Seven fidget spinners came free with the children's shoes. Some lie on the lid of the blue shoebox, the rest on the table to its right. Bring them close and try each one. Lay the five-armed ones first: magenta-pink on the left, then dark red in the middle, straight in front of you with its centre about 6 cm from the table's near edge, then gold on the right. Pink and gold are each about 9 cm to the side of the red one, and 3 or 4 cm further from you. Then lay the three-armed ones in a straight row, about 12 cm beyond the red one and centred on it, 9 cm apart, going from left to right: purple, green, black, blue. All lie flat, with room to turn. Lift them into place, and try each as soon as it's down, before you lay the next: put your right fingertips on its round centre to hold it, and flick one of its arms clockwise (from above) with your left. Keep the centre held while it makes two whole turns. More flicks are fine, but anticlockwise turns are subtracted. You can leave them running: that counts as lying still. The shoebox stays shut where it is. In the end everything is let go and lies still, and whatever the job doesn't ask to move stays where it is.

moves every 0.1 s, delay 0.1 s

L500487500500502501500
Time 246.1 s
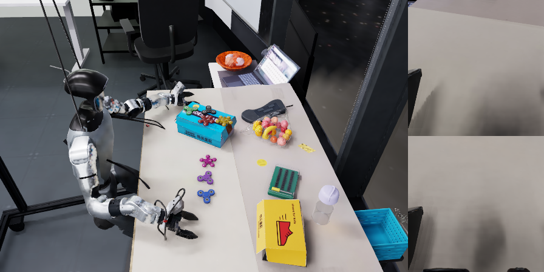C540 R493747423593535491501475403084e406735438 L490746617592521532533498406083e414723570

L500473500500504503500
L500454498499507504500
L501443496498509505500
L500444483498511506500
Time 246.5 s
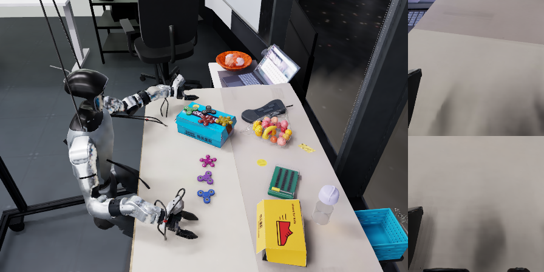C540 R493747423593535491501475403084e406735438 L490731618593525526526502404083e412720573

L498451471498512508500
L498472459497512507500
L496489457497509506500
L496499455497508504500
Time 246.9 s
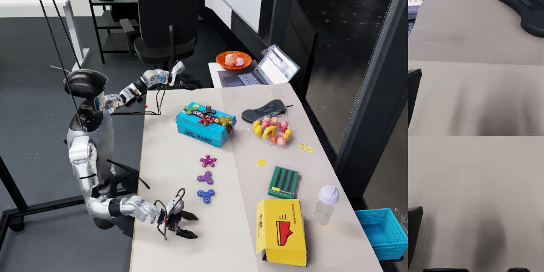C540 R493747423593535491501475403084e406735438 L490719606593533513513503401083e410714577

L497497470498504502500
L496498471499504502500
L495500468498504503500
L495501460498506503500
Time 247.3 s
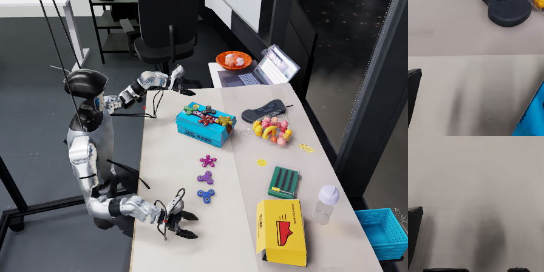C540 R493747423593535491501475403084e406735438 L489718594593536507506503400083e409717576

L496501472498504502500
L496500472499504502500
L496500468499504503500
L496501460499505504500
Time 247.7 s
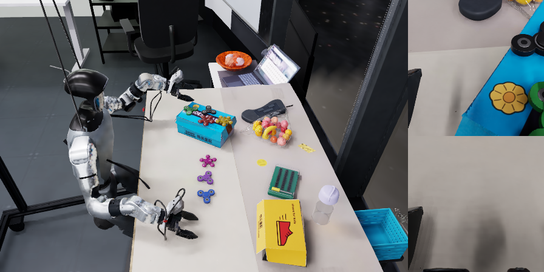C540 R493747423593535491501475403084e406735438 L488718582592539501500504400083e410719574

L496503473499504503500
L497505472499504504500
L498505467499504504500
L499505458498506505500
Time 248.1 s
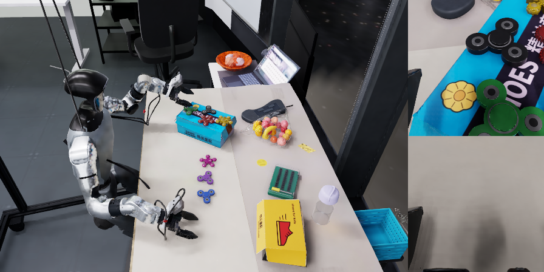C540 R493747423593535491501475403084e406735438 L487717570591541496494503400083e414721572

L498506472499504505500e509501494
L500507473500505505500e508498496
L503507465499506505500
L505507457498507506500
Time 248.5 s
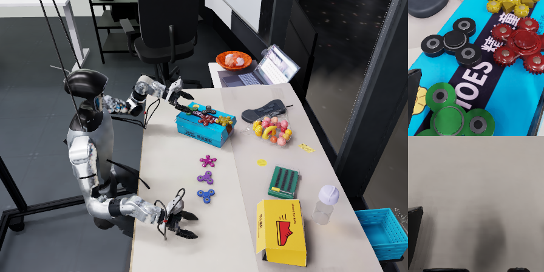C540 R493747423593535491501475403084e406735438 L488718559589544492489504401083e419721569

L502507468498506506500
L504508468498506506500
L507507465498506505500
L509506458498507506500
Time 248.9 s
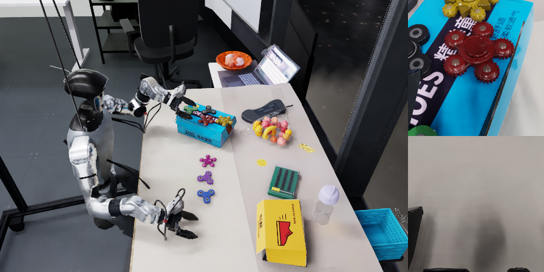C540 R493747423593535491501475403084e406735438 L490718547587548486482503402083e424720565

L506506471499505505500
L506507470499506505500e509493495
L508506466499506505500e510491494
L511504458498507505500
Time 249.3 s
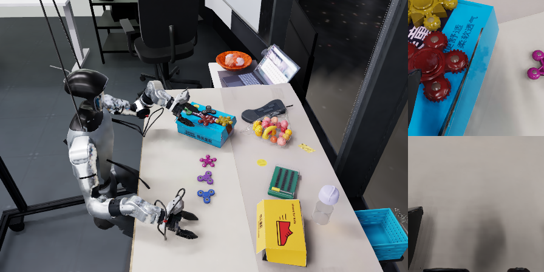C540 R493747423593535491501475403084e406735438 L493719536584552481476503403083e430718561

L507505469498505504500
L507506471499504505500
L509504467499505504500e512488490
L512504460499506505500e514485487
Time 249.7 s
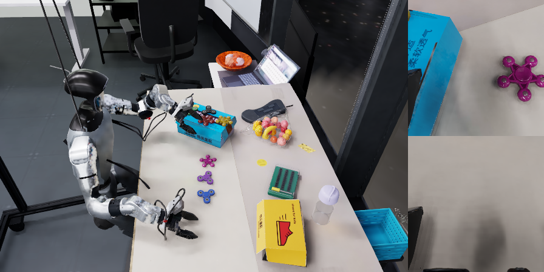C540 R493747423593535491501475403084e406735438 L495720524580555475469502405083e434715557

L508506473499504504500
L506514472498504504500
L507520473499503503500
L509518475499503503500
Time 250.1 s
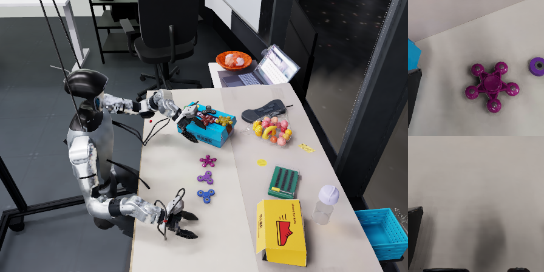C540 R493747423593535491501475403084e406735438 L497725513575558470463500407083e437713553

L507520485
L505520492
L503520494
L503513495
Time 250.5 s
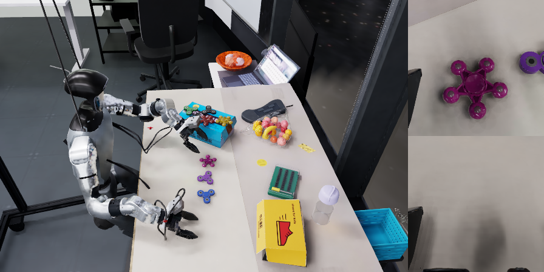C540 R493747423593535491501475403084e406735438 L499733510573561470462499407083e437716551

L503509496
L502508497
L502507497
L502505497
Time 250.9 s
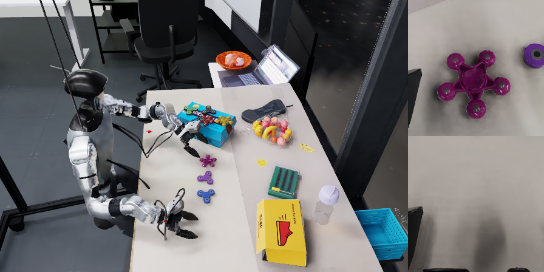C540 R493747423593535491501475403084e406735438 L499738509574560470462499407083e435718551

L502505497
L502505498
L502505498
L502502497
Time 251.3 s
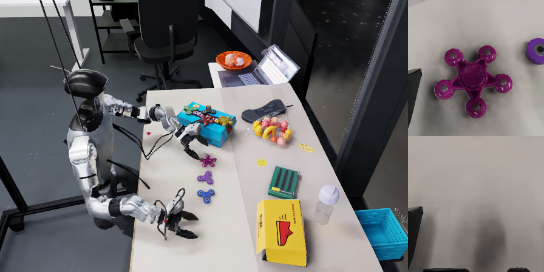C540 R493747423593535491501475403084e406735438 L499740509574560469462499408083e434720551

L502500498
L501498498
L501498499
L501498499
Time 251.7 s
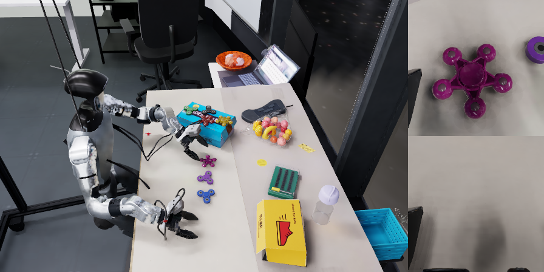C540 R493747423593535491501475403084e406735438 L499741509574560469462499408083e434720551

L501497498
L502497499
L502498500
hold
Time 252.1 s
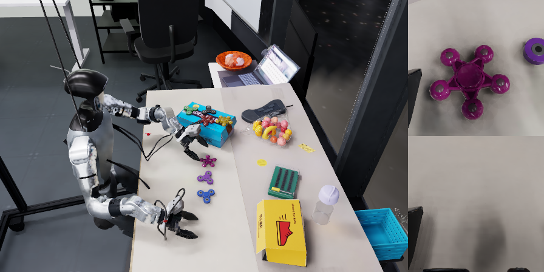C540 R493747423593535491501475403084e406735438 L499741509574560469462499407083e434720551

hold
hold
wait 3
R500500500500500500460 L498510504500501500460
R500500500500500500460 L496518507500501500460
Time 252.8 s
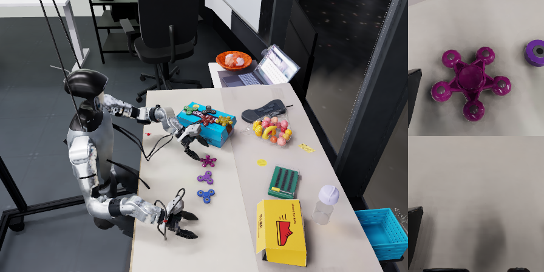C540 R493747423593535491501475403069e406735438 L499741509574559468462498408069e434721552

R500500500500500500460 L495521508501501500468
R500500500500500500460 L496517505501502499487
R500500500500500500464 L497511503500501499495
R500500500500500500481 L498510502
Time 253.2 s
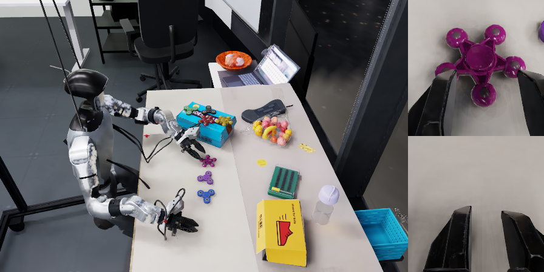C540 R493747423593535491501475403001e406735438 L498748512574560468461498408037e431723554

L499509500
L499510500
L499511501
L499512500
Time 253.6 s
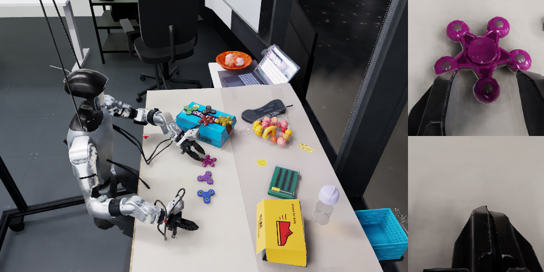C540 R493747423593535491501475403000e406735438 L498750512574559468461498408037e430724554

L499511500
L499510500
L498507500
L498505500
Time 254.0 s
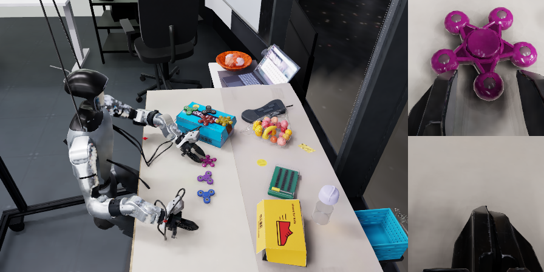C540 R493747423593535491501475403000e406735438 L498752512574559468461498408037e429725554

L498503500
L498503500
L498503500
L498503500
L499502500
hold
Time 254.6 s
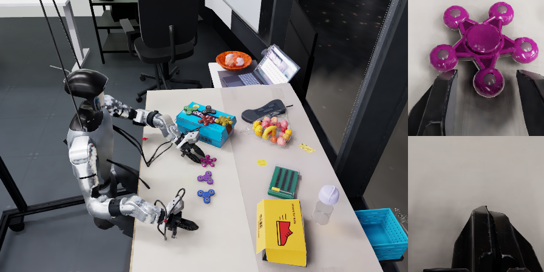C540 R493747423593535491501475403000e406735438 L498753512574559468461498408037e429725554

hold
hold
L500500500501500500470
L500500500501500500470
L500500500500500500484
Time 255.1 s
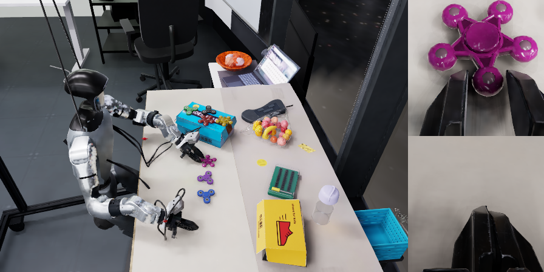C540 R493747423593535491501475403000e406735438 L497753512574559468461498408018e429725554

L500500499500500500489
L500500500500500500489
L500500500500500500489
R496500509500496501500 L499492500500504500490
R493499517500492502500 L498485500500508500490
R488498530501486504500 L490479501500514500490
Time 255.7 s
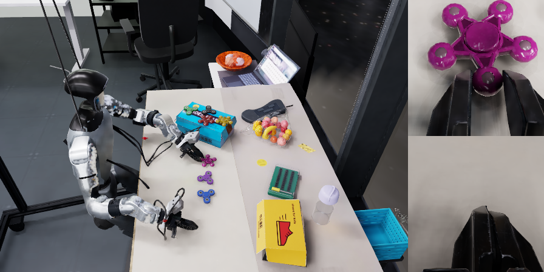C540 R492747425593536495504475403000e405735437 L498751513573560467458501409018e429724556

R486497537501482504500 L482478500498517501490
R489498529501486503500 L484485499498513501490
R489498529501486503500 L479488499497513500490
R487499534502484505500 L472490503497516500490
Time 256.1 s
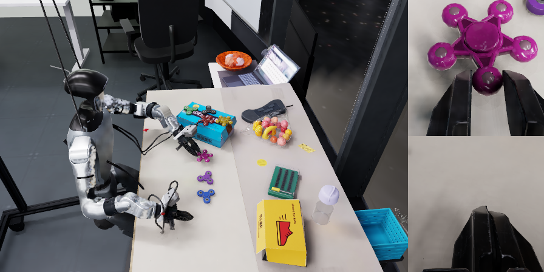C540 R488746435591540511522476405000e402734436 L492747514565560454443500418018e427719562

R488499528501486504500 L477492504498512500490
R487499530502486504500 L475492501497514500490
R485500533502484505500 L469494504497516500490
R488500528501487504500 L475495507498512499490
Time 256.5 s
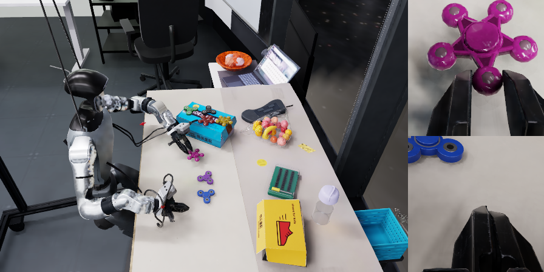C540 R484745446586543529540479411000e400733434 L481746517555562444429499429018e421716570

R487500529501486504500 L474492503497513498490
R484501533501484505500 L470493506497515498490
R487501527501487504500 L477494508499511498490
R486501528501486505500 L476492505498513497490
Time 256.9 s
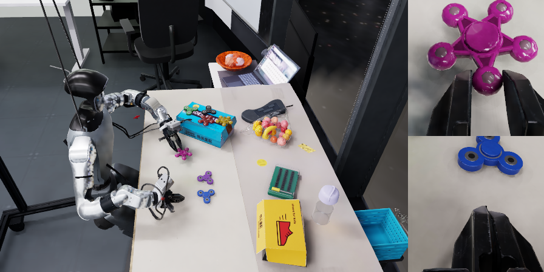C540 R479744457578546543556481419000e400732433 L470746519545561435419497442018e413712576

R484500532502484505500 L471493507498515498490
R487499527502486504500 L477495508499512498490
R487499529502486504500 L478498505498512497490
R485499533501484505500 L474506508498514497490
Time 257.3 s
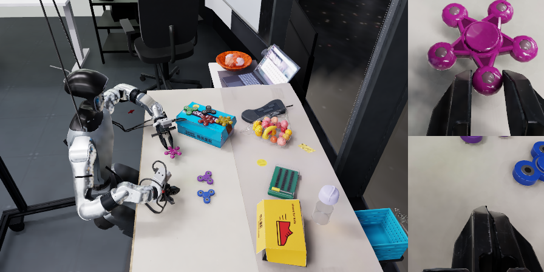C540 R475744466568548556569485429000e401731432 L460746521534560427410496456018e406708580

R487499527501487504500 L479506509499511498490
R486500528501486505500 L491508505499507496490
R484500532501484505500 L497516504500503497490
R487500527501487504500 L497518505
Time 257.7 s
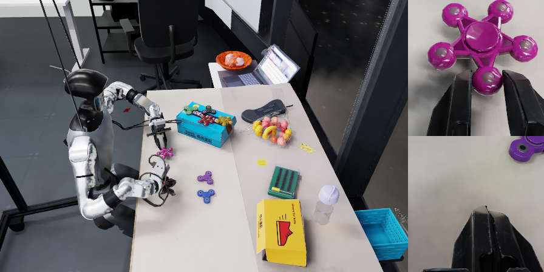C540 R470743477554550568582488444000e405730432 L454750523527558423406498466018e402707581

R485501527501486505500 L498511505
R484500532501484506500 L500504504
R487499527501487505500 L500501503
R485501527501486505500 L500501503
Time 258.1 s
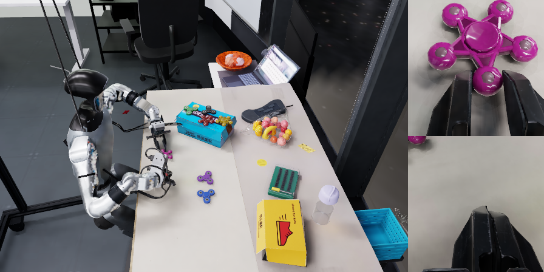C540 R466742487539552576591492459000e410729433 L453752523526558423406499467018e402709580

R483500531501484505500 L500501503
R487500527501487505500 L500501503
R488502523501489505500 L501500502
R489502520501490505500 L502500502
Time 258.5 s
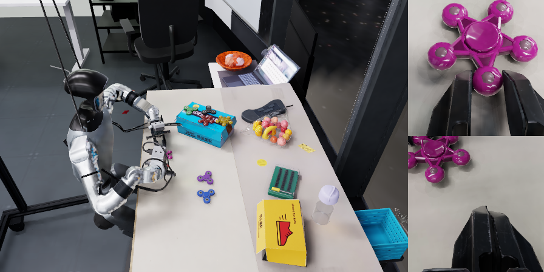C540 R461742497525553581596495474000e415729435 L453753524526559423406499467018e402709580

R489500520501490505500
R491500517501491504500
R494501512501494503500
R496501510501495503500
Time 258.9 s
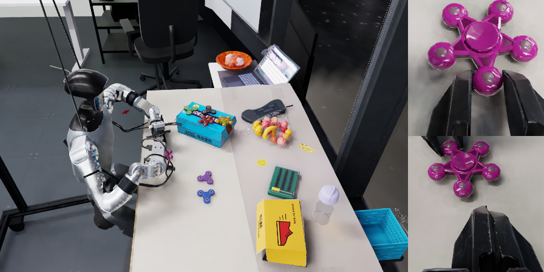C540 R458742502514553584599499485000e418728438 L453753524527559424406499466018e402709580

R496499509501496502500
R496498509501496502500
R496499509501496502500
R496499509501496502500
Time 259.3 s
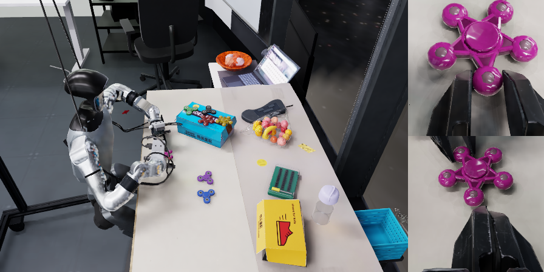C540 R457742505509553585599500490000e420728439 L453753524527559424406499466018e402709580

R497499509500496502500
R498499507500497502500
R499499504
hold
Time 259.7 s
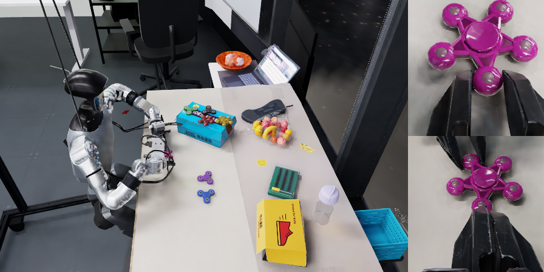C540 R456742507505553585600501493000e422728440 L453753524527559424406499466018e402709580

hold
hold
R500498501
R501499501
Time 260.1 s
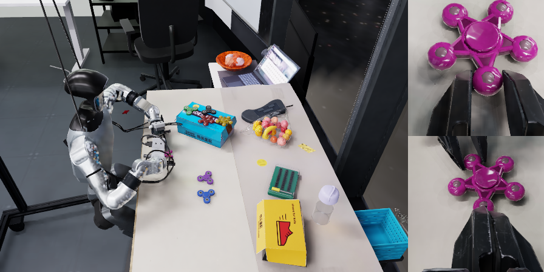C540 R456742508505553585600502493000e422728440 L453753524527559423406499466018e402709580

L499502500
L499504501
L499506501
L498507502
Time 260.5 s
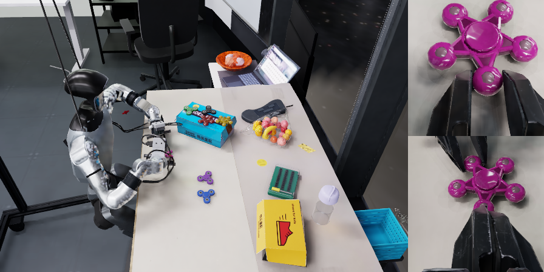C540 R456742508504553585600502493000e422728441 L454753524527558423406499466018e401710580

L497508502
L497508502
L497510503
L500500500500500500490
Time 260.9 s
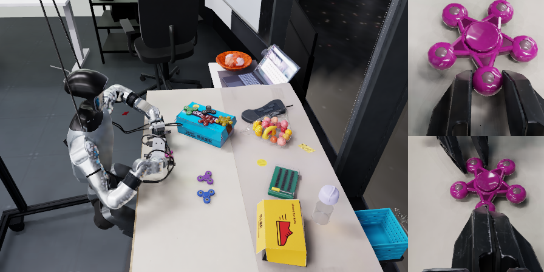C540 R456742508504553585600503493000e422728441 L454753524528556422406500467018e401710580

L500500500
hold
hold
hold
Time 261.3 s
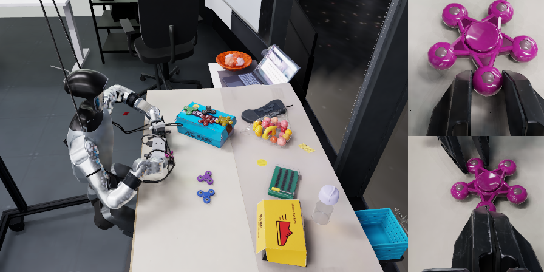C540 R456742508504553585600502493000e422728441 L454753524528556422406501467018e401711580

hold
R501504508 L499501501500500500516
R501507516498501500500 L499500501500500500516
R502510521497501499500 L499500501500500500511
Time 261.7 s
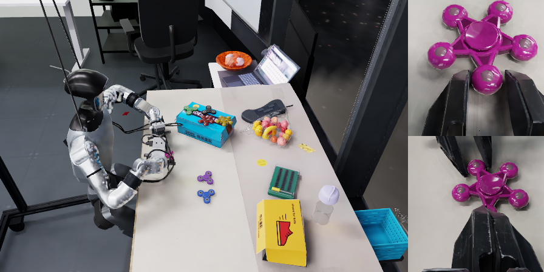C540 R455742511503552586600503494000e423728443 L454754524527557422406500467032e401711580

R504512520495502499500 L499500501
R504513518496502500500 L499500500503499502500
R504512515496502500500 L500499500506498503500
R503510512496501500500 L500499500507497504500
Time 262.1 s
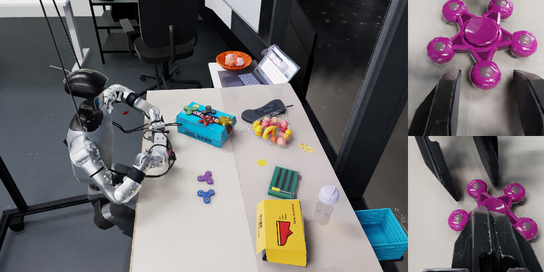C540 R456745518504555584600503493000e426729448 L454753525528560425406501466033e402710580

R502506507497501499500 L498501499504498504500
R502508502 L497502499504498504500
R501509499 L498502500504498504500
R501510499 L498501500504498504500
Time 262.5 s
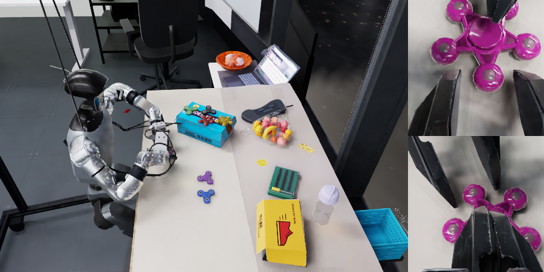C540 R457747520505557582600503492000e427730450 L454753525528565430407500464033e403708580

R500510499 L498501500504498504500
R501510499 L498501500504498503500
R500510499 L498502500504499503500
R501507499 L498502500502499503500
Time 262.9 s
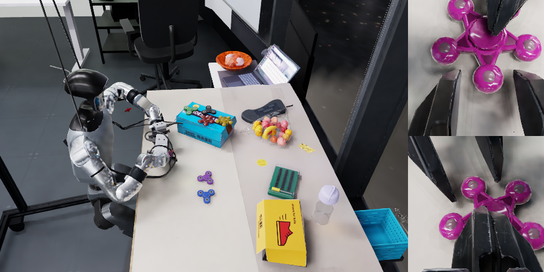C540 R457750520505557582600503492000e426730450 L454753525527570434408500462033e405707580

R500504499 L498502500
R500503499 L498501499
R500503499 L499501499
R500503499
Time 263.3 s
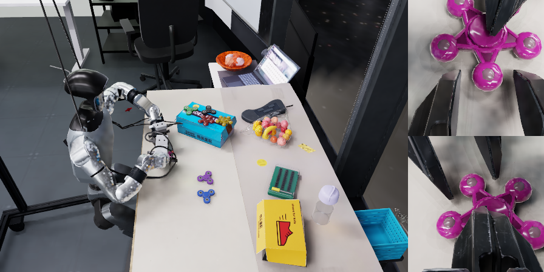C540 R457750520505556582600503493000e425731450 L454753525526571434408498461033e405707580

R500503499
R500503499
R500503499
R500502498
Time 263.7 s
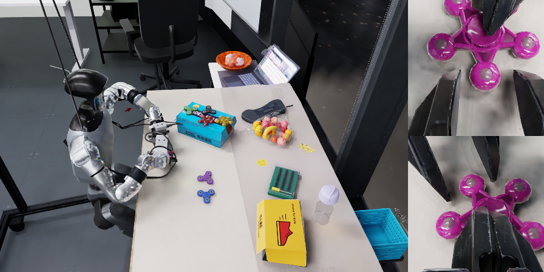C540 R457750520505556583600502493000e425731450 L454754525526571434408498461033e406707580

R500502499
R500502499
R500502499
R500502499
R500502499 L511501504
L522503508
L534486515
R500502499 L539469522
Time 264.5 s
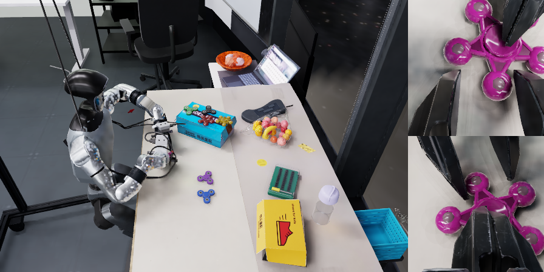C540 R457750520505556583600501493000e425731450 L460752526525569432407497462033e409707579

R499502499 L523462523
R500502499 L504466522502498502500
R499502499 L497479514
L499487503
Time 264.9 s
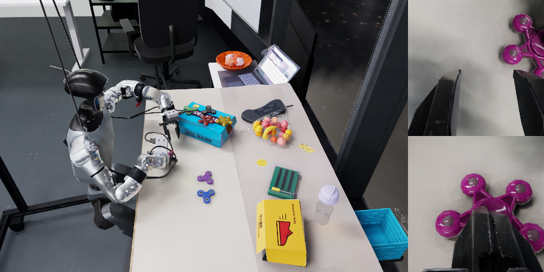C540 R457750520506556583600501493000e425731450 L466740533526571435408498461033e412703579

L501495499
L501496500
L501497501
L501497501
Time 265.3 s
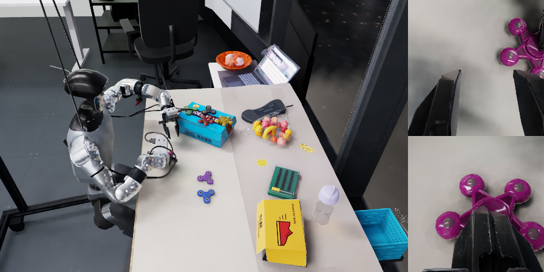C540 R457750520506556583600501493000e425731450 L466740533526571434408497461033e412702579

L501498501
hold
hold
hold
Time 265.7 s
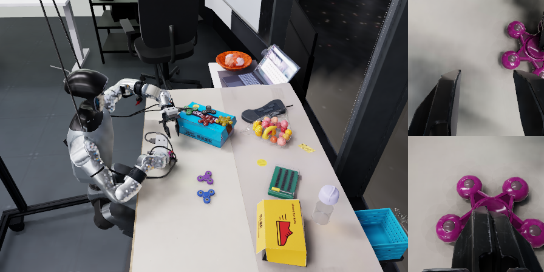C540 R457750520506556583600501493000e425731450 L466739533526571434408498461033e412702579

hold
hold
hold
hold
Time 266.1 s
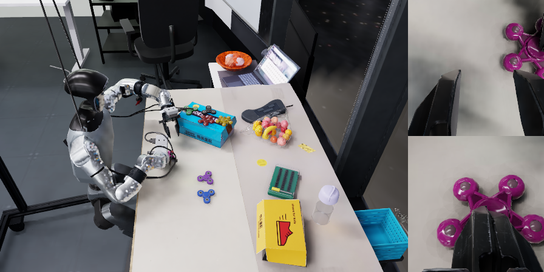C540 R457750520506556583600501492000e425731450 L466739533526571434408498461033e412702579

hold
hold
hold
hold
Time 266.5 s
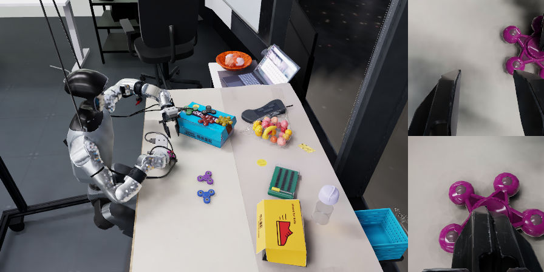C540 R457750520506556583600501492000e425731450 L466739533526571434408498461033e412702579

hold
hold
hold
hold
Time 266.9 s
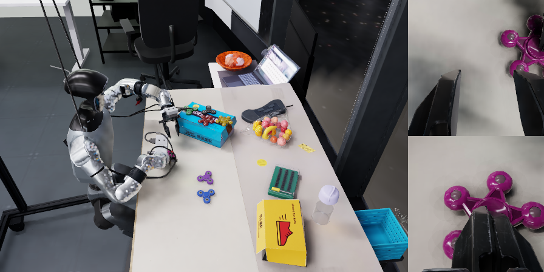C540 R457750520506556583600501492000e425731450 L466739533526571434408498461033e412702579

hold
hold
hold
hold
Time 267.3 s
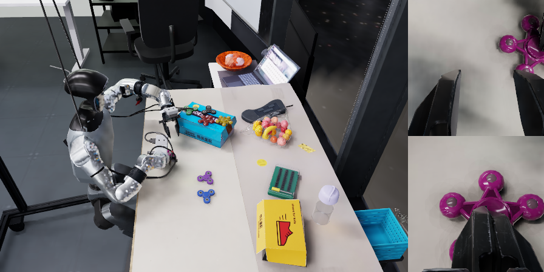C540 R457750520506556583600501492000e425731450 L466739533526571434408498461033e412702579

hold
hold
hold
hold
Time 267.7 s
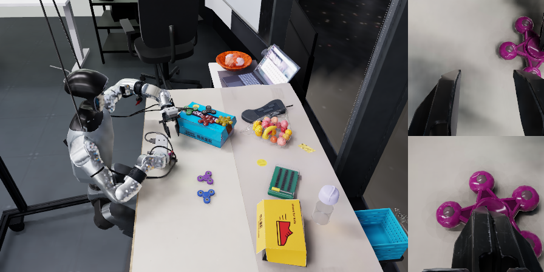C540 R457750520506556583600501492000e425731450 L466739533526571434408498461033e412702579

hold
hold
hold
hold
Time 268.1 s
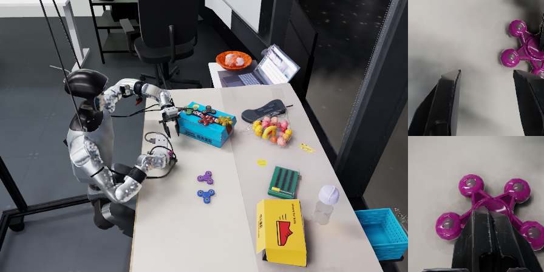C540 R457750520506556583600501492000e425731450 L466739533526571434408498461033e412702579

hold
hold
hold
hold
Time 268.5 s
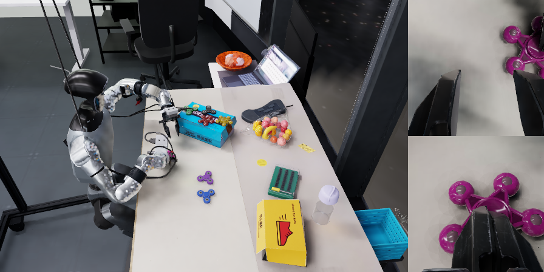C540 R457750520506556582600501492000e425731450 L466739533526571434408498461033e411701579

R500502499
R500501499
R499501499
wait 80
R500488500 L501494501500496499538
R500474500 L503488501499492498538
R497475488502499500500 L508481503497485498524
R492479478505497498500 L514478506497481498506
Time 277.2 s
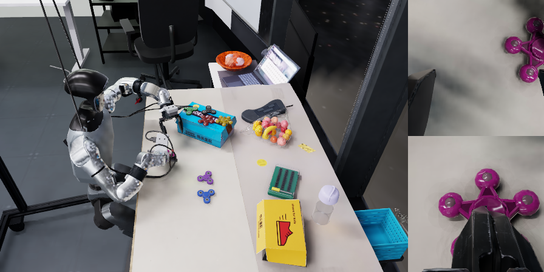C540 R457747518506559580600503490000e425729448 L468735534534570437412500453070e411700580

R489486469505497498500 L515480508497482499500
R488484469506496497500 L515484508497484499500
R488483468506496497500 L514488509497485499500
R492484481506497496500 L510492506498490500500
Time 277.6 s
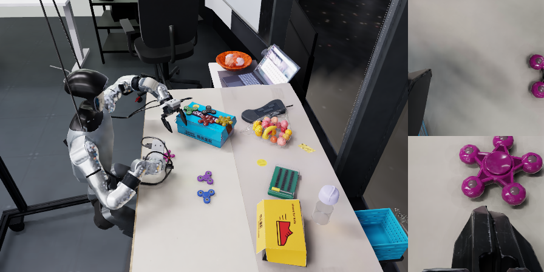C540 R453747504505558581599505491000e419728439 L473729537548567444423501436071e411699580

R493484481505497496500 L511492506498490500500
R491486475505496497500 L514492507498488500500
R490487466505497497500 L516491509497486500500
R494486479505497496500 L510494507498490500500
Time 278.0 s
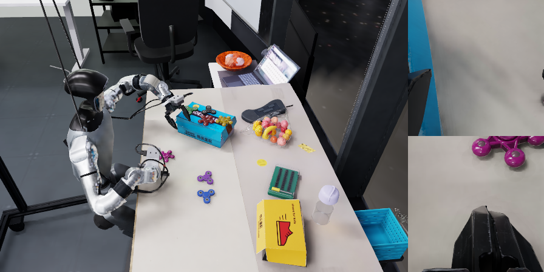C540 R449745493504556583600505492000e412726432 L479726539556566450433502426071e414699579

R495485479505497496500 L514494510498487499500
R493487473505497497500 L521491512498483498500
R496490479504498497500 L526490515497479498500
R501489492503498496500 L525493516497479499500
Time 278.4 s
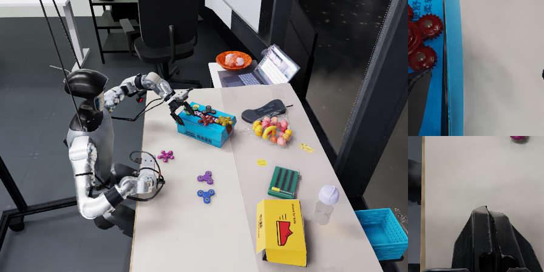C540 R446744484503554584600505493000e405724427 L486722543567563461448502415071e417700577

R502490500503498496500 L516497512497486500500
R501492501502499497500 L514498510498489500500
R501492501502499497500 L514499509498489499500
R501493501502499498500 L514499507498489499500
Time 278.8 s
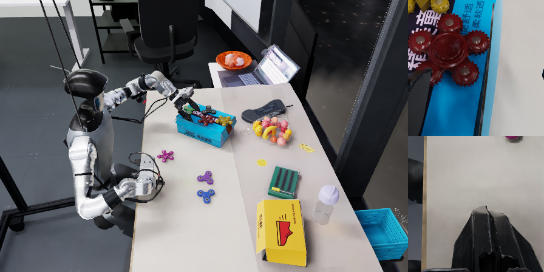C540 R447743484503553585600504494000e404724427 L492721547574561472464501407071e421702575

R500495501 L511500506499491500500
R500497501 L508498504499494500500
R500498501 L506500503499496500500
L506501502499496500500
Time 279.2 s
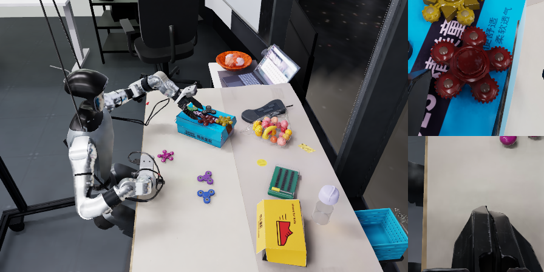C540 R447742484503552585600503494000e404724426 L496721550577560479473500404071e424703573

L507501502499496500500
L508500502499495499500
L508500503499495499500
Re501495497 L506500501500497499500
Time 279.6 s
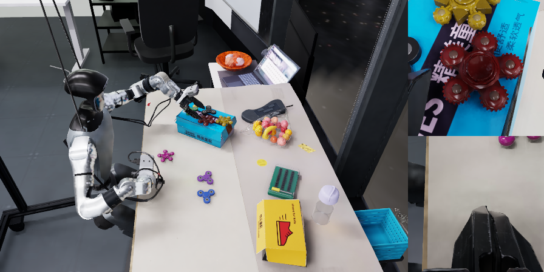C540 R447742485503552586600502495000e404724426 L498721551578560483479499402071e425703572

Re501495497 L503499500
L501500498
L501500497
L501500497
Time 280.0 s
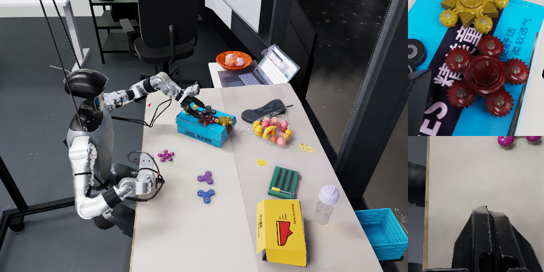C540 R447741485503552586600502495000e404723426 L499721552579560484481499402071e425703572

L501500497
L500500498
hold
hold
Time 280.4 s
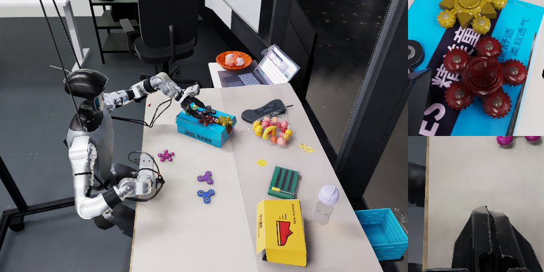C540 R447741485503552586600502495000e404723426 L499721551579559483480499402071e426703572

hold
hold
hold
hold
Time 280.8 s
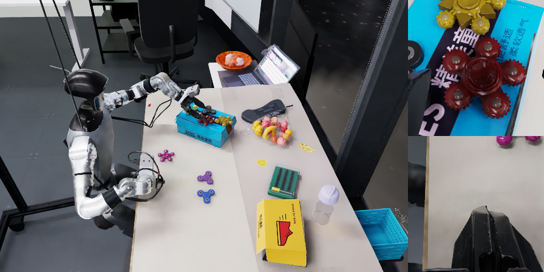C540 R447741485503552586600502495000e404723426 L499721551579559483480499402071e426703572

hold
hold
hold
hold
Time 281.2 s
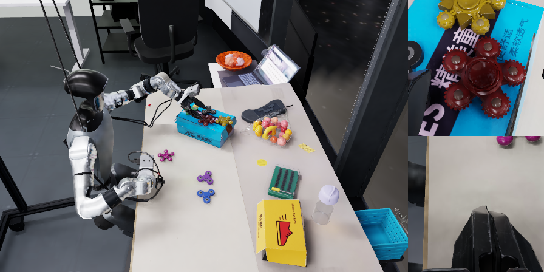C540 R447742485503552586600502495000e404723426 L499721551579559483480499402071e426703572

hold
hold
hold
hold
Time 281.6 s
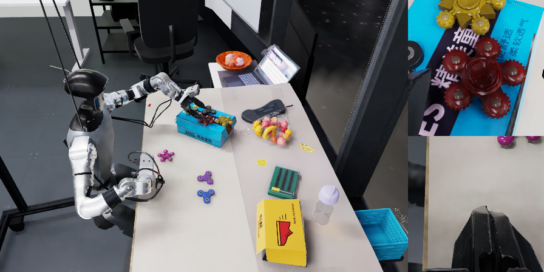C540 R447742485503552586600502495000e404723426 L499721551579559483480499402071e426703572

hold
hold
hold
hold
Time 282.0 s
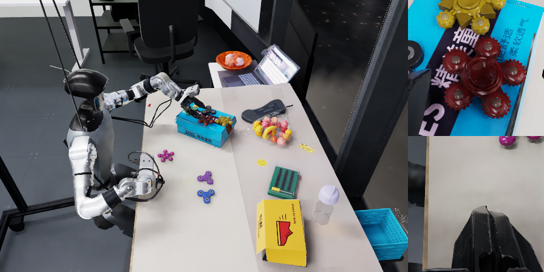C540 R447742485503552586600502495000e404723426 L499721551579559483480499402071e426703572

hold
hold
L499508503500498500500
L497514506
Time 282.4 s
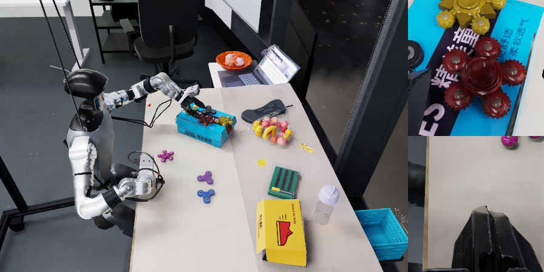C540 R447742485503552586600502495000e404723426 L499722551579560484481500402071e425704572

L497513506499497500500
L499503503
L501502501
L501505499
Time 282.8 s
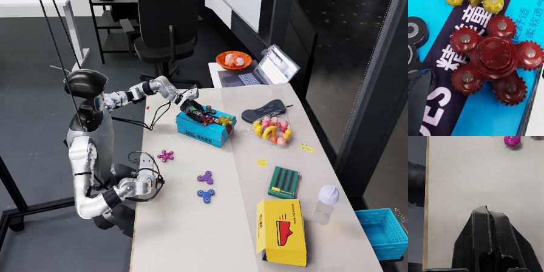C540 R447742485503552586600502495000e404723426 L498726553578561486483499401071e423707573

L501507499
L501506499
L501507500
L500508500
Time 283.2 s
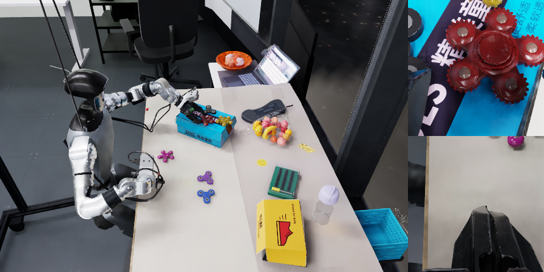C540 R447742485503552586600502495000e404723426 L498729553579560486483498401071e422708573

L500507500
L499507500
L498507500
L498507500
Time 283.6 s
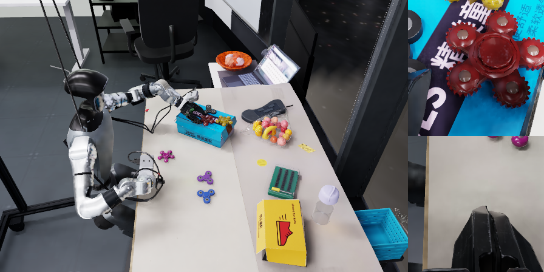C540 R447742485503552586600502495000e404723426 L498729553580558486484498401071e422709573

L498507500
L498507501
L498506501
L498506500
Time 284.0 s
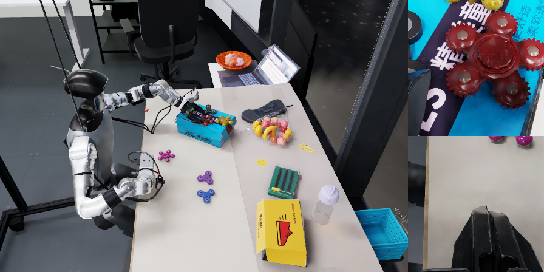C540 R447742485503552586600502495000e404723426 L498729553580558486483499401071e422709573

L498506500
L498505500
L498505500
L498505501
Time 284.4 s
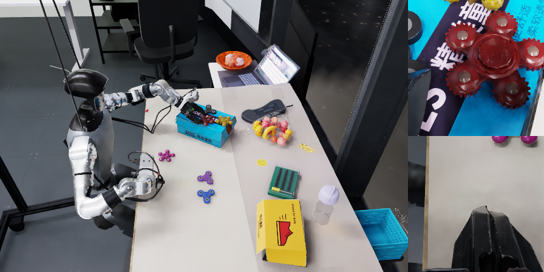C540 R447742485503552586600502495000e404723426 L498729553580558486483499401071e422709573

L498505500
L498505500
L498505500
L498505500
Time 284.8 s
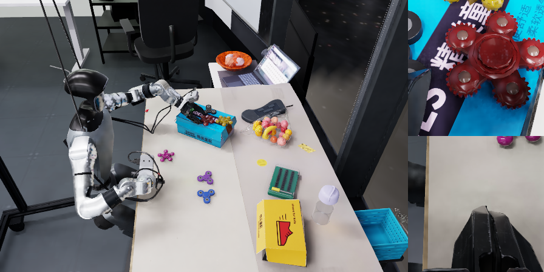C540 R447742485503552586600502495000e404723426 L498729553580558486483499401071e422709573

L498505500
L498505500
L498505500
L498505500
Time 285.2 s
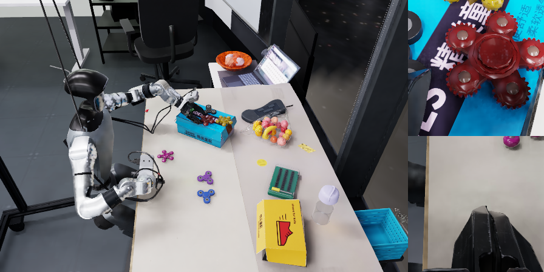C540 R447742485503552586600502495000e404723426 L498729553580558486483499401071e422709573

L498505500
L498505500
L498505500
L498505500
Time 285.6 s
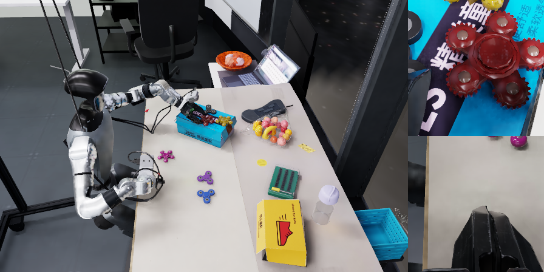C540 R447742485503552586600502495000e404723426 L498729553580558486483499401071e422709573

L498505500
L498505500
L498505501
L498505500
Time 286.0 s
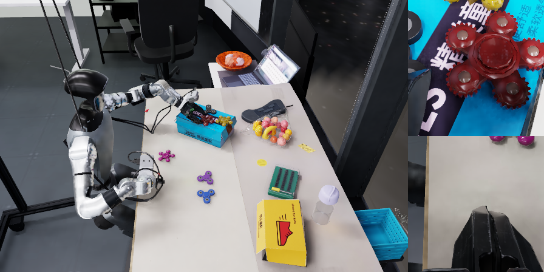C540 R447742485503552586600502495000e404723426 L498729553580558486483499401071e422709573

L498505500
L498505500
L498505500
L498505500
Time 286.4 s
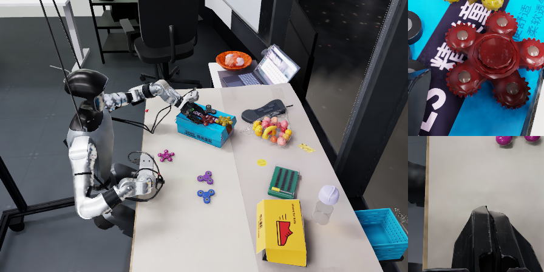C540 R447742485503552586600502495000e404723426 L498729553580558486483499401071e422709573

L498505500
L498505500
L498505501
L498505500
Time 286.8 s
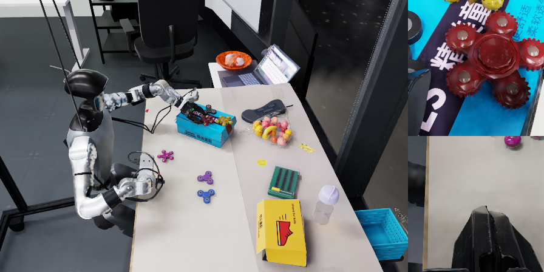C540 R447742485503552586600502495000e404723426 L498729553580558486483499401071e422709573

L498505500
L498505501
L498505501
L498505500
L498505500
L498505500
L498505500
L498505501
L498505500
L498505500
L498505501
L498505500
L498505500
L498505500
L498505500
L498505500
L498505500
L498505500
L498505500
L498505501
L498505500
L498505500
L498505501
L498505501
L498505500
L498505500
L498505501
L498505501
L498505500
L498505500
L498505500
L498505501
L498505501
L498505500
L498505500
L498505501
L498505500
L498505500
L497503501501507506492
L497500501502514509492
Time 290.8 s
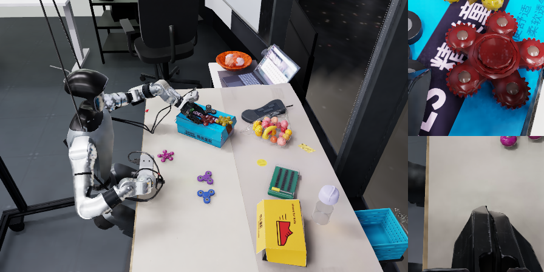C540 R447742485503552586600502495000e404723426 L498729553579559484481499402068e422708573

L497505501502512508495
L501504504502504502500
L502502502
L501501502
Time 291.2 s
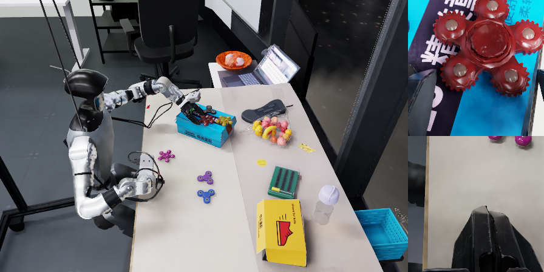C540 R447742485503552586600502495000e404723426 L497731552573565477471499404063e423704573

hold
hold
hold
hold
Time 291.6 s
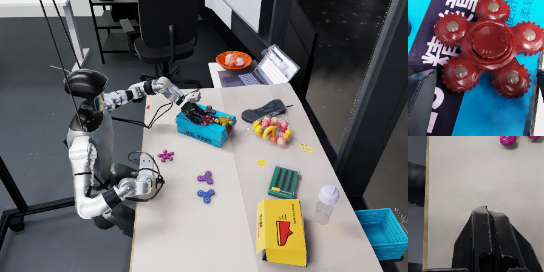C540 R447742485503552586600502495000e404723426 L497731552573564477471499404063e423705573

hold
hold
hold
hold
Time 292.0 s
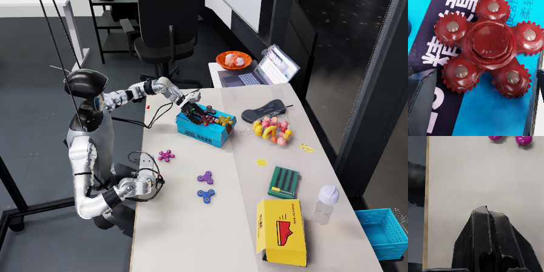C540 R447742485503552586600502495000e404723426 L497731552573564477471499404063e423705573

hold
hold
hold
hold
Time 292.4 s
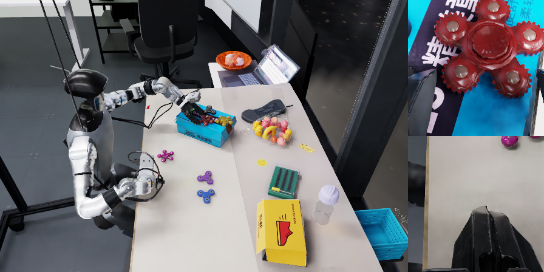C540 R447742485503552586600502495000e404723426 L497731552573564477471499404063e423705573

hold
hold
hold
hold
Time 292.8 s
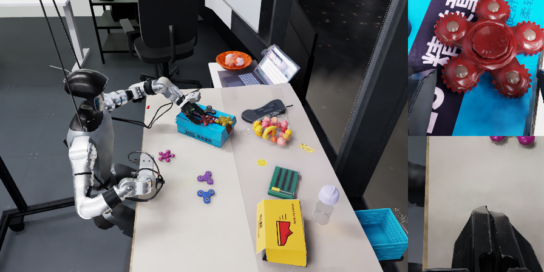C540 R447742485503552586600502495000e404723426 L497731552573564477471499404063e423705573

hold
hold
hold
hold
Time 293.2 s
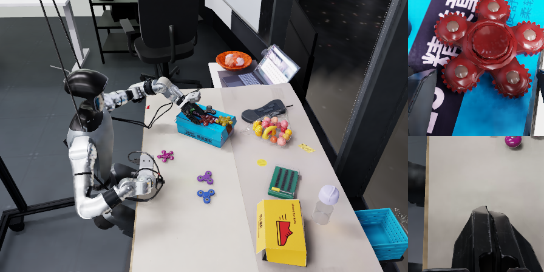C540 R447742485503552586600502495000e404723426 L497731552573564477471499404063e423705573

hold
hold
hold
hold
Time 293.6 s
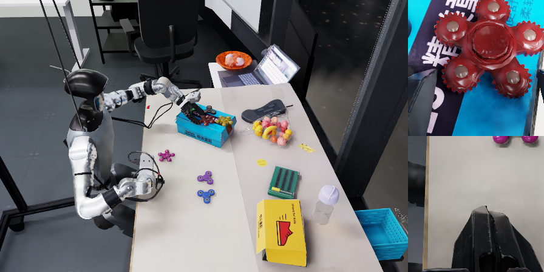C540 R447742485503552586600502495000e404723426 L497731552573564477471499404063e423705573

hold
hold
hold
hold
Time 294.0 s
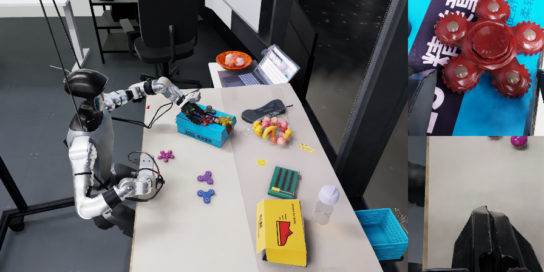C540 R447742485503552586600502495000e404723426 L497731552573564477471499404063e423705573

hold
hold
hold
hold
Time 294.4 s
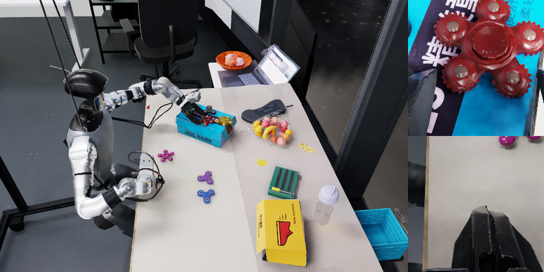C540 R447742485503552586600502495000e404723426 L497731552573564477471499404063e423705573

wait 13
L500499500500500500476
L501497500500500500476
L501498497498501500486
L501498497498501500486
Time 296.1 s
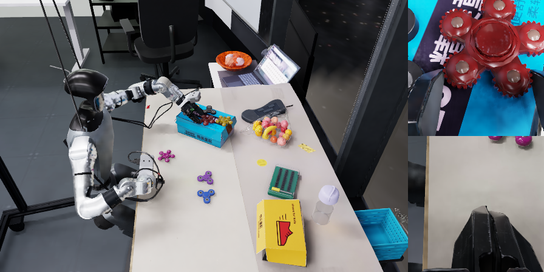C540 R447742485503552586600502495000e404723426 L498731554573565478472500404054e423704573

L500490496499505500486
L500481495499509500490
L497475491499516499490
L496470487499520496490
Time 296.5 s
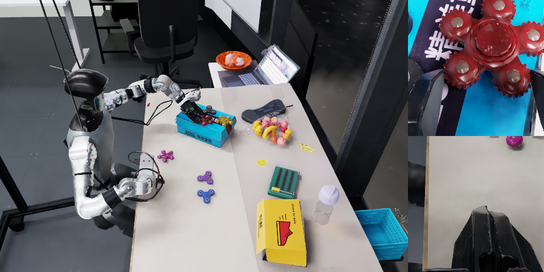C540 R447742485503552586600502495000e404723426 L496728553568568471463498407054e423701573

L491477481499522496490
L487485475499523496490
L482493468498523496490
L479499465498523495490
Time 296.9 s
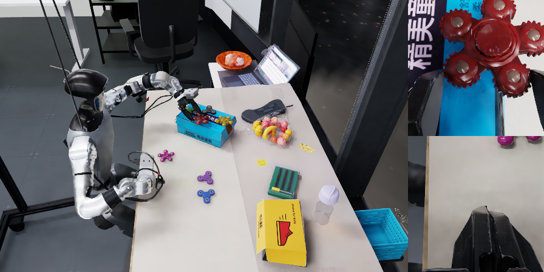C540 R447742485503552586600502495000e404723426 L490726547558568456442497419054e421698575

L486496472498517495490
L486494470497517494490
L483496467497519494490
L485496472497516495490
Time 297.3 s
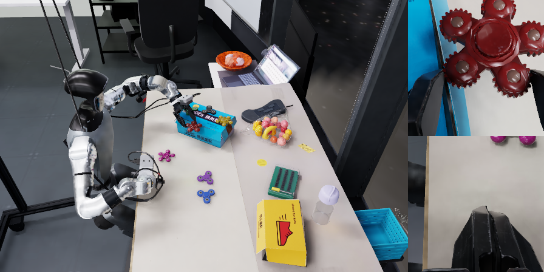C540 R447742485503552586600502495000e404723426 L482731540548569446427497431054e418699577

L485494470496517495490
L482498469496519495490
L485498474497516496490
L485498473498517495490
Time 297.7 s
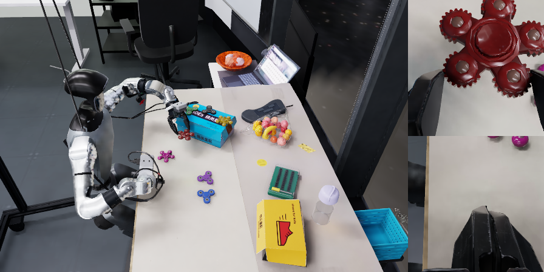C540 R447742485503552586600502495000e404723426 L475733531537567435416495446054e417700577

L482500471498518495490
L485499474498516495490
L484500473497517495490
L481502470497519496490
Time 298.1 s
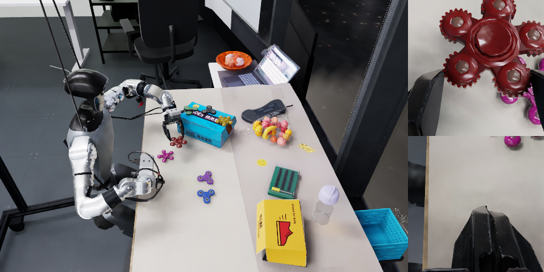C540 R447742485503552586600502495000e404723426 L468736524526566430408496461054e417702577

L484500475497516496490
L483500475498516496490
L480503471498518496490
L483501474497516497490
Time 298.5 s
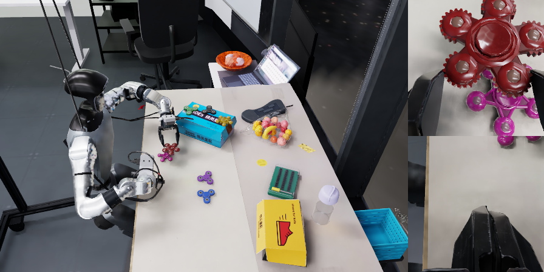C540 R447742485503552586600502495000e404723426 L461740516512566426402495479054e418705576

L483502475497516496490
L480504472497518496490
L483502475497516496490
L485505479498514497490
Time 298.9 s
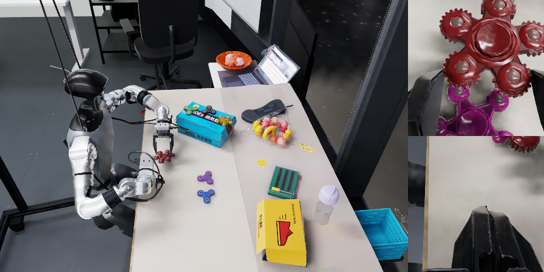C540 R447742485503552586600502495000e404723426 L453744509499565424400495497054e420708574

L487506481498513496490
L487507480497513497490
L490505483497511497490
L494501488497508497490
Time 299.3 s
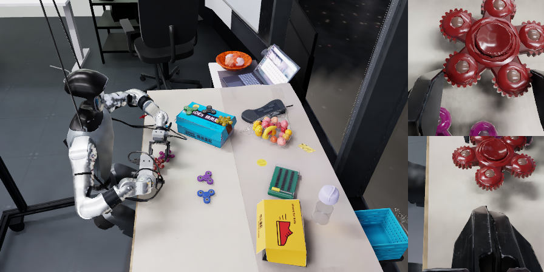C540 R447742485503552586600502495000e404723426 L449749504490565424401495509054e422711572

L498501492498505497490
L499502493498504497490
L499503493497503498490
L500502493497503497490
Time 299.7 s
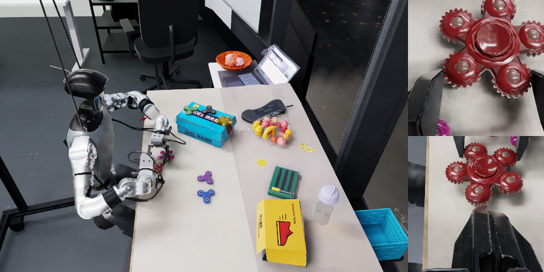C540 R447742485503552586600502495000e404723426 L447752503488565425401495512054e422713571

L500500493497503497490
L500500493497504497490
L500501493497503498490
L500500494497503498490
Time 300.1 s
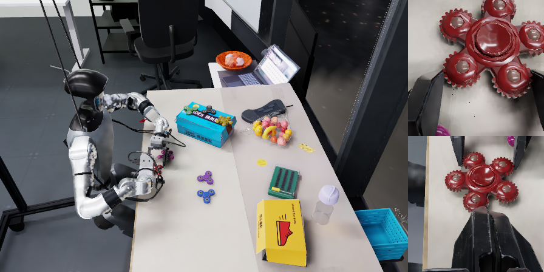C540 R447742485503552586600502495000e404723426 L448754502488564424401497514054e422715570

L499500496
L499499497
L499499498
L499499498
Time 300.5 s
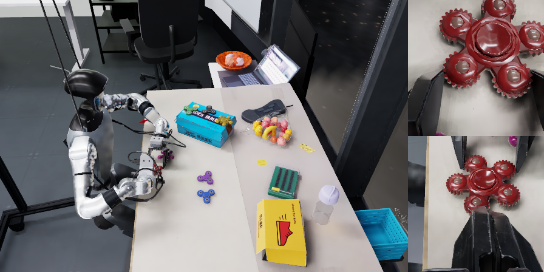C540 R447742485503552586600502495000e404723426 L448754501488564424401499515054e422715570

L499499498
L499499498
L499499498
L499499498
L499499498
L499499498
L499499498
L499499498
R500504508499500500500 L499499498500501500514
R500507517498500500500 L499498498500501500510
R499510524497499500500 L499500499500500500506
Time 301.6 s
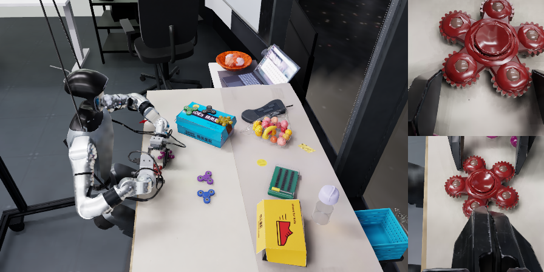C540 R447742487503552585600502495000e406723427 L447754501487564424401498516062e422715570

R498512525496499501500 L501501501
R498510516
R498509514 L500498501498499495500
R499508514498500500500 L499496500497498492500
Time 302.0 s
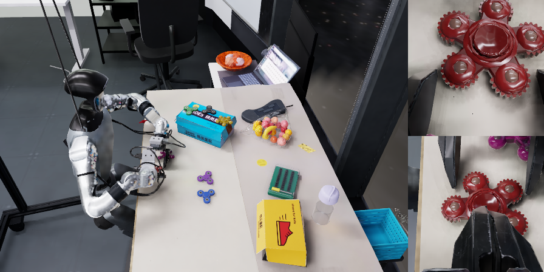C540 R447745494502555584600503495000e410725430 L447754501488563423401500515062e421715571

R499507516 L499494501498498490500
R499506510 L499495500499499493500
R499507505 L499494499498500493500
R499508501 L499494499498500494500
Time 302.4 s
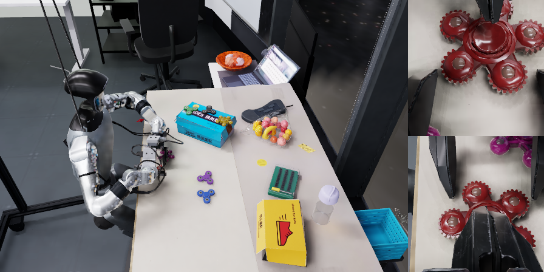C540 R447747498502556583600503496000e411727431 L447753502497562422401508511062e418715573

R500509501 L499494499497500493500
R500510500 L499493498497500493500
R499510501 L499493498497500493500
R499509500 L499493498498500493500
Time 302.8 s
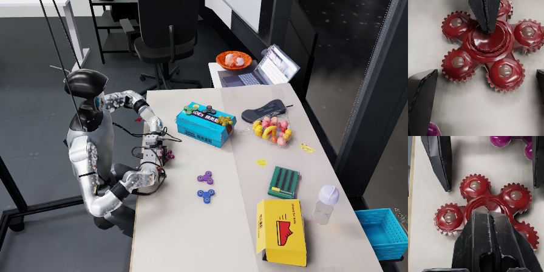C540 R447750497502556583600502496000e410728432 L447753503503561421401515508062e416714574

R499506501 L499493497498501495500
R499505500 L499494497498502497500
R499505500 L500494497
R499505499 L500494496
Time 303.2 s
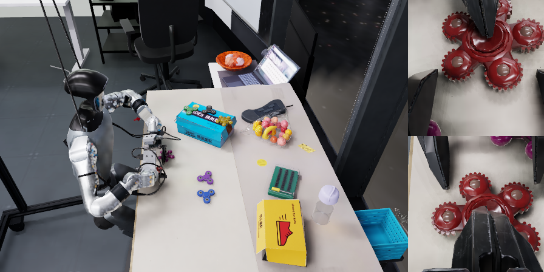C540 R447750498502555583600501497000e410728432 L447753503505561421402518508062e415714575

R499505499 L500495497
R498505499 L500495497
R498505499 L501495497
R499504499 L501496498
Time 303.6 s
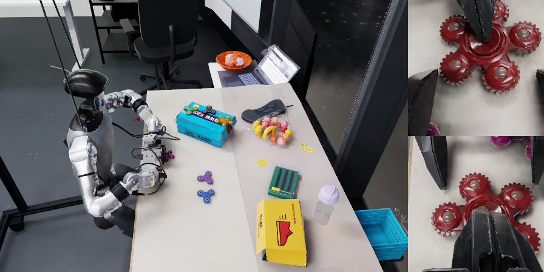C540 R447750498502555584600500497000e410728432 L446752502504560420402518509062e415714575

R499504499 L500498498
R499504499 L500499498
R499504499
R499504499
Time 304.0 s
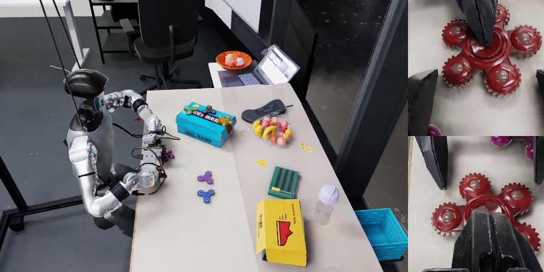C540 R447750498502555584600500497000e410728432 L447752502504560420402519509062e416714574

R499504499
R499504499
R499504499 L514500502
R499504499 L528501503
R499504499 L540485506
R499504499 L545469509
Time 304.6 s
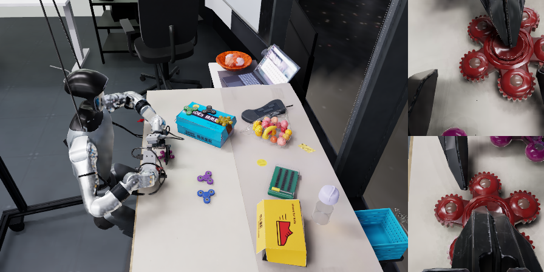C540 R447750498503555584600500497000e410728432 L454750502503559420403520511062e419713573

R499504499 L529460513
R498504499 L511461516500497503500
R498504499 L500476512500498503500
R498504499 L498487503
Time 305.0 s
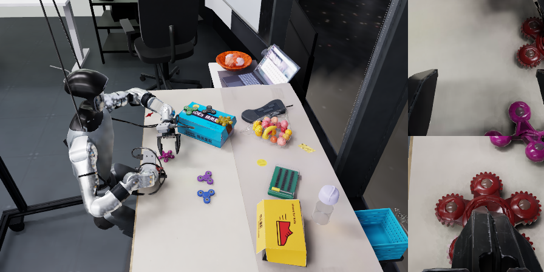C540 R447750498503555584600500497000e410728432 L462737507505561421402520510062e423709572

R498504499 L499496500
R499504499 L501497500
R498504499 L501498501
R498504499 L501498501
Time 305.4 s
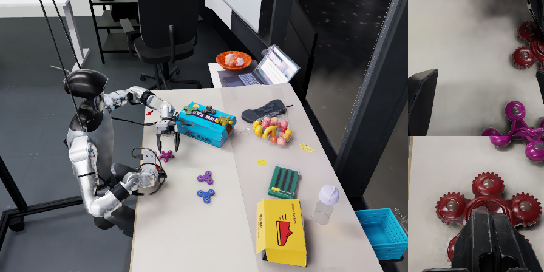C540 R447750498503555584600500497000e410728432 L461737507504561421402519510062e423708572

R499504499 L502498501
R499504499 L501499501
R498504499
R499504499
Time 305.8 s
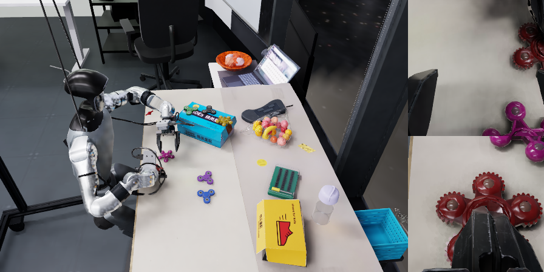C540 R447750498503555584600500497000e410728432 L462737507504560420402518509062e423708572

R498504499
R498504499
R498504499
R499504499
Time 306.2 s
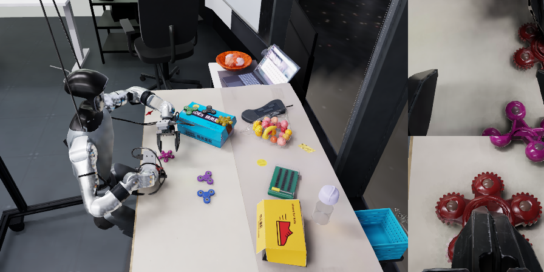C540 R447750498503555584600500497000e410728432 L462737507504560420402518509062e423708572

R499504499
R498504499
R498504499
R499504499
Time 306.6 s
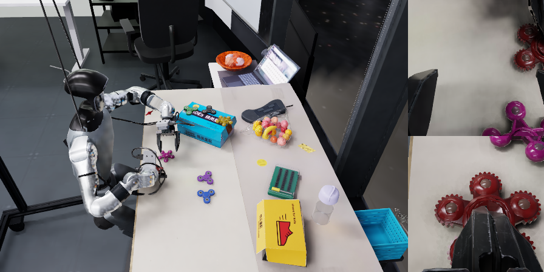C540 R447750498503555584600500497000e410728432 L462737507504560420402519509062e423708572

R499504499
R498504499
R498504499
R499504499
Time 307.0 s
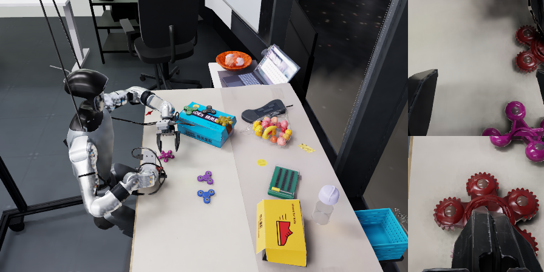C540 R447750498503555584600500497000e410728432 L462737507504560420402519509062e423708572

R498504499
R499504499
R498504499
R498504499
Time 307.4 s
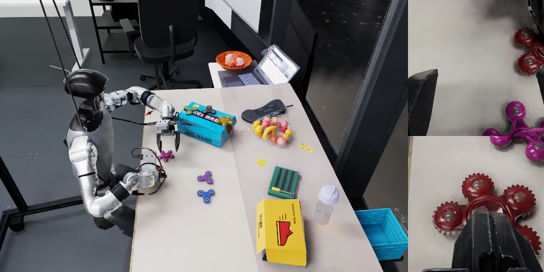C540 R447750498503555584600500497000e410728432 L462737507504560420402519509062e423708572

R499504499
R499504499
R498504499
R498504499
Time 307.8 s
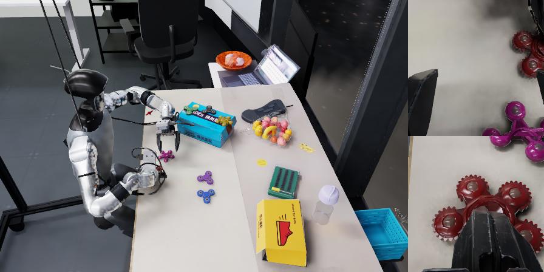C540 R447750498503555584600500497000e410728432 L462737507504560420402519509062e423708572

R499504499
R499504499
R498504499
R498504499
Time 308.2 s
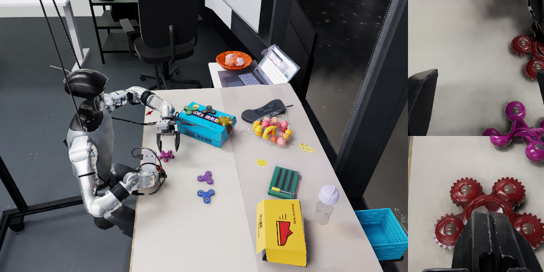C540 R447750498503555584600500497000e410728432 L462737507504560420402519509062e423708572

R499504499
R499504499
R499504499
R498504499
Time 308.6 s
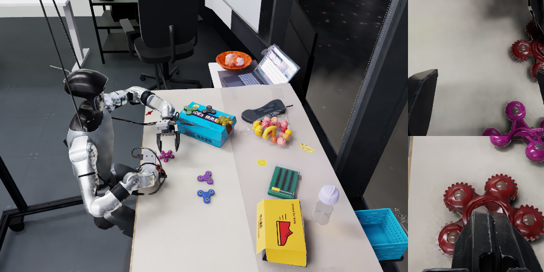C540 R447750498503555584600500497000e410728432 L462737507504560420402519509062e423707573

R498504499
R499504499
R498504499
R498504499
R499504499
R498504499
R498504499
R498504499
R499504499
R499504499
R498504498
R498504498
R499504499
R499504499
R498504498
R498504498
R499504499
R498504499
R498504499
R498504499
R499504498
R499504499
R498504499
R498504498
R498504499
R498504499
R499504498
R499504498
R498504499
R499504498
R498504499
R498504499
R499504498
R499504498
R499504499
R498504499
R498504498
R499504498
R499504499
R498504499
R498504498
R499504498
R499504499
R499504499
R498504498
R498504498
R499504499
R499504499
R498504498
R498504498
R499504499
R499504499
R498504498
R498504498
R499504499
R499504499
R499504498
R498504498
R498504499
R499504499
R499504498
R498504498
R499504498
R499504498
R498504498
R498504498
R499504499
R499504499
R498504498
R498504498
R499504499
R499504498
R498504498
R498504498
R498504498
R499504498
R499504498
R498504498
R499504498
R499504498
R498504498
R499489499 L507498505499496500500
R500474500500500500500 L514496511498491501500
R502475488501502500500 L524493519497485502500
R503483477503503499500 L529491524496481502500
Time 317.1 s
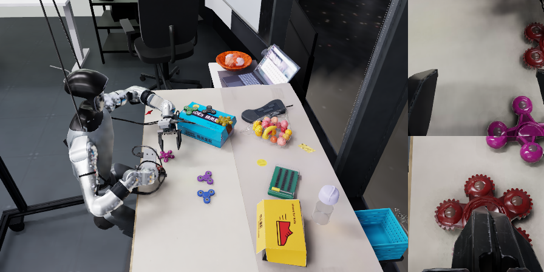C540 R447746496504556583600501495000e410727431 L466735510510559420402518501063e422707573

R503492481502503499500 L521493517497487502500
R506491478503504498500 L518494515497488502500
R506492471503505498500 L519494515497488502500
R507492461503507498500 L523492518497486501500
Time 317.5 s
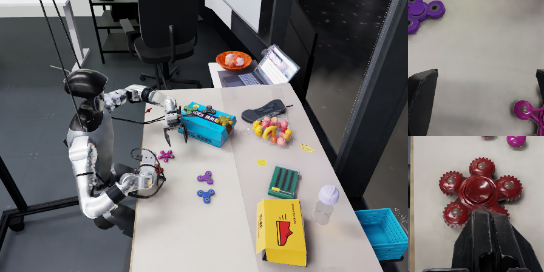C540 R448746487508556582599503488000e406724427 L473733516522557421403516484063e421706574

R507491476503504497500 L516495513498490501500
R508490475503504497500 L516494513498490501500
R507491470503505498500 L519493515498488501500
R508492461503507499500 L523491519498485501500
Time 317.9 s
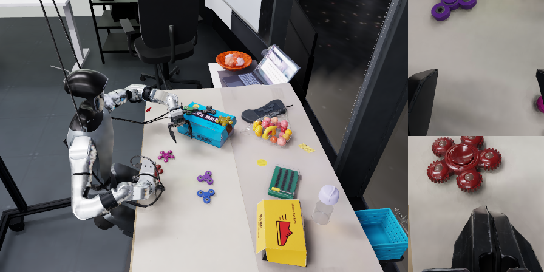C540 R450745476514554583598503481000e400722425 L479732521532556424405514471063e422705574

R507491474502504498500 L516494513498490501500
R507491475502504497500 L519493516497488501500
R506492471502505498500 L526491521497484502500
R505494476502504498500 L521492517497487502500
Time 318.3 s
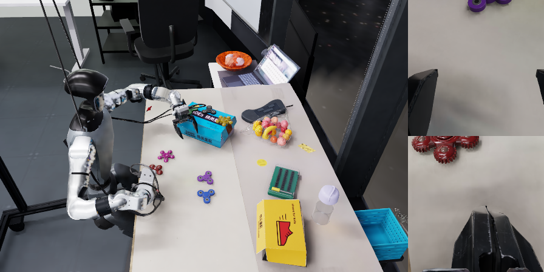C540 R452744465520553582597504474000e397720423 L487730526543555428411512456063e423705573

R504493488501502498500 L522493519497485502500
R502494497e499490495 L526492522497483502500
R501495499e499489495 L521493517497486501500
R500496501 L522494520497486502500
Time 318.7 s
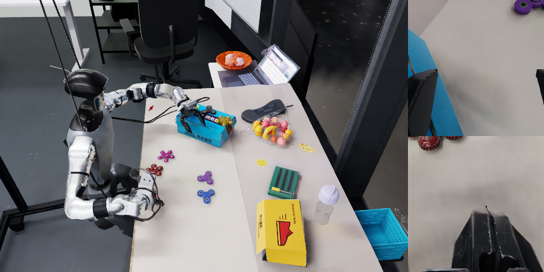C540 R453743462522554582596503473000e396719422 L495727533554554435420509440063e425703572

R500496502 L525492523497483502500
R500497500 L521494519498486502500
R500497500 L521496521498485502500
R501498500 L524494523498484502500
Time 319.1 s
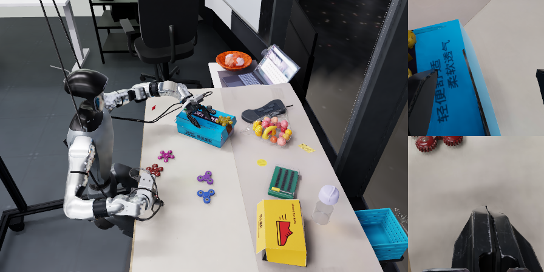C540 R453743462522552583596503473000e396717422 L502725539563553443431504428063e429702569

L521494519498487502500
Re500493497 L518497520500487502500
Re500493497 L516500519500488502500
L516499517500489502500
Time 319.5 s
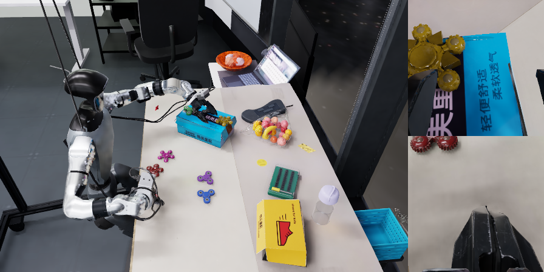C540 R453742462522552582596502473000e396717421 L510722545570552452443500418063e432700566

L513500515500491502500
L508501511501494502500
L507501509502495501500
L507499507502496500500
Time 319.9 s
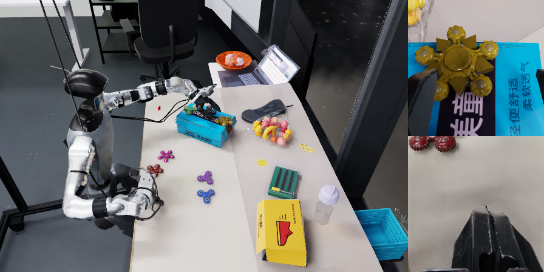C540 R453742462522552583596502473000e396716421 L514721549574553458451498413063e435698563

L507499507502496500500
L507499507502496501500
L507499506502496501500
L506500507502496501500
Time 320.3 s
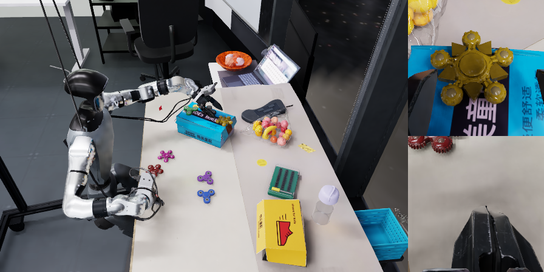C540 R453742462522552583596502473000e396716421 L516720550576553461456497410063e437697561

L504501506502497501500
Re500495498 L502501503
Re500495498 L501500501503500500500
L500500500503501500500
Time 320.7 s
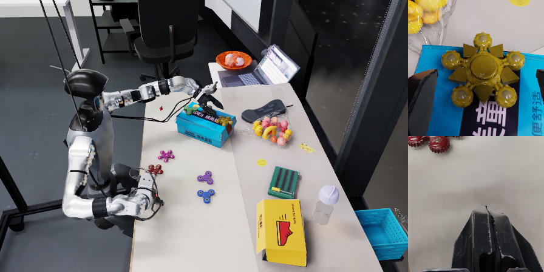C540 R453742462522553582596502473000e396715421 L517721552576553463459496409063e438696559

L500500499503501500500
L501499499503501500500
L501499499
hold
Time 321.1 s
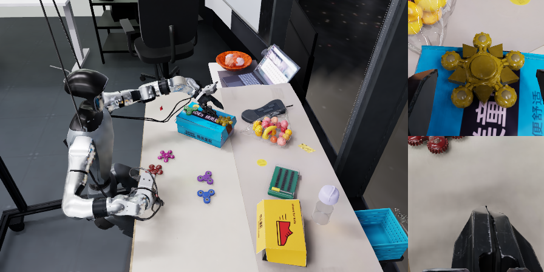C540 R453742462522552582596502473000e396715420 L517720552576554464458498409063e438696559

hold
hold
hold
hold
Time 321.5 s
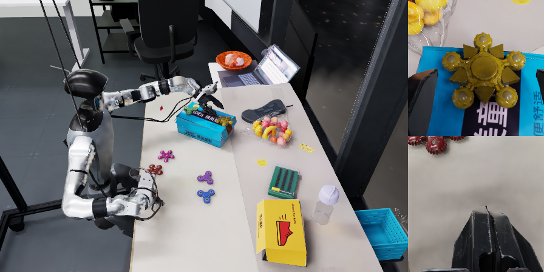C540 R453742462522552583596502473000e396715420 L517721552576554464458498409063e438695559

hold
hold
hold
hold
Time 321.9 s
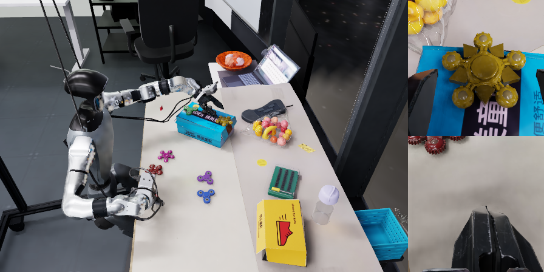C540 R453742462522552582596502473000e396714420 L517721552576554464458498409063e438695558

hold
hold
hold
hold
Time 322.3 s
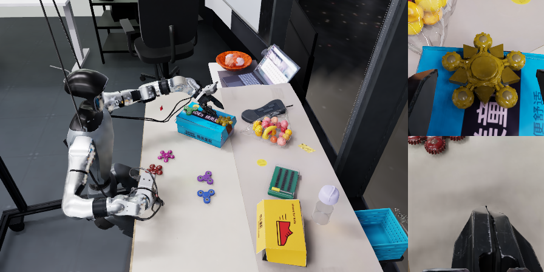C540 R453742462522552582596502473000e396714420 L517721552576554464458498409063e438695558

hold
hold
hold
hold
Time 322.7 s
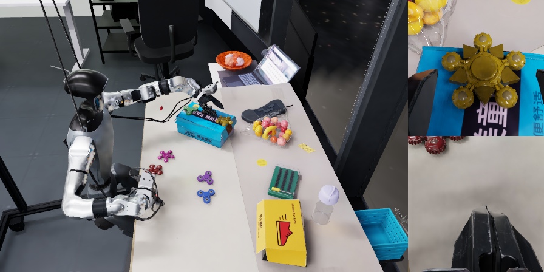C540 R453742462522552582596502473000e396714420 L517721552576554464458498409063e438695558

hold
hold
hold
hold
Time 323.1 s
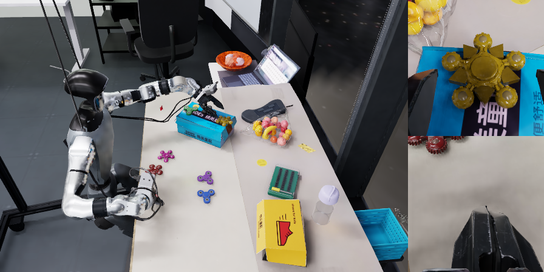C540 R453742462522552582596502473000e396714420 L517721552576554464458498409063e438695558

hold
hold
hold
hold
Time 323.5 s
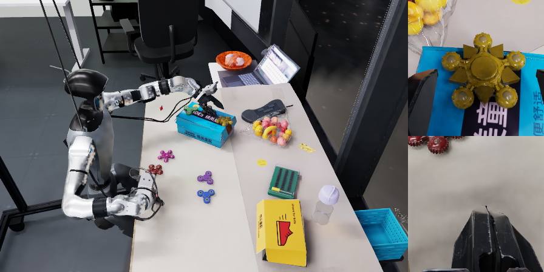C540 R453742462522552582596502473000e396714420 L517721552576554464458498409063e438695558

hold
hold
hold
hold
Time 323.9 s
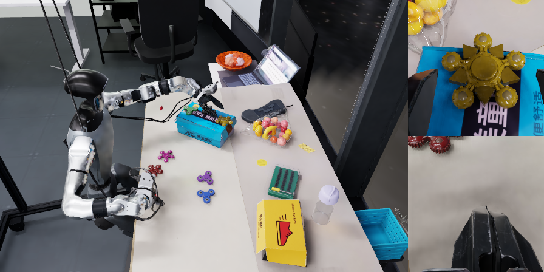C540 R453742462522552582596502473000e396714420 L517721552576554464458498409063e438695558

hold
hold
hold
hold
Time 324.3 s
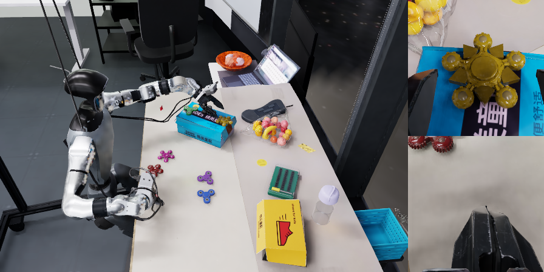C540 R453742462522552582596502473000e396714420 L517721552576554464458498409063e438696559

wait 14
L499508500502500499500
L499514500503500499500
L500513499
L501507498
L501507498
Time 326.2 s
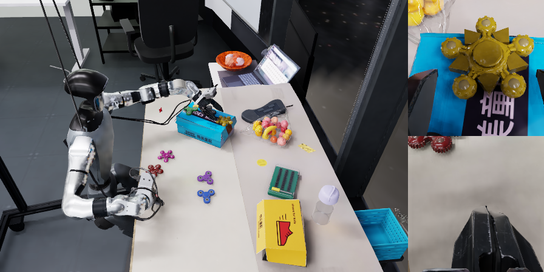C540 R453742462522552582596502473000e396714420 L517726552576555466458502409063e437699560

L500509498
L501507498
L500507499
L500507499
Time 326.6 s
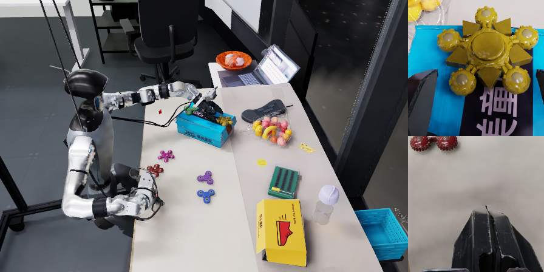C540 R453742462522552582596502473000e396714420 L517729552576555466458503409063e437700560

L500507500
L501503499
hold
hold
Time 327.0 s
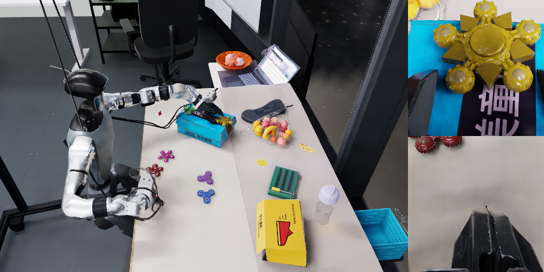C540 R453742462522552582596502473000e396714420 L517730552576555466458503409063e437701560

hold
hold
hold
hold
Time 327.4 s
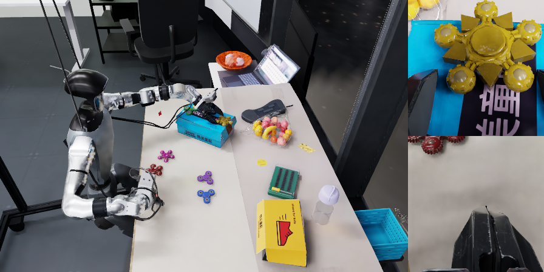C540 R453742462522552582596502473000e396714420 L517730552577554466458502409063e437701560

hold
hold
hold
hold
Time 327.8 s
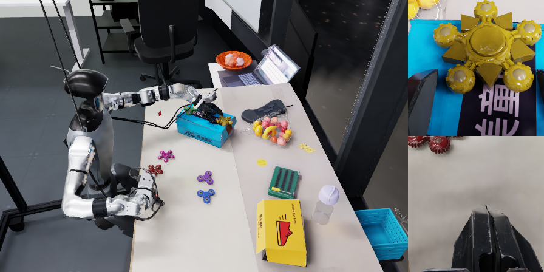C540 R453742462522552582596502473000e396714420 L517730552577554465458501409063e437701560

hold
hold
hold
hold
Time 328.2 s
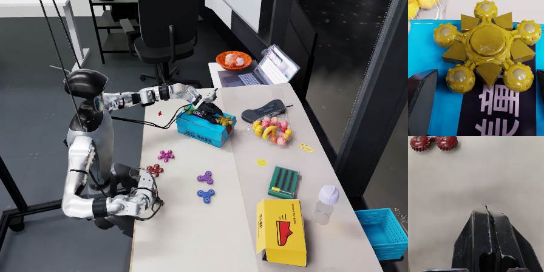C540 R453742462522552582596502473000e396714420 L517730552577554465458501409063e437701560

hold
hold
hold
L499500500501499500476
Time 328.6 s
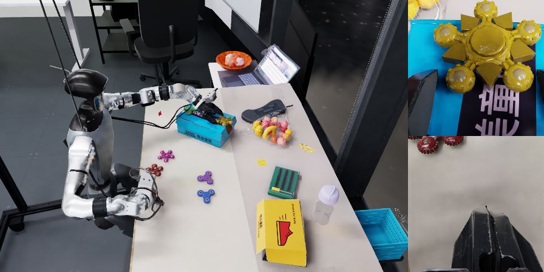C540 R453742462522552582596502473000e396714420 L517730552577554465458501409063e437701560

L499500500501499500476
L500500500501500500487
L500500500500500500487
L500500501500500500487
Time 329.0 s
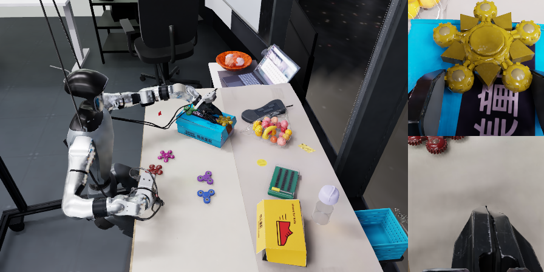C540 R453742462522552582596502473000e396714420 L517730552577554466459501409052e437701560

L499487498501503500490
L498475496500506500490
L492474484500509500490
L485483475501510500490
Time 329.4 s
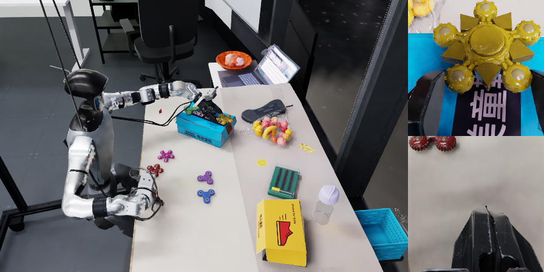C540 R453742462522552582596502473000e396714420 L516724550575554461454500411052e436699561

L482489467500512500490
L483492459498512498490
L484498461498510498490
L482501460498509498490
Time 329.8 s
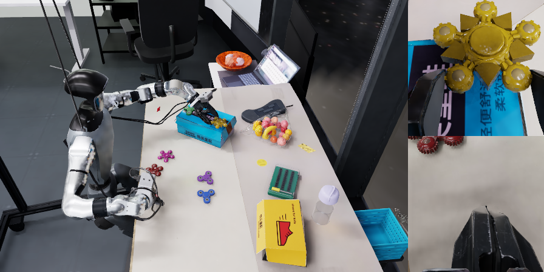C540 R453742462522552582596502473000e396714420 L509726539568557453443500418052e434701564

L489496473498506497490
L489496474498506497490
L488499471498506497490
L483502464498508498490
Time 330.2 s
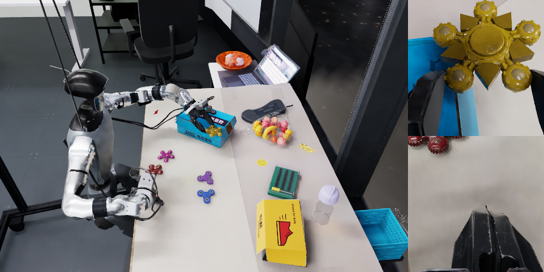C540 R453742462522552582596502473000e396714420 L504728529564556448437500423052e432704565

L489497473498506498490
L488497475498505498490
L485501472498506498490
L480503464497508498490
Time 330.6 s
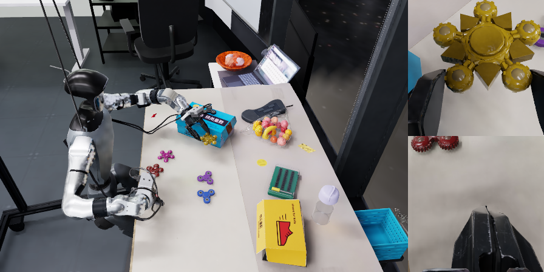C540 R453742462522552582596502473000e396714420 L498731519559557443431500428052e432708565

L488498475497506498490
L486497477497505498490
L482500476498506498490
L476503468497508498490
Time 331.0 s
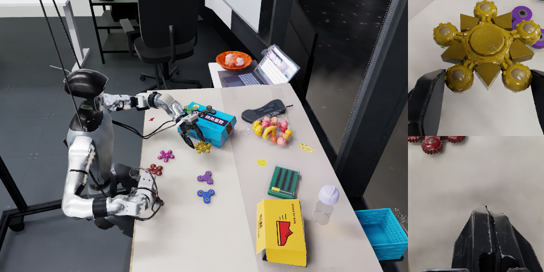C540 R453742462522552582596502473000e396714420 L491734510555556438425499434052e431711564

L485499478498505498490e499512495
L483499479498505498490
L480500479498506498490
L475503475498507497490
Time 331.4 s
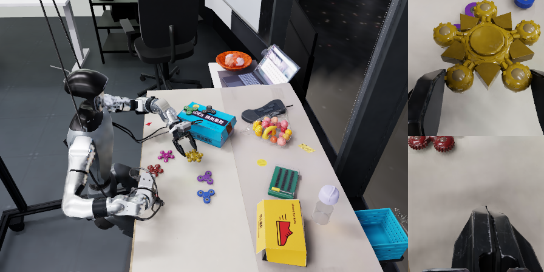C540 R453742462522552582596502473000e396714420 L483736501549556433420498440052e430716562

L483500482498505497490
L480501481498505498490
L476504479499506499490
L469506474498508500490
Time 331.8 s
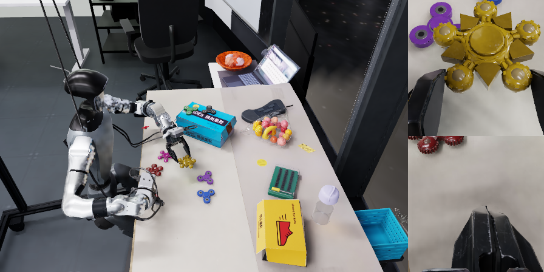C540 R453742462522552582596502473000e396714420 L475738495545554429416499445052e429719561

L480502482499505499490
L480503482499505499490
L476506479498506499490
L469508474498508500490
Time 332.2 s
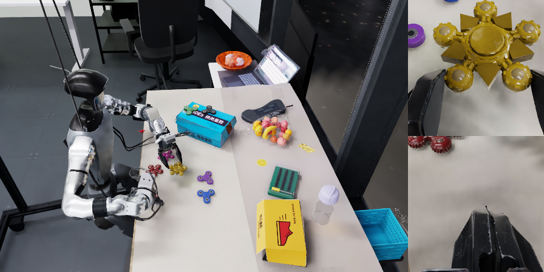C540 R453742462522552582596502473000e396714420 L467741488540554426412498452052e428723559

L480504483498505499490
L483506485499505499490
L484511486499504499490
L484511485498504498490
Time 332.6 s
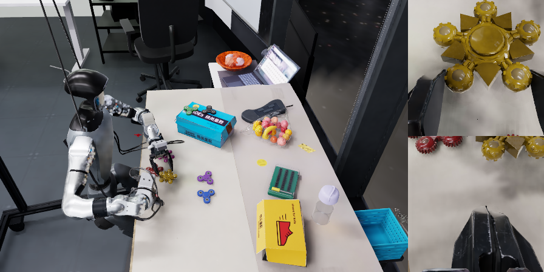C540 R453742462522552582596502473000e396714420 L458745482533554423409497459052e427726556

L487509487498503498490
L493503491498502498490
L496504493
L498506496
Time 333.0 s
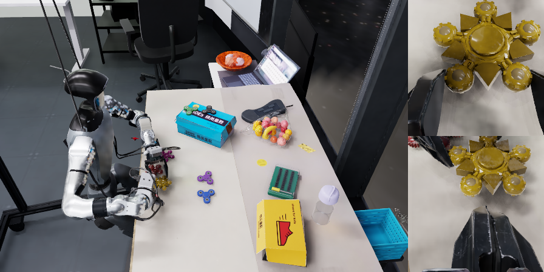C540 R453742462522552582596502473000e396714420 L455748479531554422408497461052e425728555

L499507496
L500506497
L500505497
L499505496499501499490
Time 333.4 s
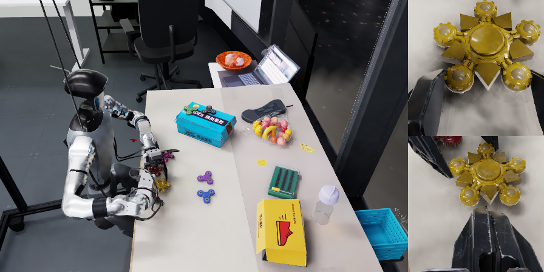C540 R453742462522552582596502473000e396714420 L454752478532554422408498461052e424730555

L499505496
L500503497
L501500497
L500499498
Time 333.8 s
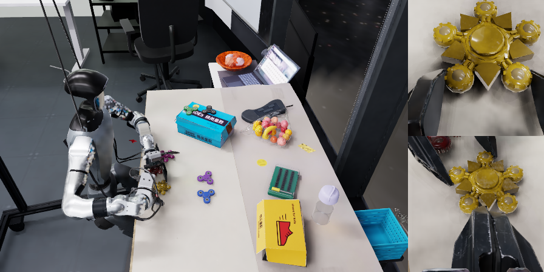C540 R453742462522552582596502473000e396714420 L454753478531554421407498462052e423730555

hold
hold
hold
hold
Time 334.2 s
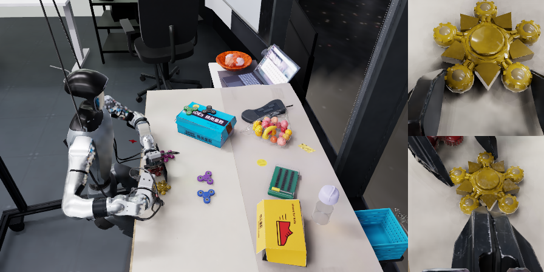C540 R453742462522552582596502473000e396714420 L454753478531553421408498462052e423730555

hold
hold
hold
hold
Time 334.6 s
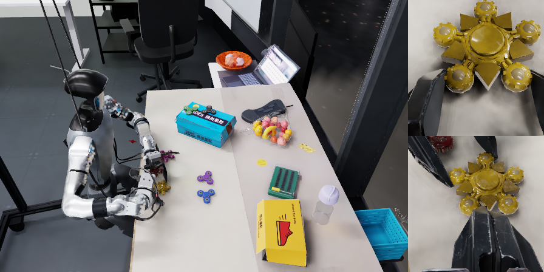C540 R453742462522552582596502473000e396714420 L454753477531553421408498462052e423730555

hold
hold
hold
hold
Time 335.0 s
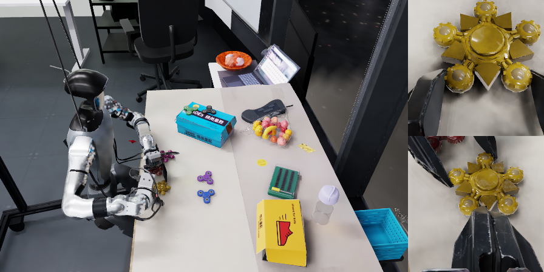C540 R453742462522552582596502473000e396714420 L454753477531553421408498462052e423730555

hold
hold
hold
hold
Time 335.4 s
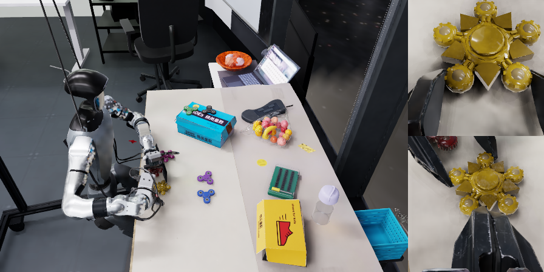C540 R453742462522552582596502473000e396714420 L454753477531553421408498462052e423730555

hold
hold
hold
hold
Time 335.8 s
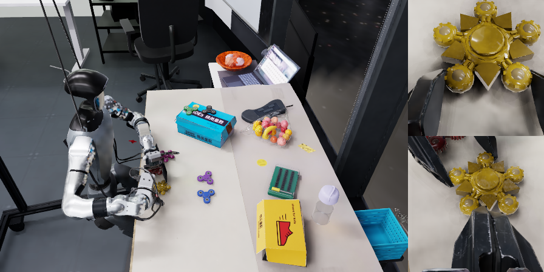C540 R453742462522552582596502473000e396714420 L454753477531553421408498462052e423730555

hold
hold
hold
hold
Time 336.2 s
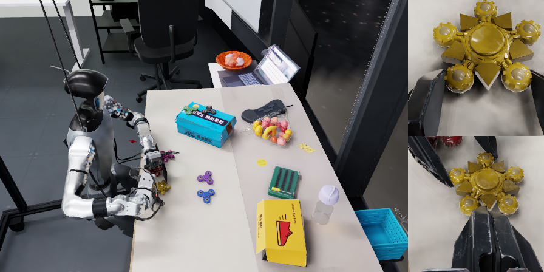C540 R453742462522552582596502473000e396714420 L454753477531553421408498462052e423730555

hold
hold
hold
hold
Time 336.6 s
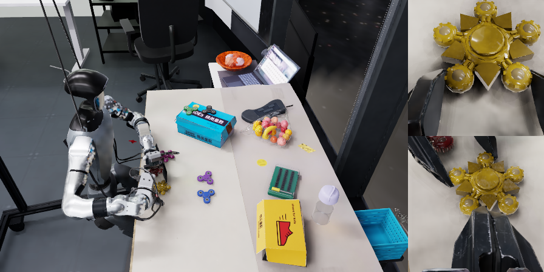C540 R453742462522552582596502473000e396714420 L454753477531553421408498462052e423730555

hold
hold
hold
hold
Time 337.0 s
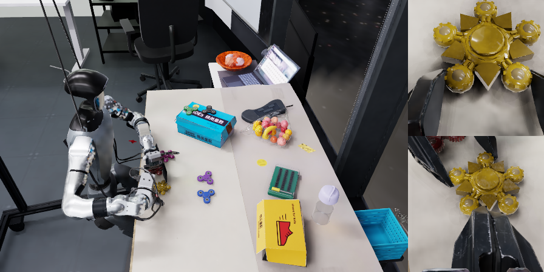C540 R453742462522552582596502473000e396714420 L454753477531553421408498462052e423730555

hold
hold
hold
hold
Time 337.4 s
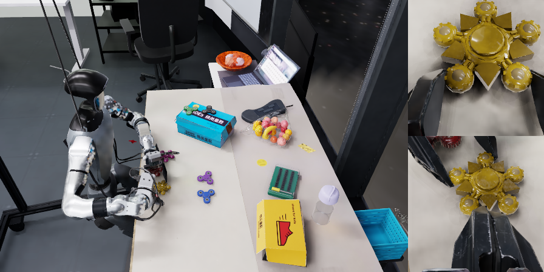C540 R453742462522552582596502473000e396714420 L454753477531553421408498462052e423730555

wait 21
R501501503 L500500500500500500514
R502503507 L500499500500500500514
R502504510 L501499499500500500510
R502504511499500500500 L501499498500499501500
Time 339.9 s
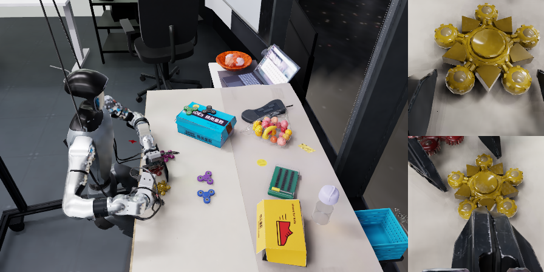C540 R453743464522552582596503473000e397715421 L454753477532552421408498462064e424730555

R502504511 L500488499
R503504511498500500500 L501477501500500501500
R503504511 L502481502505507502500
R502505511 L505493504510511504500
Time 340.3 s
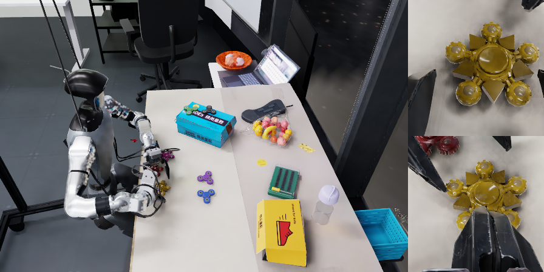C540 R454744467522553582596502472000e398716421 L455746477531553421407501464065e427727553

R502505511499499501500 L508504507514513505500
R503504511498499501500 L509509509515513506500
R503504511 L510510510515513506500
R502505511 L513509511515512505500
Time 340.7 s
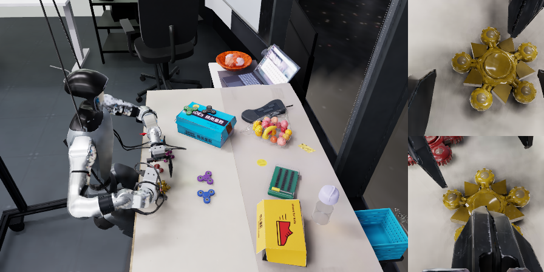C540 R455745471521555581596503473000e401717422 L458746478514566426402501482065e436717551

R502505511499500500500 L514508511515512505500
R502505511498500500500 L514506510515512504500
R501506508 L510510508510507503500
R500508504 L506513506505502502500
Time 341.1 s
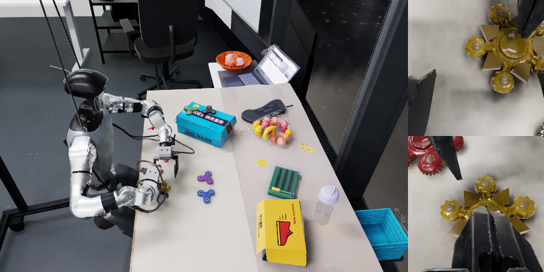C540 R456747474521556580596503472000e402718423 L461747480500577436400499498065e440709548

R500508502 L504512504
R501508501 L504509502
R500509500 L504508502
R500509500 L504509502
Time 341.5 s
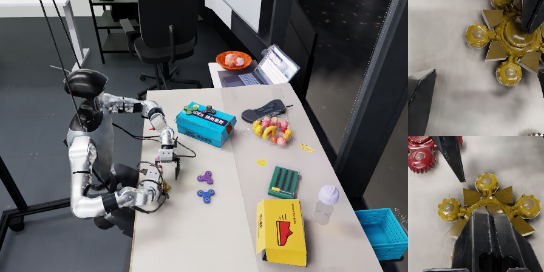C540 R456750474521556580596503472000e402719423 L461751481499578437400497499065e441709547

R500507500 L504507502
R500505501 L504504502
R499504500 L504501502
R499504500 L504500502
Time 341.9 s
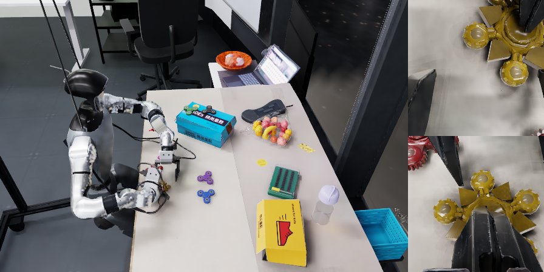C540 R456750474522555580596502473000e402720424 L461753481499578437400497499065e440710547

R499504500 L504500502
R499504499 L503500501
R499504499 L503500501
R499504499 L502500500
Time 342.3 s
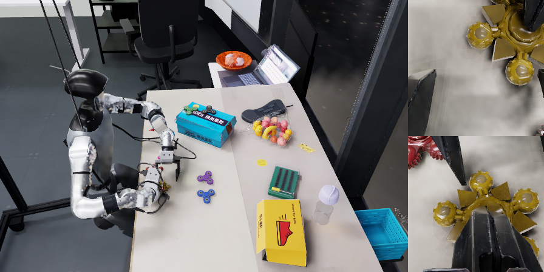C540 R456750474522555580596501473000e402720424 L462753481499578437400497498065e440710547

R499504499
R499504499
R499504499
R499504499
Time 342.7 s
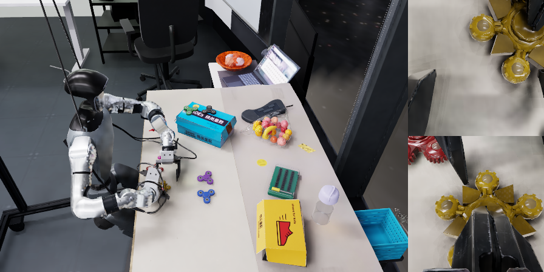C540 R456750474522555580596501473000e402720424 L462753481499578437400497497065e440710547

R499504499
R499504499
R499504499
R499504499
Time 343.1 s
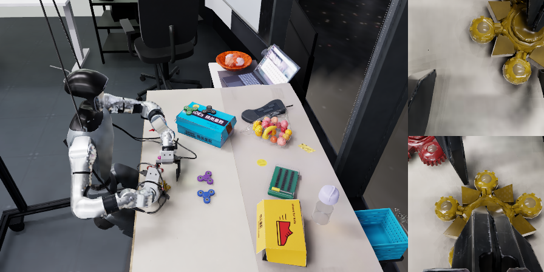C540 R456750474522555580596501473000e402720424 L462753481500578437400497497065e440710547

R499504499
R499504499
R499504499
R499504499
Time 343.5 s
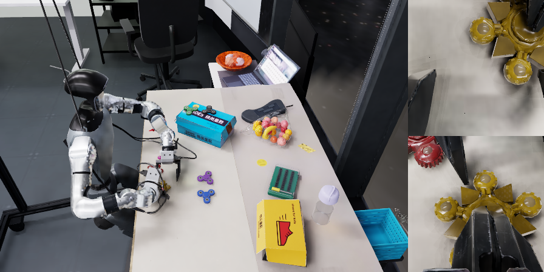C540 R456750474522555580596501473000e402720424 L462753481500578437400497497065e441710547

R499504499 L512501497
R499504499 L524502493
R499504499 L536485490
R499504499 L543467488
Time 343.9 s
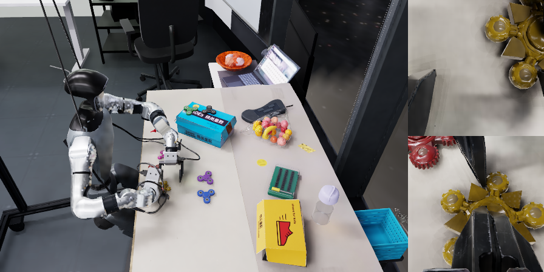C540 R457750474523555580596500473000e402720424 L468751478499578437400498499065e442707543

R498503499 L532460499
R498503499 L517465513
R498503499 L506481514
R498503499 L500491505
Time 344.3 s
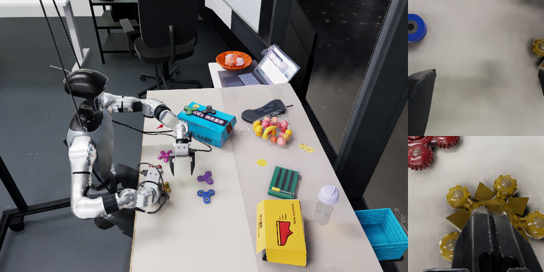C540 R457750474523555580596500473000e402720424 L478738479501579438400499497065e444699537

R498503500 L498498499
R498503499 L499498499
R498503499 L499498500
R498503499 L499498500
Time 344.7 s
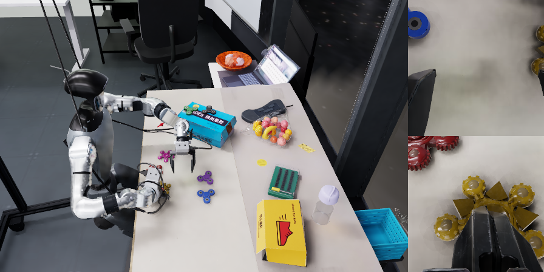C540 R457750474522555580596500473000e402720424 L477738479500578438400499497065e444699538

R498503499
R498503499
R498503500
R498503500
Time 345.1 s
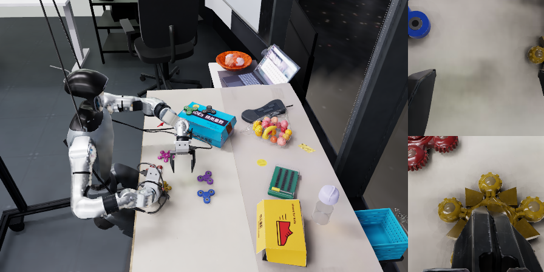C540 R457750474522555580596500473000e402720424 L477738479500578438400498497065e444698538

R498503499
R498503499
R498503499
R498503500
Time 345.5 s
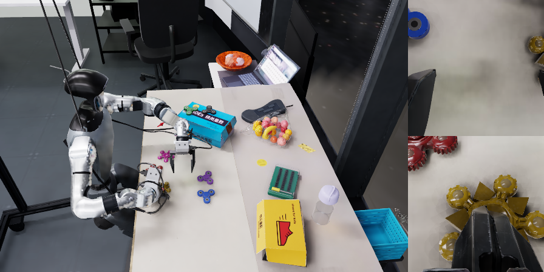C540 R457750474522555580596500473000e402720424 L477738479500578438400498497065e444698538

R498503499
R498503499
R498503500
R498503500
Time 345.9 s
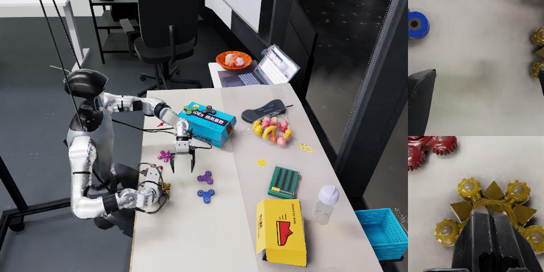C540 R457750474522555580596500473000e402720424 L477738479500578438400498497065e444698538

R498504499
R498503499
R498503499
R498503500
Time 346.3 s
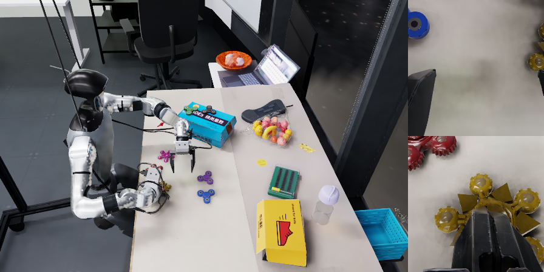C540 R457750474522555580596500473000e402720424 L477738479500578438400498497065e444698538

R498503500
R498503499
R498503500
R498503499
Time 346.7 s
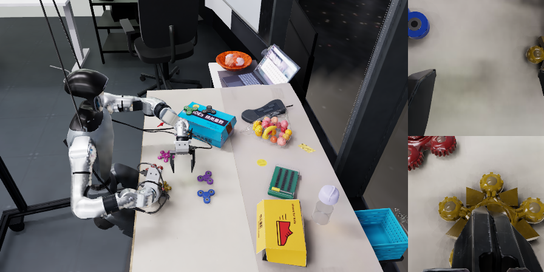C540 R457750474522555580596500473000e402720424 L477738479500578438400498497065e444698538

R498503499
R498503500
R498503499
R498503500
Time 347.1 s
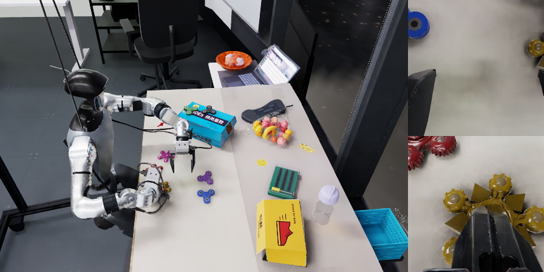C540 R457750474522555580596500473000e402720424 L477738479500578438400498497065e444698538

R498503499
R498503499
R498503499
R498503500
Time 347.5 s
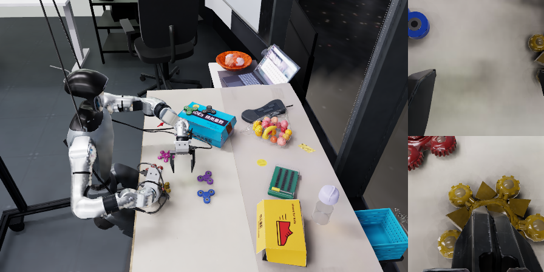C540 R457750474522555580596500473000e402720424 L477738479500578438400498497065e444698538

R498503500
R498504499
R498503499
R498503500
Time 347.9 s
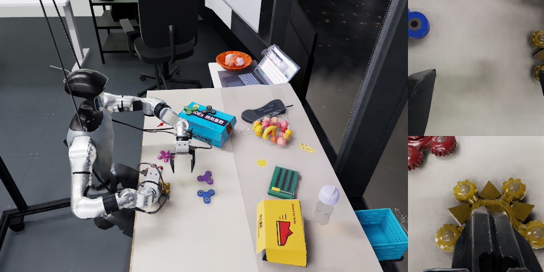C540 R457750474522555580596500473000e402720424 L477738479500578438400498497065e444698538

R498503500
R498503499
R498503499
R498503499
R498503499
R498503499
R498503500
R498503499
R498503499
R498503500
R498503499
R498503499
R498503499
R498503499
R498503500
R498503500
R498503499
R498503499
R498503499
R498503500
R498503500
R498503499
R498503499
R498503500
R498503500
R498503499
R498503499
R498503499
R498503499
R498503499
R498503499
R498503499
R498503499
R498503499
R498503499
R498503500
R498503500
R498503499
R498503499
R498503499
R498503499
R498503499
R498504499
R498503500
R498503499
R498503499
R498503499
R498503500
R498503499
R498504499
R498503499
R498503499
R498503499
R498503500
R498503500
R498503499
R498503500
R498503500
R498503499
R498503499
R498503500
R498503499
R498503499
R498503499
R498503499
R498503499
R498503499
R498503500
R498503499
R498503499
R498503500
R498503499
R498503499
R498503499
R498503499
R498503500
R498503499
R498503499
R498503500
R498503500
R498503499
R498503499
R498503499
R498503500
R498503499
R498503499
R498503500
R498503500
R498503499
R498503499
R498503499
R498503500
R498503499
R498503499
R498503500
R498503500
R498503499
R498503499
R498503500
R498503500
R498503499
R498503499
R498503499
R498503499
R498503499
R498503499
R498503500
R498503500
R498503499
R498503499
R498503499
R498503500
R498503499
R499488500500500501540 L501500507500497498473
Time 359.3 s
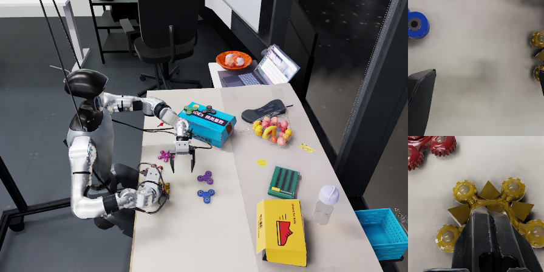C540 R457750474522555580596500473000e402719423 L477738479500578438400498497065e444699539

R500473500500500501540 L502501513500495497473
R500462501501500500540 L500501516499494497485
R507468505502502497531 L500502523498491495500
R511482507502505498517 L501502531498488493500
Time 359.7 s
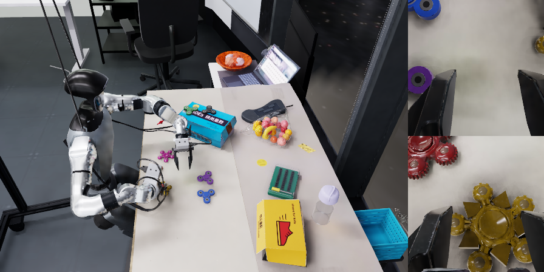C540 R457743473522558579596502471056e403717422 L479739486510578438401503488039e443700545

R511492507502506498506 L500500526499490493500
R516494509502509498500 L498499524498490493500
R521495510501512499500 L499500530498488492500
R519496509501510499500 L499500526498490493500
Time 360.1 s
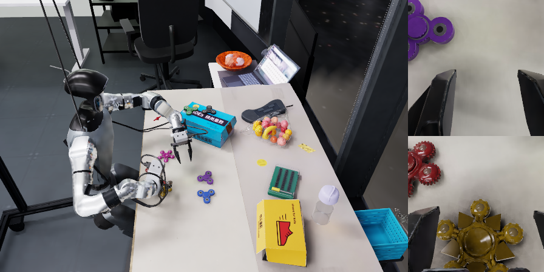C540 R463742476533557575591501459062e406717423 L480740499527576441405512472039e438703557

R519498509501512500500 L497497524498490492500
R523498511501514499500 L495498529498488491500
R519496510501511499500 L495499526498489493500
R519497509500512500500 L493497524498490492500
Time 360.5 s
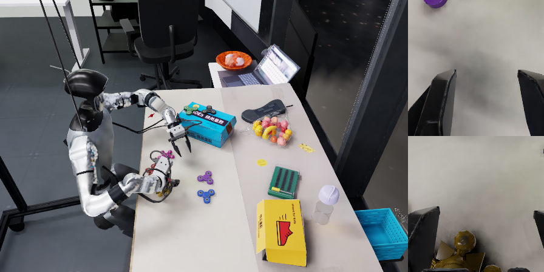C540 R470743478544558569584502445062e412721427 L479741510542573446411520459039e430706566

R523497509500514500500 L491498528498487491500
R519496510501511499500 L491499525498489492500
R519498507500512500500 L489496522498490491500
R523497508500514499500 L487496526498488490500
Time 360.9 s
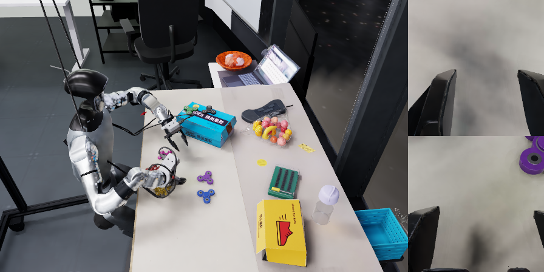C540 R477743480554559560574502433062e417724432 L476742520556568452421528446039e420708574

R520496509501511499500 L487497523498490492500
R521497507501512499500 L486495520497490491500
R522495506500513499500 L486496522497489491500e466497512
R522494507500512499500 L485497522498489492500e466495510
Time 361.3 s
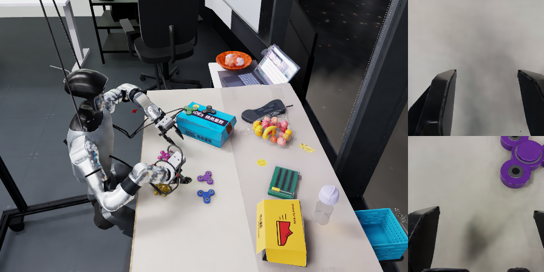C540 R484744484561560552563503422062e422727439 L470744531568563462432533434039e410707579

R515494503500508498500 L495491511498494492500
R515494504500508498500 L497492509499496493500
R517492505500509497500 L494497510499496495500
R518493507501509498500 L493500512500495496500
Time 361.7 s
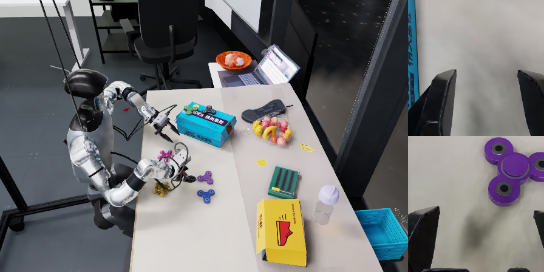C540 R489745485566561544554503416062e425728445 L467743535574558466440535428039e402705581

R516493504500508497500 L496497510500496495500
R512492504500505497500 L497497507500497496500
R511491504500504497500 L498498504
R511491505501504497500
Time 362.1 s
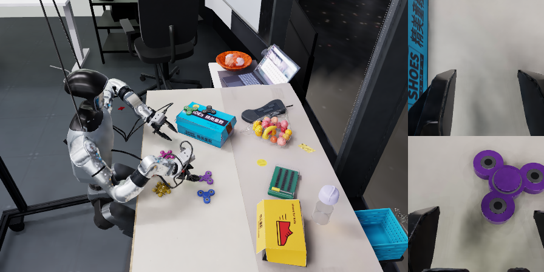C540 R492745486569562537546502411062e428729450 L466741538578554469445537426039e398704582

R512491506501504497500e507495505 L499501501
R512491506501504497500e507495504 L498503501
R509491509502502497500 L498503501
R505491509502501497500 L498503501e501494500
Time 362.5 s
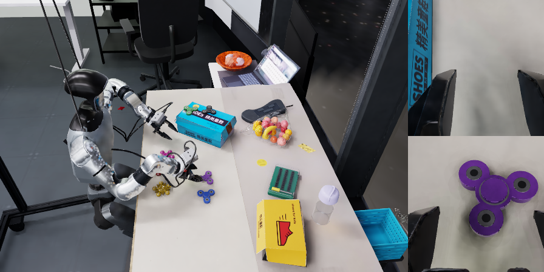C540 R495746485572562532540501408062e429728451 L466741538579554469445538426039e398703582

R504490508502499497500 Le502494500
R503490508502498497500
R503490508502498497500
R503489507502498497500
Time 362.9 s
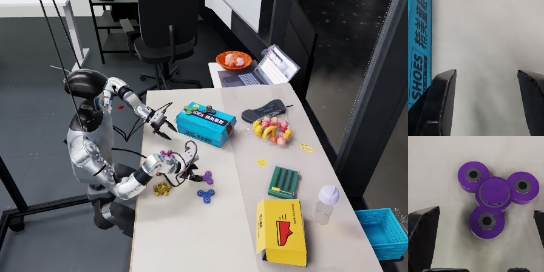C540 R496745486572562531539501408062e429728452 L466741538579554469445539426039e398702582

R502492506501498497500
R501495505
R500497503
hold
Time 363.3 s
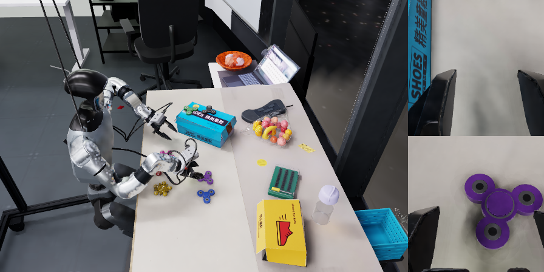C540 R496744487573560533540501408062e430728452 L466742538578554469445538426039e398702582

hold
hold
hold
hold
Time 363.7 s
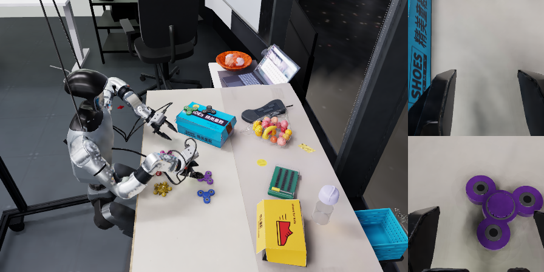C540 R496743487573559533540501408062e430728452 L466742538578554469445538426039e398702582

hold
hold
hold
hold
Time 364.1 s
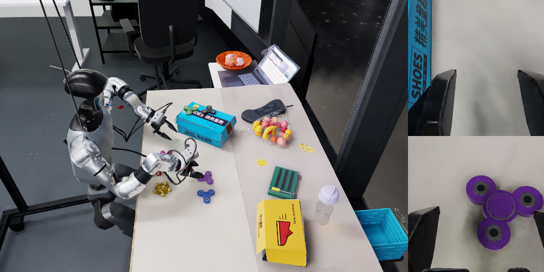C540 R496743487573559533540501409062e430728452 L466742538578554469445538426039e398702582

hold
hold
hold
hold
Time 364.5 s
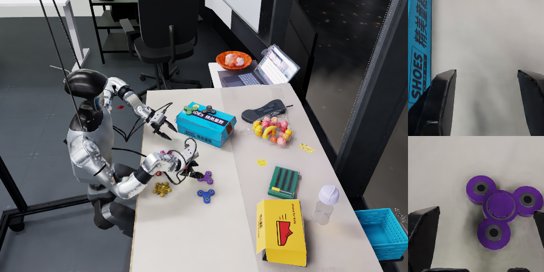C540 R496743487573559533540501409062e430728452 L466742538578554469445538426039e398702582

hold
hold
R501507498500500501482
R501513497500500501482
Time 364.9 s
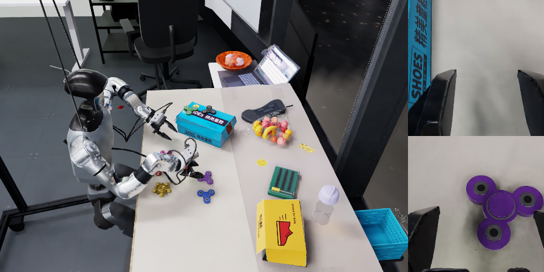C540 R496744487573559533541501409054e429728452 L466742538578554469445538426039e398702582

R502514496500500500491
R502514495
R501512496
R501512496
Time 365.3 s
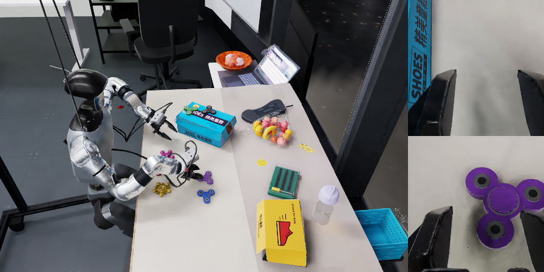C540 R496748487573559534542501409045e428729451 L466742538578554469445538426039e398702582

R501511496
R501511496
R500511496
R500509496
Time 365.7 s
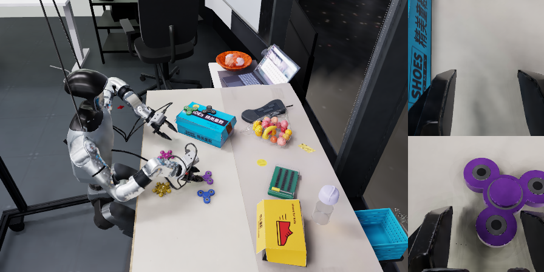C540 R496751487573559534542501409045e427730451 L466742538578554469445538426039e398702582

R501506496
R501504496
R500503496
R500503496
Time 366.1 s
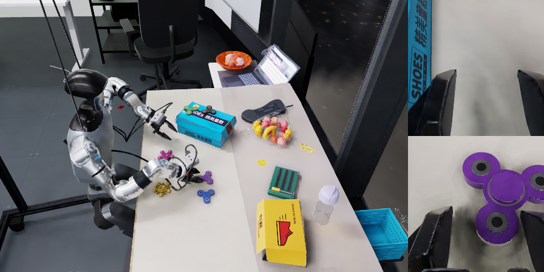C540 R497752487573559534542501409045e427730451 L466742538578554469445538426039e398702582

R500503496
R500501498
R500501498
hold
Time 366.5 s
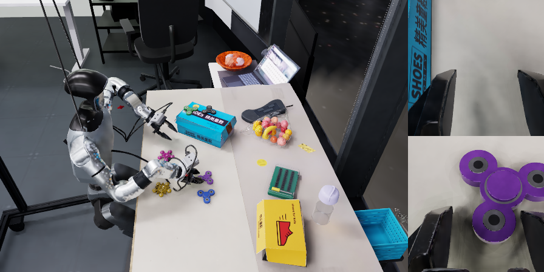C540 R497752487573559534541501409045e426730451 L466742538578554469445538426039e398702582

hold
hold
hold
hold
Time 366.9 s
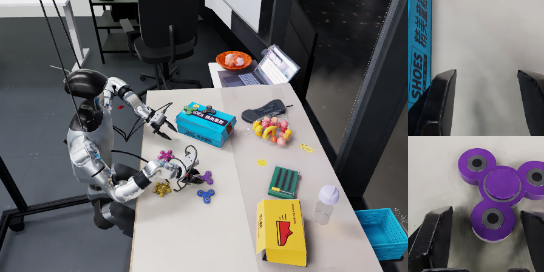C540 R497752486573559533541501409045e426730451 L466742538578554469445538426039e398702582

hold
hold
hold
R500501499500501500467
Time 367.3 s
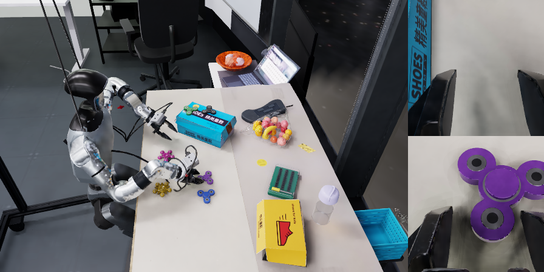C540 R496752486573559533541501409045e426730451 L466742538578554469445538426039e398702582

R500502498500501500467
R500501499500500500481
R500501500500500500485
R500495500500496500485
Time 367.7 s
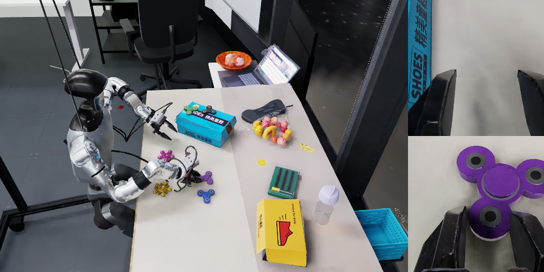C540 R497753486573559533540501408027e426730450 L466742538578554469445538426039e398702582

R499488502500491500485
R497483508500485500490
R494480517501480500490
R490484523501477501490
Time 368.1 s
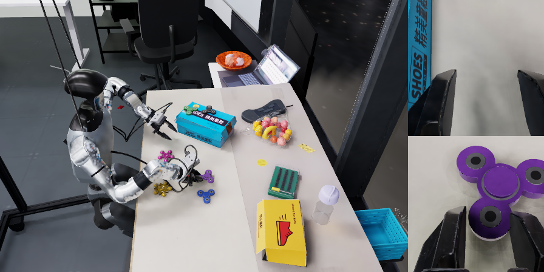C540 R496748486568560542553500415027e428726447 L466742538578554469445538426039e398702582

R488487525502477501490
R486492529502477501490
R486494531501477500490
R486496533501478499490
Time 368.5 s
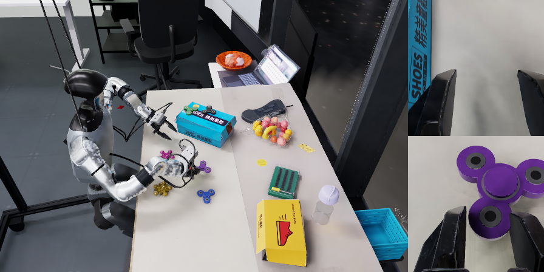C540 R491745496552560561574503433027e431721445 L466742538578554469445538426039e398702582

R486497531500478499490
R486498531500478499490
R485498533501478499490
R485499533501478499490
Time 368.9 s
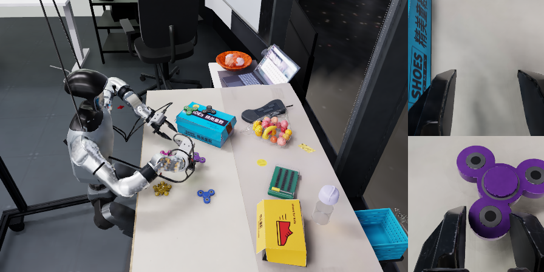C540 R486745506535559572589503455027e434718447 L466742538578554469445538426039e398702582

R485498533501478499490
R486499532500478499490
R486500531500478500490
R487504527500480500490
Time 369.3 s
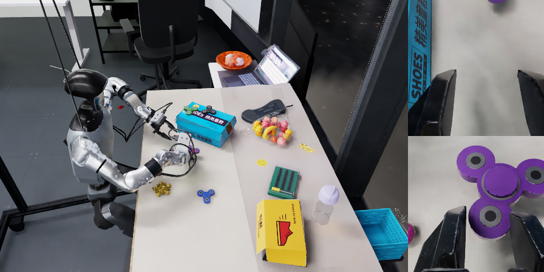C540 R480745518514559580598503481027e437716453 L466742538578554469445538426039e398702582

R489507523500484499490
R492507518501487499490
R496503512501491499490
R499503507501495499490
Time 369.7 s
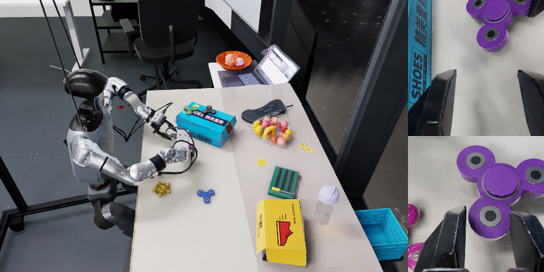C540 R477748524500559581600504497027e439716460 L466742538578554469445538426039e398702582

R500505505500497499490
R499505506501497499490
R499505505
R499504505501498499490
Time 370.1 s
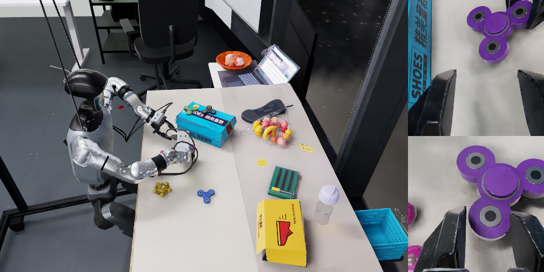C540 R477751525499559581600503500027e439716462 L466742538578554469445538426039e398702582

R498506505500497499490
R498507505
R499504504
R499501502
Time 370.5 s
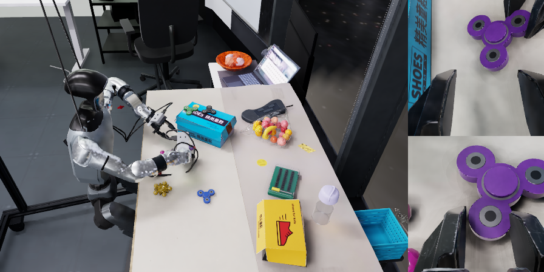C540 R476753526498558581600501502027e439717463 L466742538578554469445538426039e398702582

R499501501
R499501501
R499501501
R499501501
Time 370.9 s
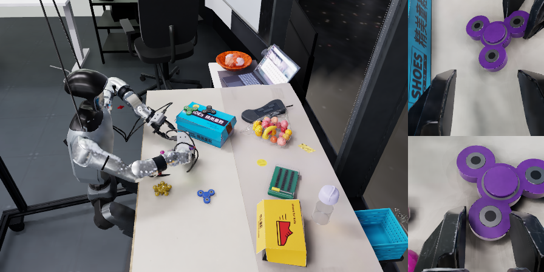C540 R476753527497558581600501502027e439717464 L466742538578554469445538426039e398702582

hold
hold
hold
hold
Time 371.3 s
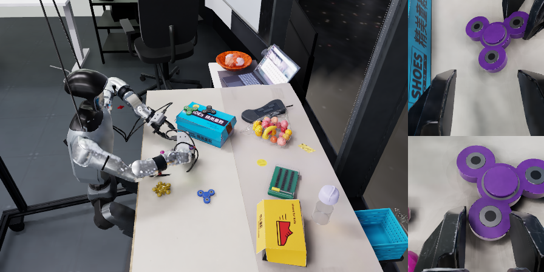C540 R476753527497558581600501503027e439716464 L466742538578554469445538426039e398702582

hold
hold
hold
hold
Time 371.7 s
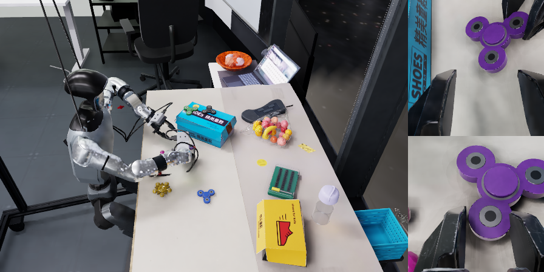C540 R476753527497558581600501503027e439716464 L466742538578554469445538426039e398702582

hold
hold
hold
hold
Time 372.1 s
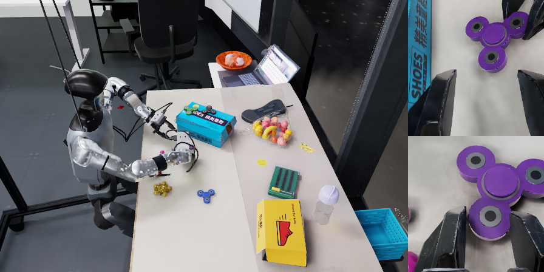C540 R476753527497558581600501503027e439716464 L466742538578554469445538426039e398702582

hold
hold
hold
hold
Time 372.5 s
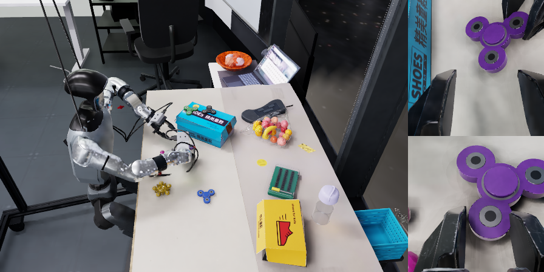C540 R476753527497558581600501503027e439716464 L466742538578554469445538426039e398702582

hold
hold
hold
hold
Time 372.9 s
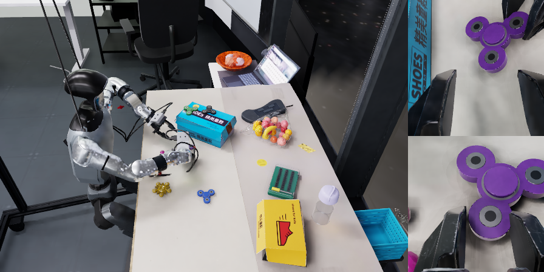C540 R476753527497558581600501503027e439716464 L466742538578554469445538426039e398702582

hold
hold
hold
hold
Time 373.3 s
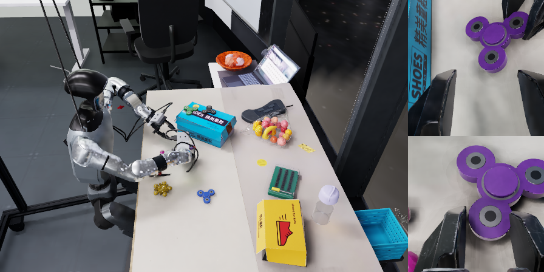C540 R476753527497558581600501503027e439716464 L466742538578554469445538426039e398702582

hold
hold
hold
hold
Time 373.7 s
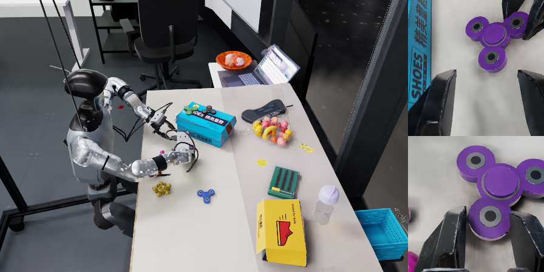C540 R476753527497558581600501503027e439716464 L466742538578554469445538426039e398702582

hold
hold
hold
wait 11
R499500500500500501515
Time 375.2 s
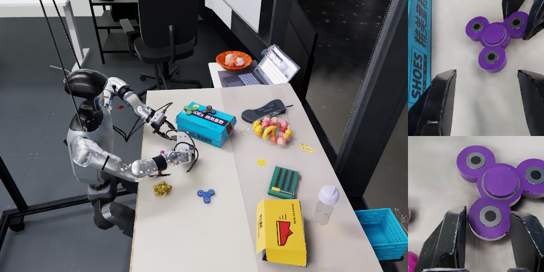C540 R476753527497558581600501503027e439716464 L466742538578554469445538426039e398702582

R499500500500500501515
R501497500501500500511
R503497499
R503483500
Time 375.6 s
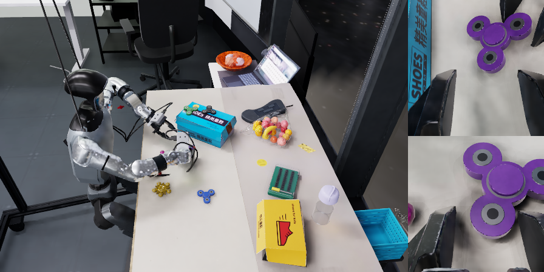C540 R475753527496559581600503504041e439716464 L466742538578554469445538426039e398702582

R503470500
R502472501
R501481503503499499500
R502489502503500499500
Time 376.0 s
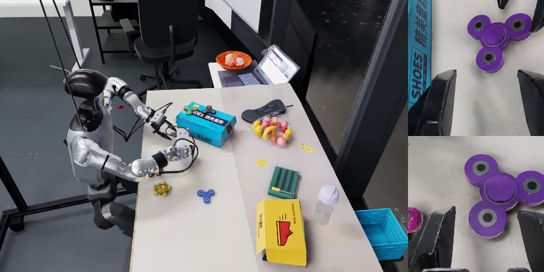C540 R476748526496560580600503503041e440714463 L466742538578554469445538426039e398702582

R503490502503500498500
R503491502503500498500
R503491502503500498500
R502492502
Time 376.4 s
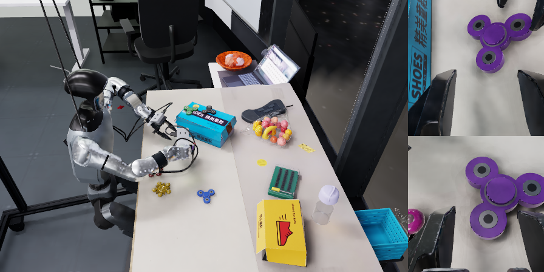C540 R476747526496559580600503503041e440714462 L466742538578554469445538426039e398702582

R501495501
R501497501
R500499500
hold
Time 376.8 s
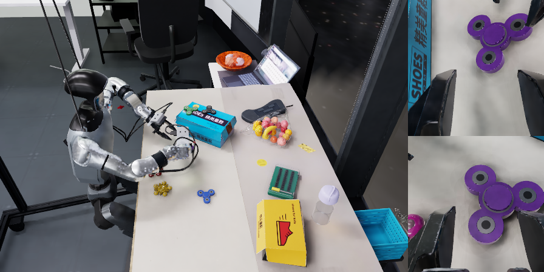C540 R476746526496558581600502503041e440714462 L466742538578554469445538426039e398702582

hold
hold
hold
hold
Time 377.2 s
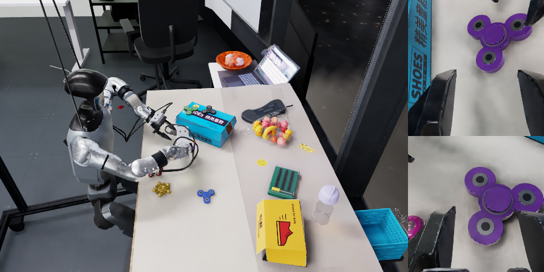C540 R476746527497558581600502503041e440714462 L466742538578554469445538426039e398702582

hold
hold
hold
hold
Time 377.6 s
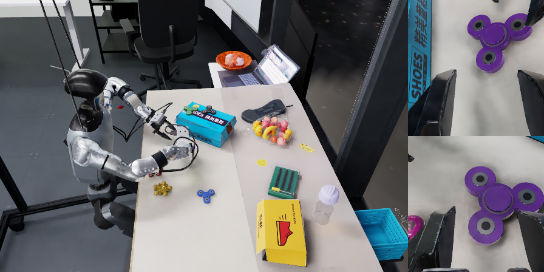C540 R476746527496558581600502503041e440714462 L466742538578554469445538426039e398702582

hold
hold
hold
hold
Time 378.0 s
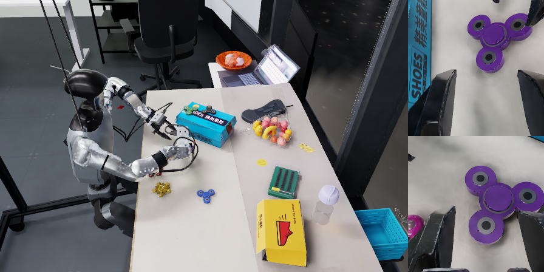C540 R476746527496558581600502503041e440714462 L466742538578554469445538426039e398702582

hold
hold
hold
hold
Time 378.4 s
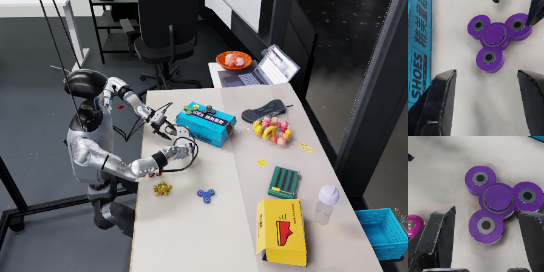C540 R476746527496558581600502503041e440714462 L466742538578554469445538426039e399703582

R502501505500504500460 L506504497500494499500
R504502510501509500460 L512508494499487497500
R504503513501511500475 L512515492498484499500
R503502513501510500495 L507520495500485501500
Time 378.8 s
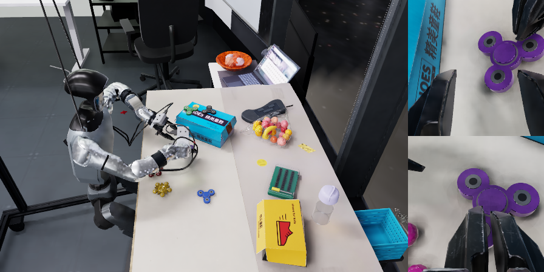C540 R477747529504558581600502494000e440715463 L471742535585548477456538419039e402710580

R502501511501508500500 L505516499501488501500
R501504506501504500500 L501515501501493501500
R500506503 L499513501501497501500
R500507501 L500511500
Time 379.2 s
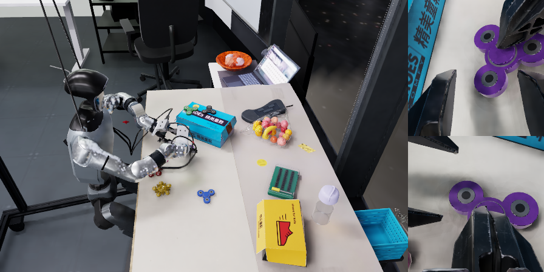C540 R478748531509557582599503487000e439717464 L472747535585550487464538414039e406718576

R500508501 L501507500
R499509501 L500508499
R499509501 L500508498
R499508500 L500505498
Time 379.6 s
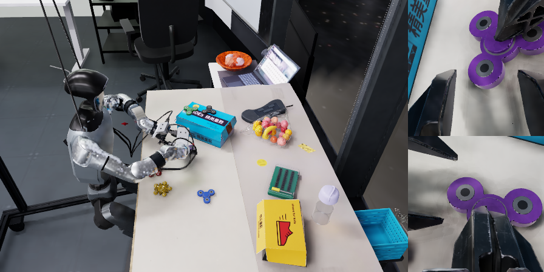C540 R478750531509556582599503487000e439718464 L472750535586550487465538414039e405720576

R499507500 L500502499
R499506499
R499507499
R498506499
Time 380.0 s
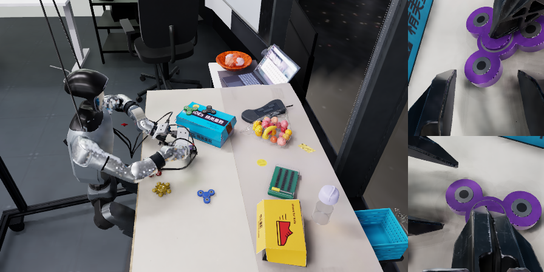C540 R478750532509555583599502487000e438718464 L472751535586550487465538414039e405720575

R498506499
R498506499
R498506499
R498506499
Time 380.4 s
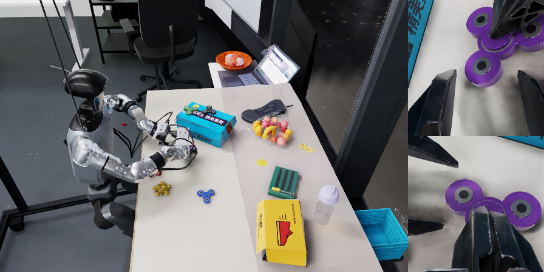C540 R478750532509555583599501488000e438718464 L472751535586550487465539415039e405720575

R498505499
R498506498
R498506499
R498505499
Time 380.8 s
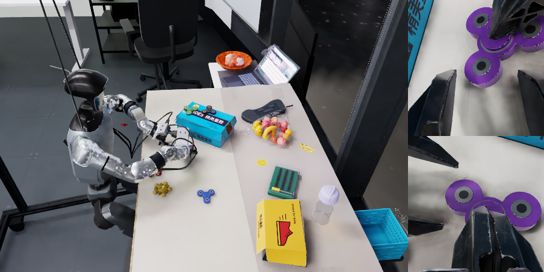C540 R478750532510555583599501488000e438718464 L472751535586550487465539415039e405720575

R498506498
R498506498
R498505499
R498506499
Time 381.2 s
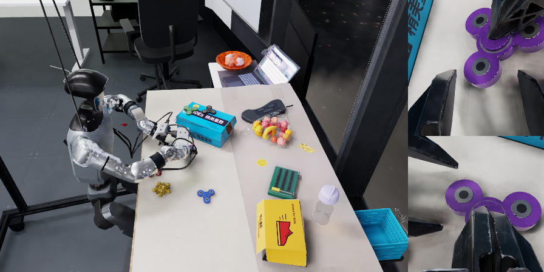C540 R478750532510555583599501488000e438718464 L472751535586549487465538415039e405720575

R498506498 L509501509
R499505498 L518501518
R498505499 L520480524
R498506498 L516456522
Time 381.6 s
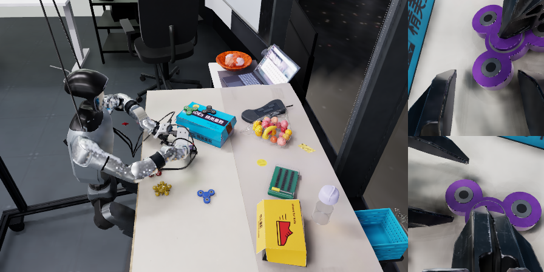C540 R478750532510555583599501488000e438718464 L476750539586549487465540415039e405716577

R499506498 L503447517
R498505499 L493449512
R499506498 L494467506
R498506498 L497484501
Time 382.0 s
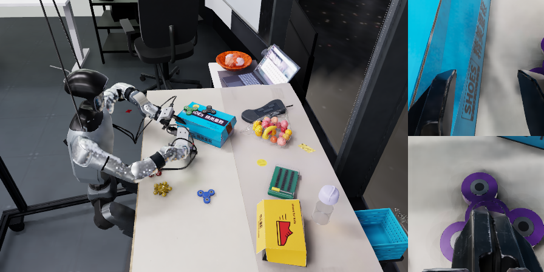C540 R478750532510555583599501488000e438718464 L476733545586549488465540415039e405707580

R498506498 L500496500
R498506498 L501498501
R498505499 L501498502
R498505499 L501498502
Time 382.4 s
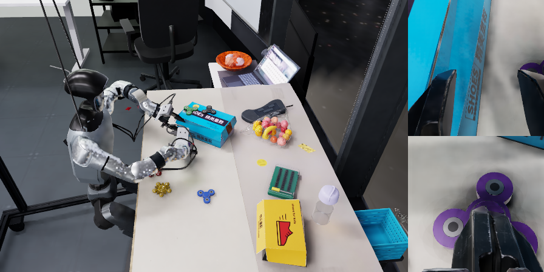C540 R478750532510555583599501488000e438718464 L476733544586549486464539415039e404705581

R498506499 L501498502
R498506498 L501499502
R499505498 L501499502
R498505499
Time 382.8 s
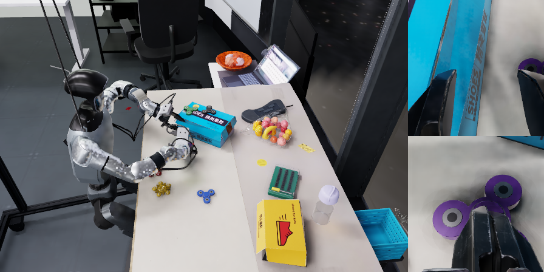C540 R478750532510555583599501488000e438718464 L476732544586549487465538415039e404705581

R498506498
R499505498
R498505499
R498506498
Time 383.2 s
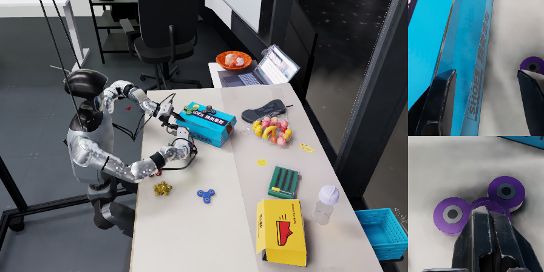C540 R478750532510555583599501488000e438718464 L476732545586549487465539415039e404705581

R499506498
R498505499
R498506498
R499506498
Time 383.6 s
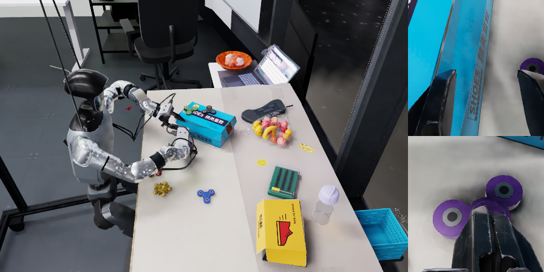C540 R478750532510555583599501488000e438718464 L476732545586549487465539415039e404705581

R498505499
R498506498
R498506498
R498505499
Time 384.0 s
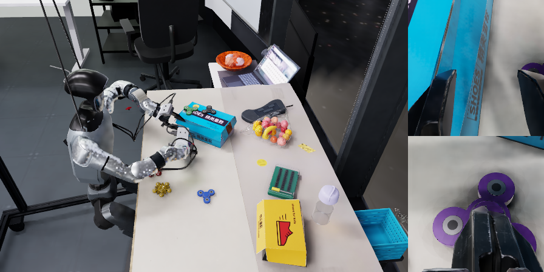C540 R478750532510555583599501488000e438718464 L476732545586549487465539415039e404705581

R498505498
R498505498
R498505499
R499505498
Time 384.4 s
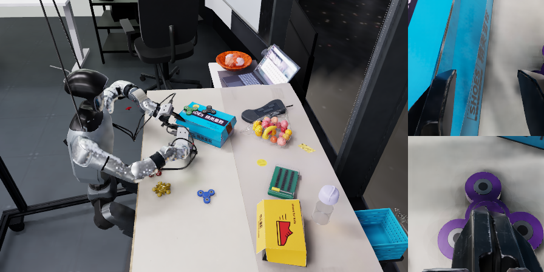C540 R478750532510555583599501488000e438718464 L476732545586549487465539415039e404705581

R499506498
R499506498
R499506498
R499506498
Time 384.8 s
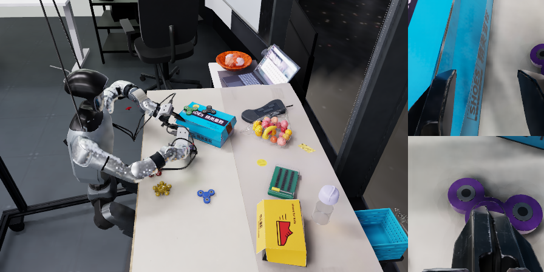C540 R478750532510555583599501488000e438718464 L476732545586549487465539415039e404705581

R499506498
R499506498
R498505498
R498506498
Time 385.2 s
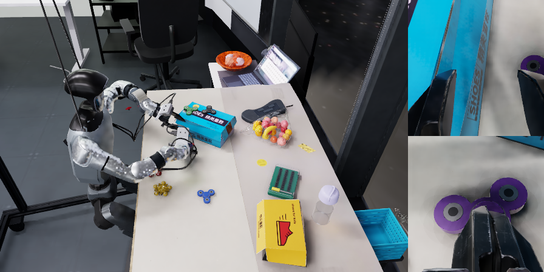C540 R478750532510555583599501488000e438718464 L476732545586549487465539415039e404705581

R498505498
R498505498
R498505498
R499505498
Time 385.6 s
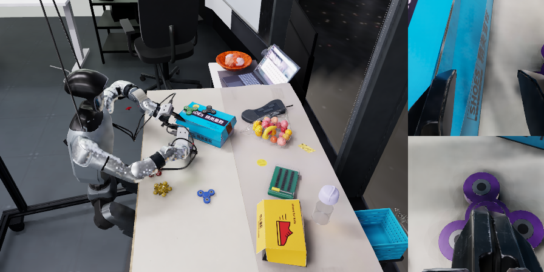C540 R478750532510555583599501488000e438718464 L476732545586549487465539415039e404705581

R499505498
R499506498
R499506498
R499506498
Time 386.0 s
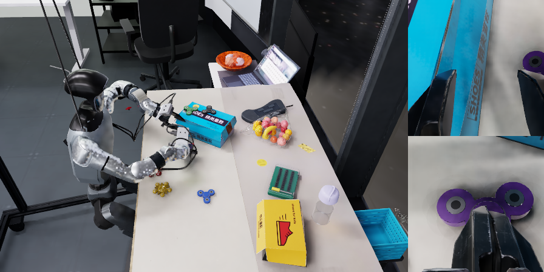C540 R478750532510555583599501488000e438718464 L476732545586549487465539415039e404705581

R499506498
R499506498
R499506498
R499506498
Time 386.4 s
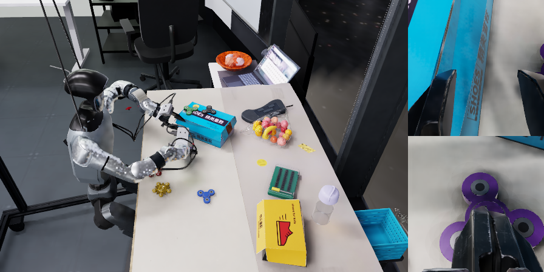C540 R478750532510555583599501488000e438718464 L476732545586549487465539415039e404705581

R499506498
R498505498
R499505498
R498505498
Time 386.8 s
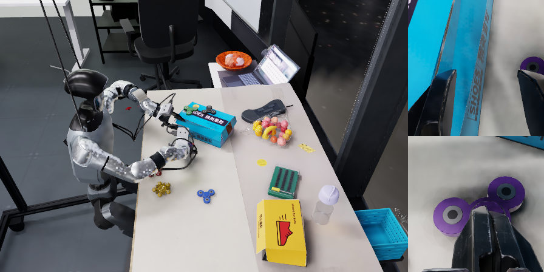C540 R478750532510555583599501488000e438718464 L476732545586549487465539415039e404705581

R499505498
R499505498
R499506498
R499505498
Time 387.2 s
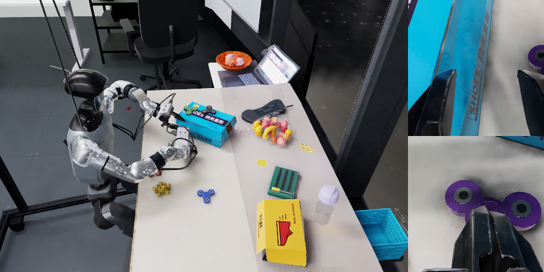C540 R478750532510555583599501488000e438718464 L476732545586549487465539415039e404705581

R499506498
R499506498
R499505498
R499506498
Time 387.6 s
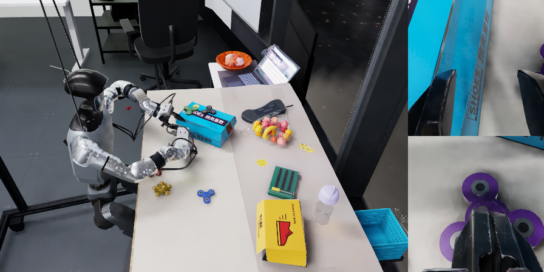C540 R478750532510555583599501488000e438718464 L476732545586549487465539415039e404705581

R499506498
R499505498
R499505498
R499506498
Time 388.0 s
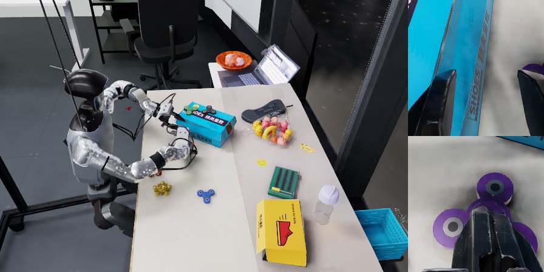C540 R478750532510555583599501488000e438718464 L476732545586549487465539415039e404705581

R499505498
R499505498
R499506498
R499505498
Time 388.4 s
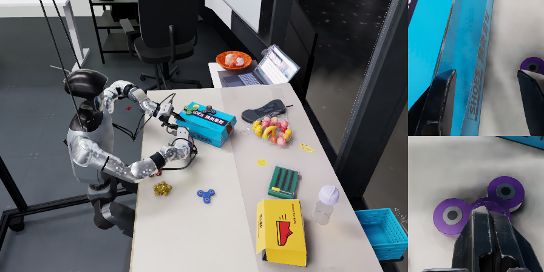C540 R478750532510555583599501488000e438718464 L476732545586549487465539415039e404705581

R499505498
R499506498
R499505498
R499505498
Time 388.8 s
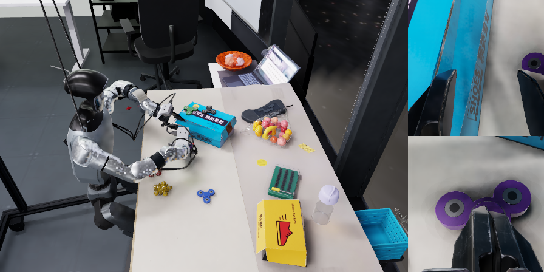C540 R478750532510555583599501488000e438718464 L476732545586549487465539415039e404705581

R499505498
R499505498
R499506498
R499506498
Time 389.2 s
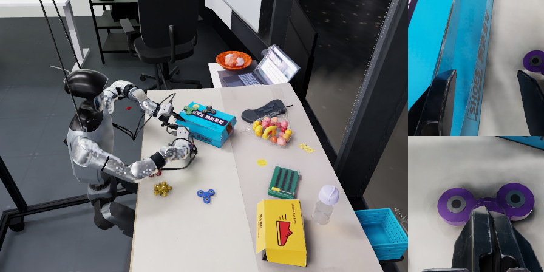C540 R478750532510555583599501488000e439718464 L476732545586549487465539415039e405705581

R499505498
R499506498
R499505498
R499505498
R499505498
R499505498
R499505498
R499505498
R500490499 L502493503499501504523
R500474500500500500500 L505484506497502509523
R498476490502502502500 L512483516495503514513
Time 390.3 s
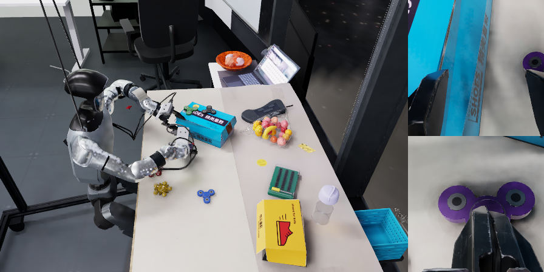C540 R478749530510558581599502487000e439717463 L477729545584551485462538415059e406702581

R496480484505504503500 L517489524493503518500
R496488484505505503500 L515497526495501516500
R494490478505506505500 L509502531497500516500
R494490471506508506500 L504504532497501516500
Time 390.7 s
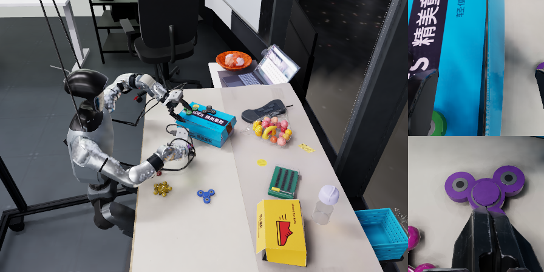C540 R477746523512556582598507481000e437718455 L483724551573564476452523415061e411696580

R493489465506509507500 L504500536497501516500
R492488467506509507500 L498500537497501516500
R494488470506508506500 L493502536498501515500
R495488474505507505500 L491503531498501513500
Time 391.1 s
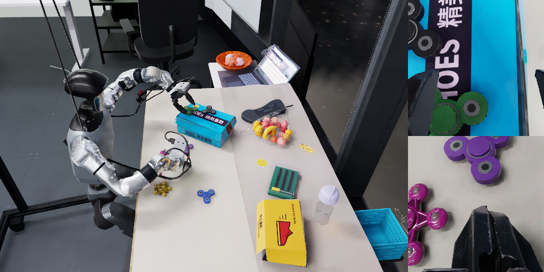C540 R475745509517555582593518469000e432720446 L483721562560574470446510416061e414692579

R497489479505506504500 L493501525499501510500
R498490486504504502500 L495501518500500507500
R499492489504503501500 L495502515500500506500
R499492490503503501500 L495502511499500505500
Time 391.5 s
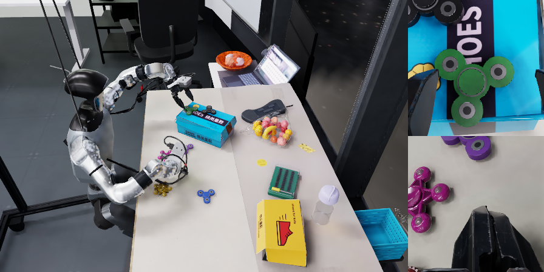C540 R473744503519553582590523464000e428721440 L481721568553579468445504417061e415690578

R499493490503503501500 L496501511499500505500
R500493491503502501500 L496500509500501504500
R500494492503502501500 L496500509500501504500
R500494492503502501500 L496501508500501504500
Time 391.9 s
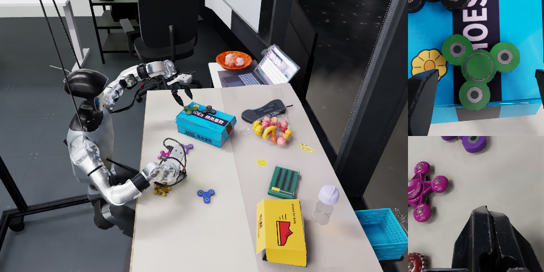C540 R473744500520553582588526461000e427721438 L480720571549580466444500417061e416689577

R500494492502502501500 L497500508500500503500
R500494493 L497501507
R500494496 L498501504
R500495498 L499501503
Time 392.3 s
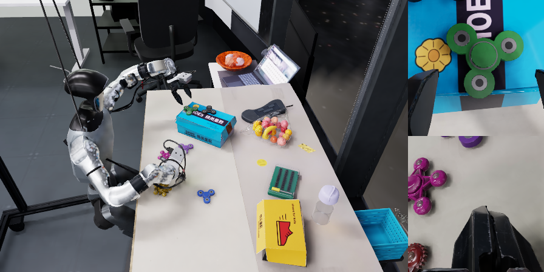C540 R472744497521553582587528460000e426720437 L479720573547581466444498417061e416689577

R500494500 L500501502
R501495500 L500501502
R501495500 L500501502
R501495499
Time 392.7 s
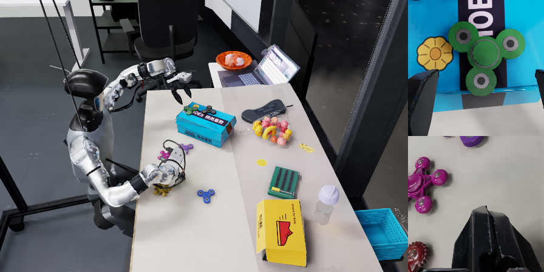C540 R472743497521553582587528460000e426720437 L479720574547581466444498417061e416689577

R501496500
R500497500
hold
hold
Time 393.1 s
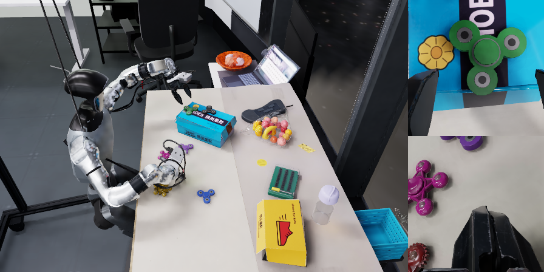C540 R472742497521552583587528460000e425720436 L479720574547582467444498417061e416689577

hold
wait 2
L499506500498504499482
L499512499497508497482
L500514498495511495490
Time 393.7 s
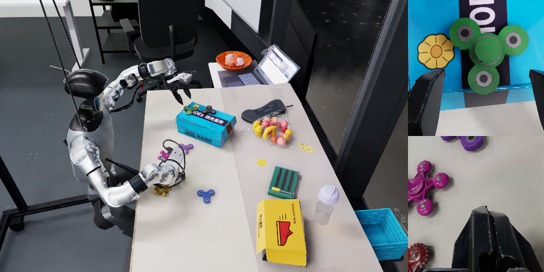C540 R472742497521551583587528460000e425720436 L478724575545582465441498419045e416690577

L502509497494511492500
L502503498496507493500
L502502496497504496500
L502502497498501497500
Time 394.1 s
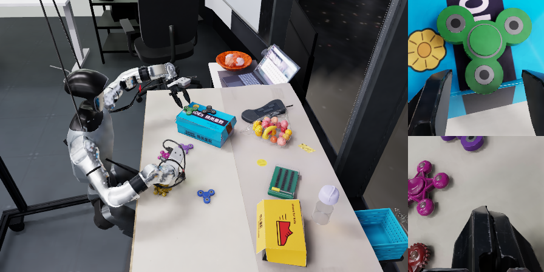C540 R472742497521551583587528460000e425720436 L478727574546578457433498426044e414692578

L501505498
L500506498
L501504498
L501504498
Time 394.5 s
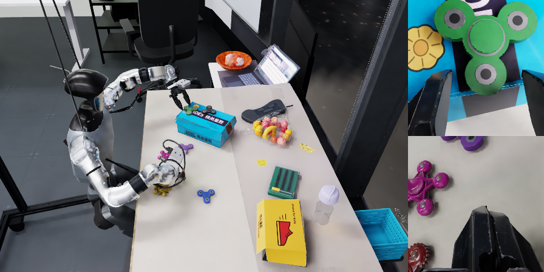C540 R472742497521551583587528460000e425720436 L478730574546578457434498425044e414693579

L501503498
L501501497
L501499497
L500499497
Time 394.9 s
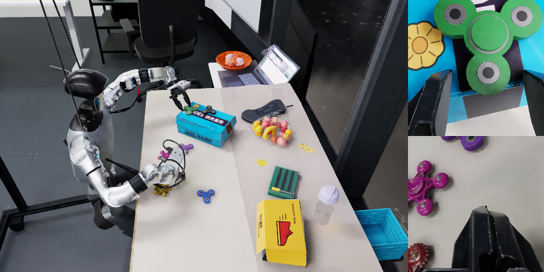C540 R472742497521551583587528460000e425720436 L478731575547577457434499425044e414694579

L500499498
L500499498
hold
hold
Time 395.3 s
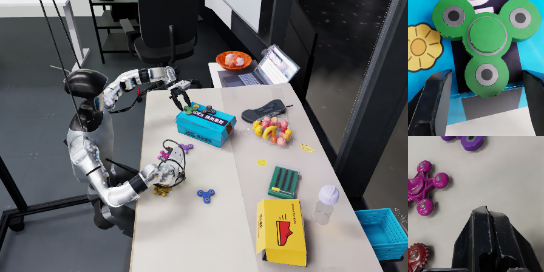C540 R472742497521551583587528460000e425720436 L478731574547577456434498425044e414694579

hold
hold
hold
L501500500500500500467
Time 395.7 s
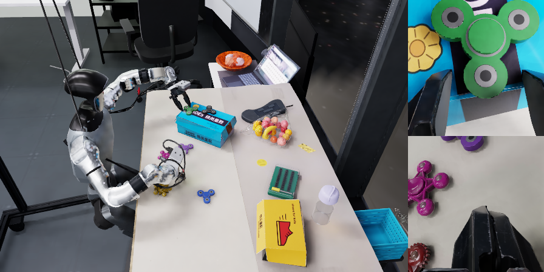C540 R472742497521551583587528460000e425720436 L478731574547576456434498425044e414694579

L502500499500500500467
L502500499500500500481
L501500500501500500485
L500487498501504500485
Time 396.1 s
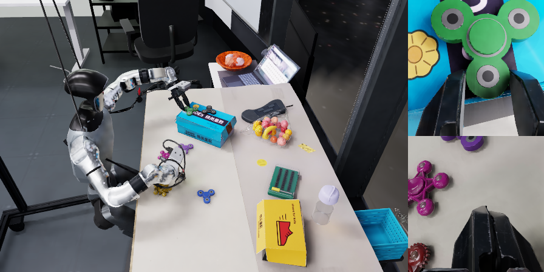C540 R472742497521551583587528460000e425720436 L479731573547576455433498426026e414693578

L500473494501508500485
L499475483502511501490
L497487473502511503490
L496493465502512503490
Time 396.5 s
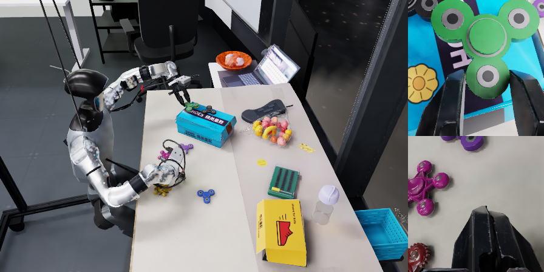C540 R472742497521551583587528460000e425720436 L479722567542575449425498434026e416692577

L498495474501509501490
L498499473501508501490
L499502467501508501490
L499501459501510500490
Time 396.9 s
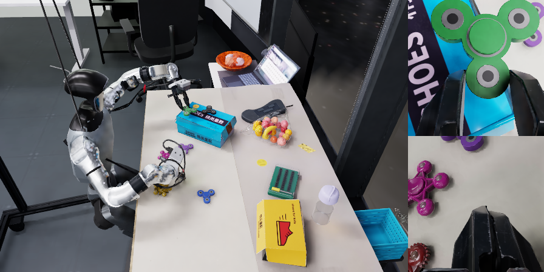C540 R472742497521551583587528460000e425720436 L478721556535576446418497443026e418692577

L500499469500508499490
L500502469500508499490
L500505466500509499490
L499508459500511499490
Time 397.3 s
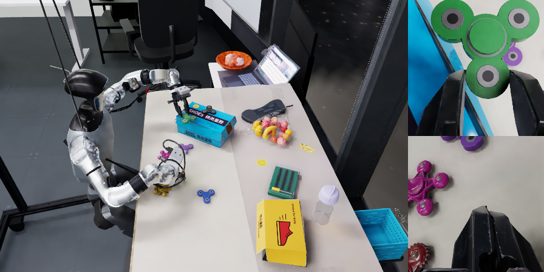C540 R472742497521551583587528460000e425720436 L478723544529576442412497452026e421693575

L500505470500508499490
L500509472500508499490
L500515471500509499490
L499521465501511500490
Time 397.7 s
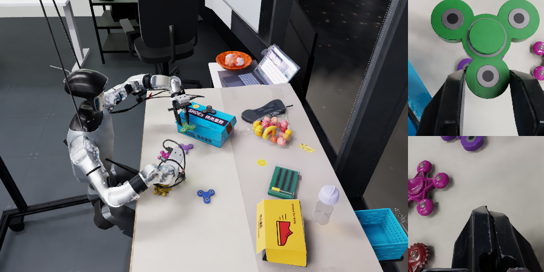C540 R472742497521551583587528460000e425720436 L477727533523576439408497462026e424696573

L499515475501508499490
L500518478501508499490
L501523477501508499490
L501528472501510499490
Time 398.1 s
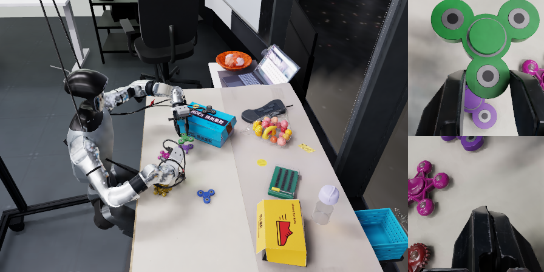C540 R472742497521551583587528460000e425720436 L476734522514575435404495473026e428700570

L502520482502507498490
L502521486502506498490
L502522487502506498490
L502523486502506498490
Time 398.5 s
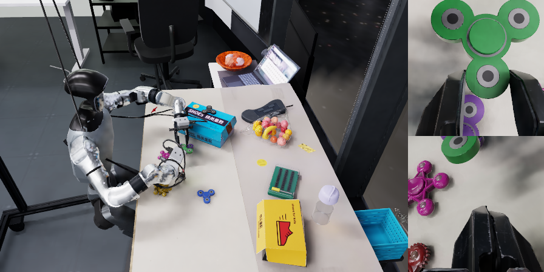C540 R472742497521551583587528460000e425720436 L476743516509575434402495481026e431705566

L502519489502504497490
L502512493501503498490
L502510496
L502510497
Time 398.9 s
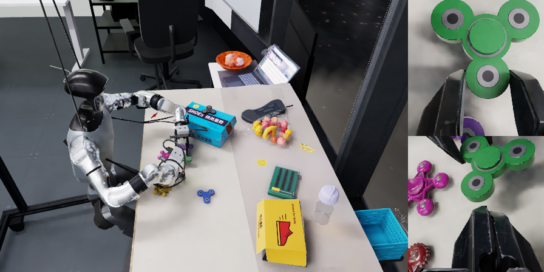C540 R472742497521551583587528460000e425720436 L476748513508575434401496484026e432708564

L501511497
L501509498
L502508498502502498490
L502508498502502498490
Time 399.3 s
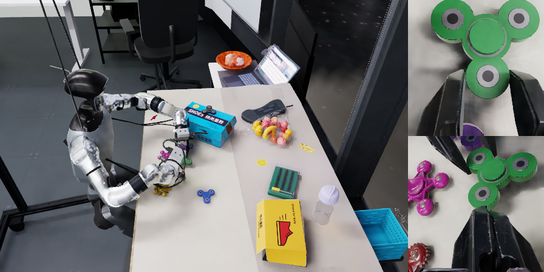C540 R472742497521551583587528460000e425720436 L476752513507575434401496484026e432710563

L501508497
L501507498
L501503498
L501501498
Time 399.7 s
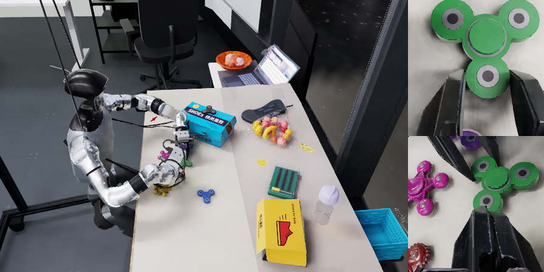C540 R472742497521551583587528460000e425720436 L476754512507575435401496485026e432711563

hold
hold
R504503508 L501500499501501499515
R507506515499500501500 L501500499501501499515
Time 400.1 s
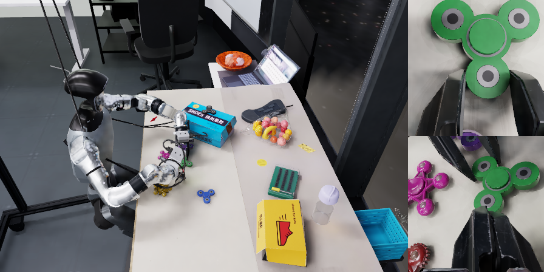C540 R472742498521551584588528461000e426720438 L476754512507575435401497485029e432711563

R511509519497501501500 L500500499501501499511
R511511519496501501500 L500501500
R510512517495500501500 L500499500502501495500
R509511515496500501500 L500497501503501491500
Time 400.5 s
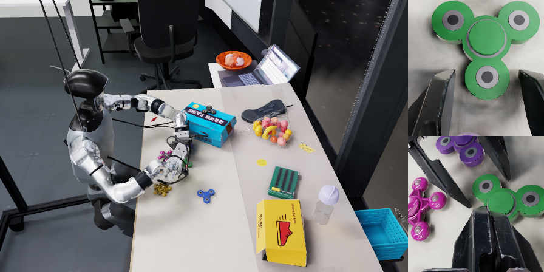C540 R476745505520553583587529460000e430721443 L476754512509576436401499486040e432711563

R508509512496500501500 L498496500504501490500
R505505507 L499496499502501493500
R503506503 L499496499502500495500
R501508501 L500497501501500495500
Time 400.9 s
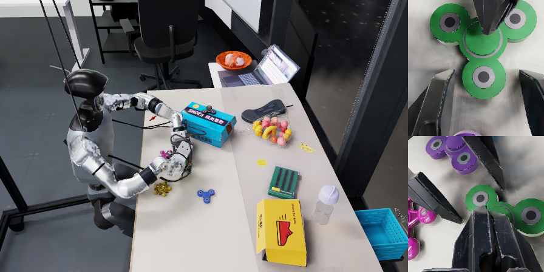C540 R477747508520555581586529459000e432721446 L476754512515577438401509487040e430711565

R500509501 L500496501502500494500
R499510501 L501496500502500493500
R499510502 L501495500501500493500
R499509502 L500496501501500494500
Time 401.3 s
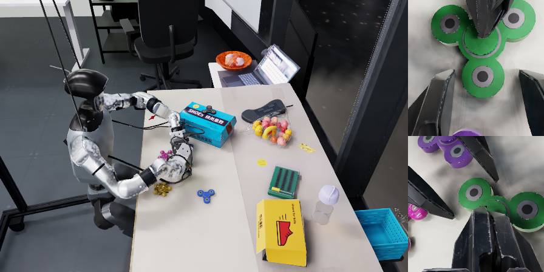C540 R478750507520555581587528459000e432722446 L476753512520578441402516488040e429710566

R499507501 L501496500501500496500
R498506501 L501497500
R498506501 L501498500
R498506501 L501497499
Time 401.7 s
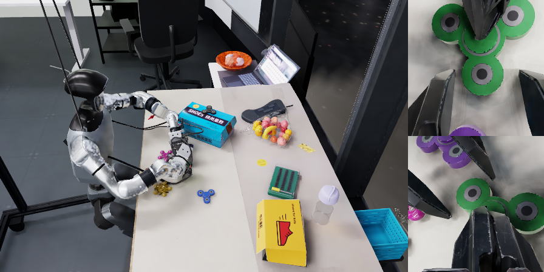C540 R478750508521554582587528460000e431722446 L475753512523578441403519488040e429710567

R498506500 L501498500
R498506500 L501498500
R498506500 L501498500
R498505499
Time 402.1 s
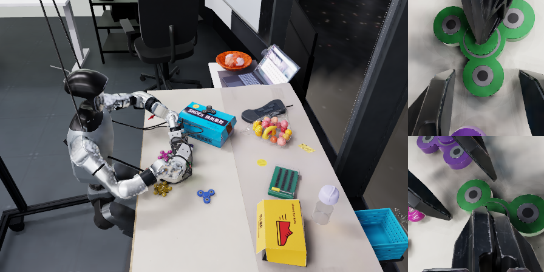C540 R478750508521554582587527460000e431722447 L476752512523578441403520488040e429710566

R498505499
R498505499
R498505499 L513500501
R498505499 L526501503
R498505499 L539485506
R498505499 L542469509
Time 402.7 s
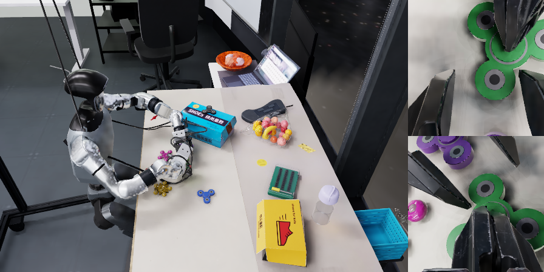C540 R478750508521554582587527460000e431722447 L484750512523577440403521488040e432708563

R498505499 L526462514
R498505499 L508467518
R498505499 L498482513
R498505499 L498491503
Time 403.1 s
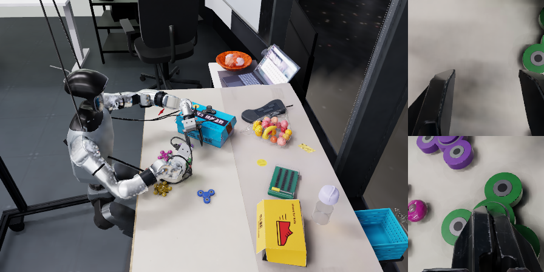C540 R478750508521554582587527460000e431722447 L491738518525578443403521488040e436703560

R498505499 L498498498
R498505499 L499498498
R498505499 L499498498
R498505499 L500498499
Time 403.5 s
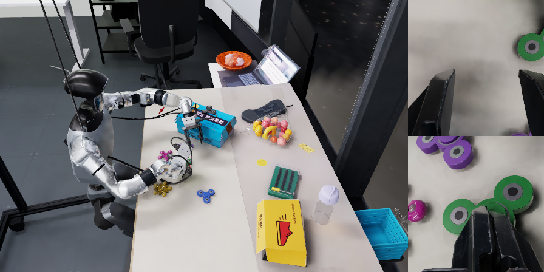C540 R478750508521554582587527460000e431722447 L490737518524578442403521488040e436702561

R498505499 L500499498
R498505499 L500499499
R498505499
R498505499
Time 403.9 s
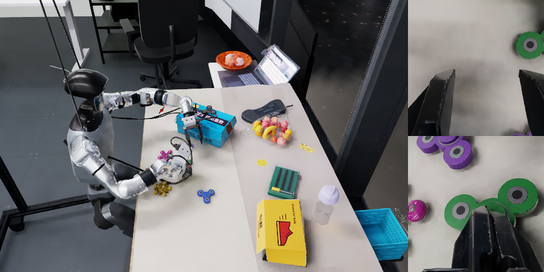C540 R478750508521554582587527460000e431722447 L490737517524578442403520488040e436702561

R498505499
R498505499
R498505499
R498505499
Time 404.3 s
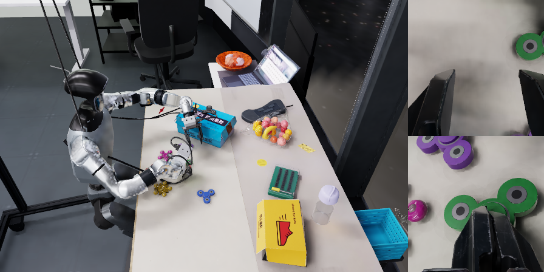C540 R478750508521554582587527460000e431722447 L490737517524578442403520488040e436702561

R498505499
R498505499
R498505499
R498505499
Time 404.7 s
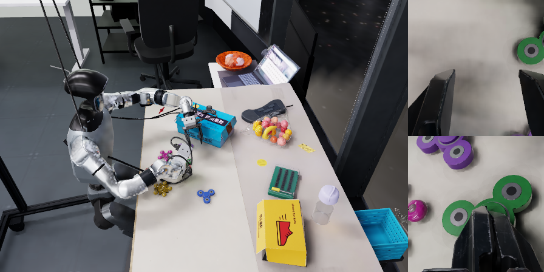C540 R478750508521554582587527460000e431722447 L490737517523578442403520488040e436702561

R498505499
R498505499
R498505499
R498505499
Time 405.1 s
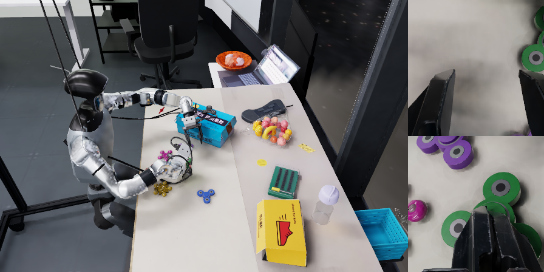C540 R478750508521554582588527460000e431722447 L490737517523578442403520488040e436702561

R498505499
R498505499
R498505499
R498505499
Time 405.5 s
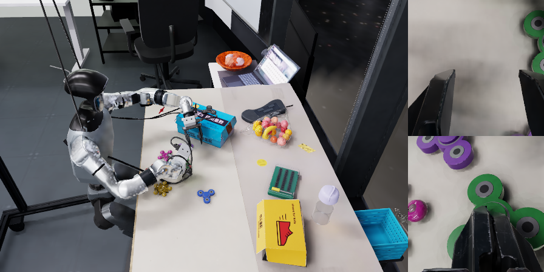C540 R478750508521554582588527460000e431722447 L490737517523578442403520488040e436702561

R498505499
R498505499
R498505499
R498505499
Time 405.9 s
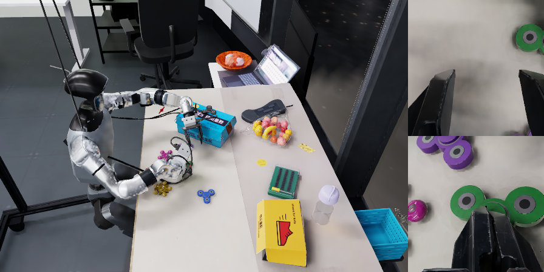C540 R478750508521554582588527460000e431722447 L490737517523578442403520488040e436702561

R498505499
R498505499
R498505499
R498505499
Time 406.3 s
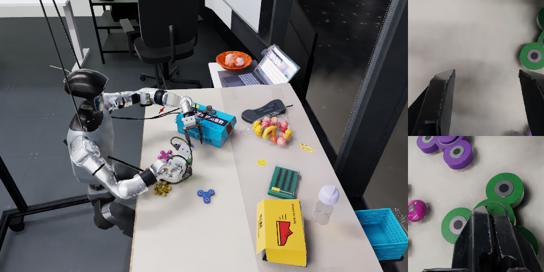C540 R478750508521554582588527460000e431722447 L490737517523578442403520488040e436702561

R498505499
R498505499
R498505499
R498505499
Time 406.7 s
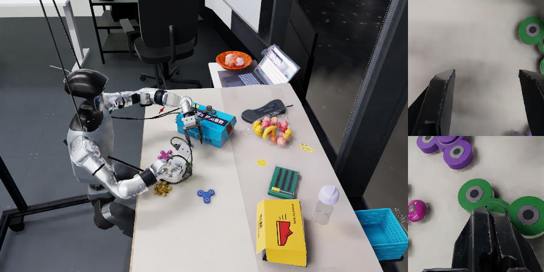C540 R478750508521554582588527460000e431722447 L490737517523578442403520488040e436702561

R498505499
R498505499
R498505499
R498505499
R498505499
R498505499
R498505499
R498505499
R498505499
R498504499
R498505499
R498505499
R498505499
R498505499
R498505499
R498505499
R498505499
R498504499
R498505499
R498505499
R498505499
R498505499
R498505499
R498505499
R498505499
R498505499
R498505499
R498505499
R498505499
R498505499
R498505499
R498505499
R498504499
R498505499
R498505499
R498504499
R498505499
R499490500499500501500 L501494507498496500540
R500474500500500500500 L503488513496492500540
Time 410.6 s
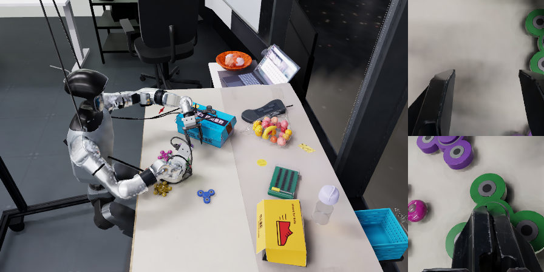C540 R478750508520555581587527460000e432721446 L490737518524578442403520487055e436701561

R500476500 L502489510496493500528
R500479491502499496500 L503485515495490501509
R498487481501499493500 L505479522494485501500
R498489483502499494500 L505481520494487500500
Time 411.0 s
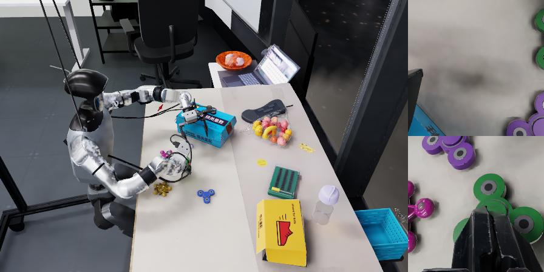C540 R477746503522557579587525458000e431720443 L492731524532575442406519473082e434700564

R497488481502498492500 L504483517494488500500
R497488472501498491500 L504484519494488500500
R496488465500498489500 L505485524494486500500
R496487466500498488500 L505487524494486500500
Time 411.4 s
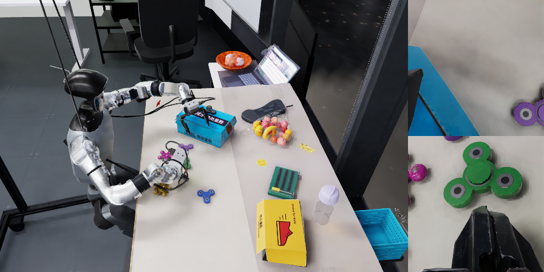C540 R475746493524557579589520458000e425719435 L494725531541571443411517458082e431698567

R496487465500498487500 L505489525494486501500
R497487465500498487500 L505490526494486501500
R498486467500497488500 L507491533493483501500
R499486469500498488500 L508492538492481500500
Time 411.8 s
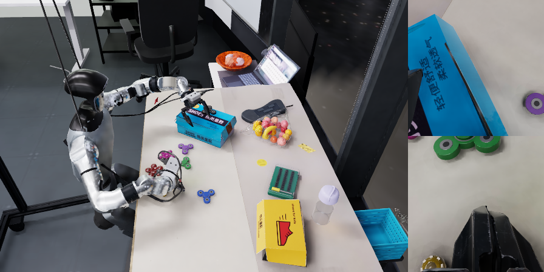C540 R472745480529555578591509460000e417717428 L497721540551567446420514442082e429697569

R501488479500499491500 L506495529494486500500
R503490490501499494500 L506497529494486500500
R504491497501499496500 L507499533493484501500
R503493497 L506500530494486501500
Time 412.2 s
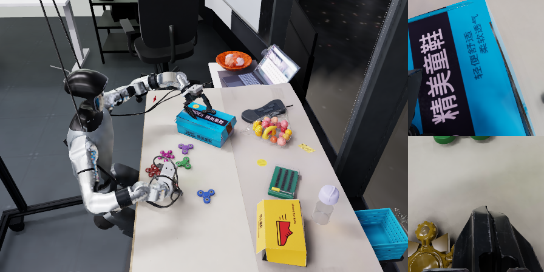C540 R472743475531553579592505461000e413716425 L500719551560563452432509427082e428696571

R503493498 L505501528495488501500
R503493498 L504501527496489500500
R502495499 L504500526496489500500
R501497499 L504500521497491500500
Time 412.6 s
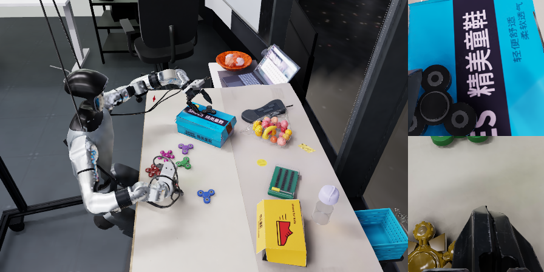C540 R472742474532553579592503461000e413716425 L502719560566561457443504418082e427696571

R501498499 L502501515498493501500
L502501512498495500500
L502501511499495500500
L502501511499495500500
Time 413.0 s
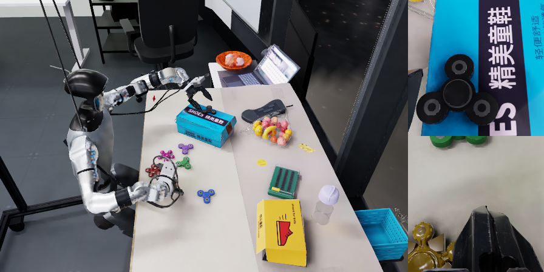C540 R472742474532552579592503461000e413716425 L503719564569560460449501414082e428696571

L501501510499496500500
L501501510499496500500
L502501510499496500500
L501501508500497501500
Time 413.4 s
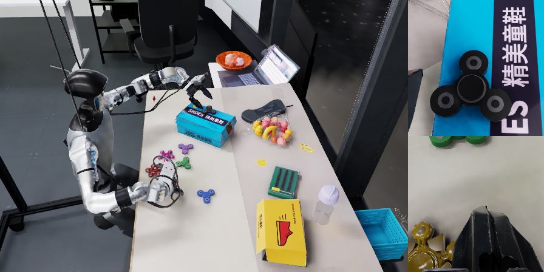C540 R473742474532552579592503461000e413716425 L503719567572558462453499412082e428695570

L500502505
L499503504
L499504502
L499504502
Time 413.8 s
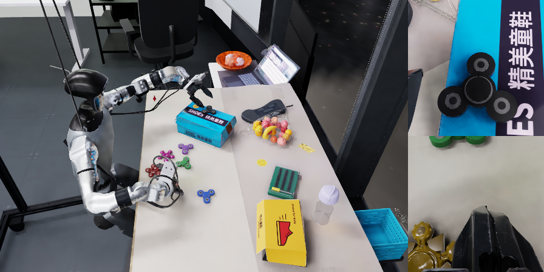C540 R473742474532552579592502461000e413716425 L504718568572558462455499411082e428695570

L499504502
L499503502
L499502501
hold
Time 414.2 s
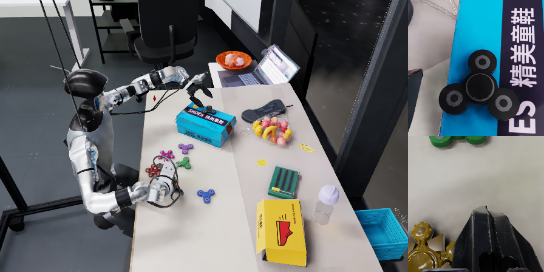C540 R473742474532552579592502461000e413716425 L504719568572559463455500411082e428695570

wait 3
L500509502500499500500
L500517504499498500500
L500517503
L502508499497499498500
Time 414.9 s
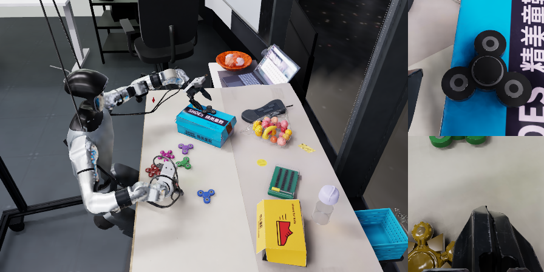C540 R473742474532552579592502461000e413716425 L503725571571561466457500410082e428697570

L503505497
L502505497
L502506497
L502506497
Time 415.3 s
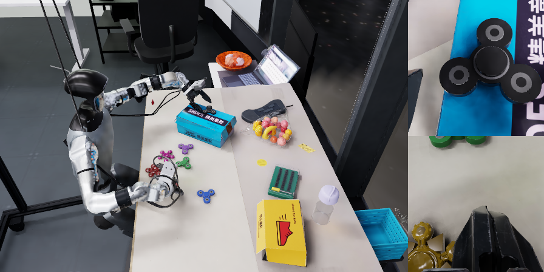C540 R473742474532552579592502461000e413716425 L503729571572561466457499410082e427700571

L502504497
L501505498
L501503498
L502500497
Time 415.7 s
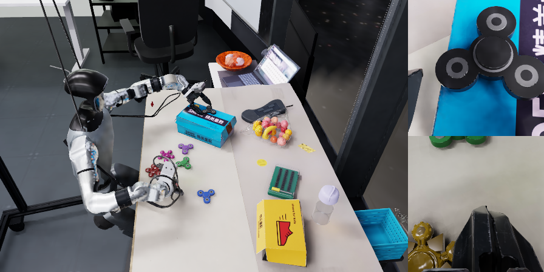C540 R473742474532552579592502461000e413716425 L503731571572560465457500410082e427701571

L502500497
L501500497
L501500498
L501500498
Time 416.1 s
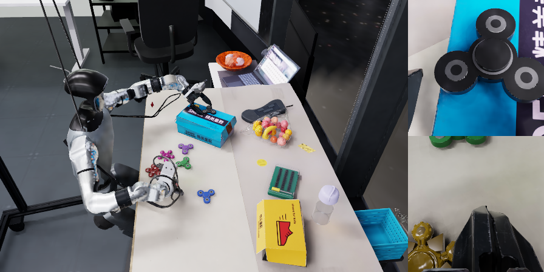C540 R473742474532552579592502461000e413716425 L503731570572560465457500410082e427701571

hold
hold
hold
hold
hold
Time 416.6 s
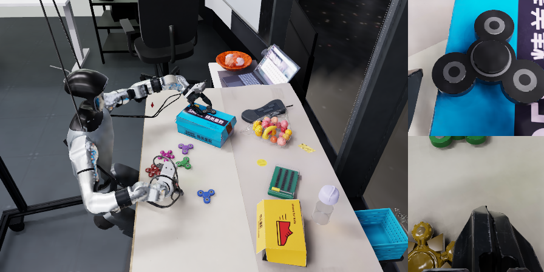C540 R473742474532552579592502461000e413716425 L503731570572559464457499410082e427701571

hold
L500499499500500500470
L501499498500500500470
L501500499501500500483
L501500499501500500486
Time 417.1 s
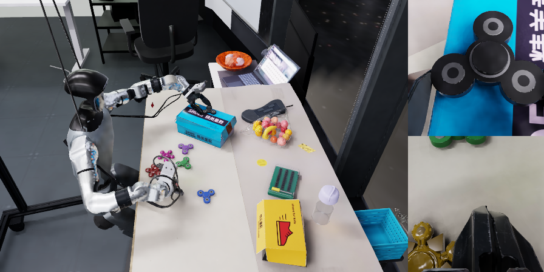C540 R473742474532552579592502461000e413716425 L503731570572559464457498410067e427701570

L500490497501505500486
L499480495501509500486
L495475486502515500490
L491478478502518501490
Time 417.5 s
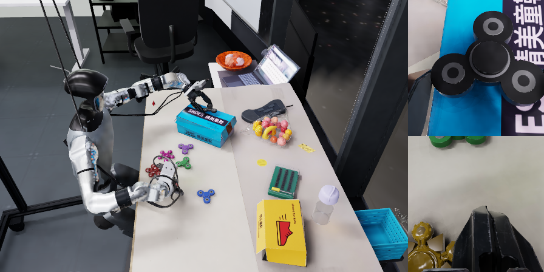C540 R473742474532552579592502461000e413716425 L504724567569558457449497414067e429699570

L488487468502518501490
L487492464502517500490
L488497463502516500490
L489496461500515499490
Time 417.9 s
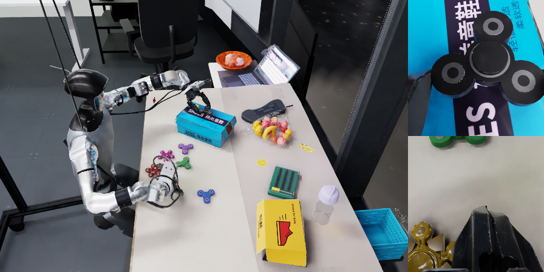C540 R473742474532552579592502461000e413716425 L499722555558560445432498427067e428698570

L489499461500515498490
L489500461499515498490
L490501461499515498490
L489504460499515499490
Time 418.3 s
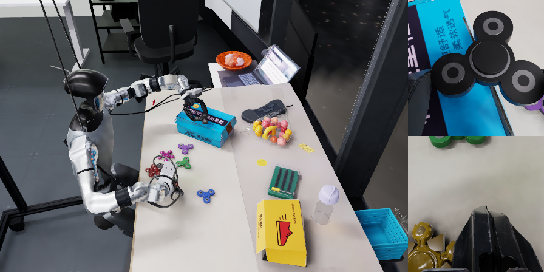C540 R473742474532552579592502461000e413716425 L495723542547560435420498440067e428700570

L489506462499514499490
L489509463500514499490
L489511463500515499490
L490511464500515498490
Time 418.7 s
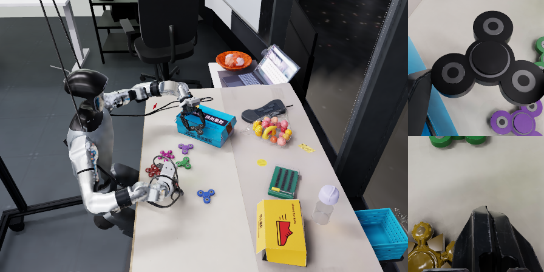C540 R473742474532552579592502461000e413716425 L491727528535559427411497455067e430703568

L490512465500515498490
L490514466501515498490
L490515467501514498490
L490515467501514498490
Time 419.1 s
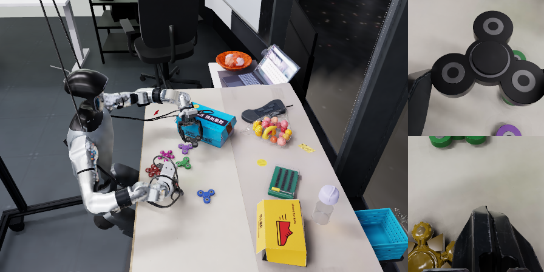C540 R473742474532552579592502461000e413716425 L486732515521558421404496471067e433706564

L490515467501515498490
L491515468501514498490
L492514469501514498490
L492514467501514498490
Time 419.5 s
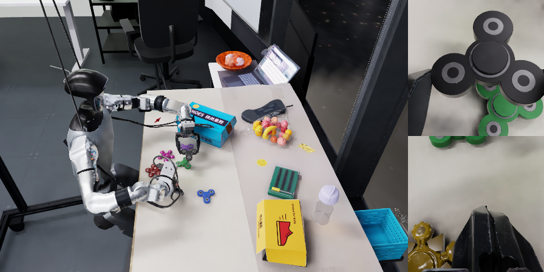C540 R473742474532552579592502461000e413716425 L482739502507558419401496489067e436710558

L492514468501514498490
L494517473501512497490
L495518479501510497490
L497517484501508497490
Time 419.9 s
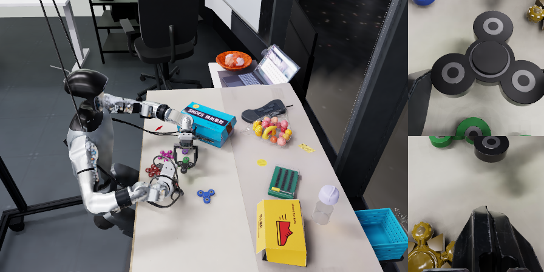C540 R473742474532552579592502461000e413716425 L478745491495557418400496504067e439712550

L498513488501507498490
L499507493501505498490
L500507496501503498490
L500508498501502498490
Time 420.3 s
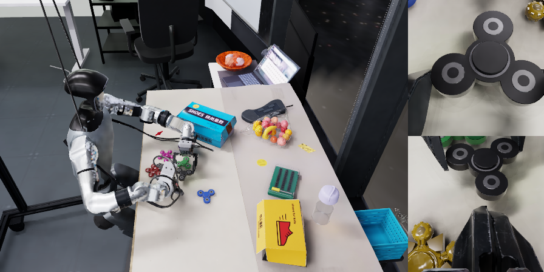C540 R473742474532552579592502461000e413716425 L477749488491557419400497509067e439714545

L500509497
L500509498
L500508498
L499508498501502499490
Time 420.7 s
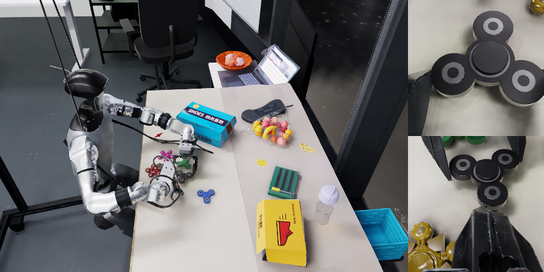C540 R473742474532552579592502461000e413716425 L477752487491557419400497509067e439715543

L499508498501502499490
L499506499
L499503500
hold
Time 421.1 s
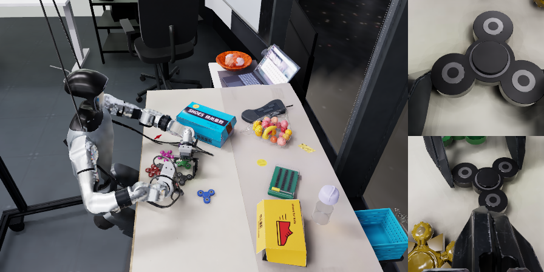C540 R473742474532552579592502461000e413716425 L477754487490557419401497510067e439716542

hold
hold
R502502505 L499501500501502499516
R504503509499500500500 L499500500501502499516
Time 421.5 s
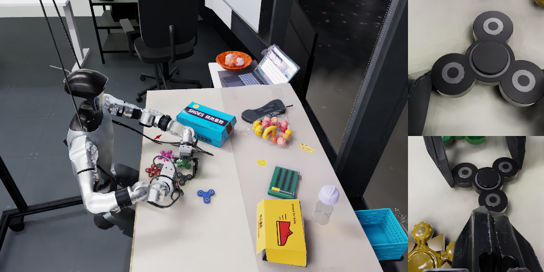C540 R473741474532552579592502461000e414716426 L477754487490557419401498511071e439716542

R504506511 L500501500500500500511
R503509511498501502500 L502501501500498501500
R504509512 L502500502499492498500
R504508512 L501499504499486496500
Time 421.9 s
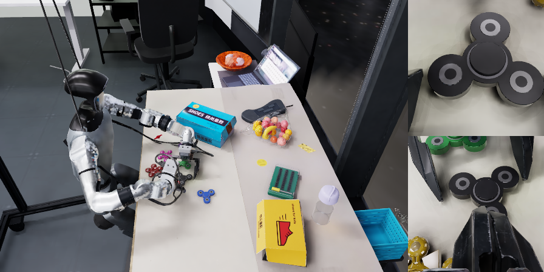C540 R475743478533553578592502461000e416717427 L478754487493558419400500509082e438717544

R504508512498500502500 L498497503499483494500
R504508512498500502500 L498497501499483494500
R504509512 L498497501499483494500
R503509512498500502500 L498496501499483494500
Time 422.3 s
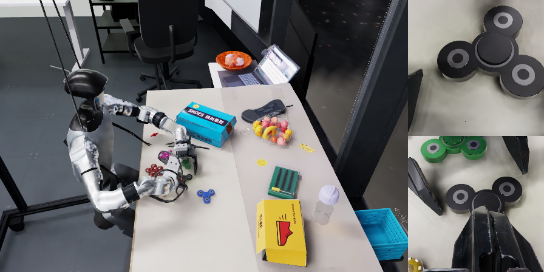C540 R476744483532554578592502461000e419718430 L478753489515557419401509488082e433720553

R504508512 L498496502499482494500
R504508512 L498496503498482494500
R502507508 L499497502499488497500
R500508503 L500498502499492498500
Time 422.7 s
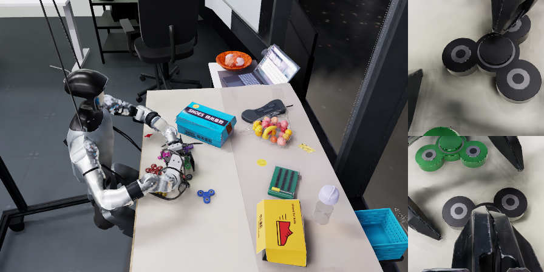C540 R478746486531556577592503461000e422719432 L478752489535554424406516469082e429723557

R499509501 L500498502499494499500
R499510502 L500498502498493499500
R498511502 L500498503499493499500
R498512502 L500498502499493498500
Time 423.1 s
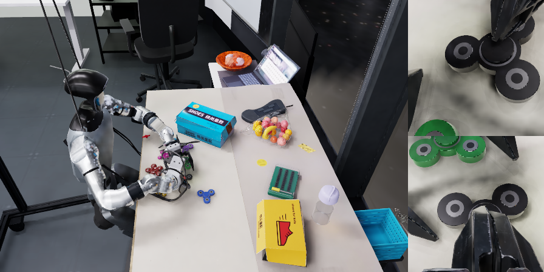C540 R478749486532556576592502460000e422720433 L478752490541553426409518463082e428724557

R498511502 L501498502499494498500
R498508502 L501498502499496499500
R497506501
R497506501
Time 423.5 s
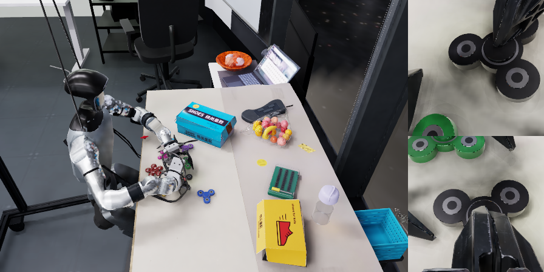C540 R479750486532555577592501461000e421721433 L478752490545553428411521459082e427725558

R497506501
R497506501
R497506501
R497506501
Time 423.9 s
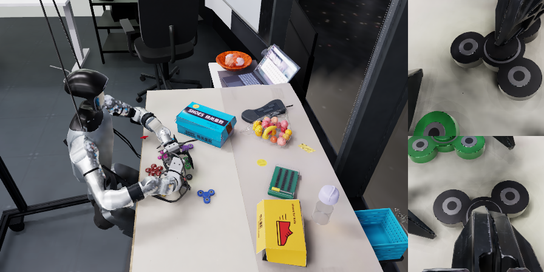C540 R479750486532555577592501461000e421721433 L478752491546553428412520458082e426725558

R497506501
R497506500
R497505500
R497505500 L511500508
R497505500 L523500517
R497505500 L534482526
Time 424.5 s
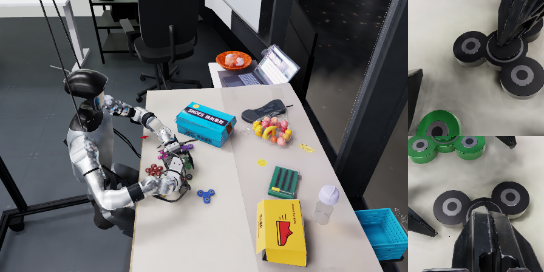C540 R479750486532555577592501461000e421721433 L480752492544553427411518458082e427723558

R497505500 L538463530
R497505500 L521457525
R497505500 L503461518
R497505500 L495477509
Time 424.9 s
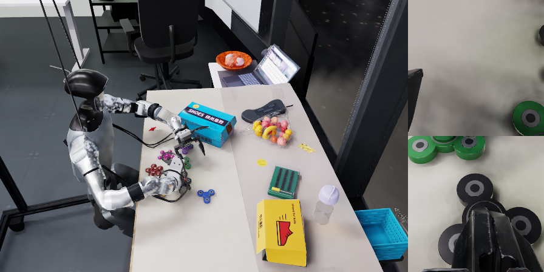C540 R479750486532555577592501461000e421721433 L489740502546553429412520458082e431717560

R497505500 L497487502
R497505500 L500496500
R497505500 L501497501
R497505500 L502498501
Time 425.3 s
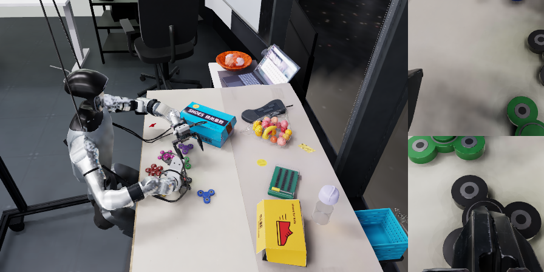C540 R479750486532555577592501461000e421721433 L488737502545553428411519458082e430715562

R497505500 L502497501
R497505500 L502498501
R497505500 L501499502
R497505500
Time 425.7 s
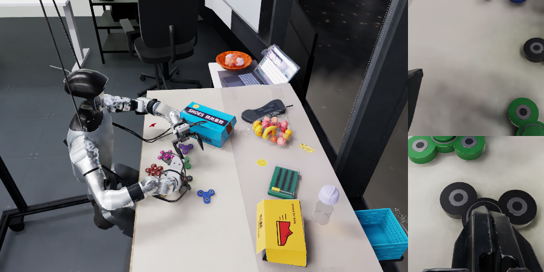C540 R479750486532555577592501461000e421721433 L488736502546552428411520458082e431715562

R497505500
R497505500
R497505500
R497505500
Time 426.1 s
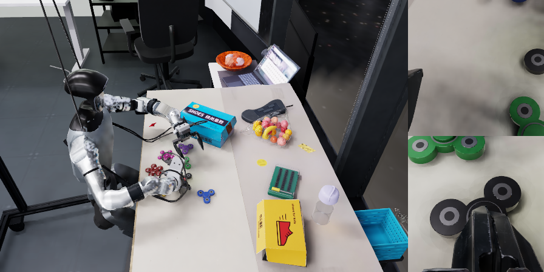C540 R479750486532555577592501461000e421721433 L488736502546552428411520458082e431715562

R497505500
R497505500
R497505500
R497505500
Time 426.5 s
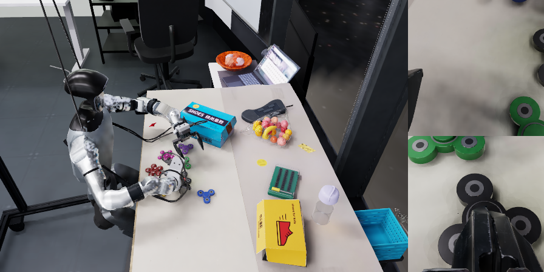C540 R479750486532555577592501461000e421721433 L488736502546552428411520458082e431715562

R497505500
R497505500
R497506500
R497505500
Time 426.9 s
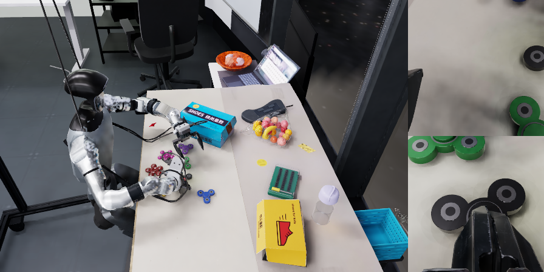C540 R479750486532555577592501461000e421721433 L488736502546552428411520458082e430715562

R497505500
R497505500
R497505500
R497505500
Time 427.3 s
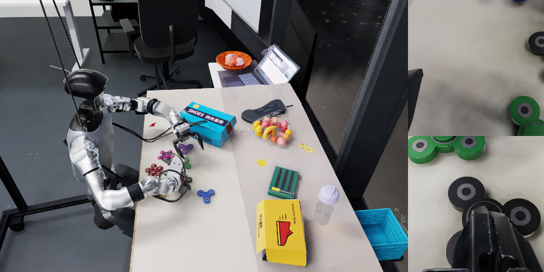C540 R479750486532555577592501461000e421721433 L488736502546552428411520458082e430715562

R497505500
R497505500
R497505500
R497505500
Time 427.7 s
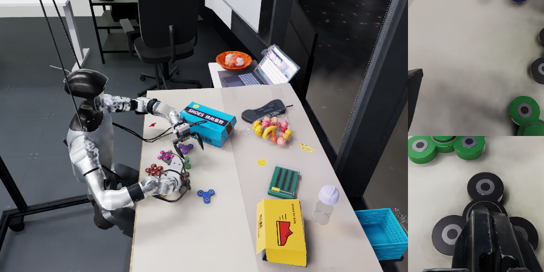C540 R479750486532555577592501461000e421721433 L488736502546552428411520458082e430715562

R497505500
R497505500
R497505500
R497505500
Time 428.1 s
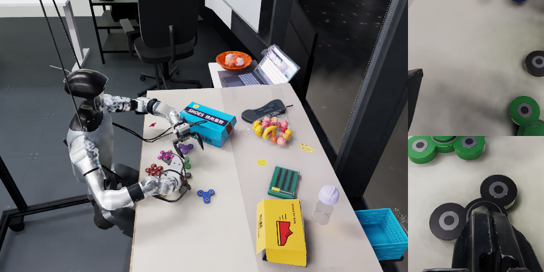C540 R479750486532555577592501461000e421721433 L488736502546552428411520458082e430715562

R497505500
R497505500
R497505500
R497505500
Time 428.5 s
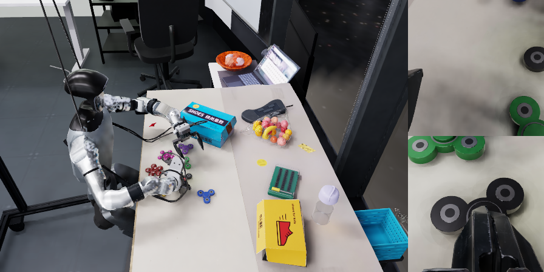C540 R479750486532555577592501461000e421721433 L488736502546552428411520458082e430715562

R497505500
R497505500
R497505500
R497505500
R497505500
R497506500
R497505500
R497505500
R497505500
R497505500
R497505500
R497505500
R497505500
R497505500
R497505500
R497506500
R497505500
R497505500
R497506500
R497505500
R497505500
R497505500
R497505500
R497505500
R497505500
R497505500
R497505500
R497505500
R497505500
R497505500
R497505500
R497505500
R497505500
R497505500
R497506500
R497506500
R497505500
R497505500
R497505500
R497505500
R497505500
R497505500
R497505500
R497505500
R497505500
R497505500
R497506500
R497505500
R497505500
R497505500
R497506500
R497505500
R498490500499500502540 L500500499500500500460
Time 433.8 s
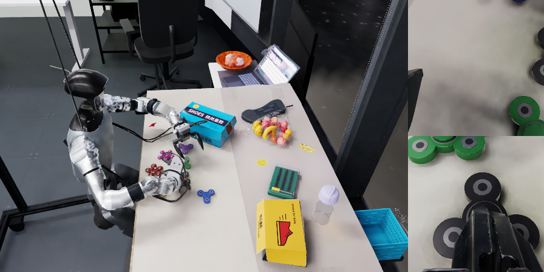C540 R479750486532555577592501461000e422720433 L488736502546552428411520458082e430715562

R499475500500500501540 L500500499500500500460
R502462500501500499540 L500500500500500500470
R503466503503499497540 L500500500500500500489
R507481497501504499538
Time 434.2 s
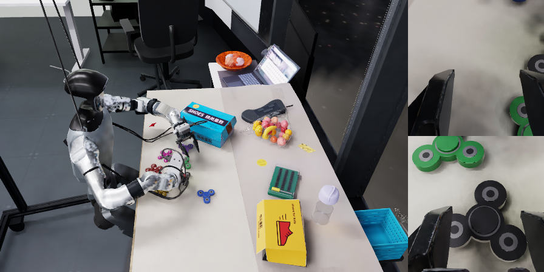C540 R479743485532557576592501460061e423718432 L488736502546552428411520458039e431715562

R512492491500508500522
R521493482499514500507 L498502491501503498500
R527495476499519500500 L495504483502506497500
R529495474499521501500 L492508471504510494500
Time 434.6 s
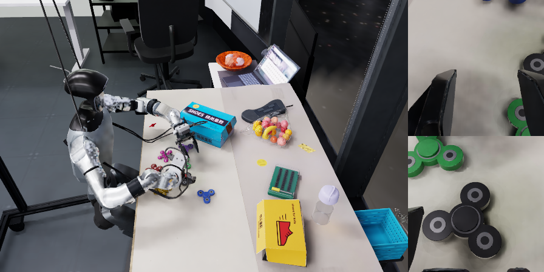C540 R484743480541560569585503447083e424716432 L487737499544552426410520461039e431715561

R528495476499520501500 L491509467506512492500
R521494483500514500500 L493508473506510493500
R518495485500512500500 L494508478506509493500
R517494487500511499500 L494507479505508494500
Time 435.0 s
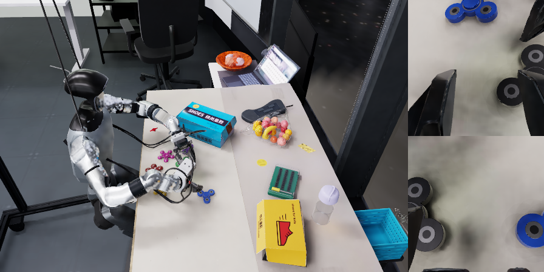C540 R491744472552563558573503431083e425716433 L484739489538553424408528473039e434716556

R517493488500510499500 L494506479504508494500
R514493490500508499500 L496505483504507495500
R512493493500506499500 L498504489503505496500
R510493495500505499500 L498504491503504497500
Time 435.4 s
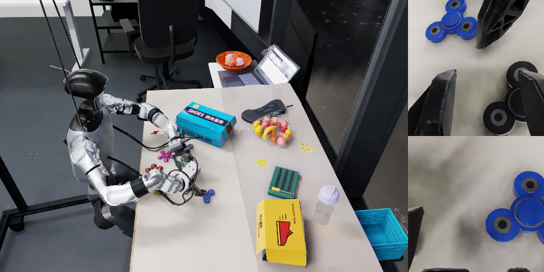C540 R495745468556565551565504424083e427715434 L482741483534553423408534482039e435717553

R509492495500505498500 L497503491502503497500
R509493495500505498500 L497502491502504497500
R509492496500504498500 L498502491502504497500
R509492496500504498500 L499502491502504497500
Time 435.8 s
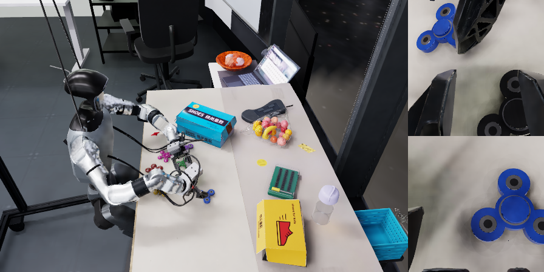C540 R497745466559566547560504420083e427715435 L481742480533554422408536486039e436717551

R509492496500504498500 L498503492502503497500
R508492498500502498500 L499502495502502497500
R506492499 L499500497
R505492500 L500499498
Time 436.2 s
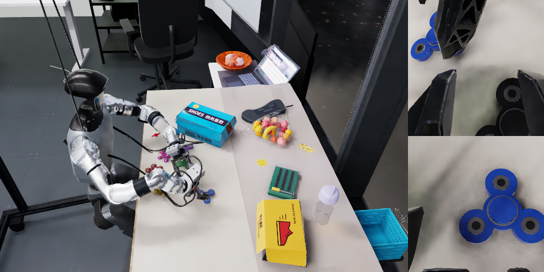C540 R498745464560566545557503418083e428715435 L481743478532554422408538489039e436717550

R504492502 L500499498
R504492502
R503492503500499497500
R502494502
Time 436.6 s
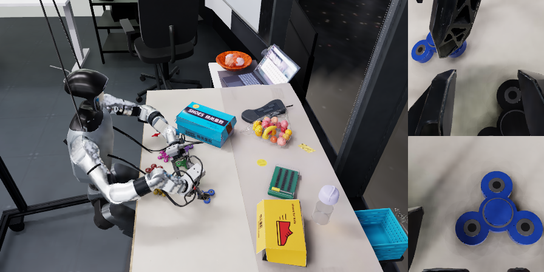C540 R499744465561566545557503418083e428714435 L481743478532554422408539489039e437717550

R501496501
R501497500
R501498500
hold
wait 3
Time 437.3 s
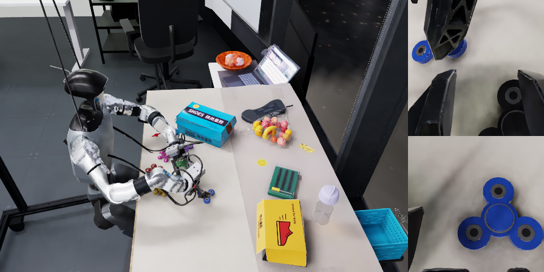C540 R499743465561565545558502419083e428714435 L481743478532554422409539489039e437717550

R502507496
R503513494
R503517492
R500519497
R499517499
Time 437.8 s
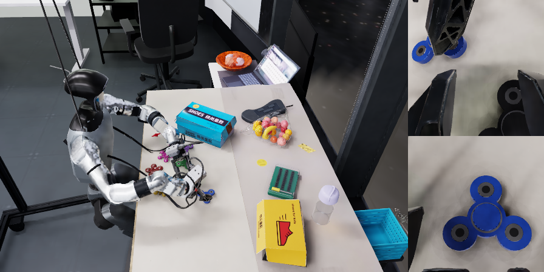C540 R501745463563564545557501418083e428715436 L481743478532554422409539489039e437717550

R498516501
R497515501
R497514501
R498514501
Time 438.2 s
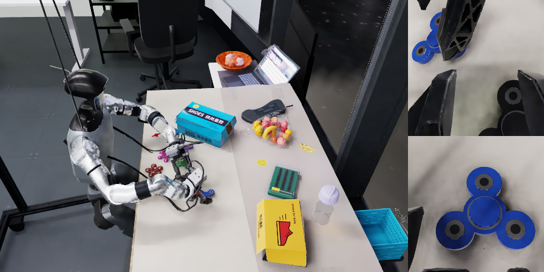C540 R501749463563564545558501418083e428717436 L481743478532554422409539489039e437717550

R498513501
R497511501
R497508501
R497507501
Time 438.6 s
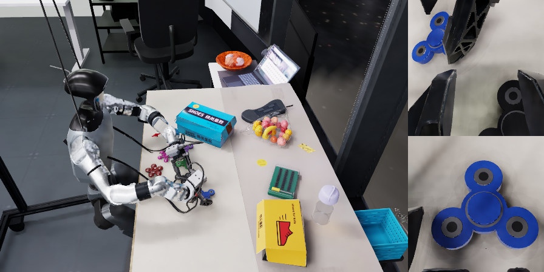C540 R501751463563564545557501418083e428717437 L481743478532554422409539489039e437717550

R497506501
R497506501
R498505501
R498503500
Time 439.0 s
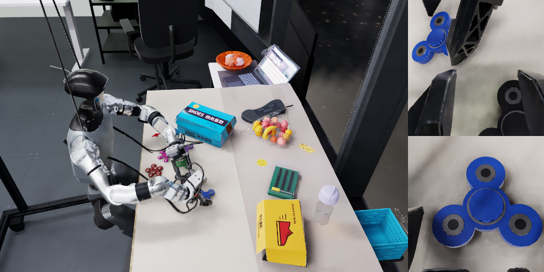C540 R500752463562564545558502418083e428718437 L481743478532554422409539489039e437717550

hold
hold
hold
hold
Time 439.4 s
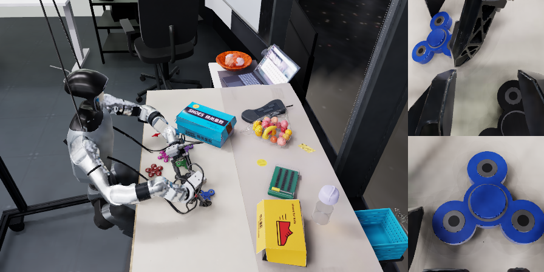C540 R500753463562565545558502418083e428718437 L481743478532554422409539489039e437717550

R500500500500500500470
R500500500500500500470
R500500500500500500483
R500500500500500500485
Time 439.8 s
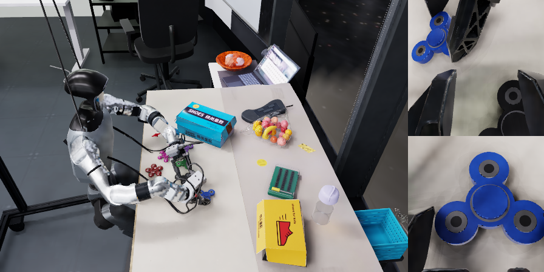C540 R500753463562565545558502418068e428717437 L481743478532554422409539489039e437717550

R500500500500500500485
R500500500500500500485
R499492500500496500490
R498484500500491500490
R489478500500485500490
R482477500500481499490
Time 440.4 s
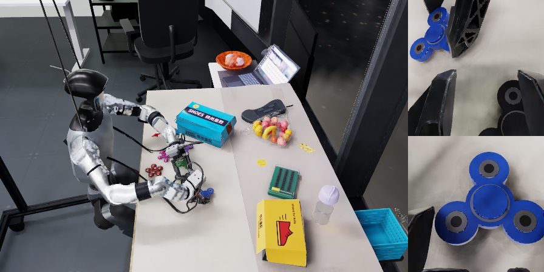C540 R498749463557565551565503424068e427715434 L481743478532554422409539489039e437717550

R470484501500479499490
R463490504501477499490
R474495505501484499490
R478498506502487498490
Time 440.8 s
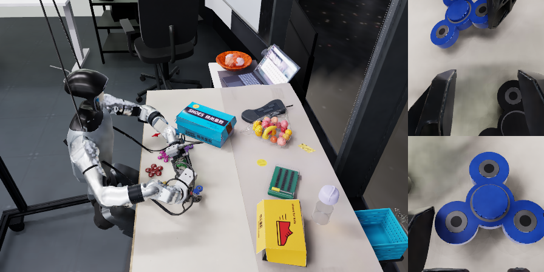C540 R487745462543566562581502441068e422713429 L481743478532554422409539489039e437717550

R478503504502488499490
R477504501502489499490
R484500502502491498490
R491502502502494498490
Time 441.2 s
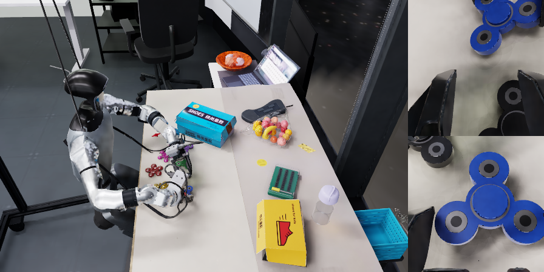C540 R479749462534566567588503452068e418713427 L481743478532554422409539489039e437717550

R496504501502497498490
R498506500
R499507499501499499490
R500506499
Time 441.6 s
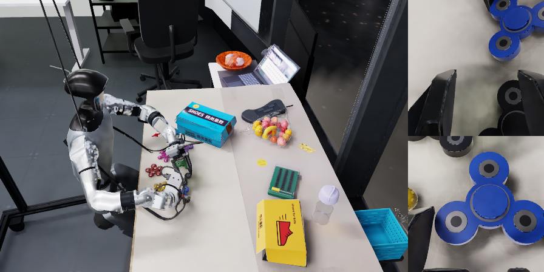C540 R477750463532564569590503456068e417714426 L481743478532554422409539489039e437717550

R500507499
R498508499501499500490
R499506499
R500503499
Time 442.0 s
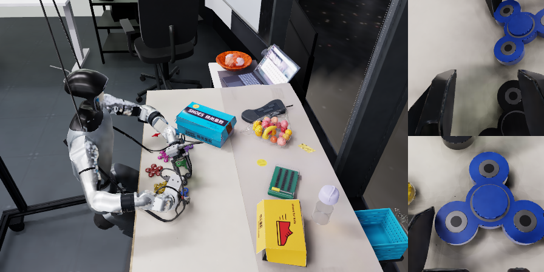C540 R477753463532564570590502457068e416715426 L481743478532554422409539489039e437717550

R500502499
R500502499
R500502499
R500502499
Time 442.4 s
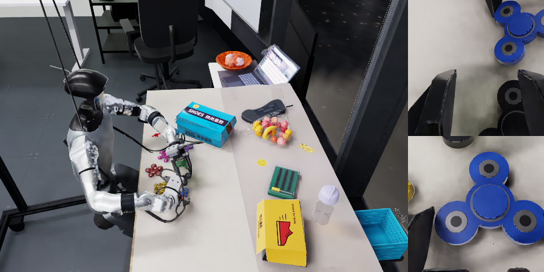C540 R477753463532563571590502457068e416716427 L481743478532554422409539489039e437717550

R500502499
R500502499
R500502499
hold
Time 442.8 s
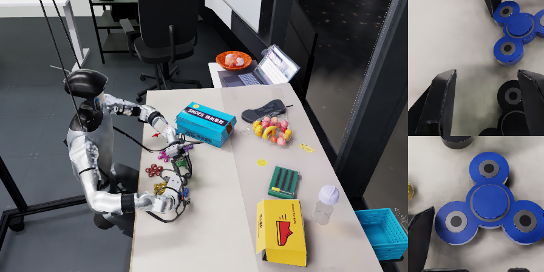C540 R477753463532563571590502457068e416716427 L481743478532554422409539489039e437717550

R499502499
hold
hold
R499501500499500500515
R499500500499500500515
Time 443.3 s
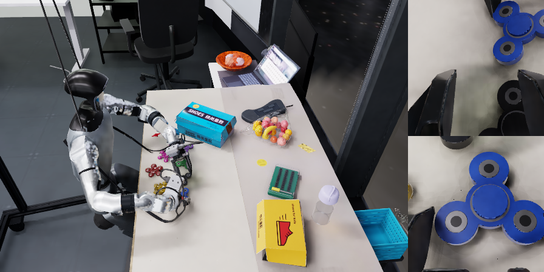C540 R477753463532563570590502457072e416716427 L481743478532554422409539489039e437717550

R500498501500500500511
R502496501
R502482500
R502469500
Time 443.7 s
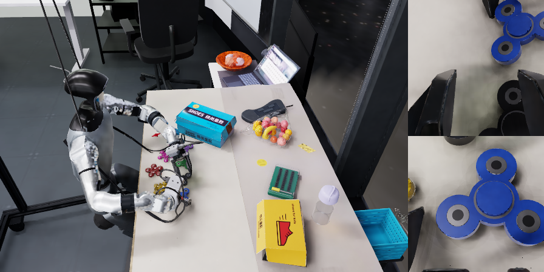C540 R476753462531565569590503456082e416715426 L481743478532554422409539489039e437717550

R503471502
R503479504502499497500
R503488503502499497500
R503489503501499497500
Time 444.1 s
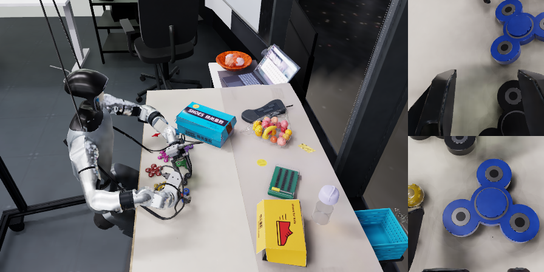C540 R476748462531565569590504456082e416713425 L481743478532554422409539489039e437717550

R503490502501499497500
R503491502501499497500
R503492502
R503494502
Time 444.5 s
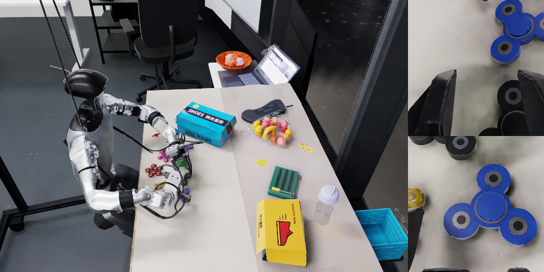C540 R477747462532564569590503456082e416712425 L481743478532554422409539489039e437717550

R502497501
hold
hold
hold
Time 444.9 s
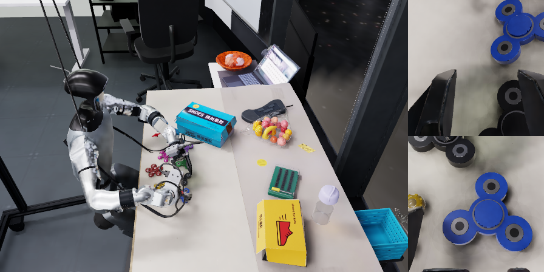C540 R477746463532564570590502457082e417712425 L481743478532554422409539489039e437717550

hold
R500501500503504506460 L499504492507501501500
R500501501506508511460 L499508485514503501500
R500502502509511514460 L501514484521502502500
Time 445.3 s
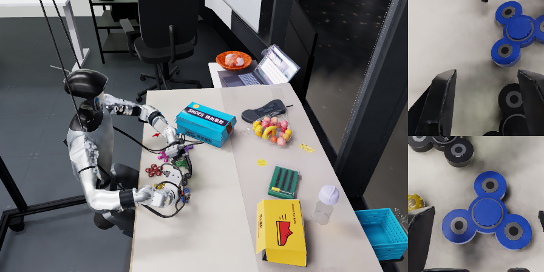C540 R477746463532564570588507453049e417712426 L480742474530558424409540495039e438715546

R500502502510512515460 L502518487522502502500
R501502502509511514465 L504523496516499502500
R501502502508509513482 L504526504508498501500
R500502502506508511500 L504523507503498501500
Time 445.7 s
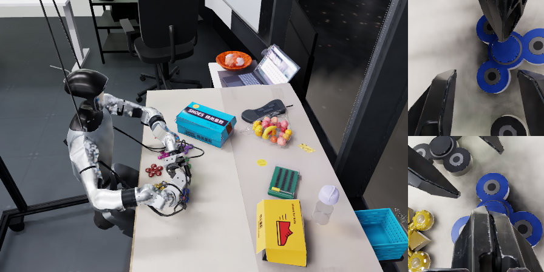C540 R478746463531561573579527444000e419712427 L480748470527572436408539505039e442711537

R500502502507509512500 L502513504
R501502502508510513500 L502506502
R501502502509511515500 L501503502
R500502502509511515500 L501503502
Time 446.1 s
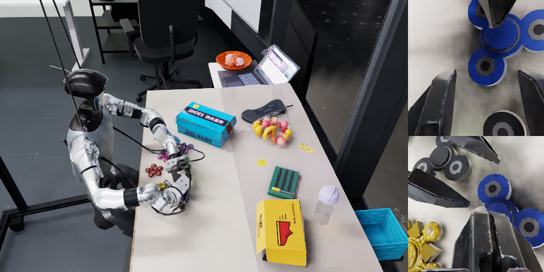C540 R478746464530559575567543439000e421713428 L480751470527572436408539505039e441712537

R499506502506507510500 L501503502
R499508501503503505500 L501503502
R499509501 L501502502
R499511500
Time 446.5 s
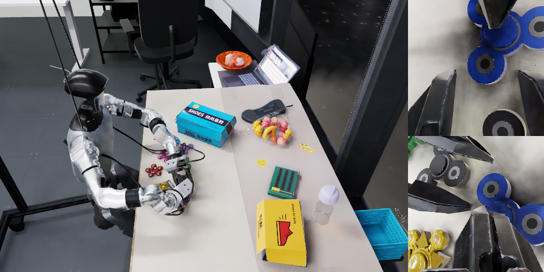C540 R478748464531557576559551438000e422713429 L480751470527572437408539505039e441712537

R498512501
R497512500
R497510500
R497507500
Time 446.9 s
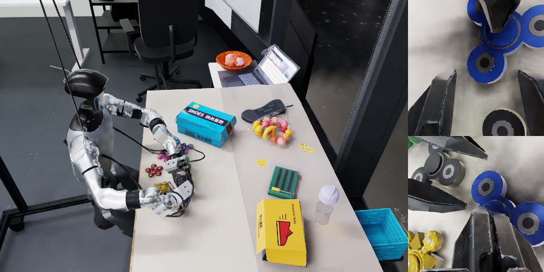C540 R478749464531556577559552438000e422714429 L480751470527572437408539505039e441713537

R497507501
R497506501
R497506501
R497507500
R497506500
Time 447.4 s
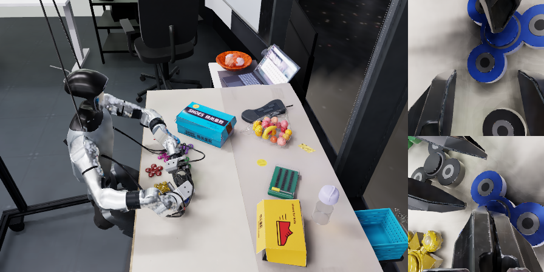C540 R478749464531556577560552438000e422715429 L480751470527572437408539504039e441713537

R497506500
R497506500
R497505500
R497505500 L510500495
R497505500 L520500490
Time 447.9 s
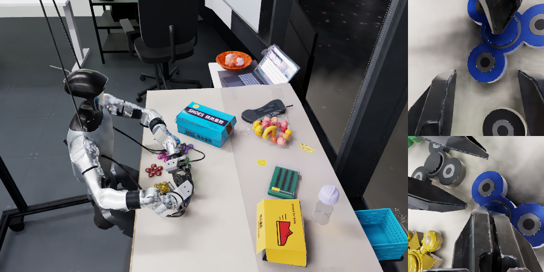C540 R478750464531556577560551439000e422715429 L481752471527573437408538504039e441711534

R498505500 L534482486
R498505500 L539464482
R498505499 L531458496
R498505499 L520464515
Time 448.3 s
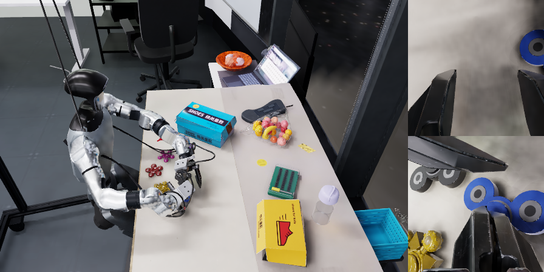C540 R478750464531556577560551439000e422715429 L492741463527572436408540506038e442704524

R497505499 L507480515
R498505499 L500490503
R498505500 L497496495
R498505499 L498496496
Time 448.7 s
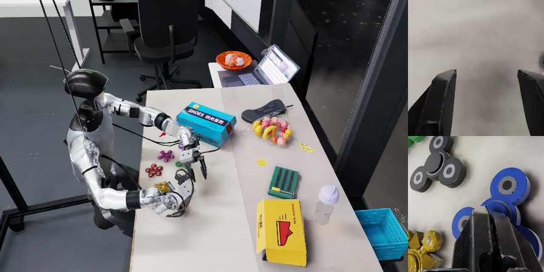C540 R478750464531556577560551439000e422715429 L495737468528573438408539504038e443700523

R498505499 L499496497
R498505499 L499497498
R498505499 L499497498
R498505499 L499498499
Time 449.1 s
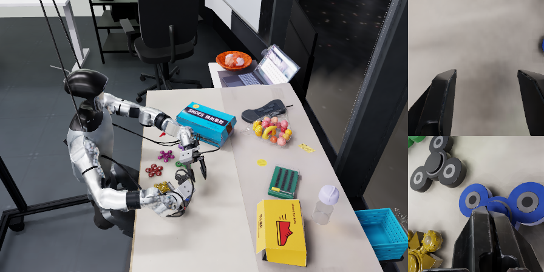C540 R478750464531556577560551439000e422715429 L494736467528573437408539504038e443700523

R498505499
R498505499
R498505499
R498505499
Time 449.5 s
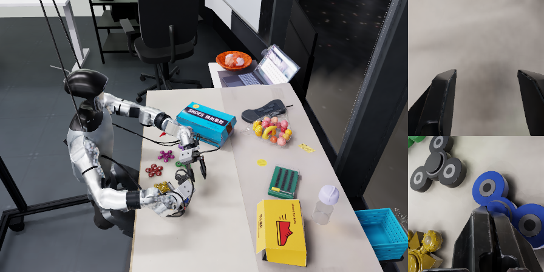C540 R478750464531556577560551439000e422715429 L494736467527572437408539504038e443700523

R498505499
R497505499
R498505499
R498505499
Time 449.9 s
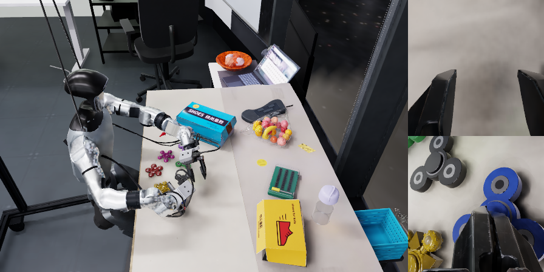C540 R478750464531556577560551439000e422715429 L494736467527573437408539505038e443700523

R498505499
R498505499
R498505499
R498505499
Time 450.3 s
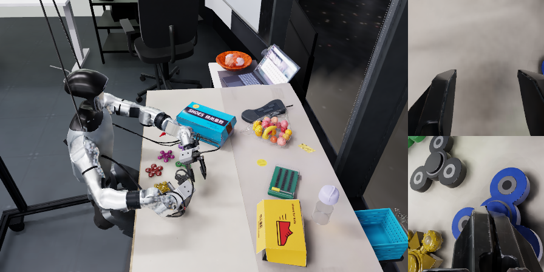C540 R478750464531556577560551439000e422715429 L494736467528573437408539505038e443700523

R498505499
R498505499
R498505499
R498505499
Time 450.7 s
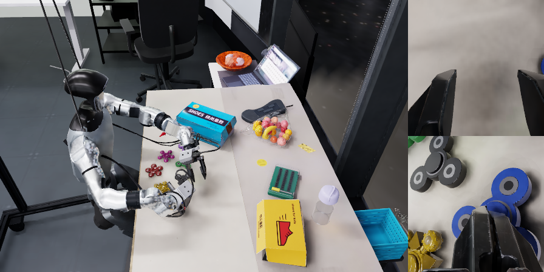C540 R478750464531556577560551439000e422715429 L494736467528573437408539505038e443700523

R498505499
R498505499
R498505499
R498505499
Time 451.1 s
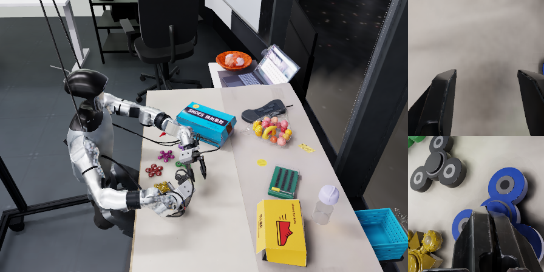C540 R478750464531556577560551439000e422715429 L494736467528573437408539505038e443700523

R498505499
R498505499
R498505499
R498505499
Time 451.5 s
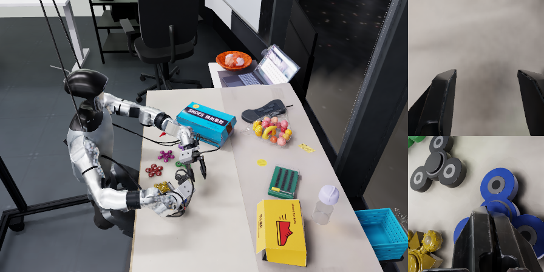C540 R478750464531556577560551439000e422715429 L494736467528573437408539505038e443700523

R498505499
R498505499
R498505499
R498505499
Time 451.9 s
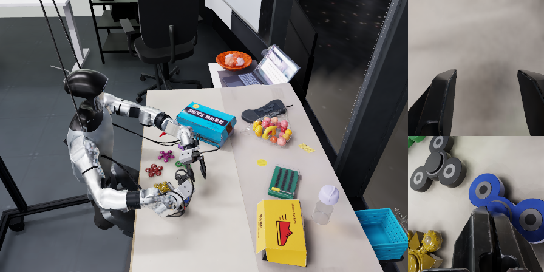C540 R478750464531556577561551439000e422715429 L494736467528573437408539505038e443700523

R498505499
R498505499
R498505499
R498505499
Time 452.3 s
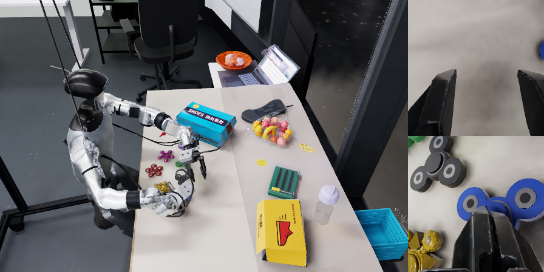C540 R478750464531556577561551439000e422715429 L494736467528573437408539505038e443700523

R498505499
R498505499
R498505499
R498505499
R498505499
R498505499
R498505499
R498505499
R498505499
R498505499
R498505499
R498505499
R498505499
R498505499
R498505499
R498505499
R498505499
R498505499
R498505499
R498505499
R498505499
R498505499
R498505499
R498505499
R498505499
R498505499
R498505499
R498505499
R498505499
R498505499
R498505499
R498505499
R498505499
R499490500499501501540 L498500506499499502540
R499475500500500501540 L497500512498498504540
R502464498500501499540 L494501515496497505530
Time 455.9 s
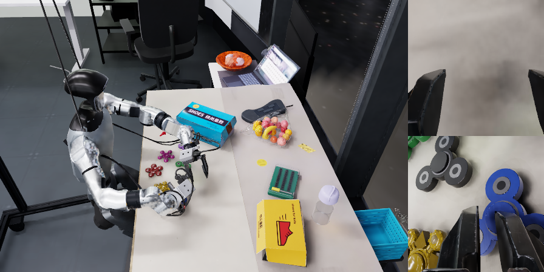C540 R478748464529558576559551438031e422713429 L495736470528573437407538503071e443700527

R502469492500502497540 L490500521494497509512
R501478488499502494538 L489498529492496511500
R501487487498502495523 L489497524493496510500
R501488479496504493507 L488496523492496510500
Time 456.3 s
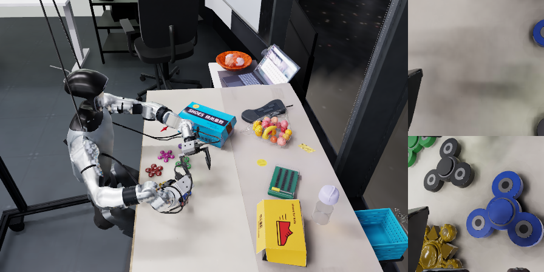C540 R477742460532560573558548434082e420710426 L493737481524572435404527494082e444703538

R501487471494506491500 L487496526491496512500
R501487472494506490500 L490496526492496510500
R502485472494505489500 L489495525491496510500
R502484468492506489500 L489495529490496511500
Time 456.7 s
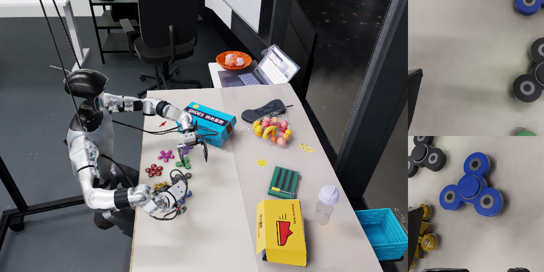C540 R476741449542564564556537426083e414708423 L489737491519570431402514487082e441704548

R502485470493505490500 L491495526491496510500
R502484470493505489500 L492494519492497508500
R502485465492506488500 L493495517493497507500
R503485469492506489500 L495496515494497506500
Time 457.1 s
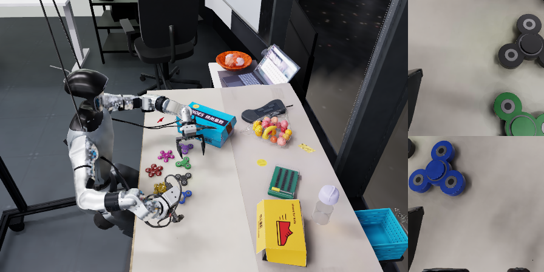C540 R475740437552567554553525419083e409706420 L486736501516566427402502481082e439705555

R504484473493505490500 L497496506496499503500
R503485475493505491500 L499496500
R502486475493505491500 L500497499
R503487478494504492500 L500497499
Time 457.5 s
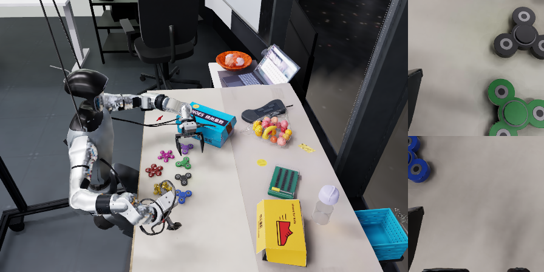C540 R474739428559567545549514414083e404704419 L486736503515566426402499480082e438705557

R504487484496502493500 L500497499
R503488486497502494500 L500497499
R502490487497502495500
R502490487497502495500
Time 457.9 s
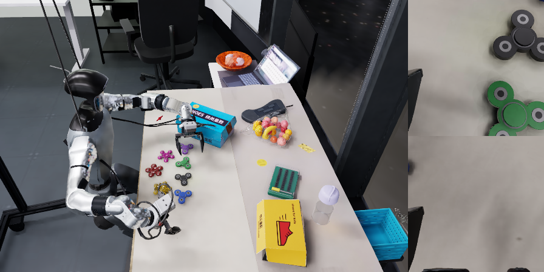C540 R474737424563566541547509412083e402704418 L486735503515565425402499480082e438705557

R502489488497502495500
R502490488497502496500
R502490488497502496500
R502491490497502496500
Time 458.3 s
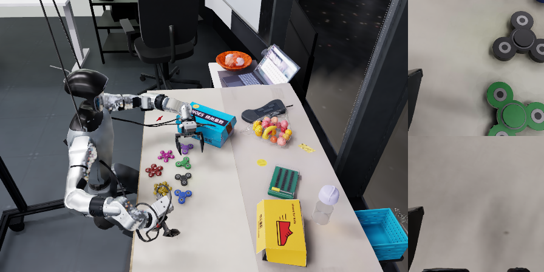C540 R474737421565565538546506411083e401703418 L486735503515564425402499480082e438706557

R502491493498501496500
R502491496499501497500
R503490497499500497500
R502492497
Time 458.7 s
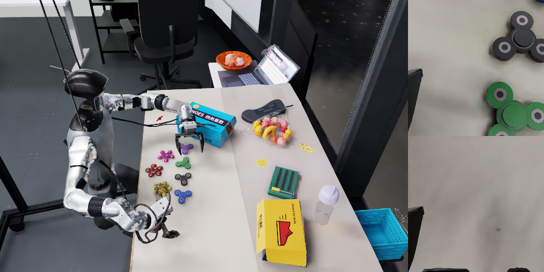C540 R474737420567565537545504411083e401703418 L486735503515564425402499480082e438706557

R502492497
R502493498
R501496499
R500498499
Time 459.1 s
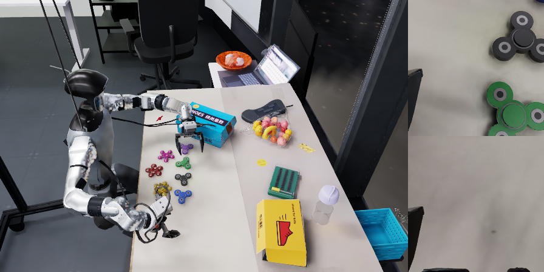C540 R475735419568564536545502411083e401703418 L486735503515564425402499480082e438706557

R500499500
hold
hold
hold
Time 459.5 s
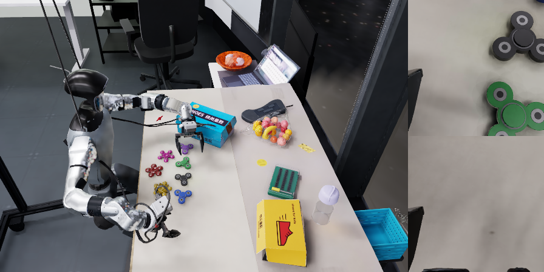C540 R475735419568564536545502411083e401703418 L486735503515564425402499480082e438706557

hold
hold
hold
hold
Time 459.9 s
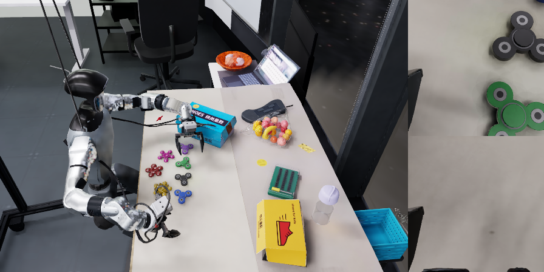C540 R475735419568564536545502411083e401703418 L486735503515564425402499480082e438706557

hold
hold
hold
hold
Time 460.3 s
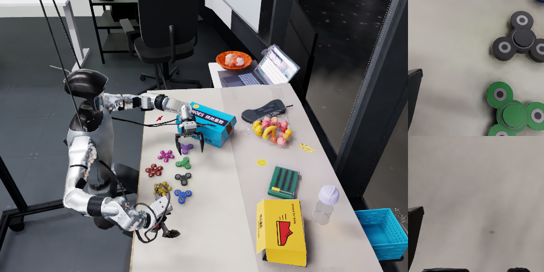C540 R475735419568564536545502411083e401703418 L486735503515564425402499480082e438706557

hold
hold
hold
hold
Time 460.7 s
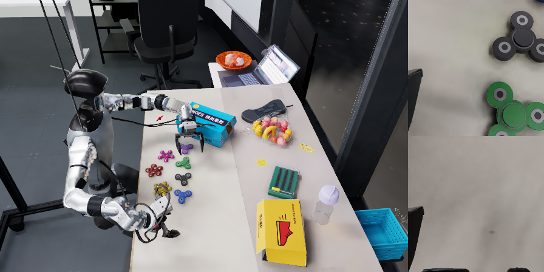C540 R475735419568564536545502411083e401703418 L486735503515564425402499480082e438706557

done
